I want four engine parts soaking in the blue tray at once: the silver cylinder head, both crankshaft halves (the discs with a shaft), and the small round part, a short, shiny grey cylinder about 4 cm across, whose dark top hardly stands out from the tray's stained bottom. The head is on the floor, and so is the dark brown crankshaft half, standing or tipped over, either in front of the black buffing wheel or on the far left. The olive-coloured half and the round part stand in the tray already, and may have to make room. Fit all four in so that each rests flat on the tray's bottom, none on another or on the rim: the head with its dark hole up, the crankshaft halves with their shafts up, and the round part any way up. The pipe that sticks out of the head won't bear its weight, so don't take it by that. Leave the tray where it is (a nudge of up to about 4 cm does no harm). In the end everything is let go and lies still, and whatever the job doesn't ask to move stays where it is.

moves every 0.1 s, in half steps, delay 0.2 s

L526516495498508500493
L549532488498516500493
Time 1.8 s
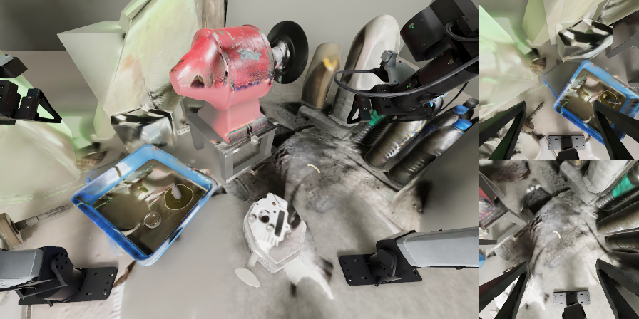C548 R582562343499588547600499504098 L383561335498587550600499506098

L567538485498522502500
L551520488502516504500
L554518489504516504493
L558526491504516504493
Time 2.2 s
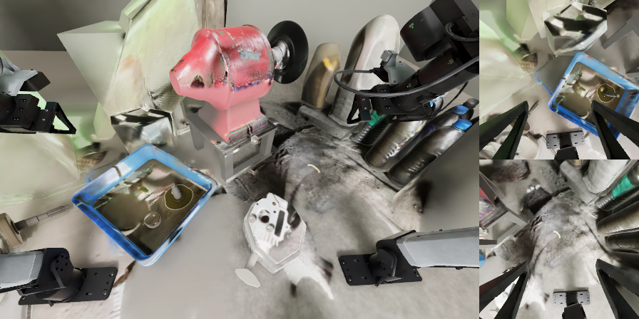C548 R582562343499588547600499504098 L391568333503589546600498497092

L566534489502520502500
L568534489500520502493
L568534491500520502493
L568532493502520502500
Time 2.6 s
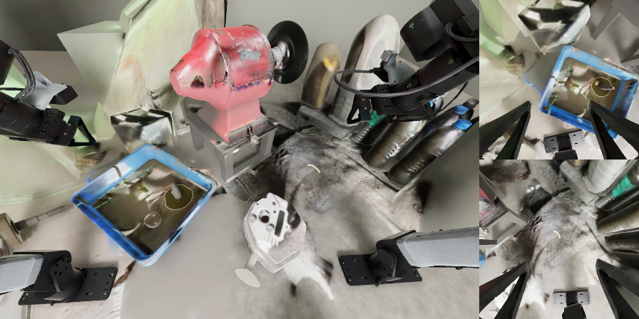C548 R582562343499588547600499504098 L402574331508590544599499484084

L566534493500520502493
L566536493500520502493
L568540493498520502500
L546528496500512502500
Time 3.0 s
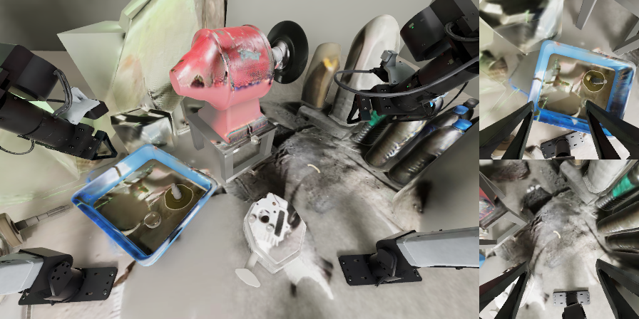C548 R582562343499588547600499504098 L415581330513591540595500470074

L546530498498512504493
L552538499496514504493
L566548499494520504500
L546538500494514504500
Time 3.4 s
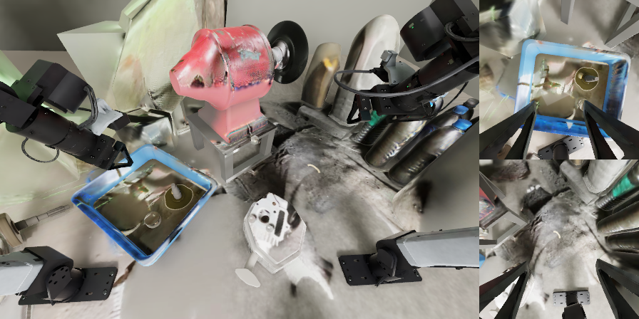C548 R582562343499588547600499504098 L424587328516591537592500460067

L550534498496514502493
L560534495500518502493
L570542491498522502500
L566542491496522502493
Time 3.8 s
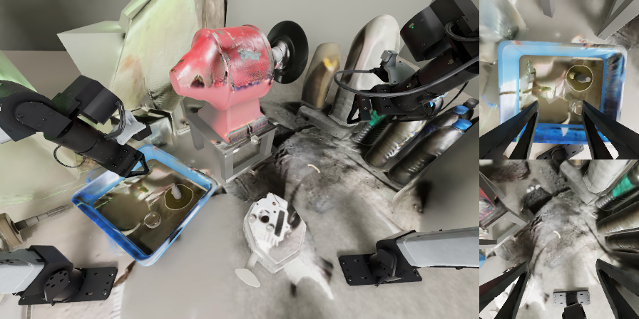C548 R582562343499588547600499504098 L434594327518593532587500450061

L556536493498518502493
L548528496498516502500
L540524494498512500500
L534520498500510500500
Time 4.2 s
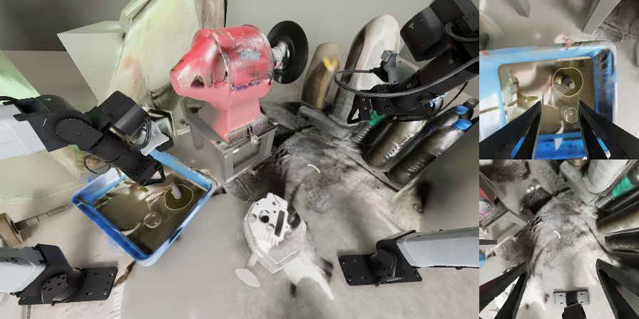C548 R582562343499588547600499504098 L444600325521594528580500440053

L530514499500510500500
L520510499500506500500
L514492505504504496500
L513472513510502492500
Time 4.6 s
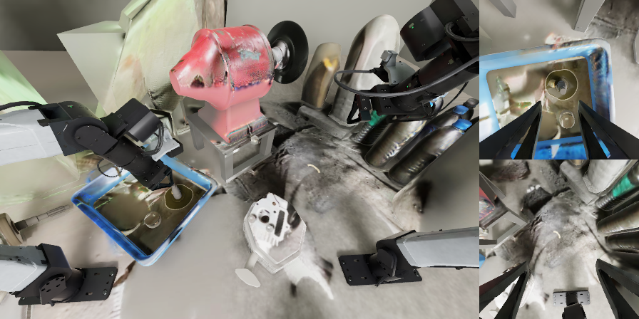C548 R582562343499588547600499504098 L449603325521594525577500436053

L513472511510502492500
L513474511508502492500
L513474511508502492500
L513474511508502492500
L513474511508502492500
L513474511510502494500
L512474509510502494500
L513474511508502492500
L511474512508502492500
L513474511508502492500
L512474509510502494500
L512474509510502494500
L513474511508502492500
L511474512508502492500
L513474511508502492500
L512474509508502494500
L512474509510502494500
L513474511510502492500
L511474512508502492500
L510474510508502494500
L512474509508502494500
L512474509508502494500
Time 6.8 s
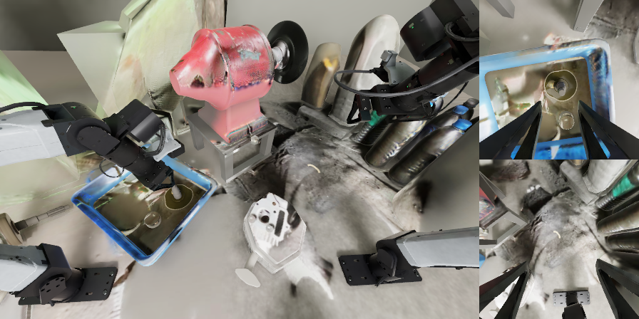C548 R582562343499588547600499504098 L449604325521594526576500435053

L510474510508502492500
L510474510508502492500
L510474510508502494500
L512500509508502494500
L514524509506504496500
L512550503
L508566496498504502500
L506548496
L504544496
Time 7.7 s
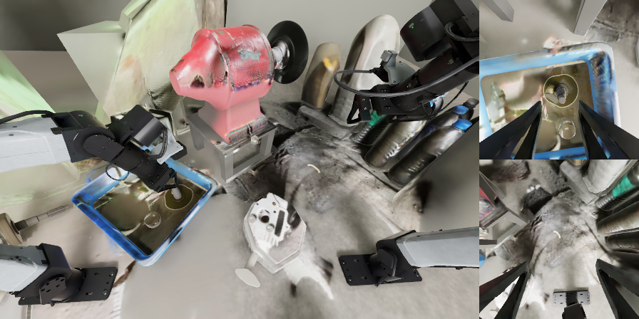C548 R582562343499588547600499504098 L451608326524593528576500435053

L508540502
L506532500
L504534496
L506528500
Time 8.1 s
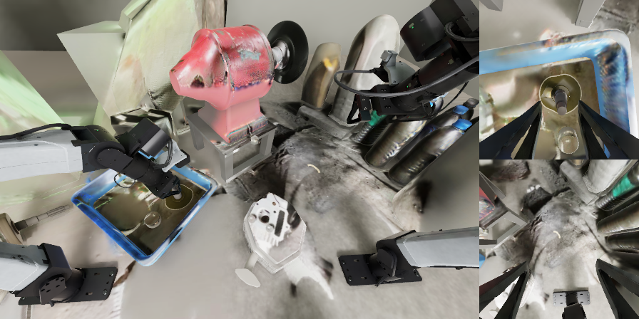C548 R582562343499588547600499504098 L451616326523593527576500435053

L504530500
L502526498
L506502506502502498500
L511482514506500494500
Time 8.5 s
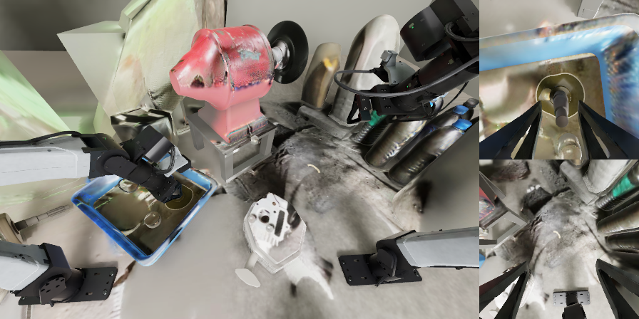C548 R582562343499588547600499504098 L451620326523594527576500435053

L513480513506500494460
L513480513506502494460
L513480513506502494468
L511480516508500496481
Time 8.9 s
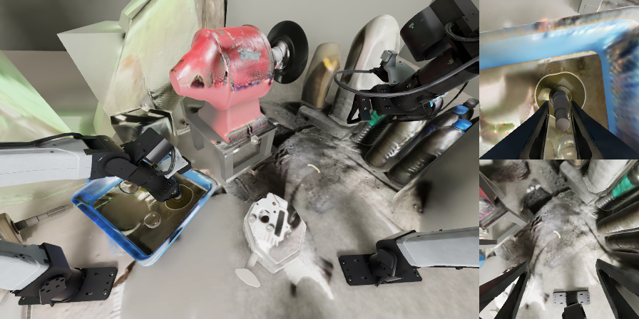C548 R582562343499588547600499504098 L451621325523594526576500434026

L511480516508500494482
L511480516508500494482
L511480514508500496490
L511480514508500496490
L511480516508500494490
L511480516508500494490
L511480514508500496490
L511480514508500496490
L511480516508500494490
L511480516508500494490
L511480516508502496490
L511480514508500496490
L511480516508500494490
L511480516508500494490
L511480514508500496490
L511480514508500496490
L511480516508500494490
L511480516508500494490
L511480514508502496490
L511480516508500496490
L511480516508500494490
L511480516508500494490
L511480514508500494490
L511480516508500494490
L511480514508500496490
L511480514508500496490
L511480516508500494490
L515432517512500489490
L521384519515500485490
L519342529521500481490
L530348541529500475490
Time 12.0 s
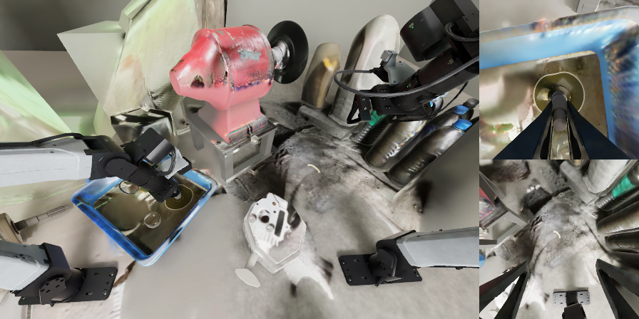C548 R582562343499588547600499504098 L450621324521595524575500434020

L547356558536500466490
L547370560536500466490
L537344554536500466490
L532352550535500468490
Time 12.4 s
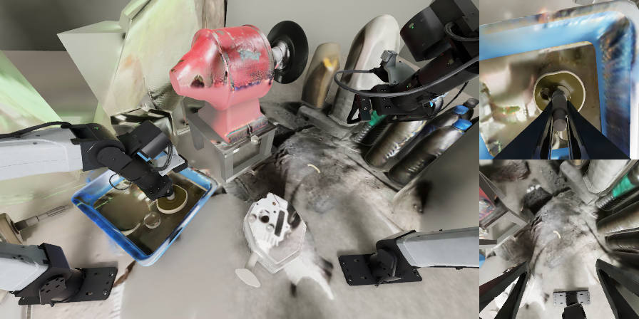C548 R582562343499588547600499504098 L449615322518596521575500434020

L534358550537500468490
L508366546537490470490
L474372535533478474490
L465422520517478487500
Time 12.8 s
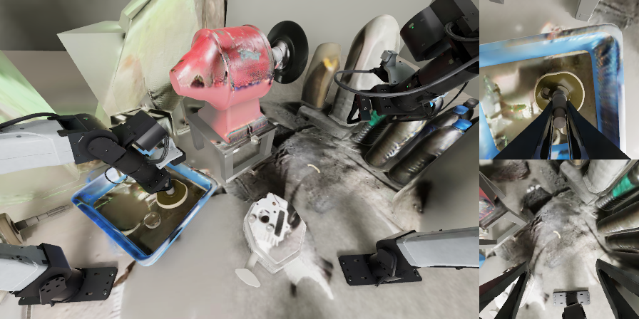C548 R582562343499588547600499504098 L449607325522594526576500435012

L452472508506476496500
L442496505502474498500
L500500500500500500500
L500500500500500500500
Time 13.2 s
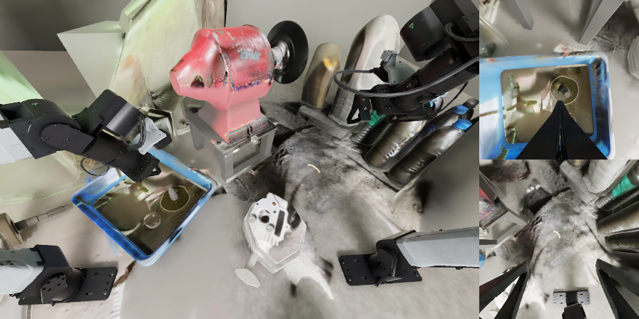C548 R582562343499588547600499504098 L444597327525590536582499443000

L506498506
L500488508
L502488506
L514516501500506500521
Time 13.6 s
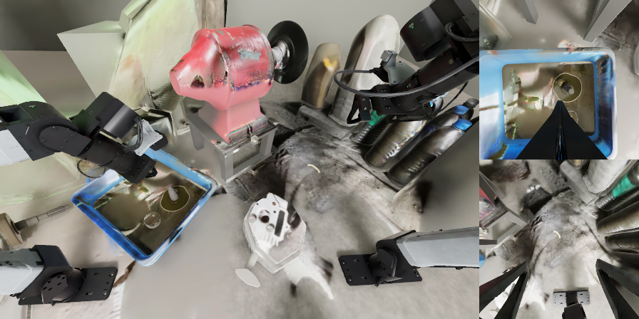C548 R582562343499588547600499504098 L442598326524591535584499445000

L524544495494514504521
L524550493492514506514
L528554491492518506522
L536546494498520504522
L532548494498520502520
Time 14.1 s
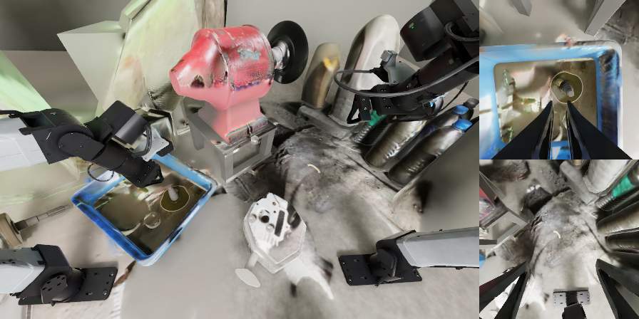C548 R582562343499588547600499504098 L444604326522592531582500443026

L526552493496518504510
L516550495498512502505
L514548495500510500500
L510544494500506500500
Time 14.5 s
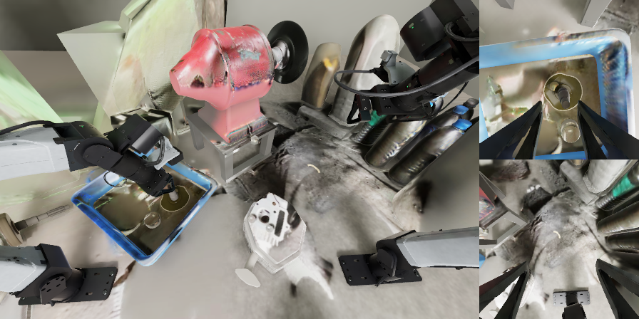C548 R582562343499588547600499504098 L448612325522593529578501437051

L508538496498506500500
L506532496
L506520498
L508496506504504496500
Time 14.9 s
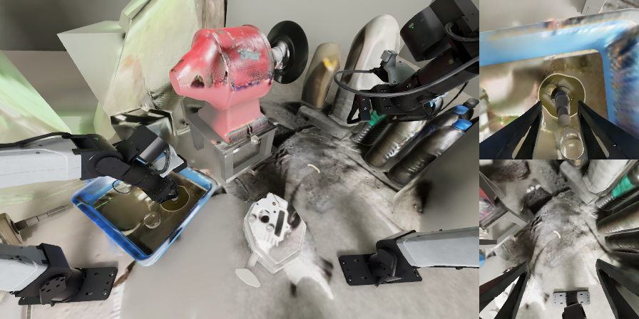C548 R582562343499588547600499504098 L448619325522593528577501436052

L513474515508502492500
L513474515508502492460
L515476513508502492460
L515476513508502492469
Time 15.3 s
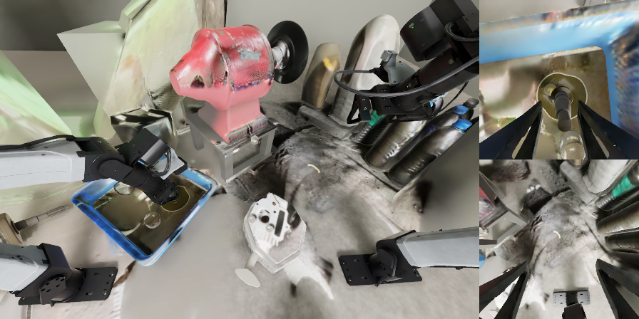C548 R582562343499588547600499504098 L448621325522594528577501436042

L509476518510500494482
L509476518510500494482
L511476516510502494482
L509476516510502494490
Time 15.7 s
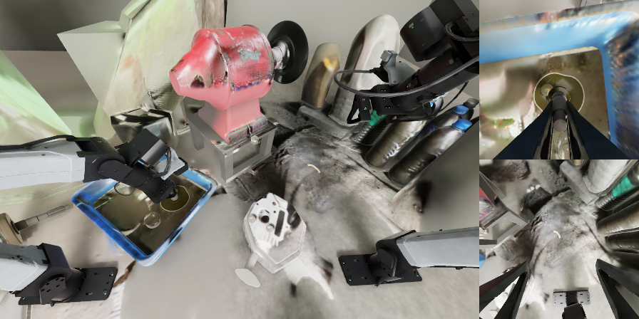C548 R582562343499588547600499504098 L449621324523594527576499435019

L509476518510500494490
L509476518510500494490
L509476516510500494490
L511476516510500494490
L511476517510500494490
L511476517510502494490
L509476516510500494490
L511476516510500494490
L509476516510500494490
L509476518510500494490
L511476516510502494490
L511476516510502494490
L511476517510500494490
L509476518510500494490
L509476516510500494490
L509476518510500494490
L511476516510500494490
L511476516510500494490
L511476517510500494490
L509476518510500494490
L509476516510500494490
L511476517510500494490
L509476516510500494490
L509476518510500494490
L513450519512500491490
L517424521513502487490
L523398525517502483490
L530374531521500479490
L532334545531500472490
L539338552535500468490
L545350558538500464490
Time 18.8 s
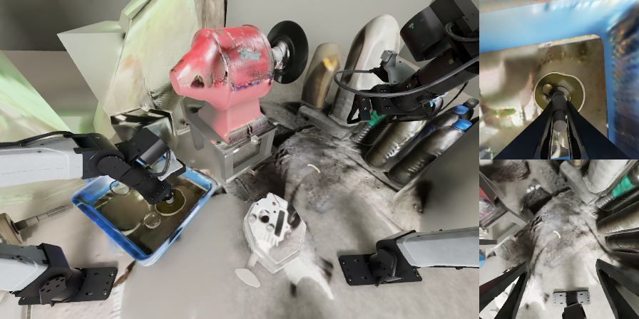C548 R582562343499588547600499504098 L446619321518596521576500435019

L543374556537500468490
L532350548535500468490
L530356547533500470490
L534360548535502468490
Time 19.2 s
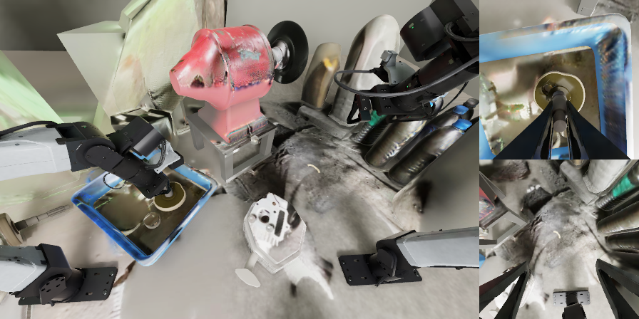C548 R582562343499588547600499504098 L447612322520595524577500436019

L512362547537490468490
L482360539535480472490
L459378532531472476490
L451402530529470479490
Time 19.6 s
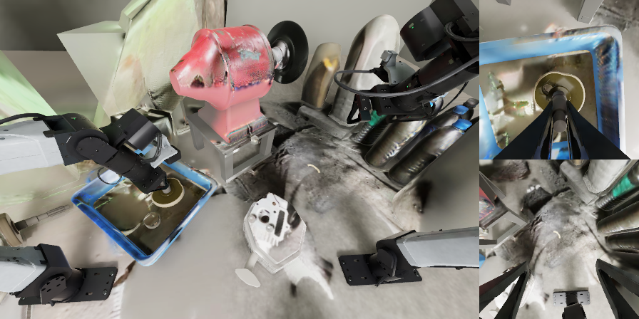C548 R582562343499588547600499504098 L445608323521595525578499438019

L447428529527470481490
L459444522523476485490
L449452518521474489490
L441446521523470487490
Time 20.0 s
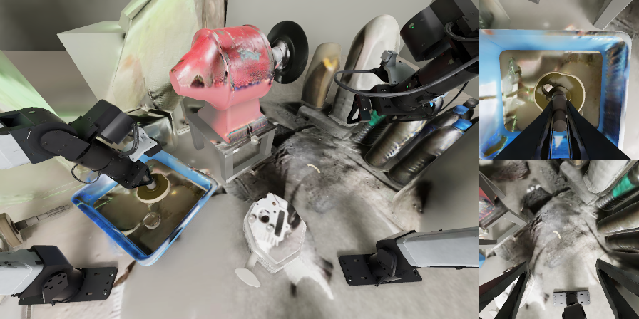C548 R582562343499588547600499504098 L435603323519594530587499450019

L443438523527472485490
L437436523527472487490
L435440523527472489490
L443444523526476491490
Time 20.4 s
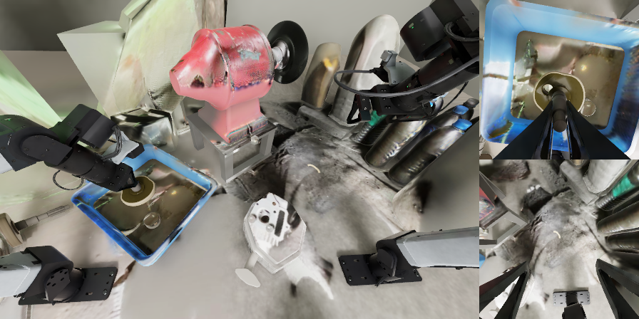C548 R582562343499588547600499504098 L424605322513594532593499464019

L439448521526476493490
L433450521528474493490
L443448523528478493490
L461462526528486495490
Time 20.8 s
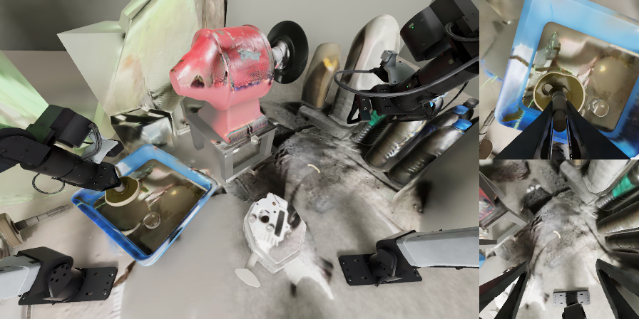C548 R582562343499588547600499504098 L412605322508594534598499481019

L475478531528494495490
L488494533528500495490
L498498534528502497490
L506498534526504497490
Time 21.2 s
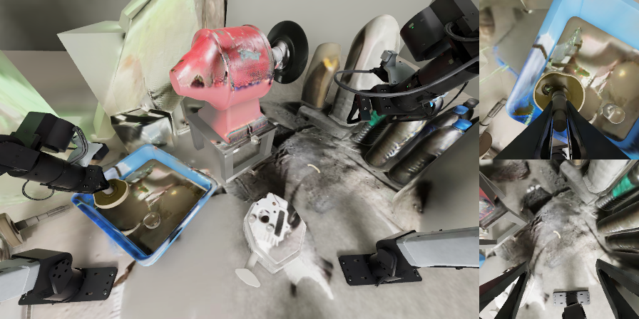C548 R582562343499588547600499504098 L403609321503593536600499493019

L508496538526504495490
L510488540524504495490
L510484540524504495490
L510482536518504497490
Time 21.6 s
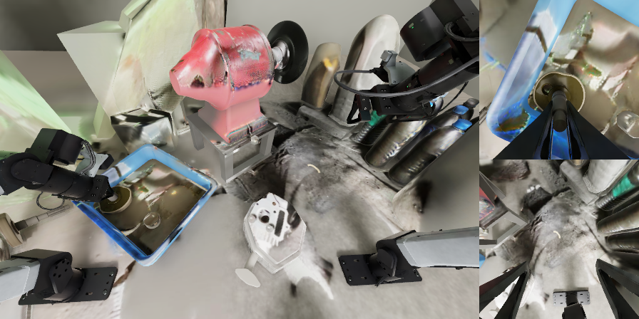C548 R582562343499588547600499504098 L403618321503593536600499493019

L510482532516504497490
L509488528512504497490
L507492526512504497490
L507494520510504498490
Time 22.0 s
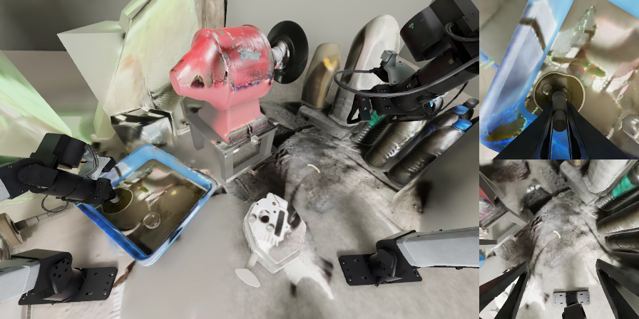C548 R582562343499588547600499504098 L403621321503593536600499493019

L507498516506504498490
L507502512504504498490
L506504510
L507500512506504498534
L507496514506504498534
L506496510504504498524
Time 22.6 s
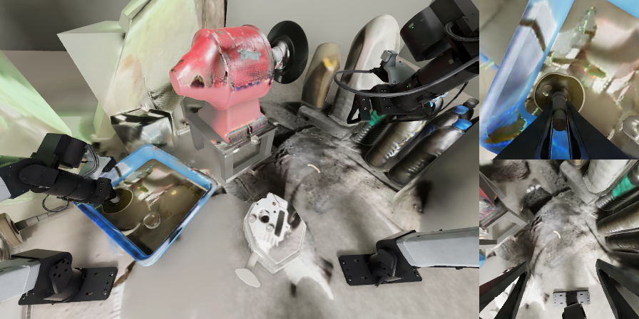C548 R582562343499588547600499504098 L403621321503593537600499493023

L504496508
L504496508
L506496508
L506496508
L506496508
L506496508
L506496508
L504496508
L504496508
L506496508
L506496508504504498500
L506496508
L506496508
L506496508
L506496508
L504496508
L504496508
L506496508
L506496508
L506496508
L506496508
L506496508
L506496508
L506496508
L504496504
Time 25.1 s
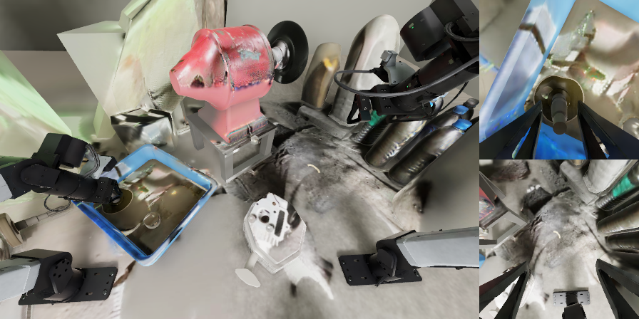C548 R582562343499588547600499504098 L403621322503592538600499493052

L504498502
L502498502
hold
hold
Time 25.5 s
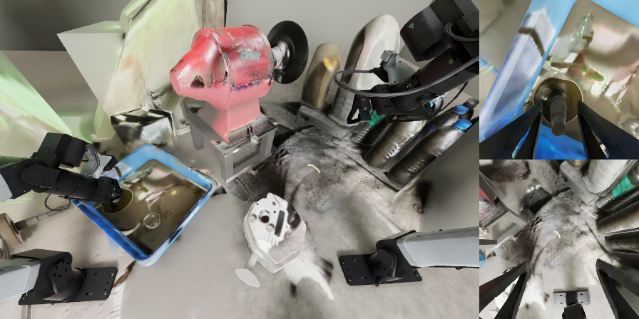C548 R582562343499588547600499504098 L403621323504592539600499493052

L504468506504502500500
L506438508506500498500
L507408514512498497500
L507386528520498497500
L527398511514506497500
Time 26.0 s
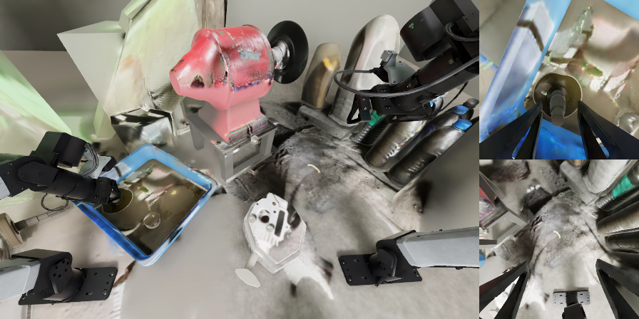C548 R582562343499588547600499504098 L403618321504593536600498492052

L544414494508514500500
L544442490502518502500
L534462496502516504500
L526476497498516506500
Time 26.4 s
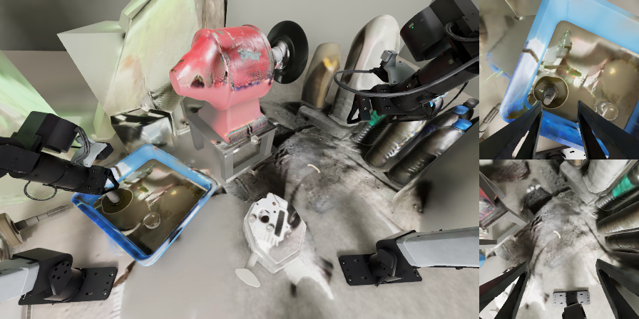C548 R582562343499588547600499504098 L409606321508592538599498484052

L524484495496518508500
L538482490496526508500
L553480483496536510500
L565480477496542510500
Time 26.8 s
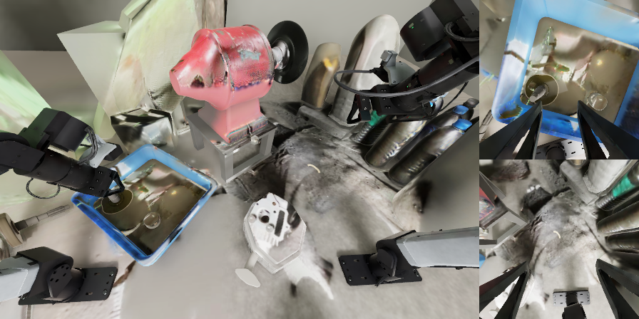C548 R582562343499588547600499504098 L415605318511594532596498473052

L569480477496542510500
L565480477496540508500
L559480481498534506500
L545480488500526504500
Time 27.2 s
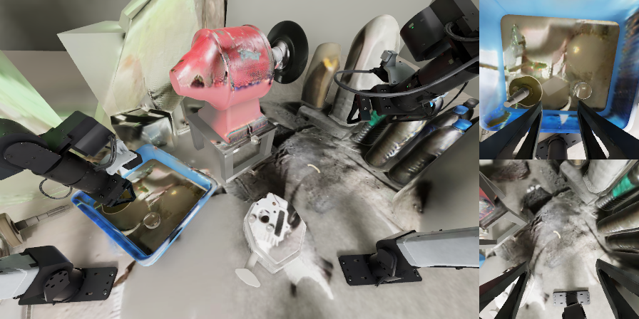C548 R582562343499588547600499504098 L427605312514596523587499450052

L540480490502522504500
L534480492502520504500
L530480495502518502500
L526482497502514502500
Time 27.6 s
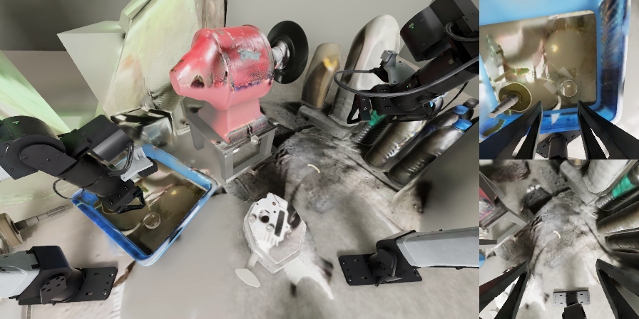C548 R582562343499588547600499504098 L435605308515597517577500437052

L522482499502512502500
L520482499502510500500
L518482501502508500500
L508484500
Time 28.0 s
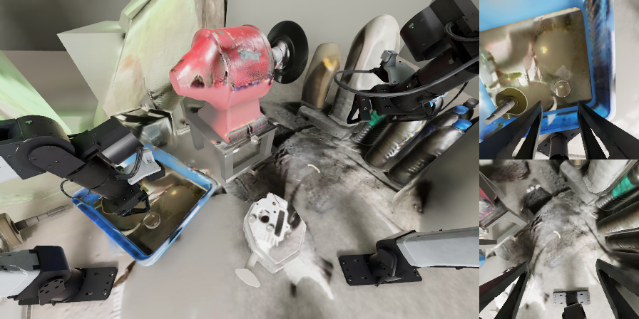C548 R582562343499588547600499504098 L438605306514598515572500431052

L500488502504500500500
L496488502
L496488502
L496488502
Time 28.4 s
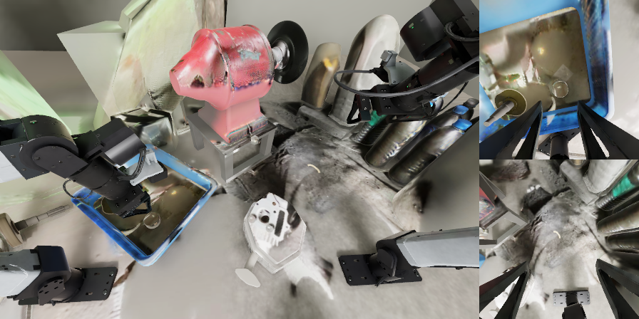C548 R582562343499588547600499504098 L439605306514598514571500429052

L496488502
L496488502
L496488502
L498488502
L500490502
L500492504
L502492504
L502492504
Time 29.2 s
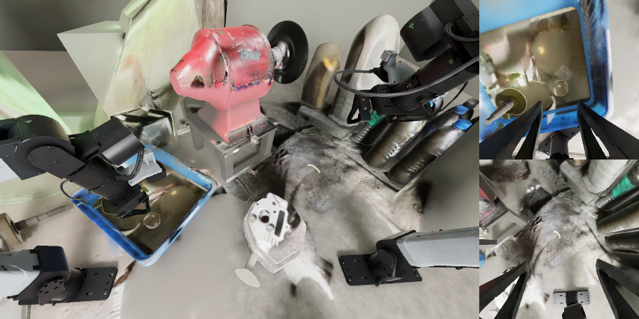C548 R582562343499588547600499504098 L439604306514598514570500429052

L502492504
L500492504
L500492504
L502492504
L502492504
L502492504
L502492504
L502494504
L502494504
L502494504
L502496504
L502496504
L502496504
L502496502
L502496502
L500498502
L500498504
L498526498500500500500
L496556494498500502500
L491572488494502504500
L485580483490502508500
L489576486492500508500
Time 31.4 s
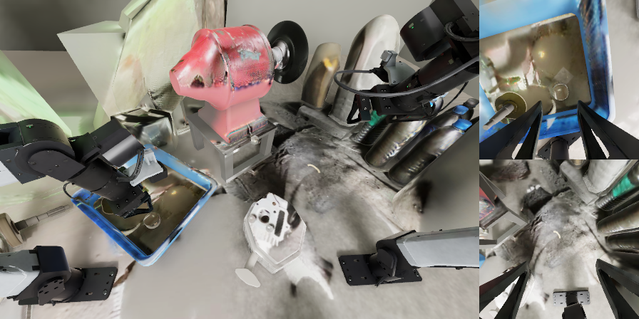C548 R582562343499588547600499504098 L440607306516597516570500429052

L489578486492500508500
L487580487490500508500
L485578487492500508500
L485574487492500508500
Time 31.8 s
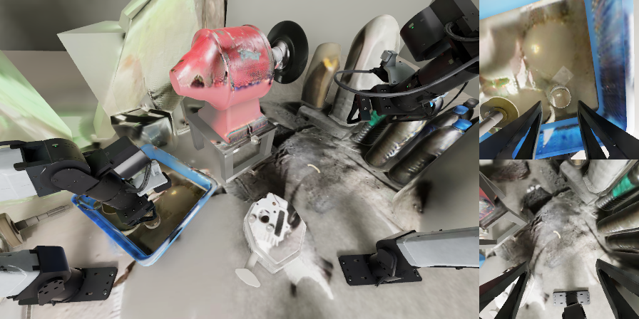C548 R582562343499588547600499504098 L439616306515598516570500429052

L485558487492500508500
L485554487492500508500
L487552489494500506500
L485552487494500506500
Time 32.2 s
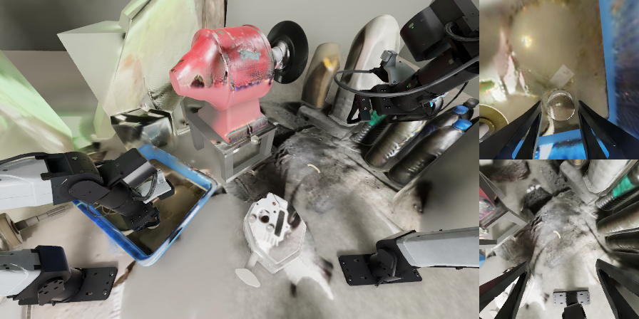C548 R582562343499588547600499504098 L439623305515598515570500429052

L483546485492500506500
L490526492496500504500
L498508502500498500500
L498506502500500500495
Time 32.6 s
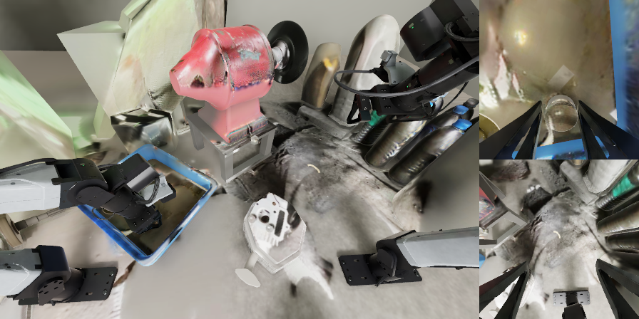C548 R582562343499588547600499504098 L439627305515598515570500429052

L498506502500498500495
L498506500500500500490
L498506500500500500490
L498508500500500500490
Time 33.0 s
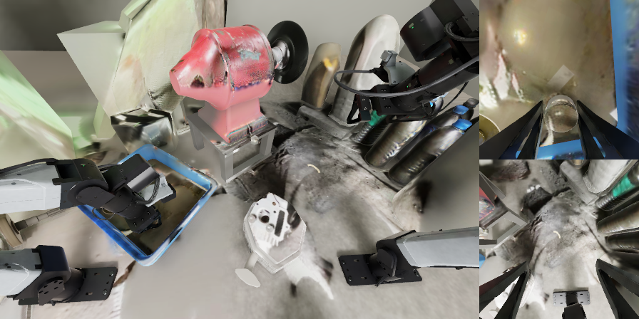C548 R582562343499588547600499504098 L439627305515598515570500428046

L498506502500500500490
L498508502500500500495
L498506500500500500495
L498506500500500500495
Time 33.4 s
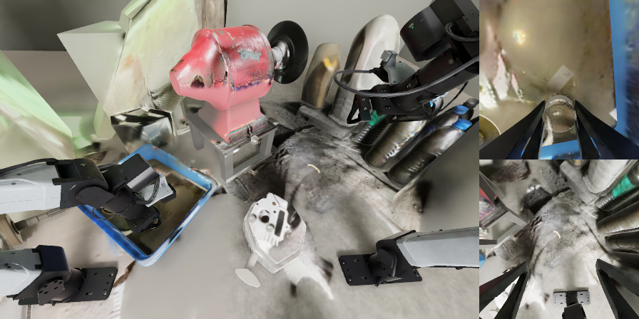C548 R582562343499588547600499504098 L439627305515598515570500428041

L498506500500500500505
L498506500
L498506500
L498506500
L498506500
L498506500
L498506500
L498506500
L498506500
L500460510506498496500
L501414522512496489500
L475424517508484492500
L459450518508474494500
L440488501498472500500
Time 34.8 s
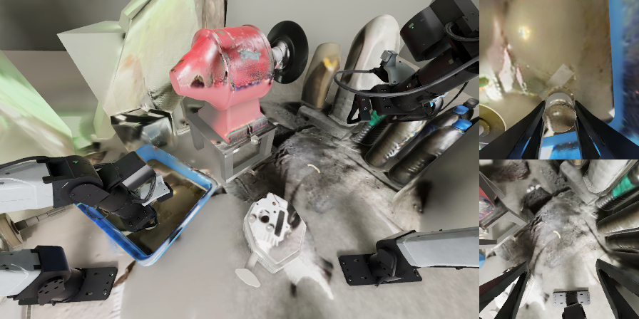C548 R582562343499588547600499504098 L438623305515598515571500430041

L426502494494466504500
L421508490492464504500
L433506491494470502500
L456516496498478500500
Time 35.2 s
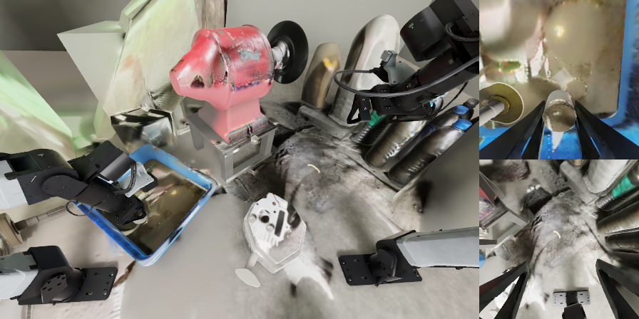C548 R582562343499588547600499504098 L428620307514597519581500442041

L472528495498486500500
L484528495496492500500
L490524494496496502500
L496522494
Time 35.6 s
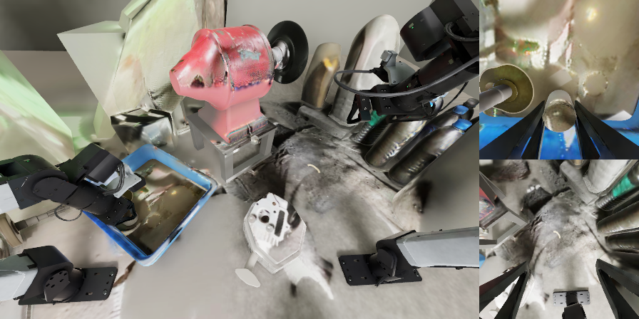C548 R582562343499588547600499504098 L421623307511597520588500452041

L496524492494500502500
L494518490492498502500
L496516490492500504500
L498516492492500502500
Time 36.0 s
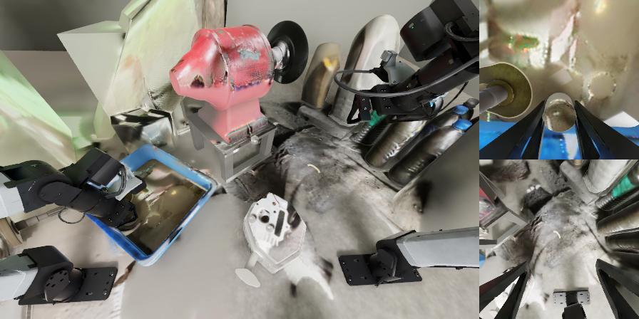C548 R582562343499588547600499504098 L421626307511597520588500453041

L500518492492500502500
L498512490494500502500
L498508490
L500504494496500502515
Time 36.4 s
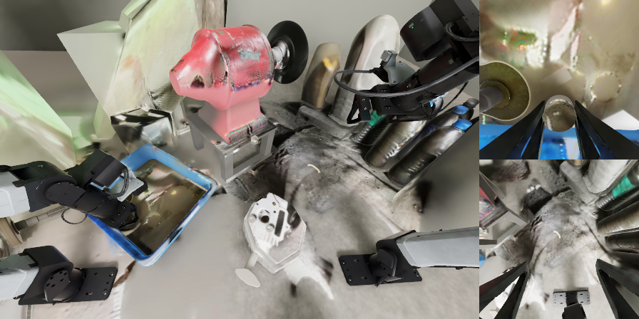C548 R582562343499588547600499504098 L421627307510598519588500453041

L500500496496500500515
L500502496496500500509
L500502494
L500502494
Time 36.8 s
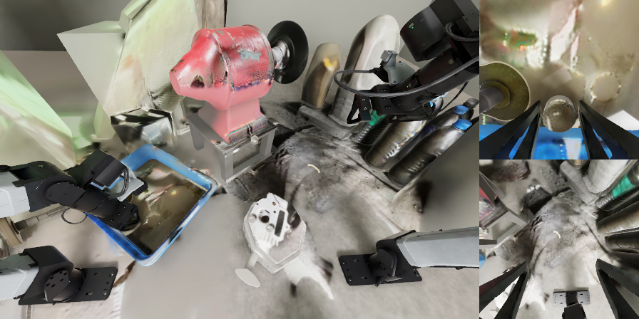C548 R582562343499588547600499504098 L421627307510598519588500453055

L500502494
L500502494
L500502494
L500502494
L500502496
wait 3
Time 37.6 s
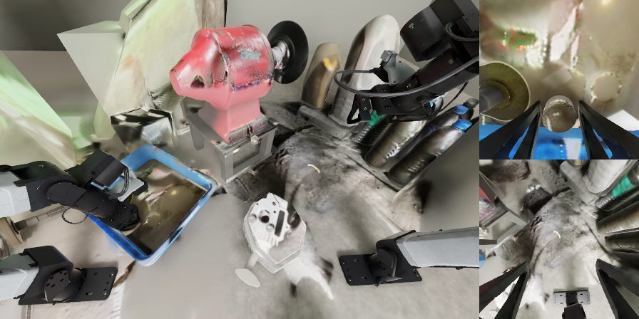C548 R582562343499588547600499504098 L421628307510598519588500453055

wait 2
R481518485500496500500 L500478502502500500500
R462534468500494500500 L504458506504500498500
R452548454500492500500 L509438518510500494500
R470532465 L513444525514500491500
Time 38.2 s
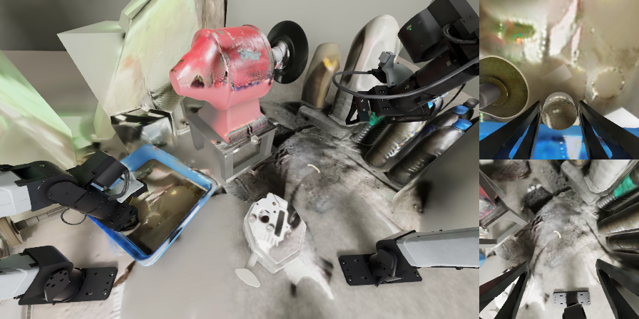C548 R580564342498589546600499506098 L420628305508598515588500453055

R472530467504502500500 L513442523514500491500
R464536468504502500500 L511438519512500493500
R458542462502500500500 L511428523514500491500
R458542460504500500500 L519416519510500494500
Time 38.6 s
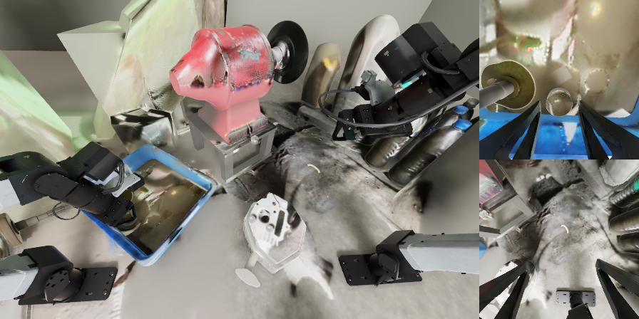C548 R572570335495589546599499513098 L420621307509598518588500453055

R456540458504500500500 L523412511504500498500
R460538458504502500500 L527412511502500498500
R460536458504502500500 L532432508506508498505
R458534456506502500500 L538448506508516496505
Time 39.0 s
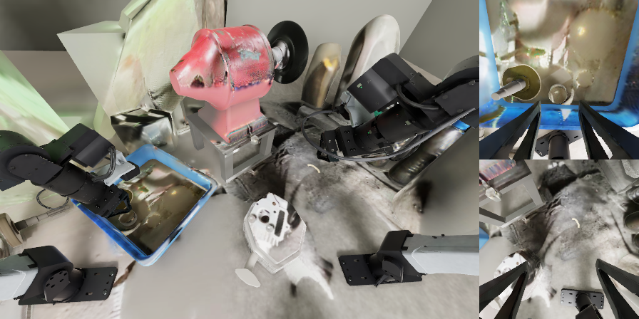C548 R562578328492589544598499520098 L422608308510598519587500452055

R458532454506502500500 L538456504510522496500
R460530452506504498500 L540462504510526496506
R460532452504504496500 L544468504512530495506
R460536452504504494500 L546472504512532495500
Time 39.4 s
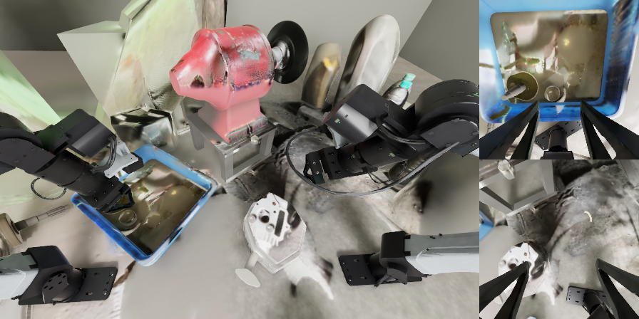C548 R553584318490589544597498526098 L428601308513597520583500444061

R463540448504504494500 L550474504512534495506
R465538444506504496500 L558472505514536493506
R469532447506504498500 L558474505514534493500
R475536447508504500500 L560474505514534493505
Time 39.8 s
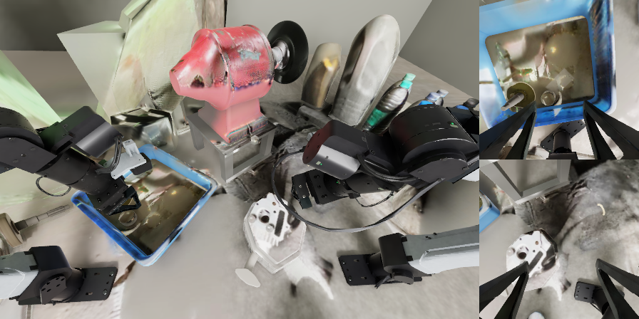C548 R544589308489590543595497531098 L434599307517596520573502431069

R479540445508502500500 L562476503514536491505
R479542445508502502500 L560476503514534491500
R481544447508502502500 L560476501512536493506
R483548445508500502500 L564476499512536491506
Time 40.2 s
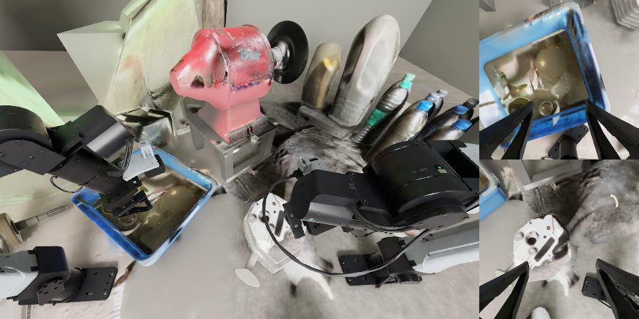C548 R539594296488589543593496536098 L443597307522595521559504420075

R487548447508500500500 L564476499512536491500
R487550447506500500500 L562476497512536491506
R487550445506500502500 L564474497512538491506
R488548449508500502500 L564474497512536491500
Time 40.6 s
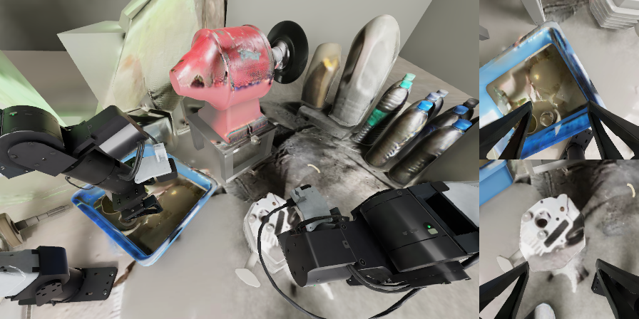C548 R535601285485589543592496540098 L451596307527594521544507411082

R491522470506502506500 L572474497512542491505
R490496494504506508500 L580474498512546489505
R494488508504506508500 L586478500514552489508
R494488508504504508500 L588480498514554491506
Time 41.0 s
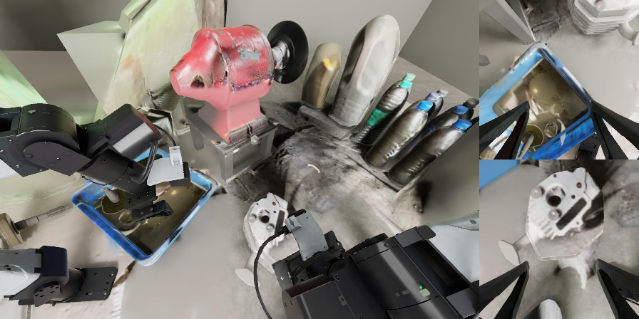C548 R533607276483589543590496543098 L460594306532593520527511404090

R494488508504504506500 L586484498512556489505
R494488508504504506500 L588486502509556486500
R494488506504502506500 L584490506507556484500
R494488506504502506500 L585490510507556484500
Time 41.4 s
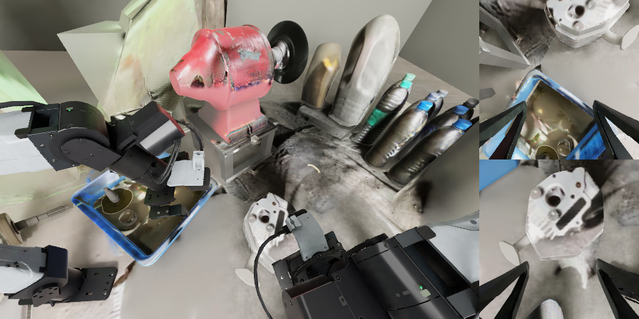C548 R533607276483589543591497542098 L472594307539591515503515401097

R494488506504502506500 L583494514505556482500
R494488506504502506500 L583496518505556482500
R494488506504502506500 L581498520503556480500
R494488508504502506500 L581500518503558480500
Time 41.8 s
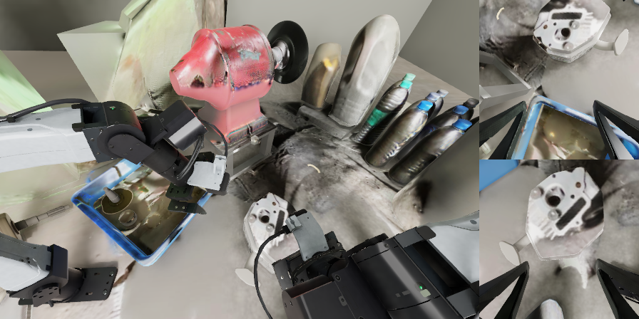C548 R533607276483589543591497542098 L484596309546589506478518404098

R494488506504502506500 L581500516503558480500
R494490504504502506500 L581500514503558480500
R494490504 L579500514503558480500
R496490502 L577502512501558480500
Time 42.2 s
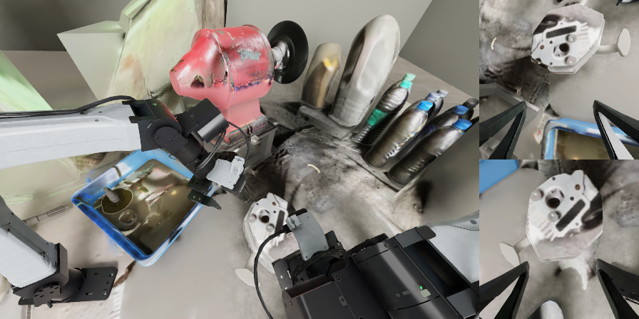C548 R533607277483588544591497541098 L496599313551586493454520413098

R496492502 L575502512501556478500
R496492502 L569500511503552478500
R496492500 L555496509501542480500
R496492500 L546494508501536482500
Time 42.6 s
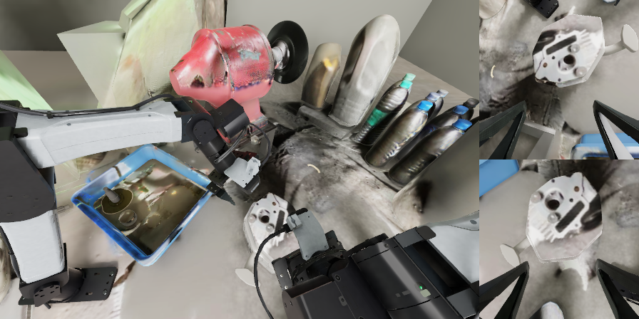C548 R533607277483588545591497541098 L507603316551583479434523428098

R496492500 L540492508501530484500
R496492500 L534494506501526486500
R496492500 L530496505499522486500
R496492500 L526496505499518488500
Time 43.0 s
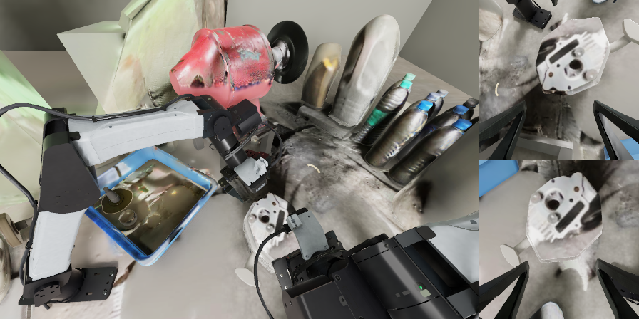C548 R533607277483588545591497540098 L514604317551581471424527441098

R496494500 L524496505497516488500
R498494498 L520496503498512490500
R498496498 L512494497496510492500
R498496498 L506492490496506494500
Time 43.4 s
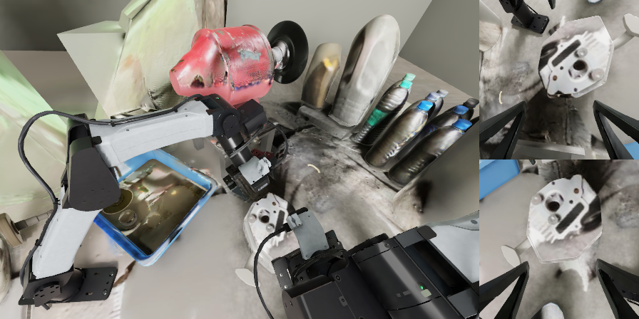C548 R532606277482587545592498540098 L517604318551580468420529448098

L506490492496504494500
R498496500 L506492494496502494500
L506492494496502494500
L506492494496502494500
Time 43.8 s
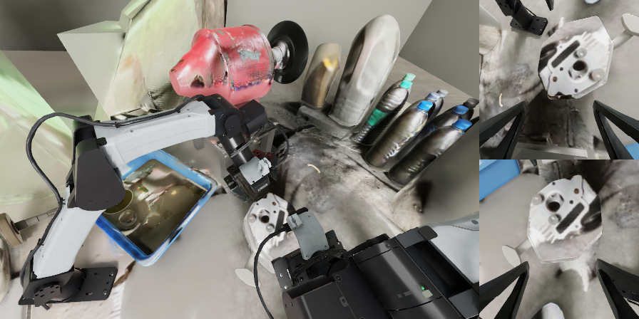C548 R532606277482587545592498540098 L517604317550580466419529449098

L506492494496502494500
L506492494496502496500
L506492494496502496500
L506492494498502494500
L506490494498502494500
L506492494496502496500
L506492494496502496500
L506492494496502496500
L506492494498502494500
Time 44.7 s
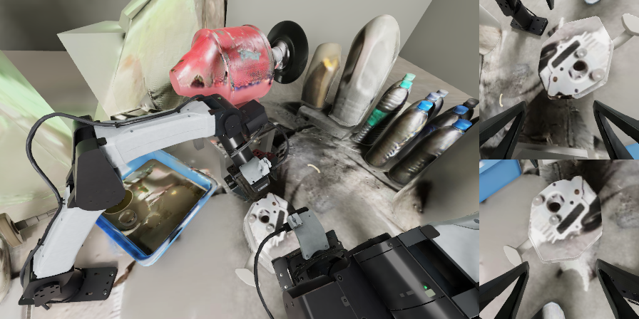C548 R532606277481587545592499540098 L517604317550580466419530449098

L506492494498502494500
L506492494496502496500
L506492494496502496500
L506492494496502496500
L506490494498502494500
L506490494498502494500
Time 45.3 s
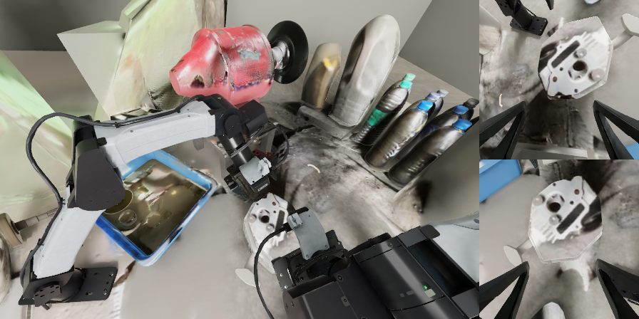C548 R532606277481587545592499540098 L517604317550580466419529449098

L506492494496502494500
L506492494496502494500
L506492494498502494500
L506492494496502496500
L506492494496502496500
L506492494496502496500
L506492494498502494500
L506492494498502494500
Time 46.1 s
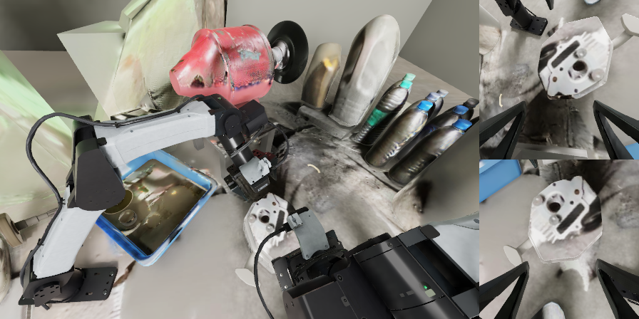C548 R532606277481587545592499540098 L517604317550580466419529449098

R506524500500500496500 L510522494494504498500
R512548501 L514552491490504504500
R520562503502498490500 L516570489488504507500
R532580506503498484500 L520584491486506509500
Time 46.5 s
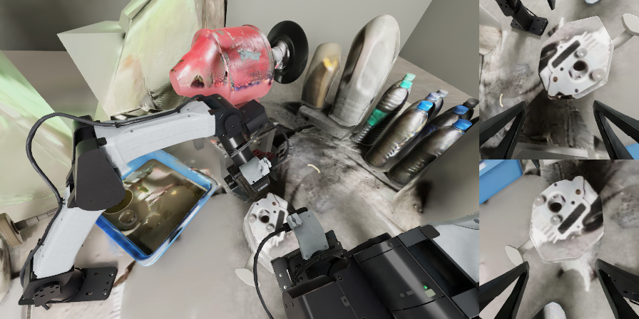C548 R531606277479587545592501540098 L518605318550580466419529450098

R528584503503498486500 L522580491488506507500
R528588505503498486500 L519572485488504507500
R530582507505498484500 L515558477490504504500
R530572509505498484500 L517544475492504502500
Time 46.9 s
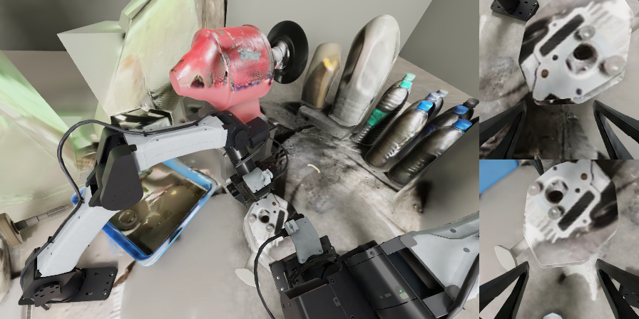C548 R531615277478587544591502540098 L518619318543581461417520449098

R525558515503498484500 L513516483494502498500
R521548521503498484500 L508504492496500498500
R521542523503498484500 L506490498
R523540521503500484500 L506488500
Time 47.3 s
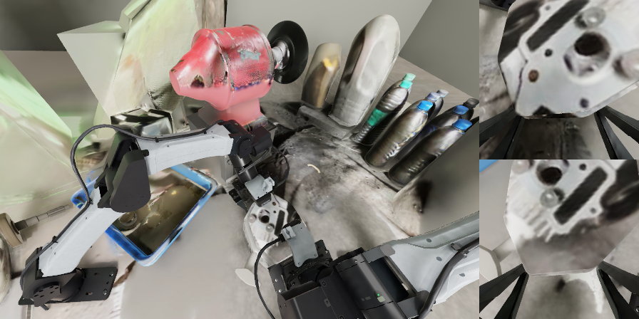C548 R532621277479587544591502541098 L519624316541582460415518450098

R521532513501498486500 L508488498
R518524507501498488500 L510490498
R514520503502498490500 L510494496
R512516501500500492500 L508494496
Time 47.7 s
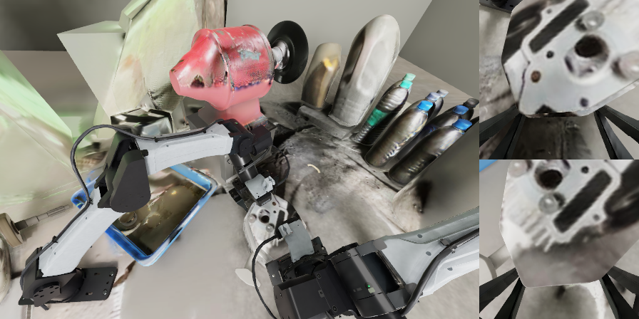C548 R531623279479587545591501541098 L520623316542582460416518450098

R510512500500500494500 L510496496
R510512500 L508498494
R510512500 L508498494
R510512500 L508498496
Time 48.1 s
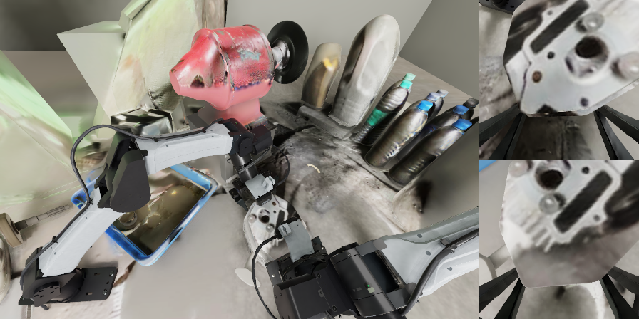C548 R531623279479587545591501541098 L520623316542582460416518450098

R510512500 L508498496
R508512500 L508498496
R508512502 L508498494
R508512502 L508498494
R510512500 L506498496
R510512500 L506498496
R510512500 L506498496
R508512500 L506500496
R508512500 L506500494
R508512500 L506500494
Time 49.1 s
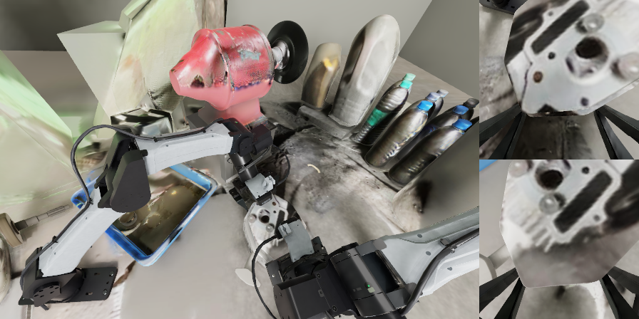C548 R531623279479587545591501541098 L520623317542582460416519450098

R508512502 L506500496
R508512502 L504500496
R508512500 L504500496
R510512500 L504500496
R508512500 L504500496
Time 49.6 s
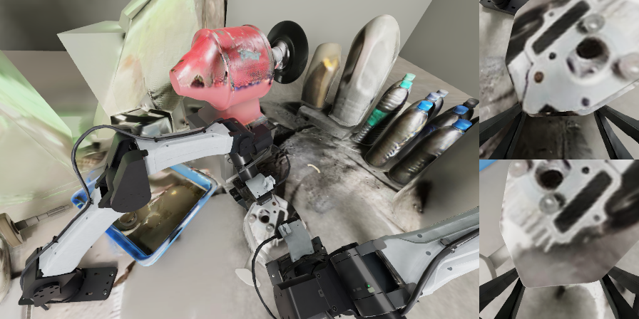C548 R531623279479587545591501541098 L520623317542581460416519450098

R508512500 L504500496
R508512500 L504500496
R508512500 L504500496
R508512500 L504500496
R508512500 L502500496
R508512500
R508510500
R506508500
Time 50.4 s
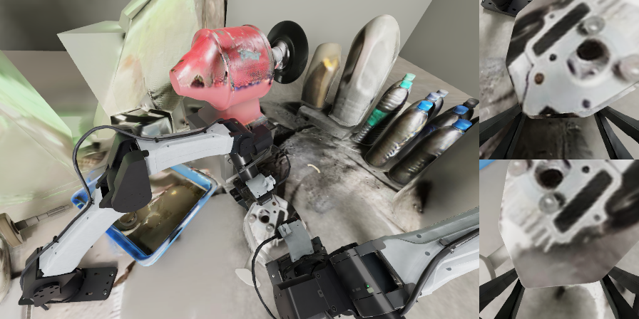C548 R531623279479587545591500541098 L520623316542581459416519450098

R506506502
R506506502
R506506502 L498506498
R506506500 L496516492498500502500
R506506502 L494520490
R506506502 L492516490
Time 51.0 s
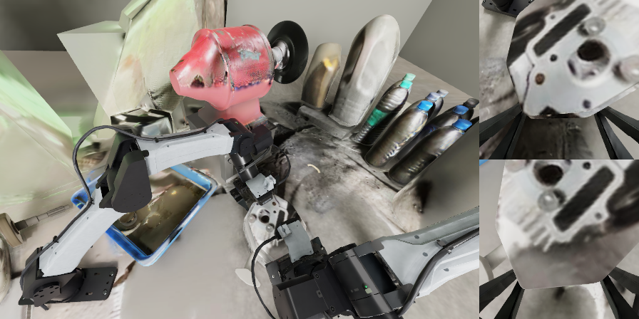C548 R531623279480587545591500541098 L521623316543581459416519449098

R506506502 L494506492
R506506502 L496500494
R506506502 L496498494
R506506502 L498496494
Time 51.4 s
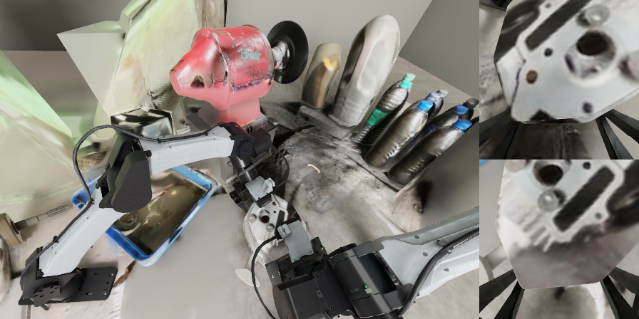C548 R531623279480587545591500541098 L520626316542581458416517449098

R506504502 L498496494
R504502500 L498494494
L498494494
L498494494
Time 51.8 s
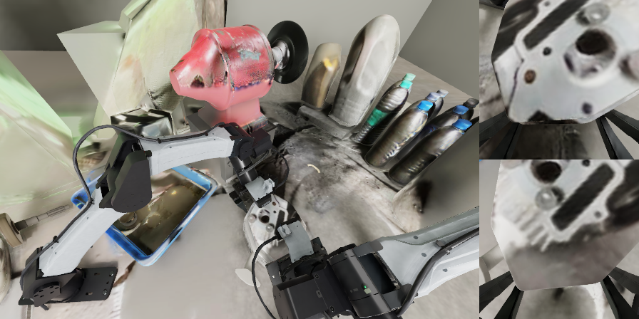C548 R532624279480587545591499541098 L520626316542581458416517449098

L498494494
L498494494
L500492496
L500488498
L502488500
L500488500
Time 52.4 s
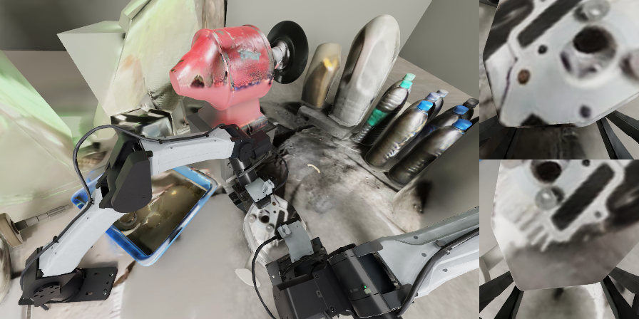C548 R532624279480587545591499541098 L519627315541581457416516449098

L502486500
L500486500
L502486500
L502486500
L502486500
L502486500
L500486500
L500486500
L500484500
L502482502
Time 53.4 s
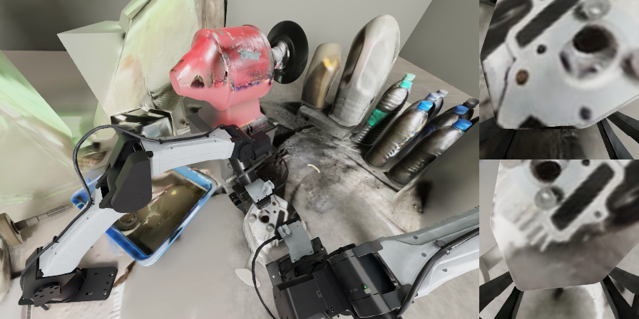C548 R532624279481587545591499541098 L519627315541581457415515449098

L502482502
R500500508502502500495 L508476490500504496495
R503498516504504502495 L511470479500506494495
R499492526510504504495 L518466461494510490495
R496484536516506505495 L525462445489514488500
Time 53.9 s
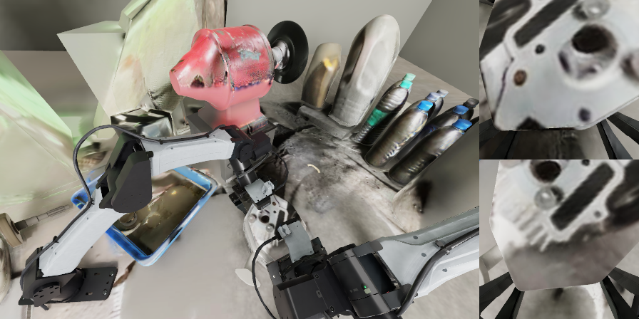C548 R532624279481587545591499541095 L519628314540581457415515449095

R500478544520500507495 L517454431487508487500
R505472554524494509500 L508446418483502485500
R507472554524484509500 L494448410483492487500
R506470552522476507500 L484448409484486491500
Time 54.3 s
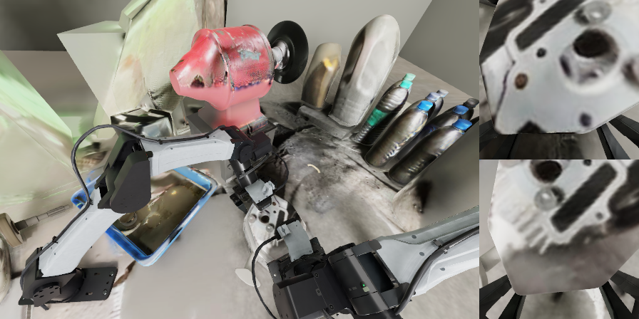C548 R532624280479587544590500543090 L520628314542580458417516447092

R504470552524474505500 L481448407484486493500
R504470552524474505500 L483448407482488495500
R503470554524478505500 L488448408482490497500
R501470554522478505500 L490450410480492497500
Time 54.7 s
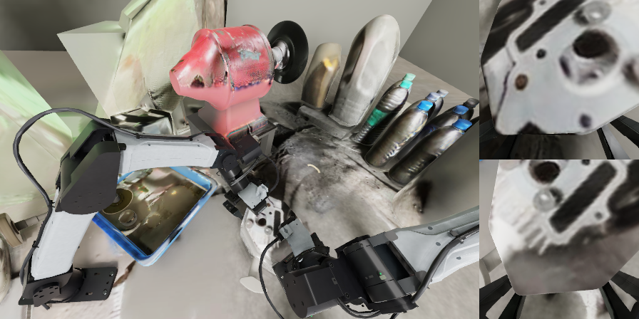C548 R533624280470587539582502558090 L515627311549580466427517434092

R499470552522480507500 L492452412480492497500
R497470552522478507500 L492452414480494495500
R492470550522478507500 L492454416480494495500
R490470551522478509500 L494456418480492495500
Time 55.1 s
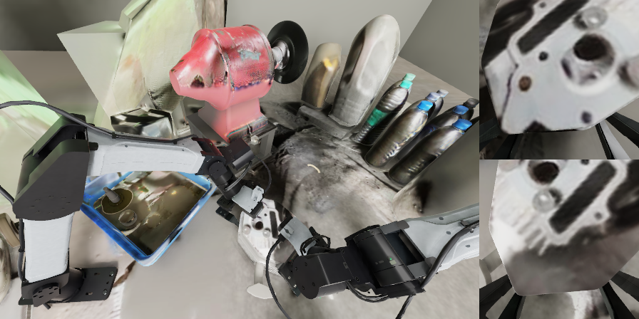C548 R533624281464587532570503571090 L510626308551582472438512422092

R488470549520476509500 L494458420478492495500
R486468547520476509500 L494460420478492497500
R482468545521474511500 L496462422480492495500
R480468545519472511500 L496464424480490495500
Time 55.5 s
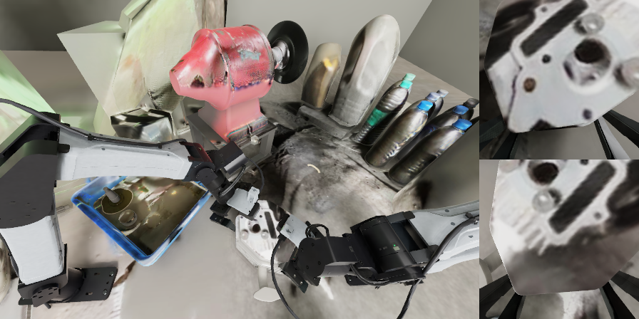C548 R533624282458587525557504582090 L506625306551583477450507414092

R478466543519470513500 L496466426482486495500
R474466539517466513500 L496466426484484495500
R472468537517462513500 L498468426488480495500
R470470535517458513500 L499468430490478494500
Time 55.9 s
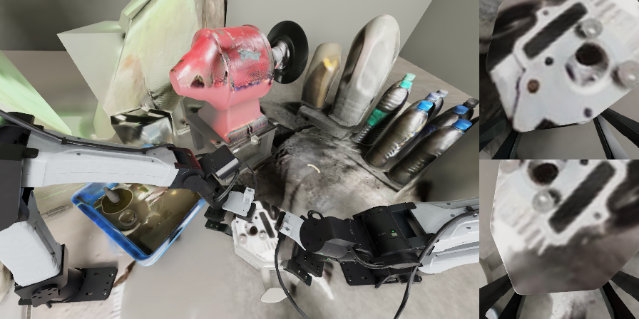C548 R533624285454587517543505590091 L502624303552584483464503407091

R464468534515456513500 L501470432490476494500
R457468532515458513500 L505470438490478492500
R457466528515466513500 L509470443490486490500
R463470524515478511500 L512476453492496492500
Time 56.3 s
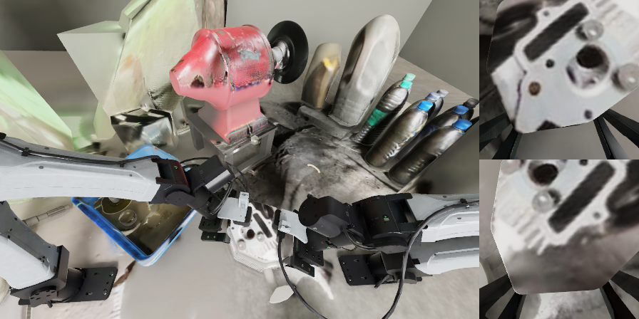C548 R532624287450587507524506597091 L498624299552585494483503402091

R500500500500500500500 L500500500500500500500
R500500500500500500500 L500500500500500500500
R500498502500506500500
R498494504
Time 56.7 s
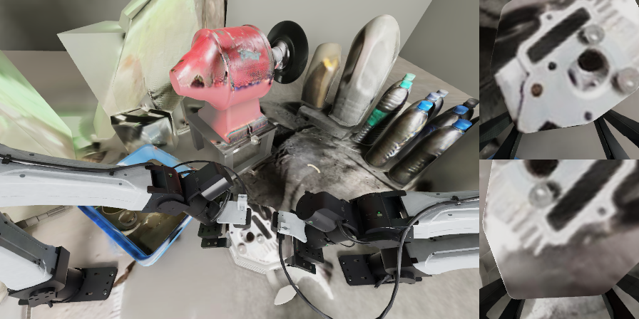C548 R533626287452588503517506598089 L498623297553585497491502400091

R498494504
R498488504504502502500
R496474508510500502500
R494466508514500503500
R484460507512498509500
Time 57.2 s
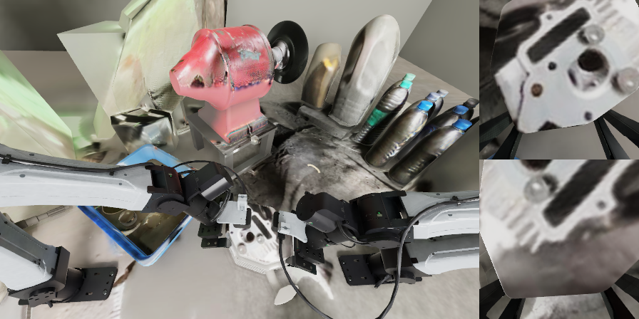C548 R534627287454589504519505598089 L498623297553585497491502400091

R476458509511498514500
R474460507507500514500
R476464505505498512500
R474462503505498512500
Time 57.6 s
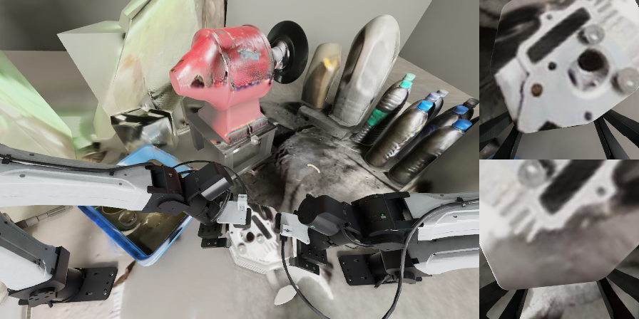C548 R536627287456590507519501598089 L498623297553585497491502400091

R474462503505498512500
R474462503505498512500
R476464505505498512500
R476466503503498512500
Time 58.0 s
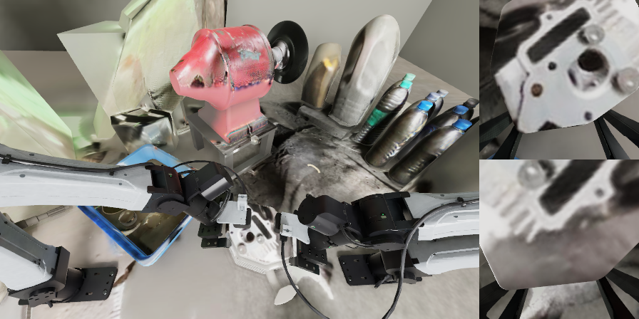C548 R536626287456590508519501598089 L498623297553585497491502400091

R476464503503498512500
R476466503503498512500
R474464503503498512500
R474464503503498512500
R474464503503498514500
R476466503503498512500
R476466503503498512500
R476466503503498512500
R476466503503498512500
R476466503503498512500
R478470503503498512500
R482474503502500510500
R486480505502500508500
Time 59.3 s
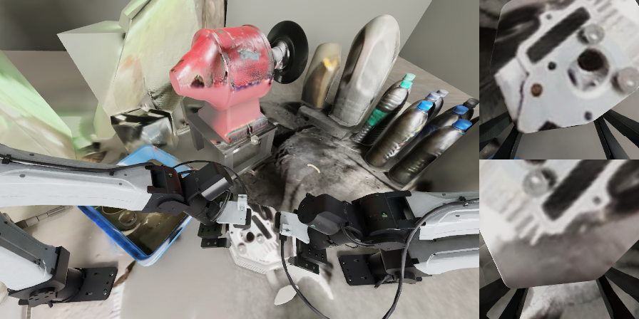C548 R535625287455589508518501598089 L498623297553585497491502400091

R488484505502502506500
R488486505502502506500
R488486505502502506500
R488486505502502506500
R488486505502502506500 L500498500498500502500
R488486505502502506500 L500498500496500504500
R488486505502502506500 L500496500496500506500
R490486504502502506500 L500496500494500504500
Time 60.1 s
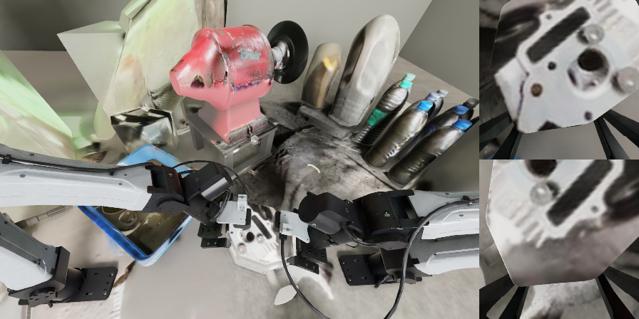C548 R534624287454589507518501598089 L498623297553585497490502400091

R490488504502502506500 L504496504
R492490506 L504496504
R494492506 L506496504
R494492504 L506496504
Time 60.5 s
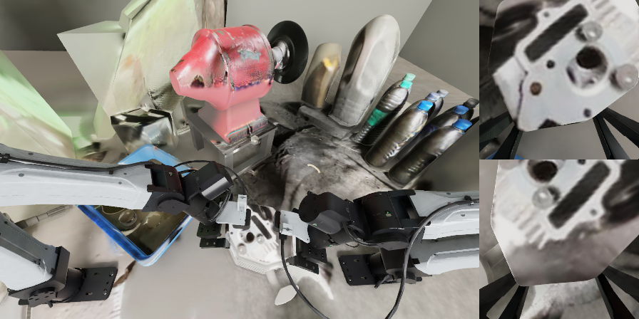C548 R534623287453588507517501598089 L497623296551586496489501401091

R494492504 L506496504
R494494506 L506496504
R494494506 L506496504
R494494504 L506498506
R494494504 L506498506
R494494504 L506498504
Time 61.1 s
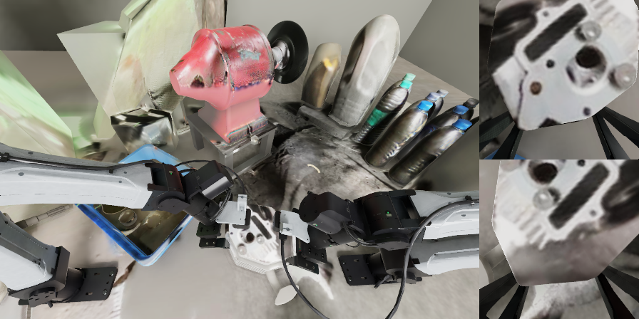C548 R533623287453588507517501599089 L497623296550586495489500401091

R494494506 L506498504
R494494506 L506498506
R494494506 L506498506
R494494504 L506498504
R494494504 L506498504
R494494504 L506500504
R494494506 L506500506
R494494506 L506500504
R494494506 L506500506
R494494504 L506500506
R494494504 L506500504
R494494504 L506498506
R494494504 L506498506
R494494504 L506500506
R494494506 L506498506
R494492504 L508494506502498498500
R492490504502500504500 L510488508502498496500
R490486502 L512482507504498494500
R488486503500500506500 L514478509504498492500
R490486502500500506500 L514478509504498492500
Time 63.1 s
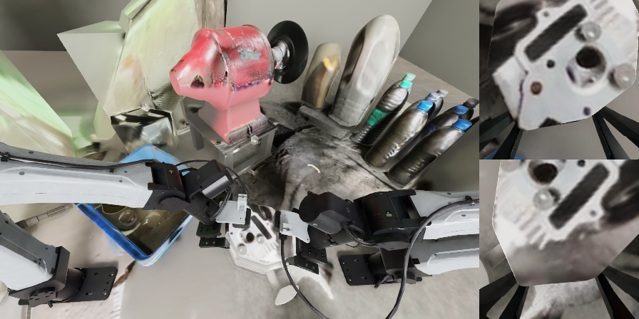C548 R533623287453588507517501599089 L497623296550586494489499401091

R494492502 L514478509504500492500
R494492502 L512478509504500492500
R494494502 L514478509504500492500
R496494502 L512478509504498494500
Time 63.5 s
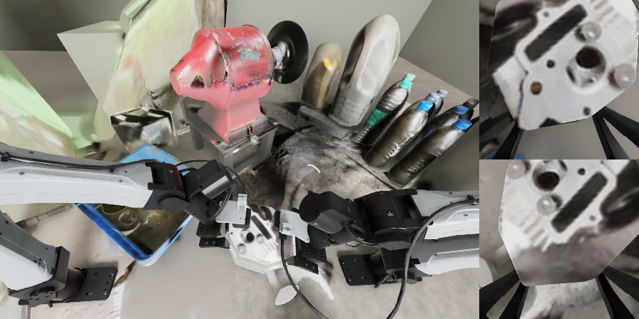C548 R533622287452587507517501599089 L497623296550586494489499401091

R496494500 L512478509506498494500
R496494500 L514478509506498492500
R496494502 L514478509506498494500
R496494502 L512478509506498494500
R494494500 L512478509506498494500
R494494500 L514478509506498492500
R496494502 L514478509506498492500
R496494502 L512480509506498494500
R496494502 L512480509506498494500
R496494502 L512478509506498494500
R494494500 L514478509506498494500
R496494500 L514478509506498492500
R496494502 L514478509506498492500
R496494502 L512478509506498494500
R496494502 L512478509506498494500
R494494500 L514478509506498494500
R496494500 L514478509506498494500
R496494502 L514478509506498492500
R496494502 L514478509506498492500
R496494502 L512478509506498494500
R496494500 L512478509506498494500
R494494500 L512478509506498494500
R496494502 L514478509506498492500
R496494502 L514478509506498492500
R492490502 L512480507504498494500
R488486501500500506500 L510484508504500494500
R488486501500500506500 L510482508504500494500
R490488502 L510482508504498494500
R490488502 L510482508504498494500
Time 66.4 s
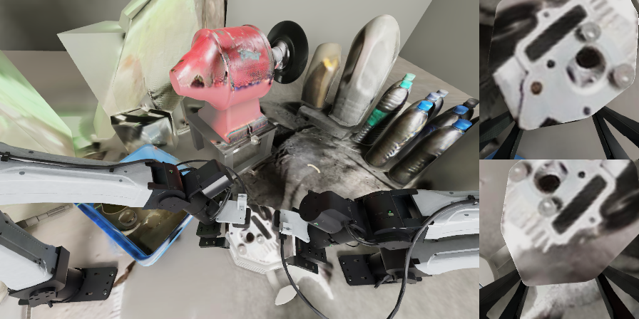C548 R532621287451587507516501599089 L497623296550586494489499401091

R490488502 L510482508504498494500
R490488502 L510482508504500494500
R490488502 L510482508504500494500
R490488502 L510482508504498494500
R492488502 L510482508504498494500
R492488502 L510482508504500494500
R490488502 L510482508504500494500
R490488500 L510482508504498494500
R492488502 L510482508504498494500
R492488502 L510484508504500494500
R490488500 L510482508504500494500
R492488502 L510482508504500494500
R492488502 L510482508504498494500
R492488500 L510482508504500494500
R492488502 L510484508504500494500
R490488502 L510482508504498494500
R490488500 L510484508504500494500
R492488502 L510484508504500494500
R492488502 L510482508504498494500
R490488500 L510484508504500494500
R492488502 L510484508504498494500
R492488502 L510484508504498494500
R492488500 L510484508504500494500
R492488500 L510482508504500494500
R492488502 L510482508504498494500
R492488502 L510482508504500494500
R494490502502500504495 L510484508504500494495
R496494504502500502495 L510482508504500494495
R496492504502502502495 L510484506504500494495
R494494504502500502509 L510484506504500494495
R494492504 L510484504504500494495
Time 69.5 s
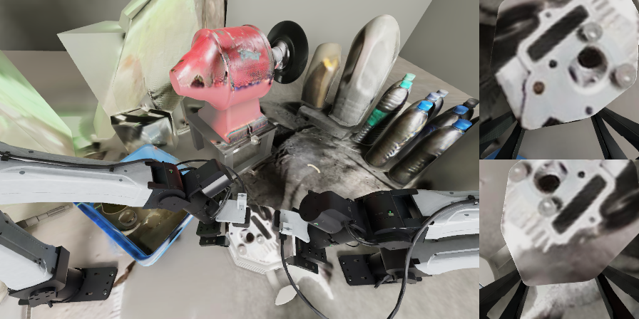C548 R532621287451587507516501599089 L497623296551586494490499401087

R494492504 L510484504504500494495
R494494504 L510484502504500494495
R494494504 L510484502504500494495
R494494504 L510484502504500496495
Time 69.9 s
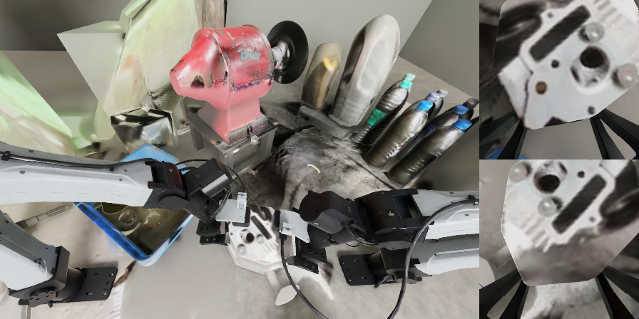C548 R532621287451587507516501599088 L497623297551586494490499401083

R496494504 L510484502504500496509
R494494504 L512484501504500494500
R496494504 L512484501502500494500
R496494504 L510484502502500494500
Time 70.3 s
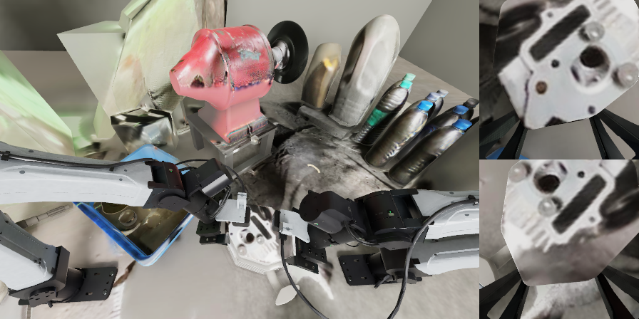C548 R532621287451587507516501599088 L497623297550586494490499401082

R494494504 L512484501502500494500
R494494504 L512484501502500494500
R496494504 L512484501504500494500
R496494504 L512484501504500494500
R494494504 L510484502502500494500
R496494504 L512484501502500494500
R496494504 L512484501504500494500
R494494504 L512484501504500494500
R496494504 L512484501502500494500
R496494504 L510484502502500494500
R496494504 L510484502502500494500
R494494504 L512484501504500494500
R496494504 L512484501504500494500
R496494504 L510484502502500494500
R496494504 L510484502502500494500
R494494504 L512484501502500494500
R496494504 L512484501504500494500
R496494504 L512484501502500494500
R496494502 L510484506504500494500
R496494500 L508484508504498496500
R496494500 L508484508504498496500
R496494502 L508484508504498496500
R496494504 L508484508504498496500
R496494504 L508484508504498494500
R496494502 L508484508504498494500
R496494502 L508484508504498496500
R496494502 L508484508504498496500
R496494502 L508484508504498496500
R496494502 L508484508504498494500
R496494502 L508484508504498494500
R496494502 L508486508504498496500
R496494502 L508484508504498496500
R496494504 L508484508504498494500
R496494504 L508484508504500494500
R496494504 L508484508504498496500
R496494502 L508484508504498496500
R496494502 L508484508504498494500
R496494504 L508484508504498494500
R496494504 L508486508504498496500
R496494504 L508486508504498496500
R496494502 L508484508504498496500
R496494502 L508484508504498496500
R496494504 L508484508504498496500
R496494504 L508484508504498494500
R496494502 L508484508504498494500
R496494502 L508486508504498496500
R496494504 L508486508504498496500
R496494504 L508484508504500496500
R496494504 L508486508504498496500
R496494500 L510484508504500494500
R494492498500500502500 L510486506504500494500
R494492500 L510486506504500496500
R494494500 L510486506504500496500
R494494500 L510486508504500494500
R496494500 L510486508504500494500
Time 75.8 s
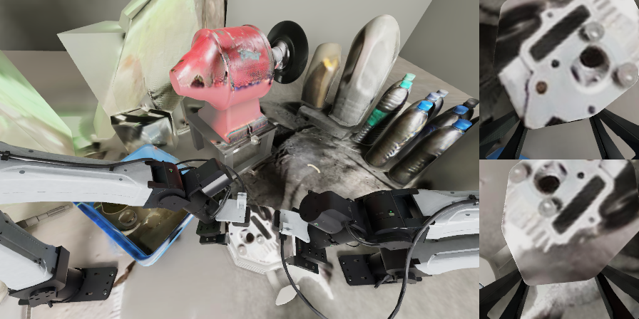C548 R532621287451587507516501599088 L497623297550586494490499401082

R496494500 L510486506504500496500
R494494500 L508486506504500496500
R494496498 L510486508504500494500
R494494498 L510486506504500494500
R496494500 L510486506504500494500
R496494500 L508486506504500496500
R494494498 L508486506504500496500
R494494498 L510486508504500494500
R496496500 L510486508504500494500
R496496500 L508486506504500496500
R494494500 L510486506504500496500
R496494498 L510486508504500494500
R496496498 L510486508504500494500
R494494498 L510486506504500496500
R496494500 L508486506504500496500
R496496500 L510486508504500494500
R494494500 L510486506504500494500
R494494498 L510486506504500496500
R494494498 L508486506504500496500
R496494500 L510486508504500494500
R496494500 L510486506504500494500
R494496500 L508486506504500496500
R494494498 L508486506504500496500
R494494498 L510486508504500494500
R496496500 L510486508504500494500
R496494500 L508486506
R496494500 L508488504
R496494500 L508488504
R496494500 L508488504
R496494500 L508488504
R496494498 L508488504
R496494498 L508488504
R496494500 L508488504
R496494500 L506488504
R496494500 L508488504
R496494500 L508488504
R496494498 L508488504
R496494500 L508488504
R496494500 L508488504
R488490507502500504500 L512482495500500496500
R481486513504498504500 L517476489500502494500
R477484513504498504500 L521470485498502492500
R471482515504496506500 L525464483498502490500
R467478516504496510506 L529458481497502488506
R463474518505496512500 L533452478497504486500
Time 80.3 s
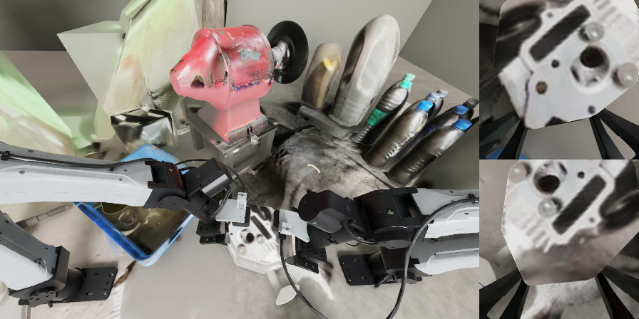C548 R532621287453588507516501599089 L497623297550586494490499400082

R459470516505496514500 L537446476497504484500
R457466516505496516500 L541442476497506482500
R449456518507496522500 L545422478497508478500
R439448521507498528500 L551404480497512474500
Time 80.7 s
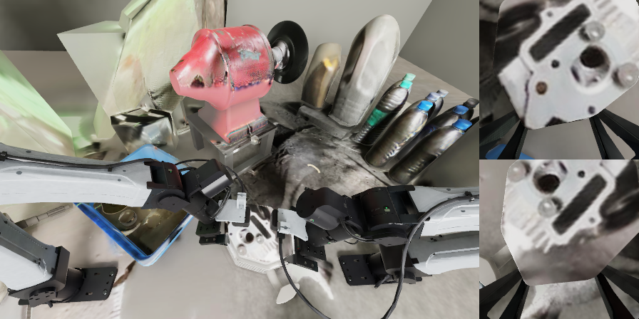C548 R532621288454588506514501599088 L496623297549587495492499400082

R441450521507498530500 L549398480497512476500
R445454521508500532500 L549394480497514474500
R441446523508500532500 L549394484497514472500
R435438525508500534500 L547394486497514472500
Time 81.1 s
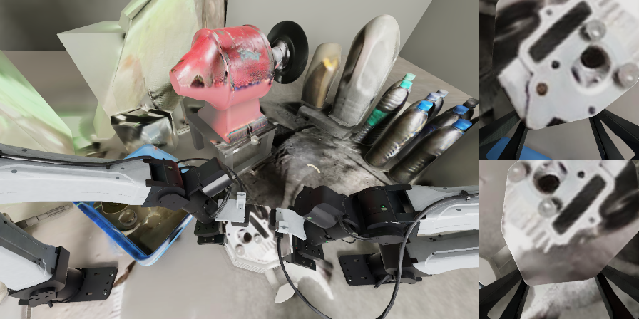C548 R530621288452587505512501599088 L494622297545589496493499400081

R435432525508500532500 L547394488497514470500
R433424525507500530500 L547394488496514466500
R433420525507500526500 L545390486496514464500
R431414525507500526500 L541386486494514462500
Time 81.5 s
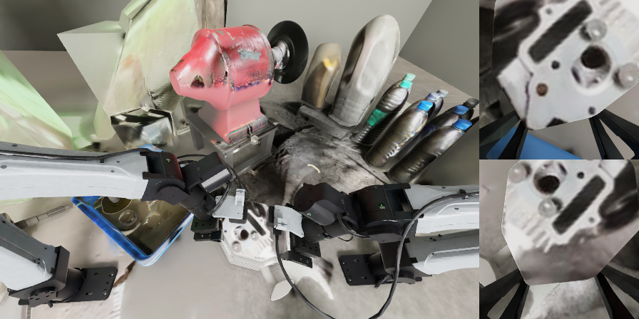C548 R528620289448585506512501599088 L492619298541591496493499400081

R431412523505500526500 L541384484494514462500
R433414523505500524500 L543384484492516462500
R435412523505500524500 L543384482492516462500
R435414523505500524500 L541384482492516462500
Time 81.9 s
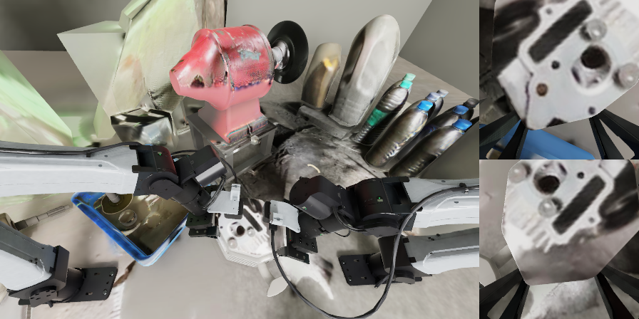C548 R525616291449586506512500599088 L489616299542591496493499400081

R439424519505500524500 L547392478492514462500
R445432517505500526500 L551400476492514462500
R449440514503500526500 L557408473492514462500
R451442514503500526500 L557410473492516462500
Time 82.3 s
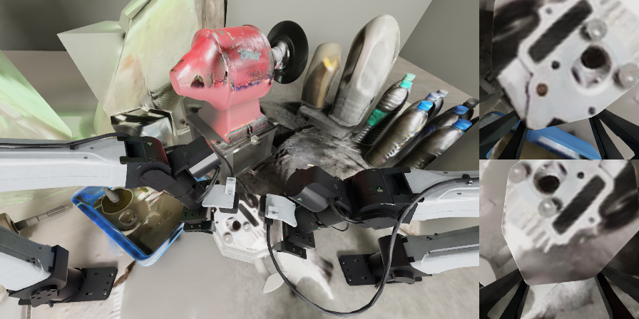C548 R523612292450586506512500599088 L487612300542591496493499400081

R451442514505500526500 L557410473490516462500
R451442514505500526500 L557410473492514462500
R451442514505500526500 L557410473492514462500
R451442514505500524500 L557410473492514464500
R443428519505500526500 L553394477492516462500
R437412521505500528500 L549378482494516460500
R427394526505500530500 L541360482494516460500
R421384526505500530500 L537350478492518458500
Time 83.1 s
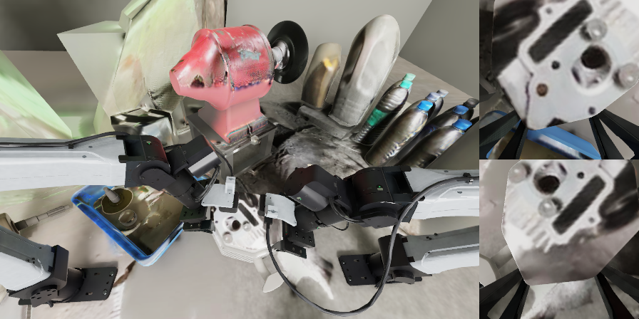C548 R523611292450586506512500599088 L487611301542591496493499400081

R427398524505500530500 L543366476492518458500
R423404526505500530500 L537372476490518458500
R415404528503502530500 L531376476488520459500
R403400533503502530500 L519374477488520459500
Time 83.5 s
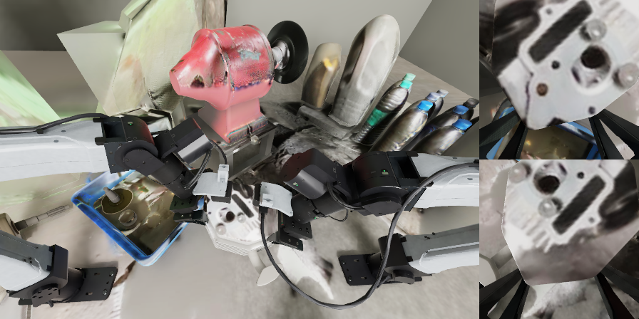C548 R519603294449586507513499599088 L483603303542591497492500400081

R401398533503502530500 L513374477488522459500
R409410530503502528500 L521392473486522459500
R419424528503502528500 L531408468484522457500
R427434524503502526500 L538424462482522459500
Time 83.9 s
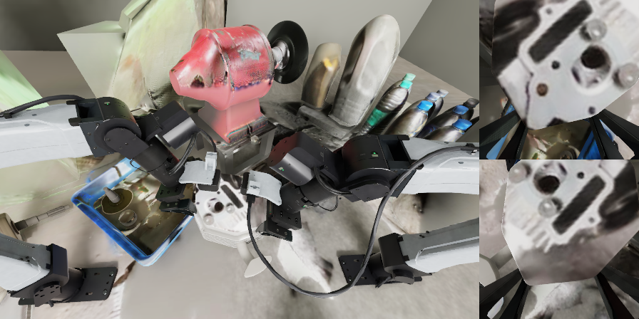C548 R512597297449586508513499599088 L476596306541591497492500400081

R431438521503502526500 L540430458482522461500
R433438519503502526500 L540434454480522461500
R433440519501502528500 L540438452480522461500
R433440519501502528500 L540440450478522461500
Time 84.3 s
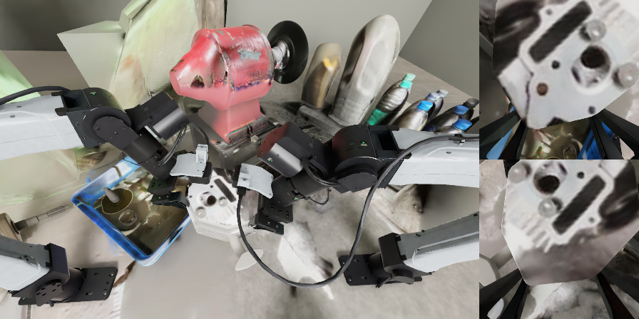C548 R509595299449586509514499599088 L472595308542591497491501400081

R435442517501502526500 L539444446478522463500
R439442515501502526500 L541444444476520463500
R443444513501502528500 L547446440476520463500
R444446511501502528500 L549448440476520463500
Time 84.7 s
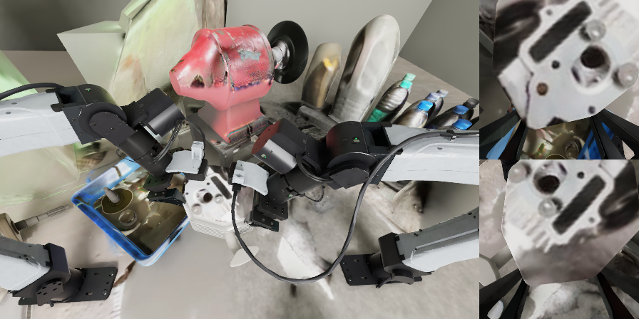C548 R507594300450586509515498599088 L470594310543590497490501400081

R446446511501502528500 L549448440476520463500
R446446511501502528500 L549448440476520463500
R446446511501502528500 L549448440476520463500
R446446511501502528500 L549448440476520463500
R446446511501502528500 L549448440476520463500
R437442519501504528500 L539444446478520463500
R427438526503506528500 L530442455478520463500
R409438532503510526500 L512452457476522461500
R400440535501512526500 L502462458472526461500
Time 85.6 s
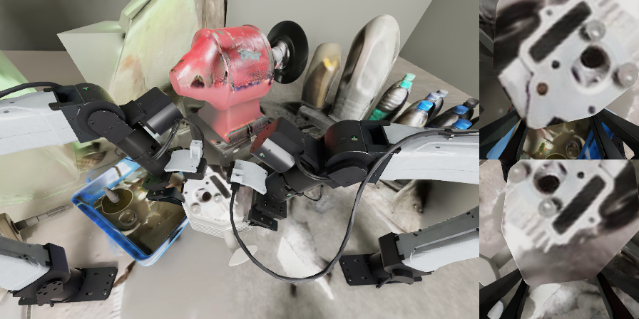C548 R506594301450586509515498599088 L469594310543590497490501401081

R396444535501514524500 L500466458470526459500
R396446535501516524500 L502466456470526457500
R400444535503516526500 L508466454470526455500
R405444533503516528500 L514464451468524453500
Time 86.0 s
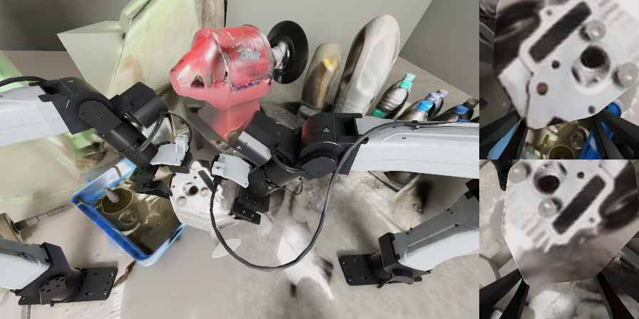C548 R497593304451587510518498598088 L461594315544589495488501401081

R415442530503516528500 L523462447468524453500
R431442525503512528500 L539460440468522453500
R437444525505512526500 L545462440468522453500
R437444525505512526500 L547464440466520454500
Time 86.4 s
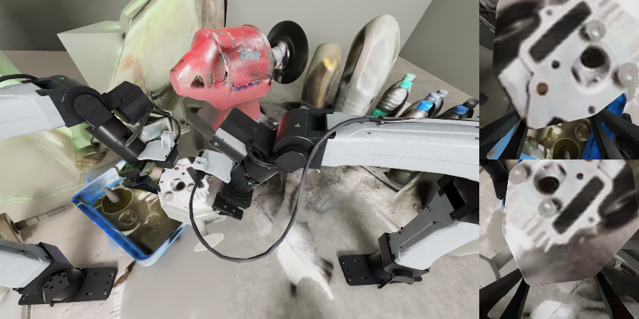C548 R490593306452587512521498598088 L454595318546589493485500401081

R435446525503512526500 L545466442466520456500
R435448525503512526500 L547468442466520456500
R437450525503512526500 L549470442464520456500
R437450525503512526500 L549472444464520454500
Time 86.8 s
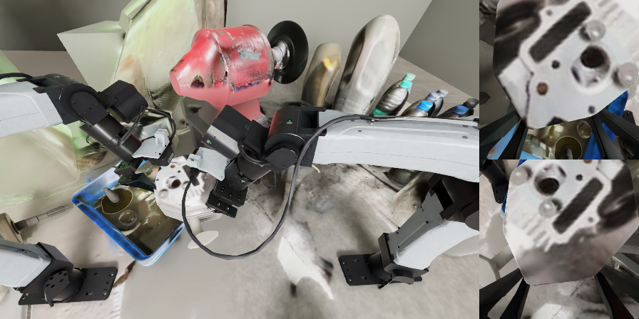C548 R487592307452587513522498598088 L452594319548588493484501401081

R441450525503512526500 L553472441464520454500
R445448523505512526500 L559470439464518456500
R451448520505510526500 L563468435464516456500
R453448520505510526500 L563468433464516458500
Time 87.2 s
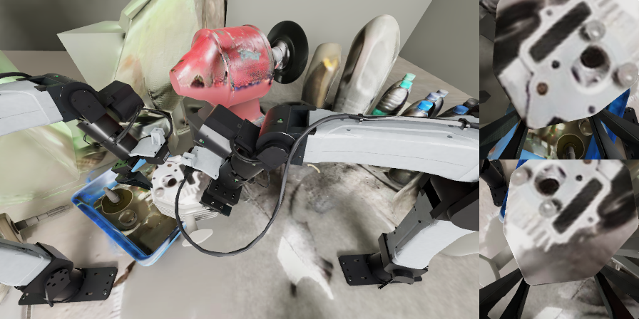C548 R485593308453587513524498597088 L449595321548587492482501402081

R453448520505510526500 L563468433462516458500
R453448520505508526500 L563468433464516458500
R453448522505508528500 L563468435464516458500
R453448522505508528500 L563466435464516458500
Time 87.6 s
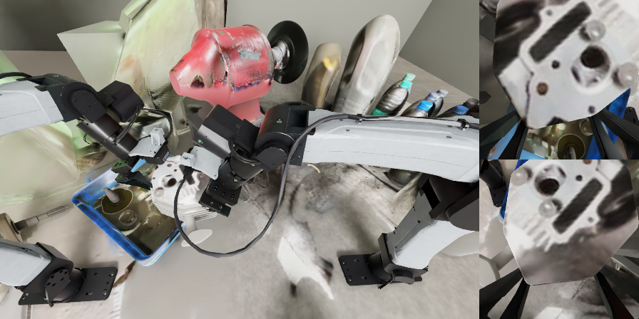C548 R484593308453587514524498597088 L449595321549587492482501402081

R453448522505508526500 L563468435464516458500
R441452527505512526500 L556456453470516453500
R429456531505514524500 L547444472476516451500
R412458538505516524500 L531448482476518449500
R402456545505520522500 L522448491475518447500
R420458540505518522500 L537448482477516447500
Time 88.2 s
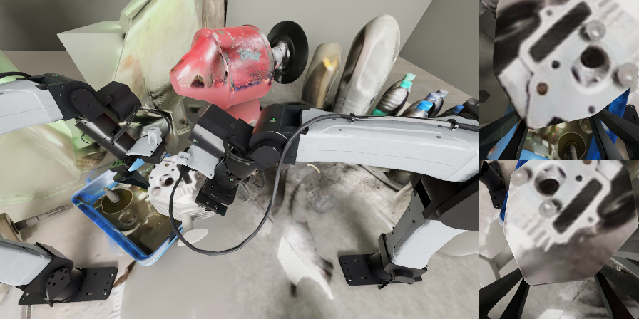C548 R482593309453587514525499597088 L447595322549587490481500402081

R424462540507516524500 L541452482477514447500
R430462537507516526500 L545454478475512447500
R426462538507516528500 L543456480475510447500
R438462533507514526500 L553454475477510447500
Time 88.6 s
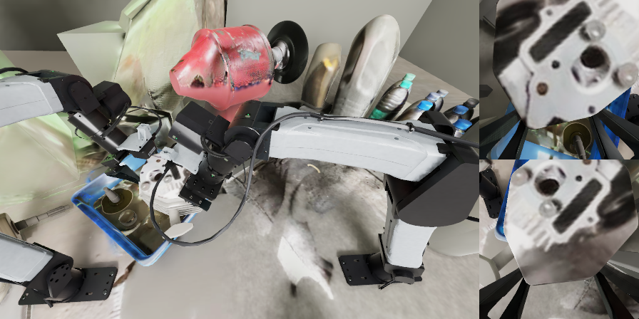C548 R474593312454588515529498596088 L440596326550586489477500403081

R444462533507514524500 L557454471477508447500
R445460531507514524500 L557452471478506449500
R445462531505512526500 L559454471476506449500
R447462531505514526500 L561456469476506449500
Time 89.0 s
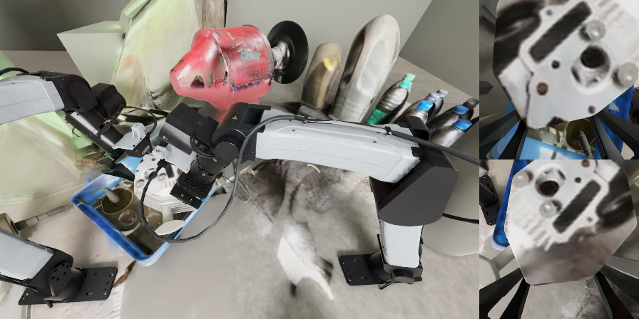C548 R470594313454587517531498595088 L436598328550585488475501403081

R450464532505514524500 L561456471476506449500
R448462533505512524500 L559456471476504451500
R450462532505512524500 L559456471476504451500
R455460530505512524500 L565452469476504451500
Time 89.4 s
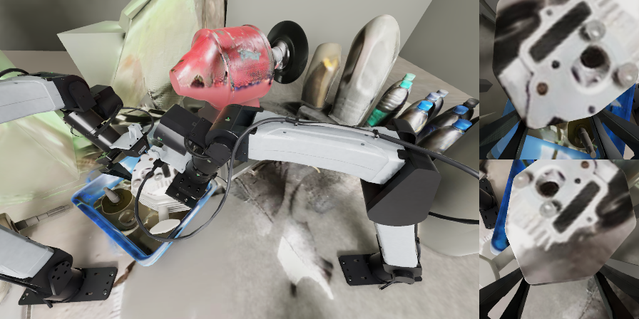C548 R467595314454587518532498595088 L433599329551585487474501403081

R459458530505512524500 L568450467476504451500
R463458528507512524500 L572450464476502451500
R463458528507510524500 L572450464478502451500
R465460528507510524500 L572450464476502451500
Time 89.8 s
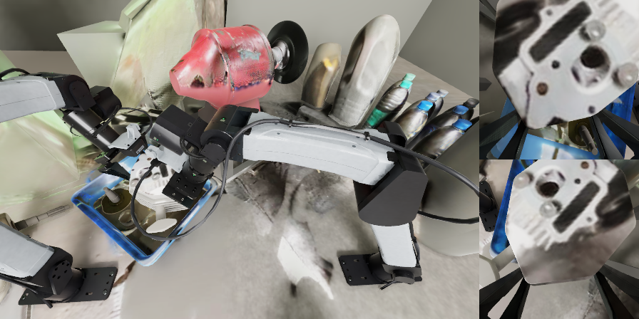C548 R465596314454587518533498594088 L432600330551585486473500404081

R465460528507510524500 L572450464476502451500
R465460528507510524500 L572450464476502451500
R465460528507510524500 L574450464476502451500
R465460528505510524500 L574450464476502451500
R464472534507512522500 L568454467478502449500
R460482540507516520500 L565458471478502449500
R452490544507518520500 L556480467474504449500
R444498547507520520500 L550500464470504451500
R444504549507520522500 L548512460468504453500
R444504547507520522500 L550518454466504454500
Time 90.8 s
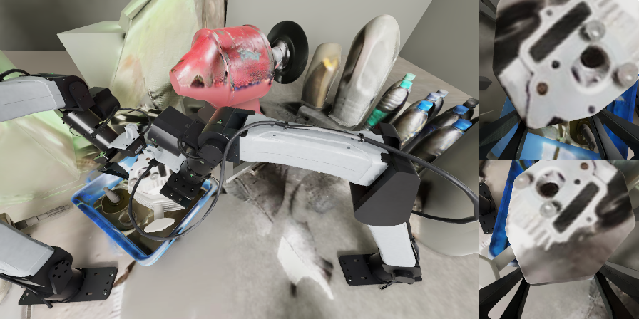C548 R463597315453587519534498594088 L430601331551585486472501404081

R454510546507522520500 L552516449466502456500
R458516546507522518500 L554516449466502456500
R466524548509522516500 L556514449468502457500
R472534549509524514500 L556518449468502457500
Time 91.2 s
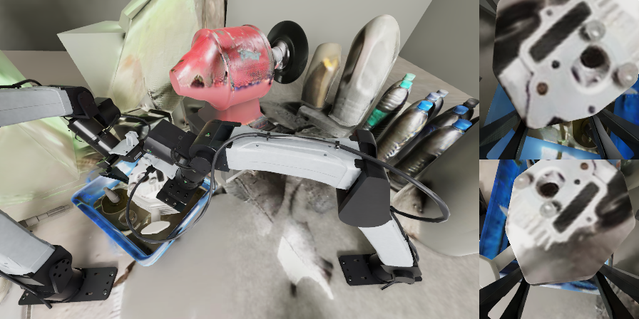C548 R459604316454587519536499593088 L426609333551584484470500405081

R478532551509526514500 L560520447466504458500
R481530553509530514500 L563522445466506458500
R486522549511530514500 L562514447468508461500
R492516546511530512500 L560506449468508463500
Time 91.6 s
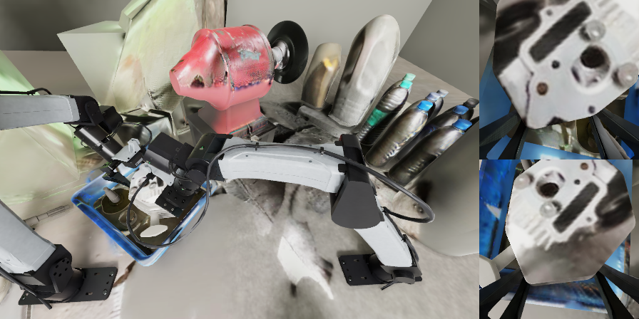C548 R457612316455587520539499592088 L424616334550584482467500406081

R498512546511532512500 L560502451472512469500
R502514548512534509500 L560502457475516475500
R508522548512534505500 L558498461477516479500
R510526550512534503500 L554498461477516481500
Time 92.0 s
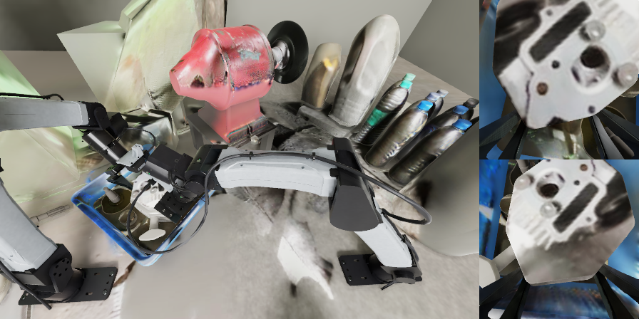C548 R456617315455586522544500590088 L424621334549584478462499408081

R512528551514530501500 L548500460475514483500
R511524554514528501500 L544500458475510481506
R504516552512528503500 L540502458473508483500
R500512550512528503500 L536504458473510485500
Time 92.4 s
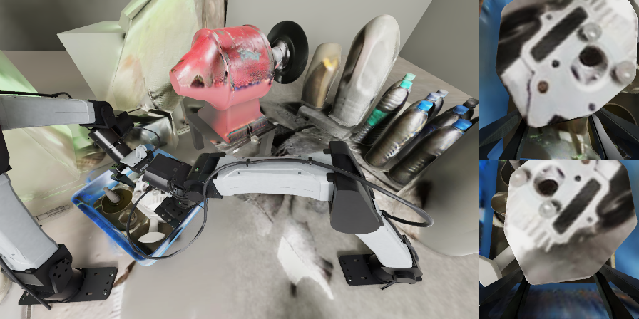C548 R456619314456586526551500586087 L426621336546586476455499411080

R498508550512530503500 L534506458471510487500
R500514548512528501500 L532508458471508489500
R502520546510526500500 L528510459472506491500
R504524542510524498500 L526512457472504491500
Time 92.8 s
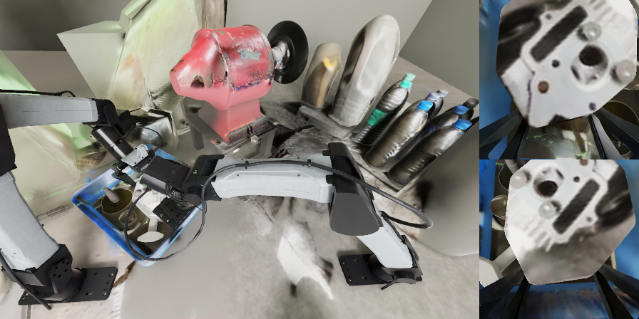C548 R456619314457586528554500584087 L426621336544586475452499412079

R506528542510522498500 L524514457470504493500
R506528542510520498506 L524514455470502491500
R506528542508518498500 L524514455470502491500
R508528542508518498500 L524514453470500491500
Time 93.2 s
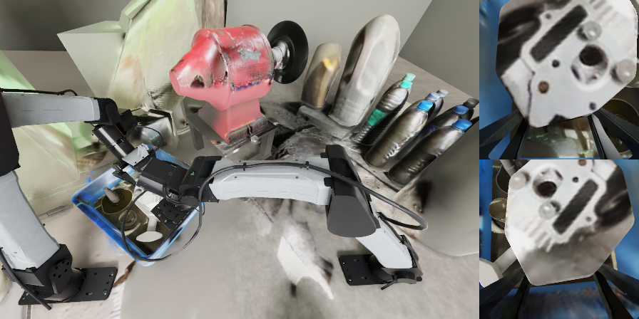C548 R455619313458586530557500582087 L426621337543586474450499414078

R508528542508518498500 L524514455470500491500
R508528542508518498500 L524514453470500491500
R508528542508518498500 L524514453470500491500
R508528542508518498500 L524514453470500491500
R508528542508518498500 L524514453470500491500
R517550527504514490514 L512524449470500497500
R527574513499510482512 L499532448468502504500
R536566502497508480507 L509530443468502502500
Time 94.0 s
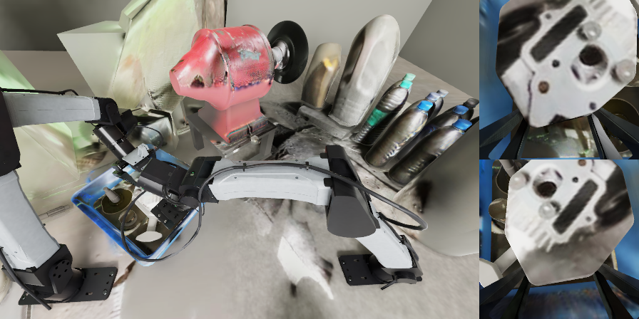C548 R455619313458585530558500581088 L426621337543586474449499414078

R547566488493504476500 L517526441466504500500
R561554481493504474500 L527524437464506498500
R577542474495504472500 L539522432464510498500
R579510468495502476500 L543522428462512498506
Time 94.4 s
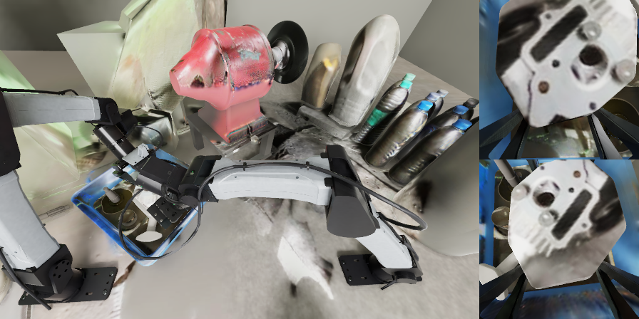C548 R454618314457584532560500580097 L426621337543586474449499414078

R569474469497500484500 L546522426462512496500
R555472473497500488500 L538522426460508496500
R549466472498500492500 L535522428460508496500
R548472468498498490500 L533522428460508498506
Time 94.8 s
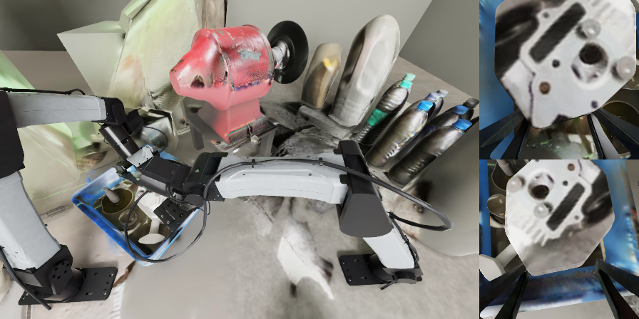C548 R461614312461586532560498580097 L429621336540587472444498417076

R544476462498496490500 L533522428462508498500
R560478465496490490500 L529524431462506498500
R579480472496486492500 L523524433462504498500
R597484477496482490500 L517524435462500498500
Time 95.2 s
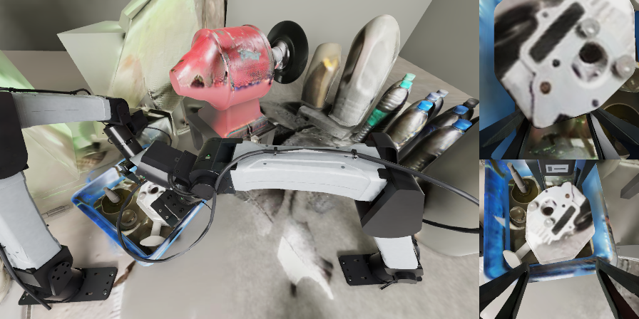C548 R463602310457584533560500580097 L431621335538587470441497419075

R579504478493482488500 L515524437462500498500
R583522478493480482500 L503526446466500504523
R593540476491480478500 L494528454470500507523
R607544471491478474500 L476530467477500513513
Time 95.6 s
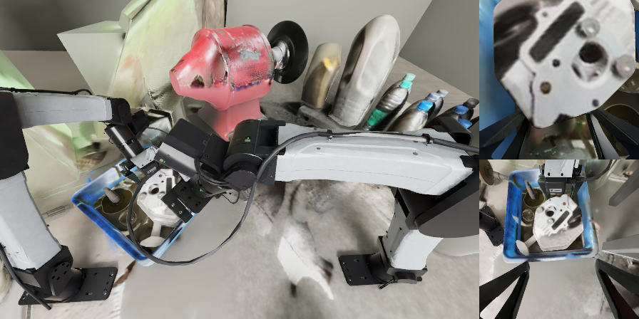C548 R472590308450581532555501583097 L432621335538587469441497420080

R585538472491480478500 L467530474479496515500
R585532472491480480500 L463524480481496517500
R597540469491478476500 L459518484481494517500
R611542467489478475500 L457512488481494517500
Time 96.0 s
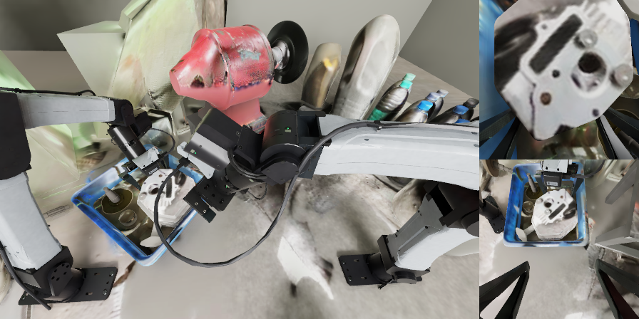C548 R483586306449581528549500587097 L434621333539586467440497420098

R589542472489480477500 L457514486481494517500
R587540470489480479500 L457502490483494515500
R593544468489478477500 L460486492485492515500
R606544465489476475500 L460472500487492513500
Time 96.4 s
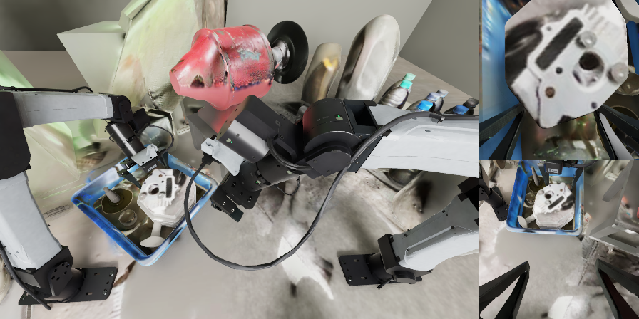C548 R494582304449582525543500590097 L433619335539586468440497420098

R581542470489480479500 L464484496487494513500
R581540468489480479500 L470480493494490510500
R588546466489478475500 L475472489502488510500
R604544465489476475500 L480456491508484508500
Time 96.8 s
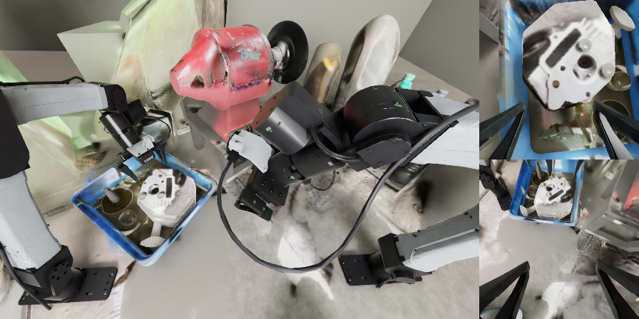C548 R506577303448583522537498593097 L432613337540586470442498419098

R579542470489480481500 L477466489504484510500
R541546474489484483500 L471472489499472514495
R513558475487488481500 L464474494493460520495
R511566479487492477500 L447480483487450525494
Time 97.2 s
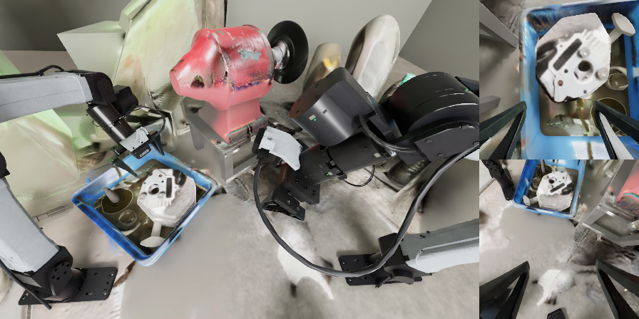C548 R516573301448583519531497595097 L433604338543588481446508417097

R511566479487492477500 L433488473483444527500
R511566479487492477500 L408500464481440527500
R511564481487494479500 L392514457475440527500
R513564481487494479500 L382522454473440527495
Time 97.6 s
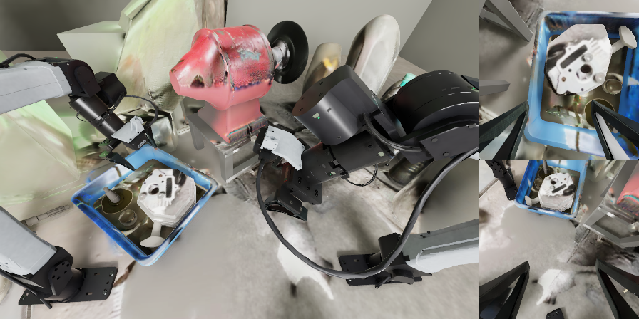C548 R516573301447583519529497596097 L430596339543590493463510408090

R513562479487494479500 L381526450473442525495
R513564479487494479500 L410532452473456521500
R513562481487494479500 L411530448473458519500
R513562481487494479500 L405532442471454519500
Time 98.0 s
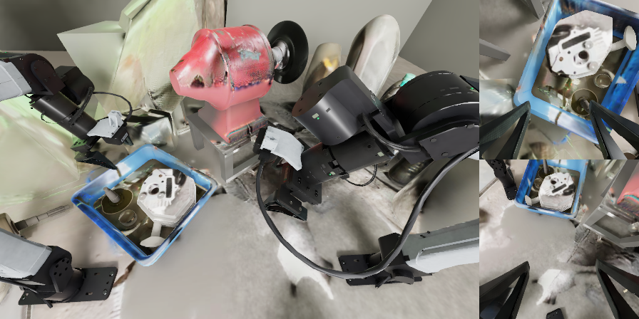C548 R516573301448583519529497596097 L417593337539592504489509401086

R513562481487494479500 L417532448473462517500
R513562479487494479500 L417532444473460517495
R513562479487494479500 L411534440473454517495
R509556484489494481500 L395538431471448517500
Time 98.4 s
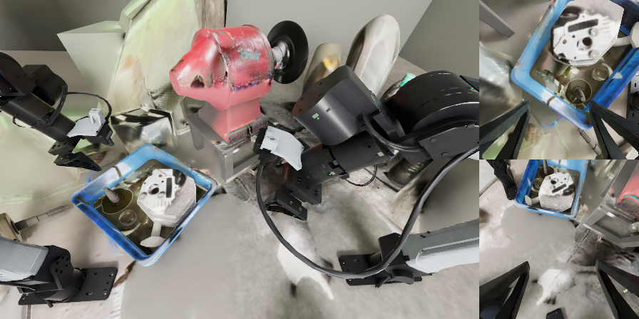C548 R517574301448583518529497596097 L407591334536593511507509401085

R511554485489494483500 L394538427469448516500
R511552485491496482500 L417540432469460514500
R511550485491496482500 L420546428467464512500
R511550487491496482500 L416550422466464510500
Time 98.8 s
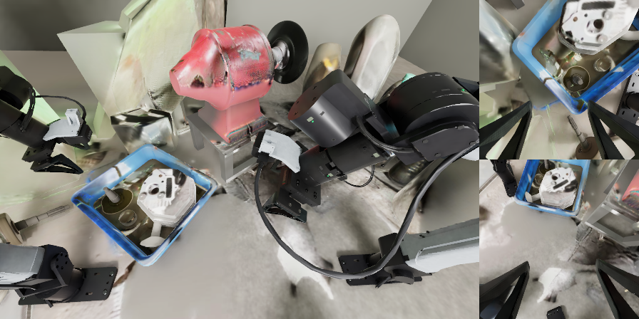C548 R517575300449585517528498596097 L394591330529594518529509405081

R511550487491496484500 L416550422468464510500
R511550487491496484500 L418550420468466510500
R511548487491496484500 L420552416468466508500
R511548487491496484500 L422552418470468507500
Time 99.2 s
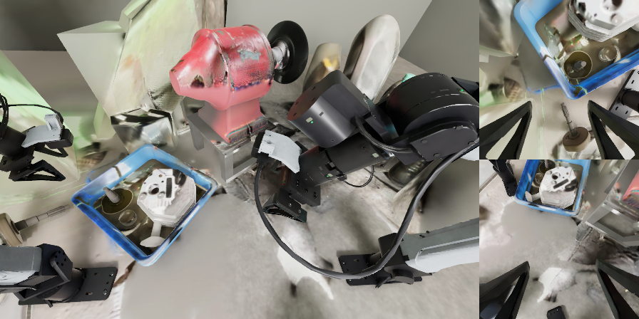C548 R517575300450585516528498596097 L382593325523595520545508411081

R511548485491496484500 L424556420468468506500
R511548485491496484500 L424556418468466504500
R511548485491496484500 L428558417468468502500
R511548487491496484500 L438560419466470498500
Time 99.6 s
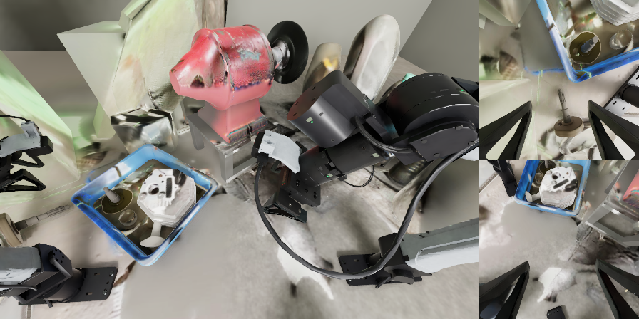C548 R517575300450585516528498596097 L370596319516596521560507421081

R511548487491496484500 L450560424466476494500
R510544490493496486500 L459562430466478492500
R510540490493496486500 L469558433468482492500
R510538490493496486500 L477554437469484489500
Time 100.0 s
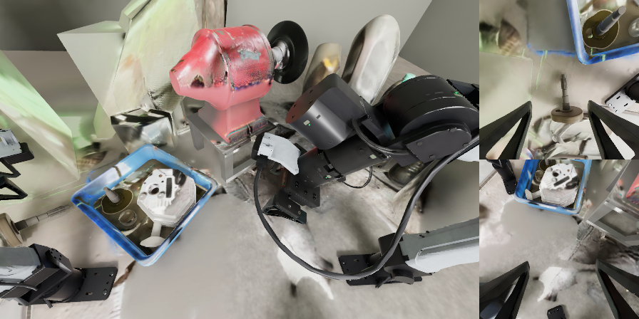C548 R517576300450585516528499596097 L359598314510597521571508430081

R510536490493498488500 L483552439469486489500
R510536492493498488500 L487552443469488489500
R510534492493498488500 L496542450474490491500
R510534492495498488500 L500534454476492491500
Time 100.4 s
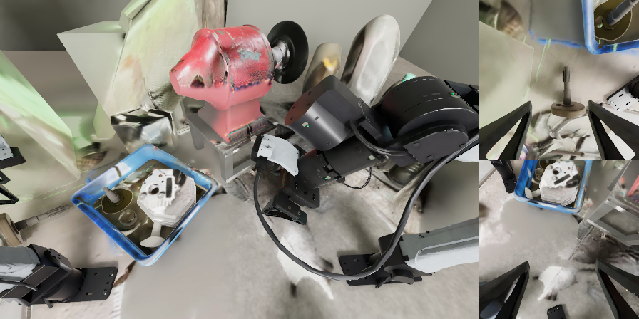C548 R517577299451586515528499596097 L354600311509598520576507435081

R510534490495498488500 L502528458478494493500
R510534492495498488500 L500524460478494495500
R510534494493498488500 L500524460478494495500
R510534494493498488500 L500524460478494495500
R510534492495498488500 L500524460478494495500
R510534492495498488500 L500524460478494495500
R510534492495498488500 L500524464480494493500
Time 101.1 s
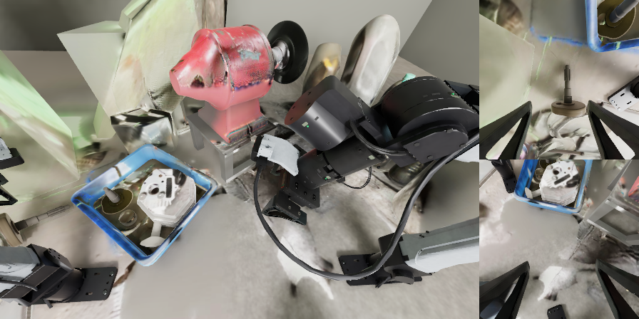C548 R517577299451586515528499596097 L353600311508598519576507436081

R510534494495498488500 L501522472484494495500
R510534494495498488500 L503518482490496494500
R510534494495498488500 L505516486492496494500
R510534494495498488500 L507516488492498494500
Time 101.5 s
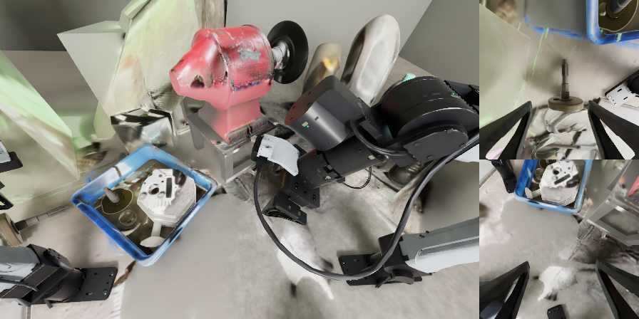C548 R517577299451586515528499596097 L352601308507599514577504436081

R510534494495498488500 L507516488494498494500
R508530494496498490500 L507514488494498494500
R504518496496498494500 L507516488494498492500
R502508496 L507516488494496492500
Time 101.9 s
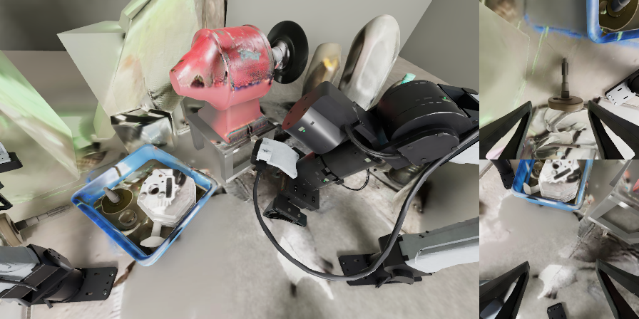C548 R518579299454588514527499596097 L352601308507599514577504436081

R502504496 L507514488494498494500
R502504496 L510514490494498494500
R502504496 L510514490494498494500
R502504498 L509514488494498494500
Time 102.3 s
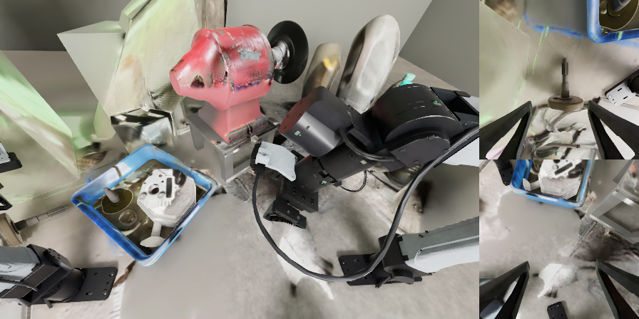C548 R518581299455588513527500596097 L352601307507599514577504437081

R502504498 L509516488494498492500
L509516488494498492500
L510514490494498494500
L510514490494498494500
L510514490494498494500
L510514490494498494500
L510514490494498494500
L508512492494498494500
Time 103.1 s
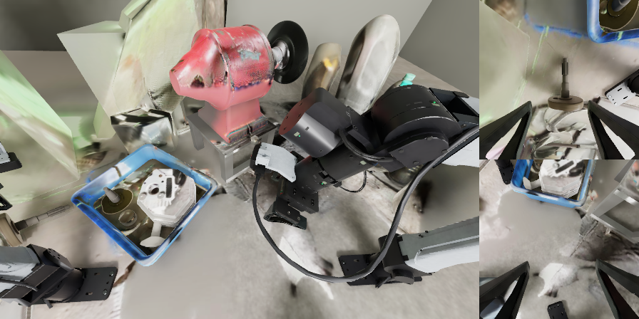C548 R518581298455589512526500596097 L352601307507599514577503437081

L504508494496498496500
L502506496
L502506496
L502506496
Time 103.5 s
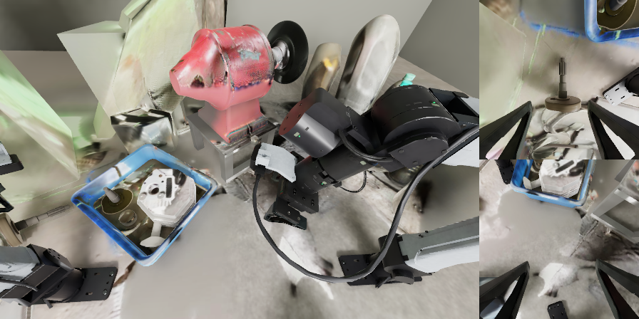C548 R518581298455589512526500596097 L353602306508599512578501437081

L502504498
L500504498
L500504498
L514528505498500498495
L529554515500502500495
L527548515500500500493
L529546515500500500493
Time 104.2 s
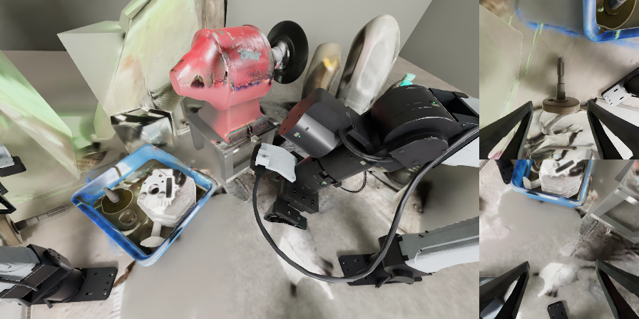C548 R518581298455589512526500596097 L354606306510599511578499437078

L525550519500498500493
L523542515498498500493
L523550511496498496493
L519562511496498496493
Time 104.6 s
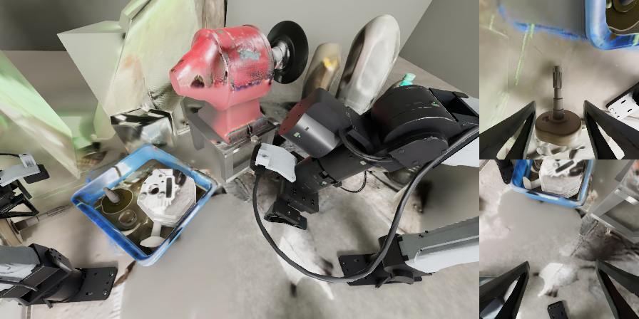C548 R518581298455589512526500596097 L358615308511599510577498436068

L518568505494498494495
L516560501496500496500
L508550502
L506546502
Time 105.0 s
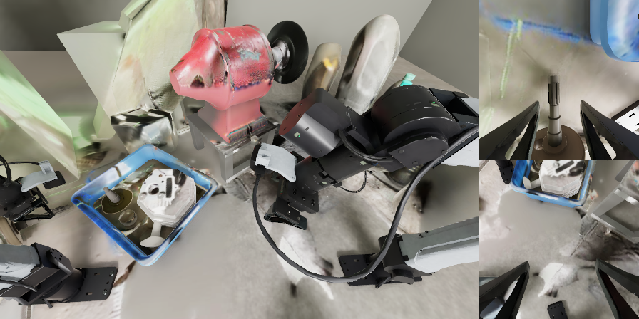C548 R518581298455589512526500596097 L361625310512599508578495437059

L506532502
L506530500
L502528502
L504530502
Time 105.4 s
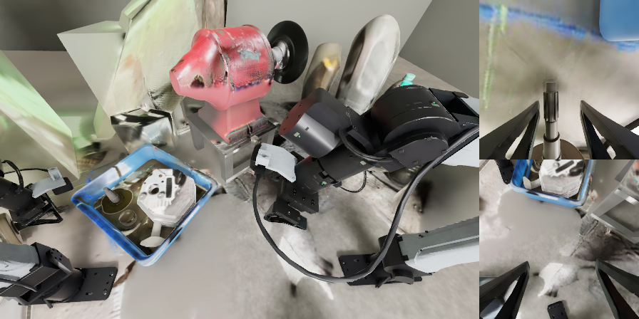C548 R518581298455589512526500596097 L362631309512599508578495437059

L504524502
L494504508502500502500
L487492515506500506500
L487492515506500506495
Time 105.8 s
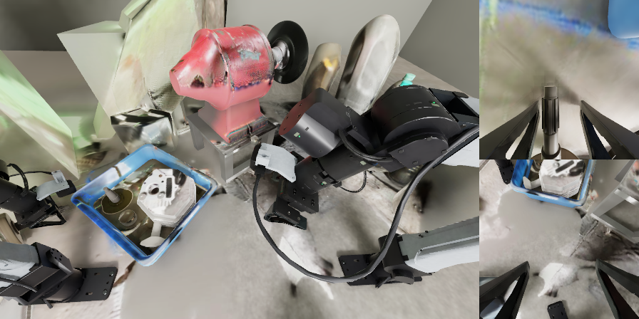C548 R518581298455589512526500596097 L362635309512599508578495437059

L489492515506500506495
L491492514504502504493
L491492514504500504493
L491492512504500504493
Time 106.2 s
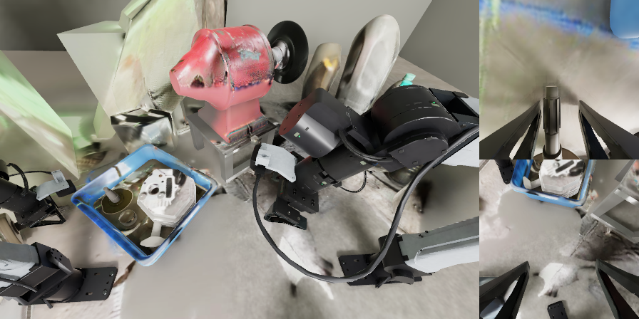C548 R518581298455589512526500596097 L361635310512599508578496437053

L491492512504500504493
L491492512504502504493
L491492512504502504493
L491492514504502504493
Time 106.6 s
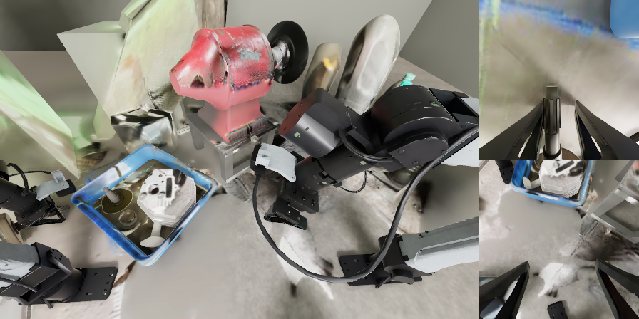C548 R518581298455589512526500596097 L361635310512599508578496437043

L491492514504500504493
L491492512504500504493
L491492512504500504493
L491492512504502504493
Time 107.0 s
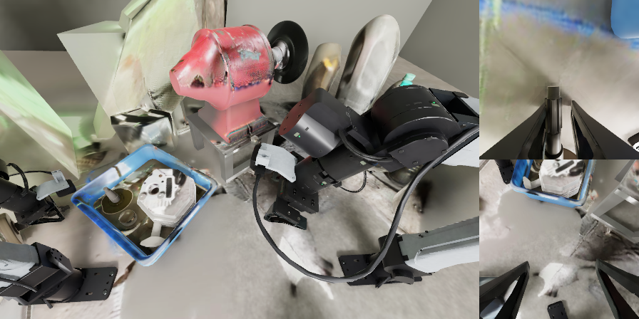C548 R518581298455589512526500596097 L361635310512599509578496437032

L493492512504502504493
L493492512504502504493
L493492512504502504493
L492492510504500504493
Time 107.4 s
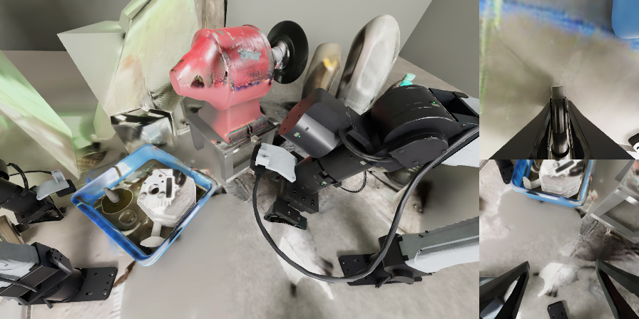C548 R518581298455589512526500596097 L361635310511599509578497438022

L492492510504500504493
L492492510504500504495
L492492510504500504495
L492492510504500504506
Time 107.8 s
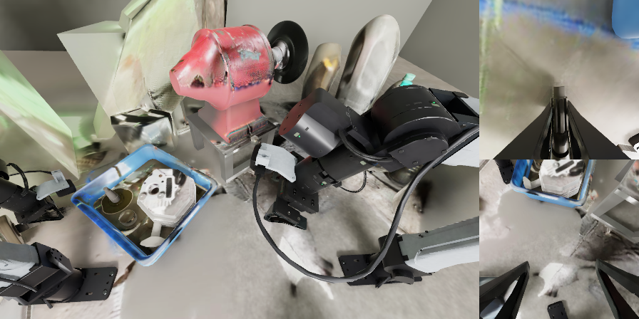C548 R518581298455589512526500596097 L361635310511599509578497438019

L492492510
L492492510
L492492510
L492492508
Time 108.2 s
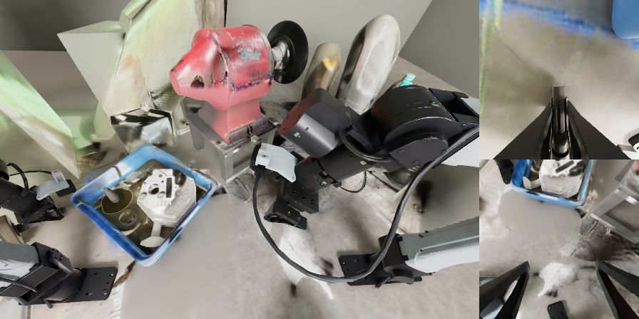C548 R518581298455589512526500596097 L361635310511599509578497438019

L492492508
L492494508
L494494508
L494494508
L494494506
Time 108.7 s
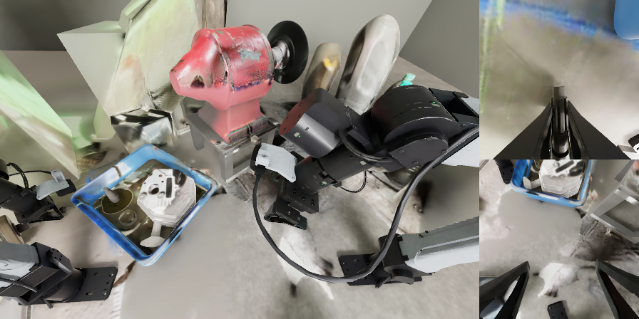C548 R518581298455589512526500596097 L361635310511599509579497438019

L494494506
L494494506
L494494506
L494494506
L495462516512504499500
L495430526522504499500
L497412530528504497500
L504410534532506492500
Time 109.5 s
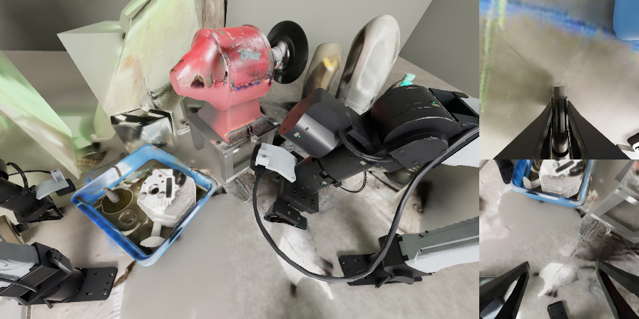C548 R518581298455589512526500596097 L361633310511599509579497439019

L507416530531508488500
L507416526531508486500
L503416520531506486500
L501418518531504488500
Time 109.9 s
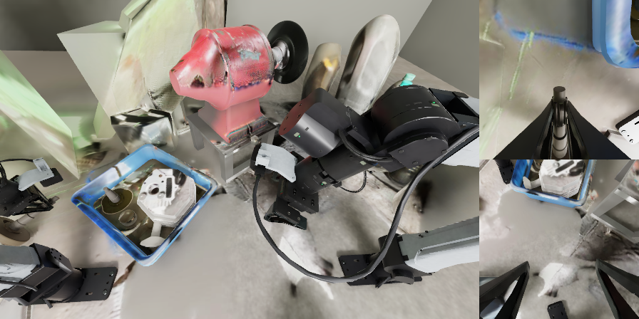C548 R518581298455589512526500596097 L361621312514597518578501438019

L499424514530504491500
L497424514532504490500
L493430512530504493500
L491434512530506493500
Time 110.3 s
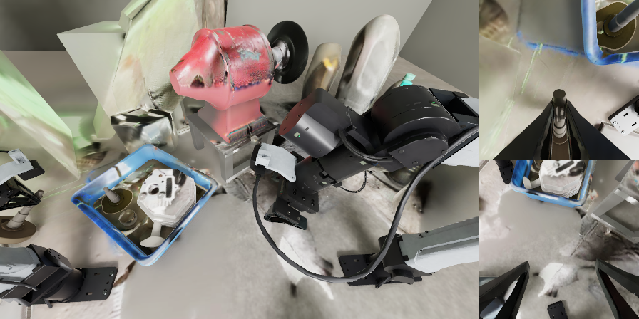C548 R518581298455589512526500596097 L359611311518595526579502438019

L494440510526506493500
L497442512524506495500
L507430520522506495500
L519416527520506493500
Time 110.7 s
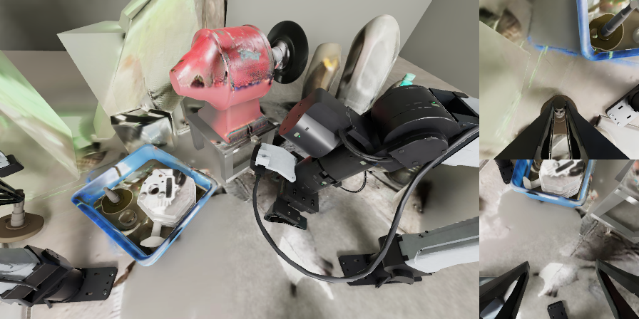C548 R518581298455589512526500596097 L356604309519593531579504439019

L524406533520504493500
L500500500500500500500
L500500500500500500500
L502522496
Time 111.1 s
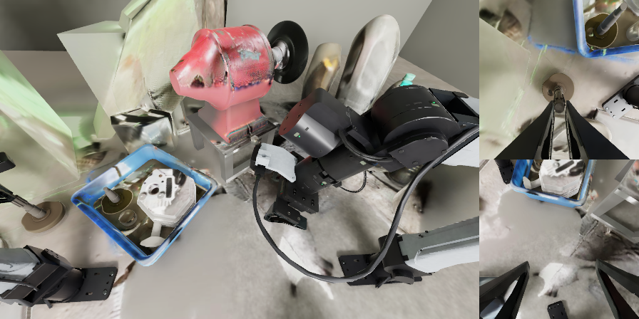C548 R518581298455589512526500596097 L356599308519594529578503437019

L510512494498500492500
L516508497504500490500
L516508499504500490500
L518514497502500490500
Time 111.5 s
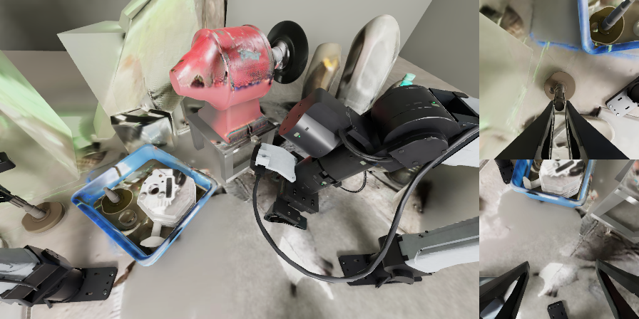C548 R518581298455589512526500596097 L354601308515595528578506437018

L518520497502500490500
L520526497501500488500
L520530497501500488522
L524534495501500486522
L528532493499500484530
L526526491499500486519
L524522491497500486509
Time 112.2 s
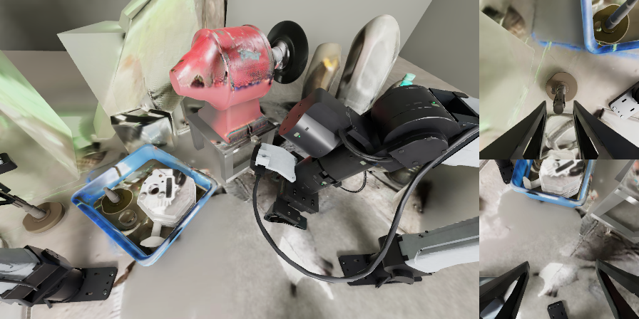C548 R518581298455589512526500596097 L354602309514595529578508437044

L524522491497500486500
L522524491497500486500
L522522491497500486500
L522522491497500486500
L522522491497500486500
L522522491497500486500
L522522491497500486500
L520520493497500488500
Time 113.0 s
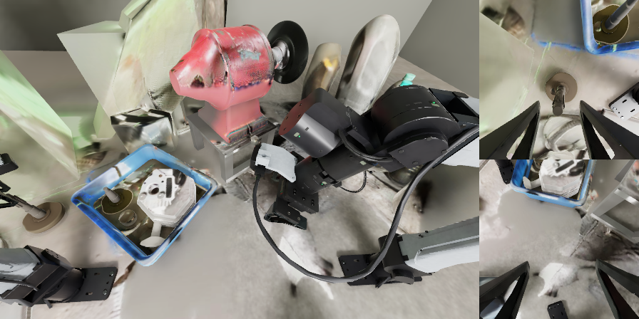C548 R518581298455589512526500596097 L354603309515594530577508437058

L514514493498500492500
L508510496498498494500
L506508496
L504506498
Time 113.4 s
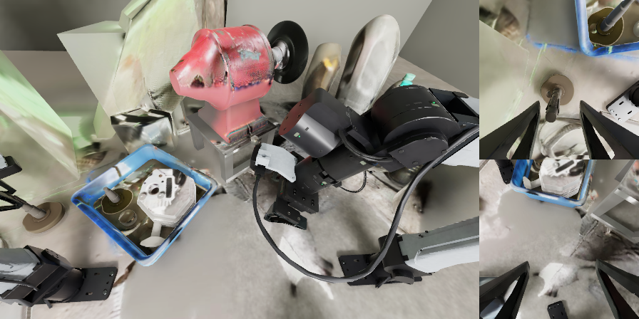C548 R518581298455589512526500596097 L356605308518594529577505437058

L504506498
L504506496
L504506496
L504506496
L504506498
L504506496
L504506498
L504506498
L504506498
L504506498
L504506496
L502504498
L502504498
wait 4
L494516502502498494500
L482540507507498484500
L480552507509498480500
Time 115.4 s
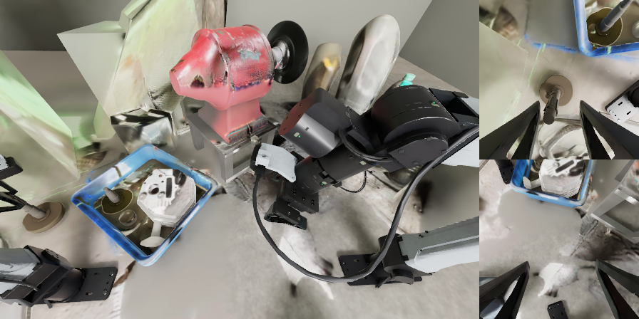C548 R518581298455589512526500596097 L356605308519594529578504437058

L486536509509500486500
L496510508508504496500
L496498508508504502500
L494498506504504504500
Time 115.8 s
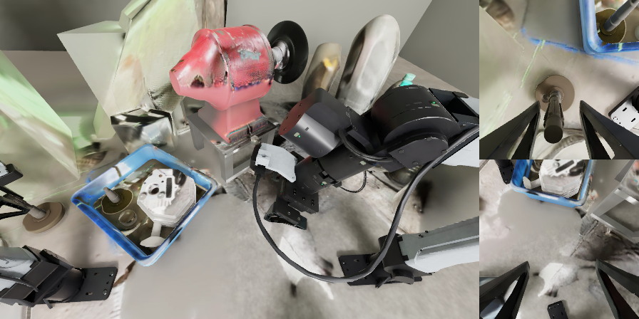C548 R518581298455589512526500596097 L355612308528591531580496440058

L494498504504504504500
L494498504
L496498504
L494500504
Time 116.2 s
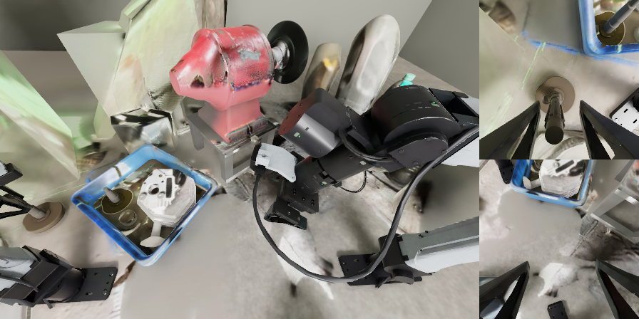C548 R518581298455589512526500596097 L355612308528590532580497440058

L494500502
L496500502
L496500502
L496500502
L494498504
L494498504
L496498502
L496498502
L496498502
L496498502
L496498502
L496498502
L496498502
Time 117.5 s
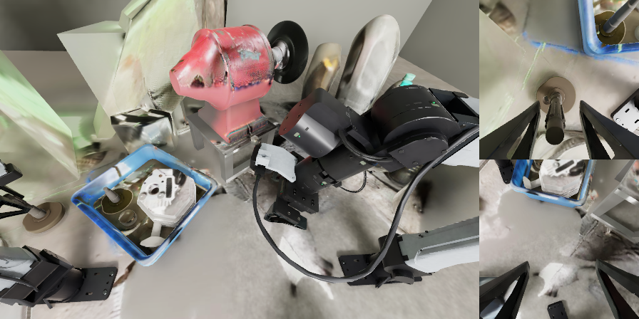C548 R518581298455589512526500596097 L354612309528590533579498439058

hold
hold
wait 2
L498498502500500500460
L498498502500500500460
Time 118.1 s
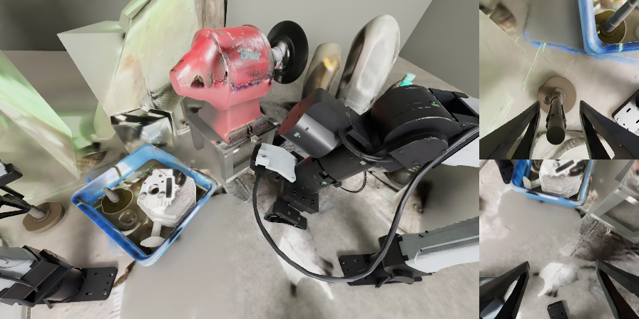C548 R518581298455589512526500596097 L354612309528590533579498438058

L498498502500500500463
L500498498498500500481
L502498498498500500483
L502498498498500500483
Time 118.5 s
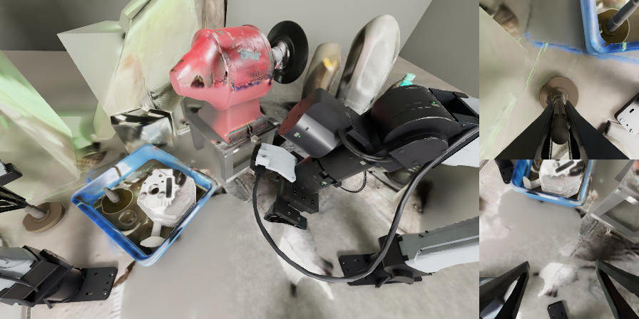C548 R518581298455589512526500596097 L354612309527590534579500438018

L502498498498500498483
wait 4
L500472508504492502490
L499444516508486504490
L497418524512480505490
L494394534519476511490
L490354551531466517490
L487366553535474520490
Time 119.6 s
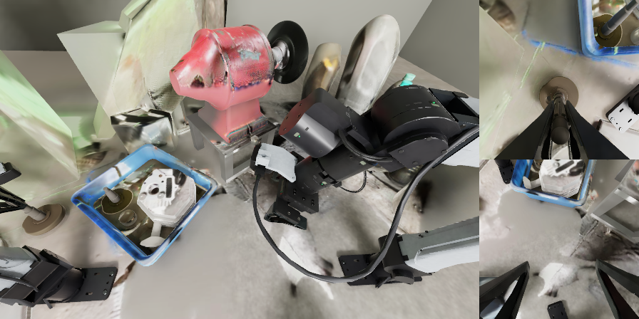C548 R518581298455589512526500596097 L355610308529590531581494442018

L499346558539470516490
L513352555534464508490
L523346553532456506490
L539350564532462508490
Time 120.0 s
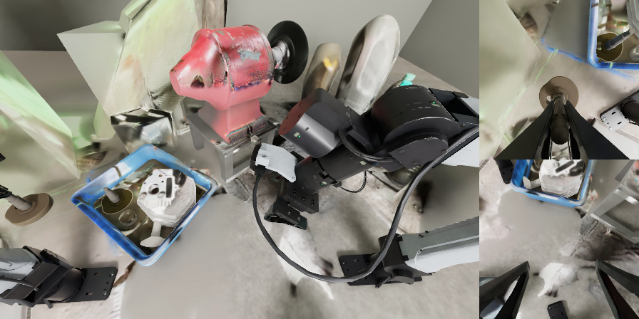C548 R518581298455589512526500596097 L353598310519591537589500454018

L556358573532468506490
L570390577530478503490
L578418572526484499490
L567434563524488501490
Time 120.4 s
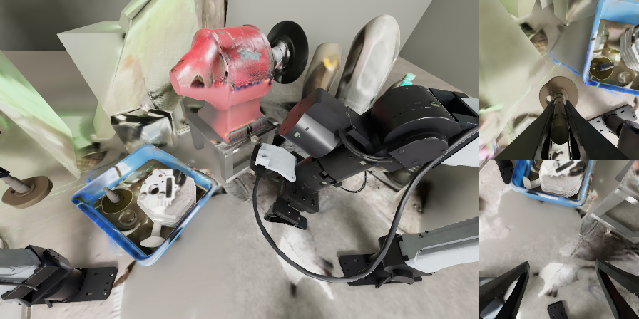C548 R518581298455589512526500596097 L360585317513590541595501468018

L563440561524488503490
L567442561524488503490
L565444551522490501490
L571444551522490497490
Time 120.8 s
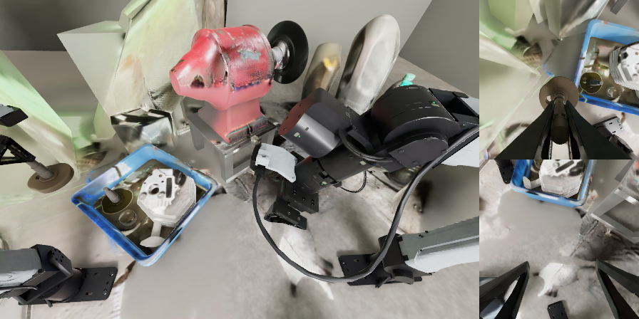C548 R518581298455589512526500596097 L370583327512590542596501470018

L571444553524490499490
L563442551526490501490
L565444553524490499490
L567448551522490497490
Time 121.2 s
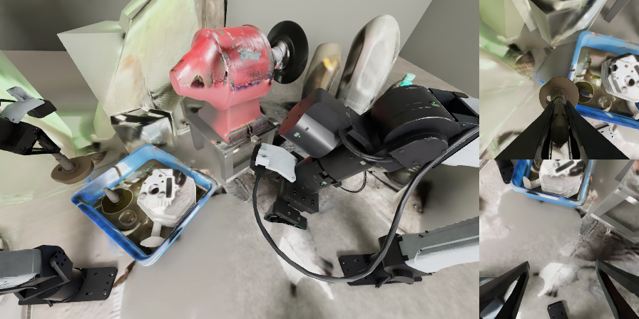C548 R518581298455589512526500596097 L381582334513590542596500471018

L556448549522490499490
L559442555524490497490
L563434555526488499490
L557428553530490499490
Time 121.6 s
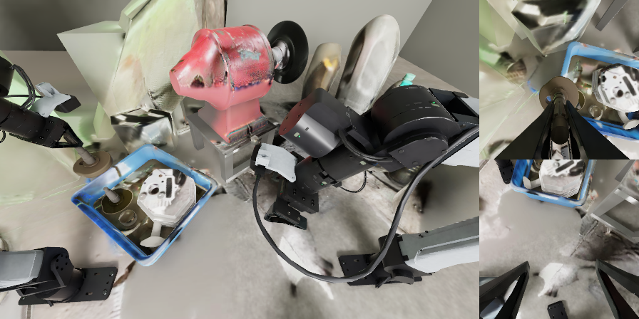C548 R518581298455589512526500596097 L392583339514590541596499471018

L561420555534490498490
L559416553534488498490
L557416553534488498490
L536414546534488496490
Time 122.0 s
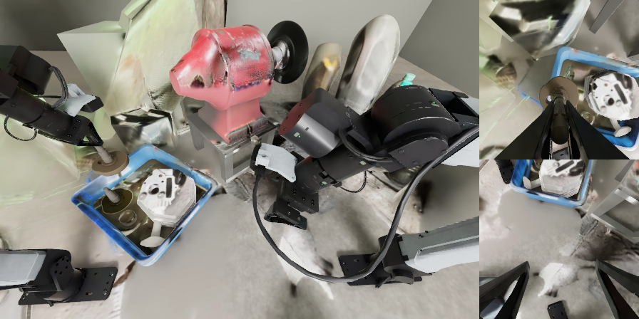C548 R518581298455589512526500596097 L403585343513591538596498471018

L528410547536488496490
L526408545538490496490
L528408547538492498490
L528408545536494496490
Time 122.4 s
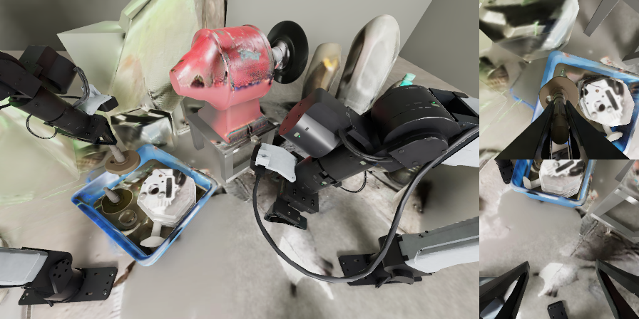C548 R518581298455589512526500596097 L410586345512592538596498473018

L526408543536494494490
L522408543538494494490
L520408541538494496490
L520408543538494496490
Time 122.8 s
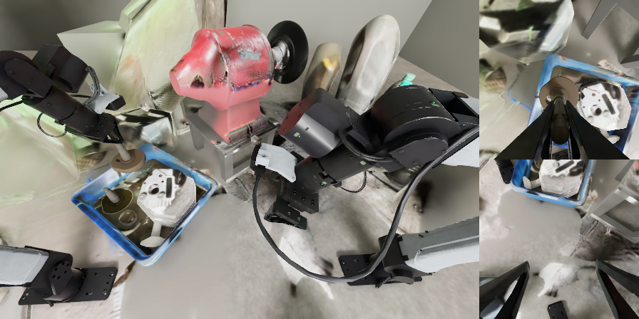C548 R518581298455589512526500596097 L414586346512592538597498474018

L520406541536494496490
L516406539538494496490
L510404538538494494490
L506406536538494494490
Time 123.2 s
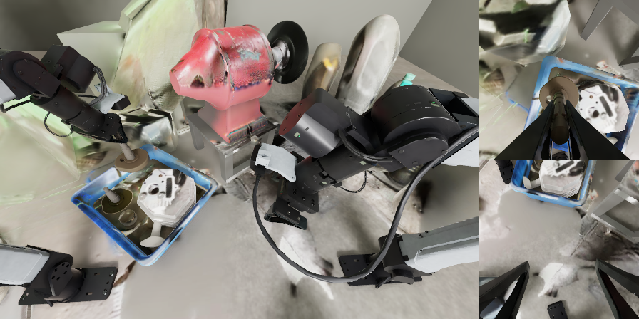C548 R518581298455589512526500596097 L416586347512592538597498474018

L504406536538494494490
L504406536538496496490
L504406536538496496490
L504406536538496496490
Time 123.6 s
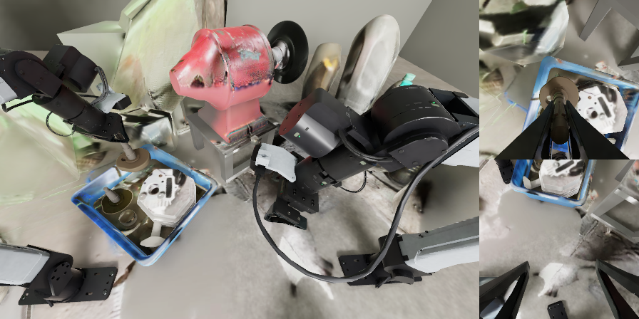C548 R518581298455589512526500596097 L417586347512592538597498475018

L506406536538496494490
L506406536538496494490
L506406536538496494490
L504406536538496496490
L504406536538496496490
L504406536538496496490
L506430534540494496490
L506454532544492496490
L505484522538492496490
L500512498522494499490
L500526492514494499490
L502520504518496499490
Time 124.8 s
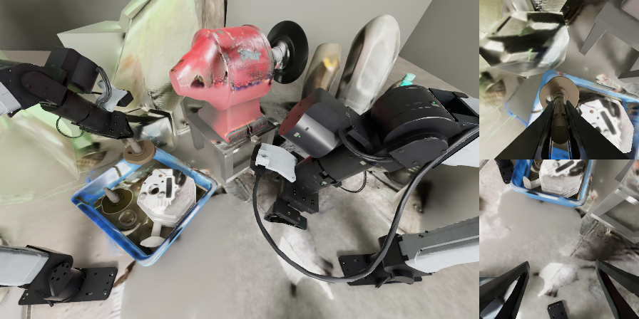C548 R518581298455589512526500596097 L418588352512586549597500476018

L505500512524496497490
L505488514524496497490
L503484512522496497490
L503484514520496499490
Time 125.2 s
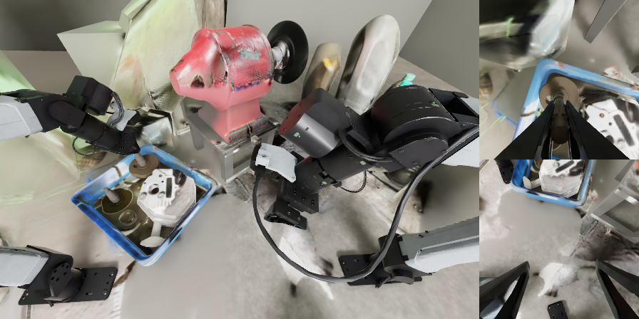C548 R518581298455589512526500596097 L419601350511588546597500477018

L500490510516496499490
L498494508512498501490
L496498508508498502490
L496498510508498502490
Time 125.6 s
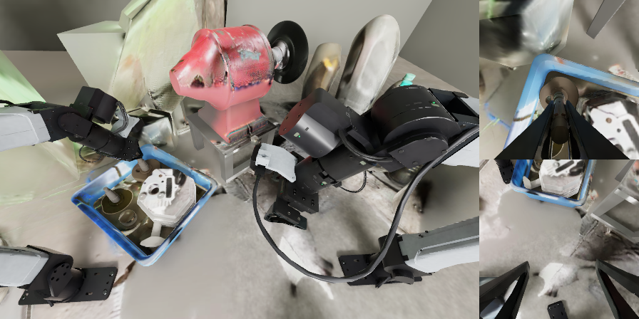C548 R518581298455589512526500596097 L419606350511588545597500477018

L497496514508498502490
L499494512508498502490
L498492510508498502490
L498490508508498502490
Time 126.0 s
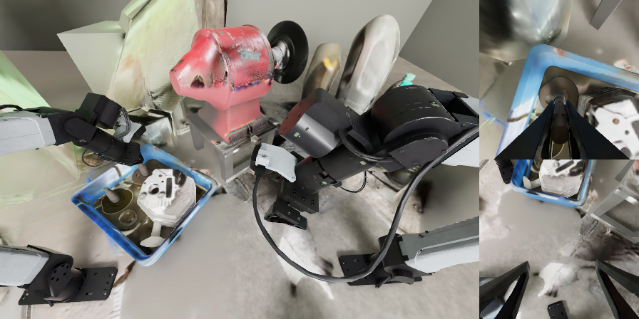C548 R518581298455589512526500596097 L418610348510590542597500477018

L496490508508498502490
L496496506506498502490
L496498504
L498498504
L498498504
L498498504
L498498504
L496498504
L496498504
L496498504
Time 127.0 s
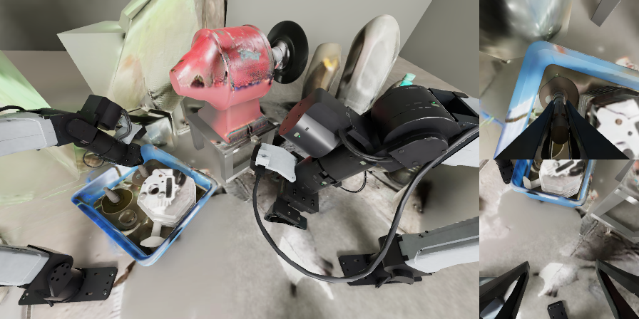C548 R518581298455589512526500596097 L418611348510591541597500477018

L496498504
L496502500502498502540
L498508494500500502540
L495514486494500502531
L495520478490500502500
L495498484494500502500
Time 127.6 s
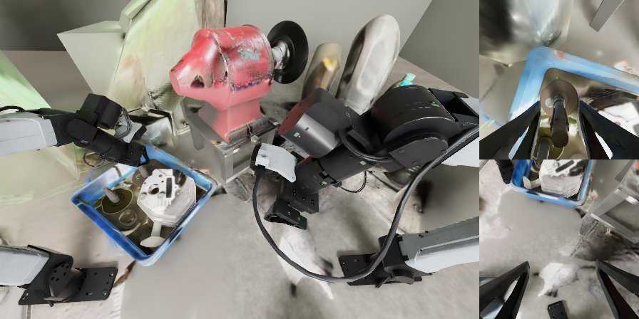C548 R518581298455589512526500596097 L419610349510589544597500477057

L498474490496500502500
L495434480
L495396476504500500500
L487392447510500498500
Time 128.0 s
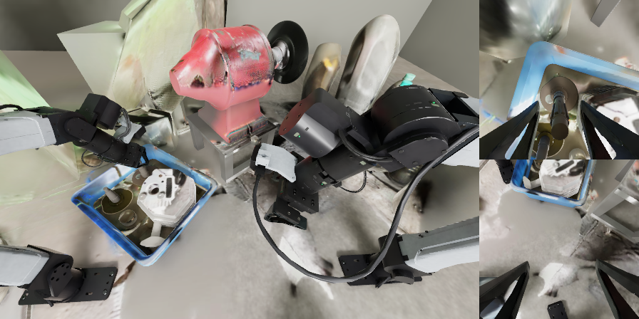C548 R518581298455589512526500596097 L418609347510591541597500477060

L480404423512500497500
L478436409506500500500
L478456417504500500500
L480472423
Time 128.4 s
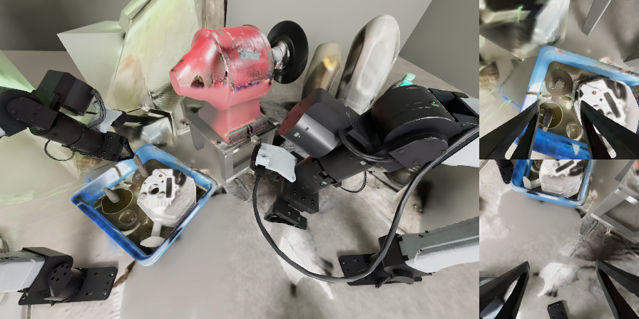C548 R518581298455589512526500596097 L416591338511588545597500477060

L485490443
L483474431502500502500
L478454411506500500500
L481462435504498500500
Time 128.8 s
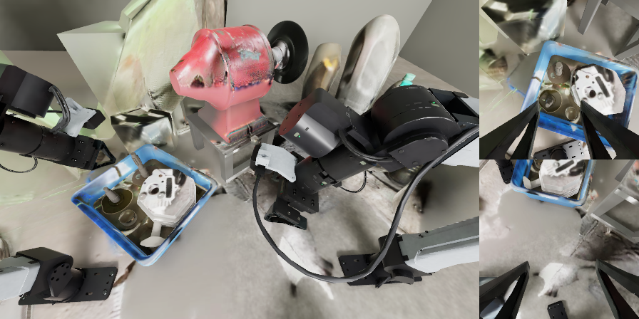C548 R518581298455589512526500596097 L413584326512586549597500477060

L493478478
L498506500494500502500
L498520500490500504500
L500516498490500502500
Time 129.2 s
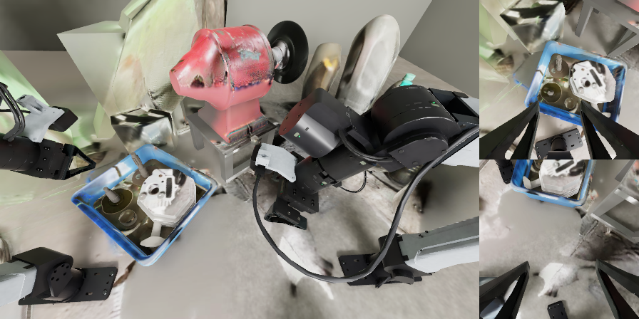C548 R518581298455589512526500596097 L411576317513583554597500477060

L500516498492500502500
L498516498492500502500
L498516496492500504500
L498516496492500504500
L498516498492500502500
L498516498492498502500
L500516496492500502500
L498516496492500504500
L498516496492500502500
L498516498492498502500
L498516496492500502500
L498516496492500504500
L498516496492500502500
L498516498492500502500
L498516496492500502500
L500516496492500504500
L500516496492500504500
L498516498492498502500
L498516498492498502500
L498516496492500502500
L498516496492500502500
L498516496492500502500
L500516496492500502500
L498516496492500504500
L498514498492500504500
L498514498492498502500
L498514498492498502500
L498514496492500502500
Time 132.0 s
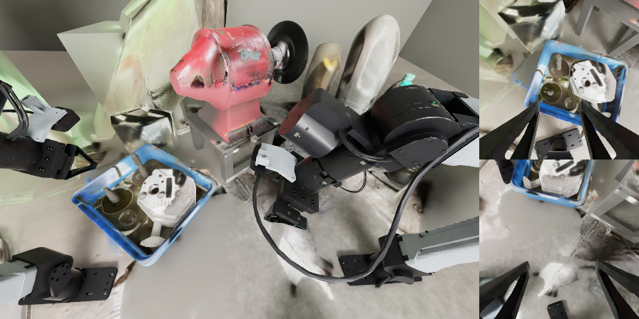C548 R518581298455589512526500596097 L411577317513583553597500477060

L498512496492500502500
L498512496492500502500
L500512496494500502500
L498512496494500502500
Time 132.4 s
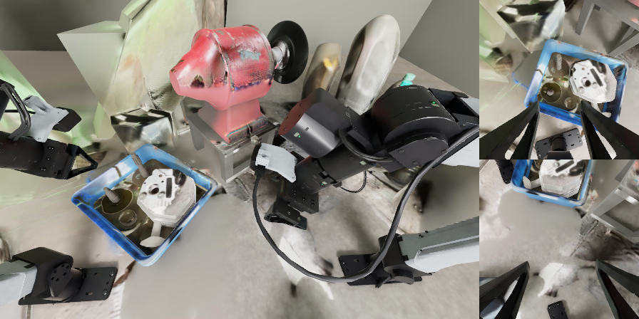C548 R518581298455589512526500596097 L411577317513584553597500477060

done
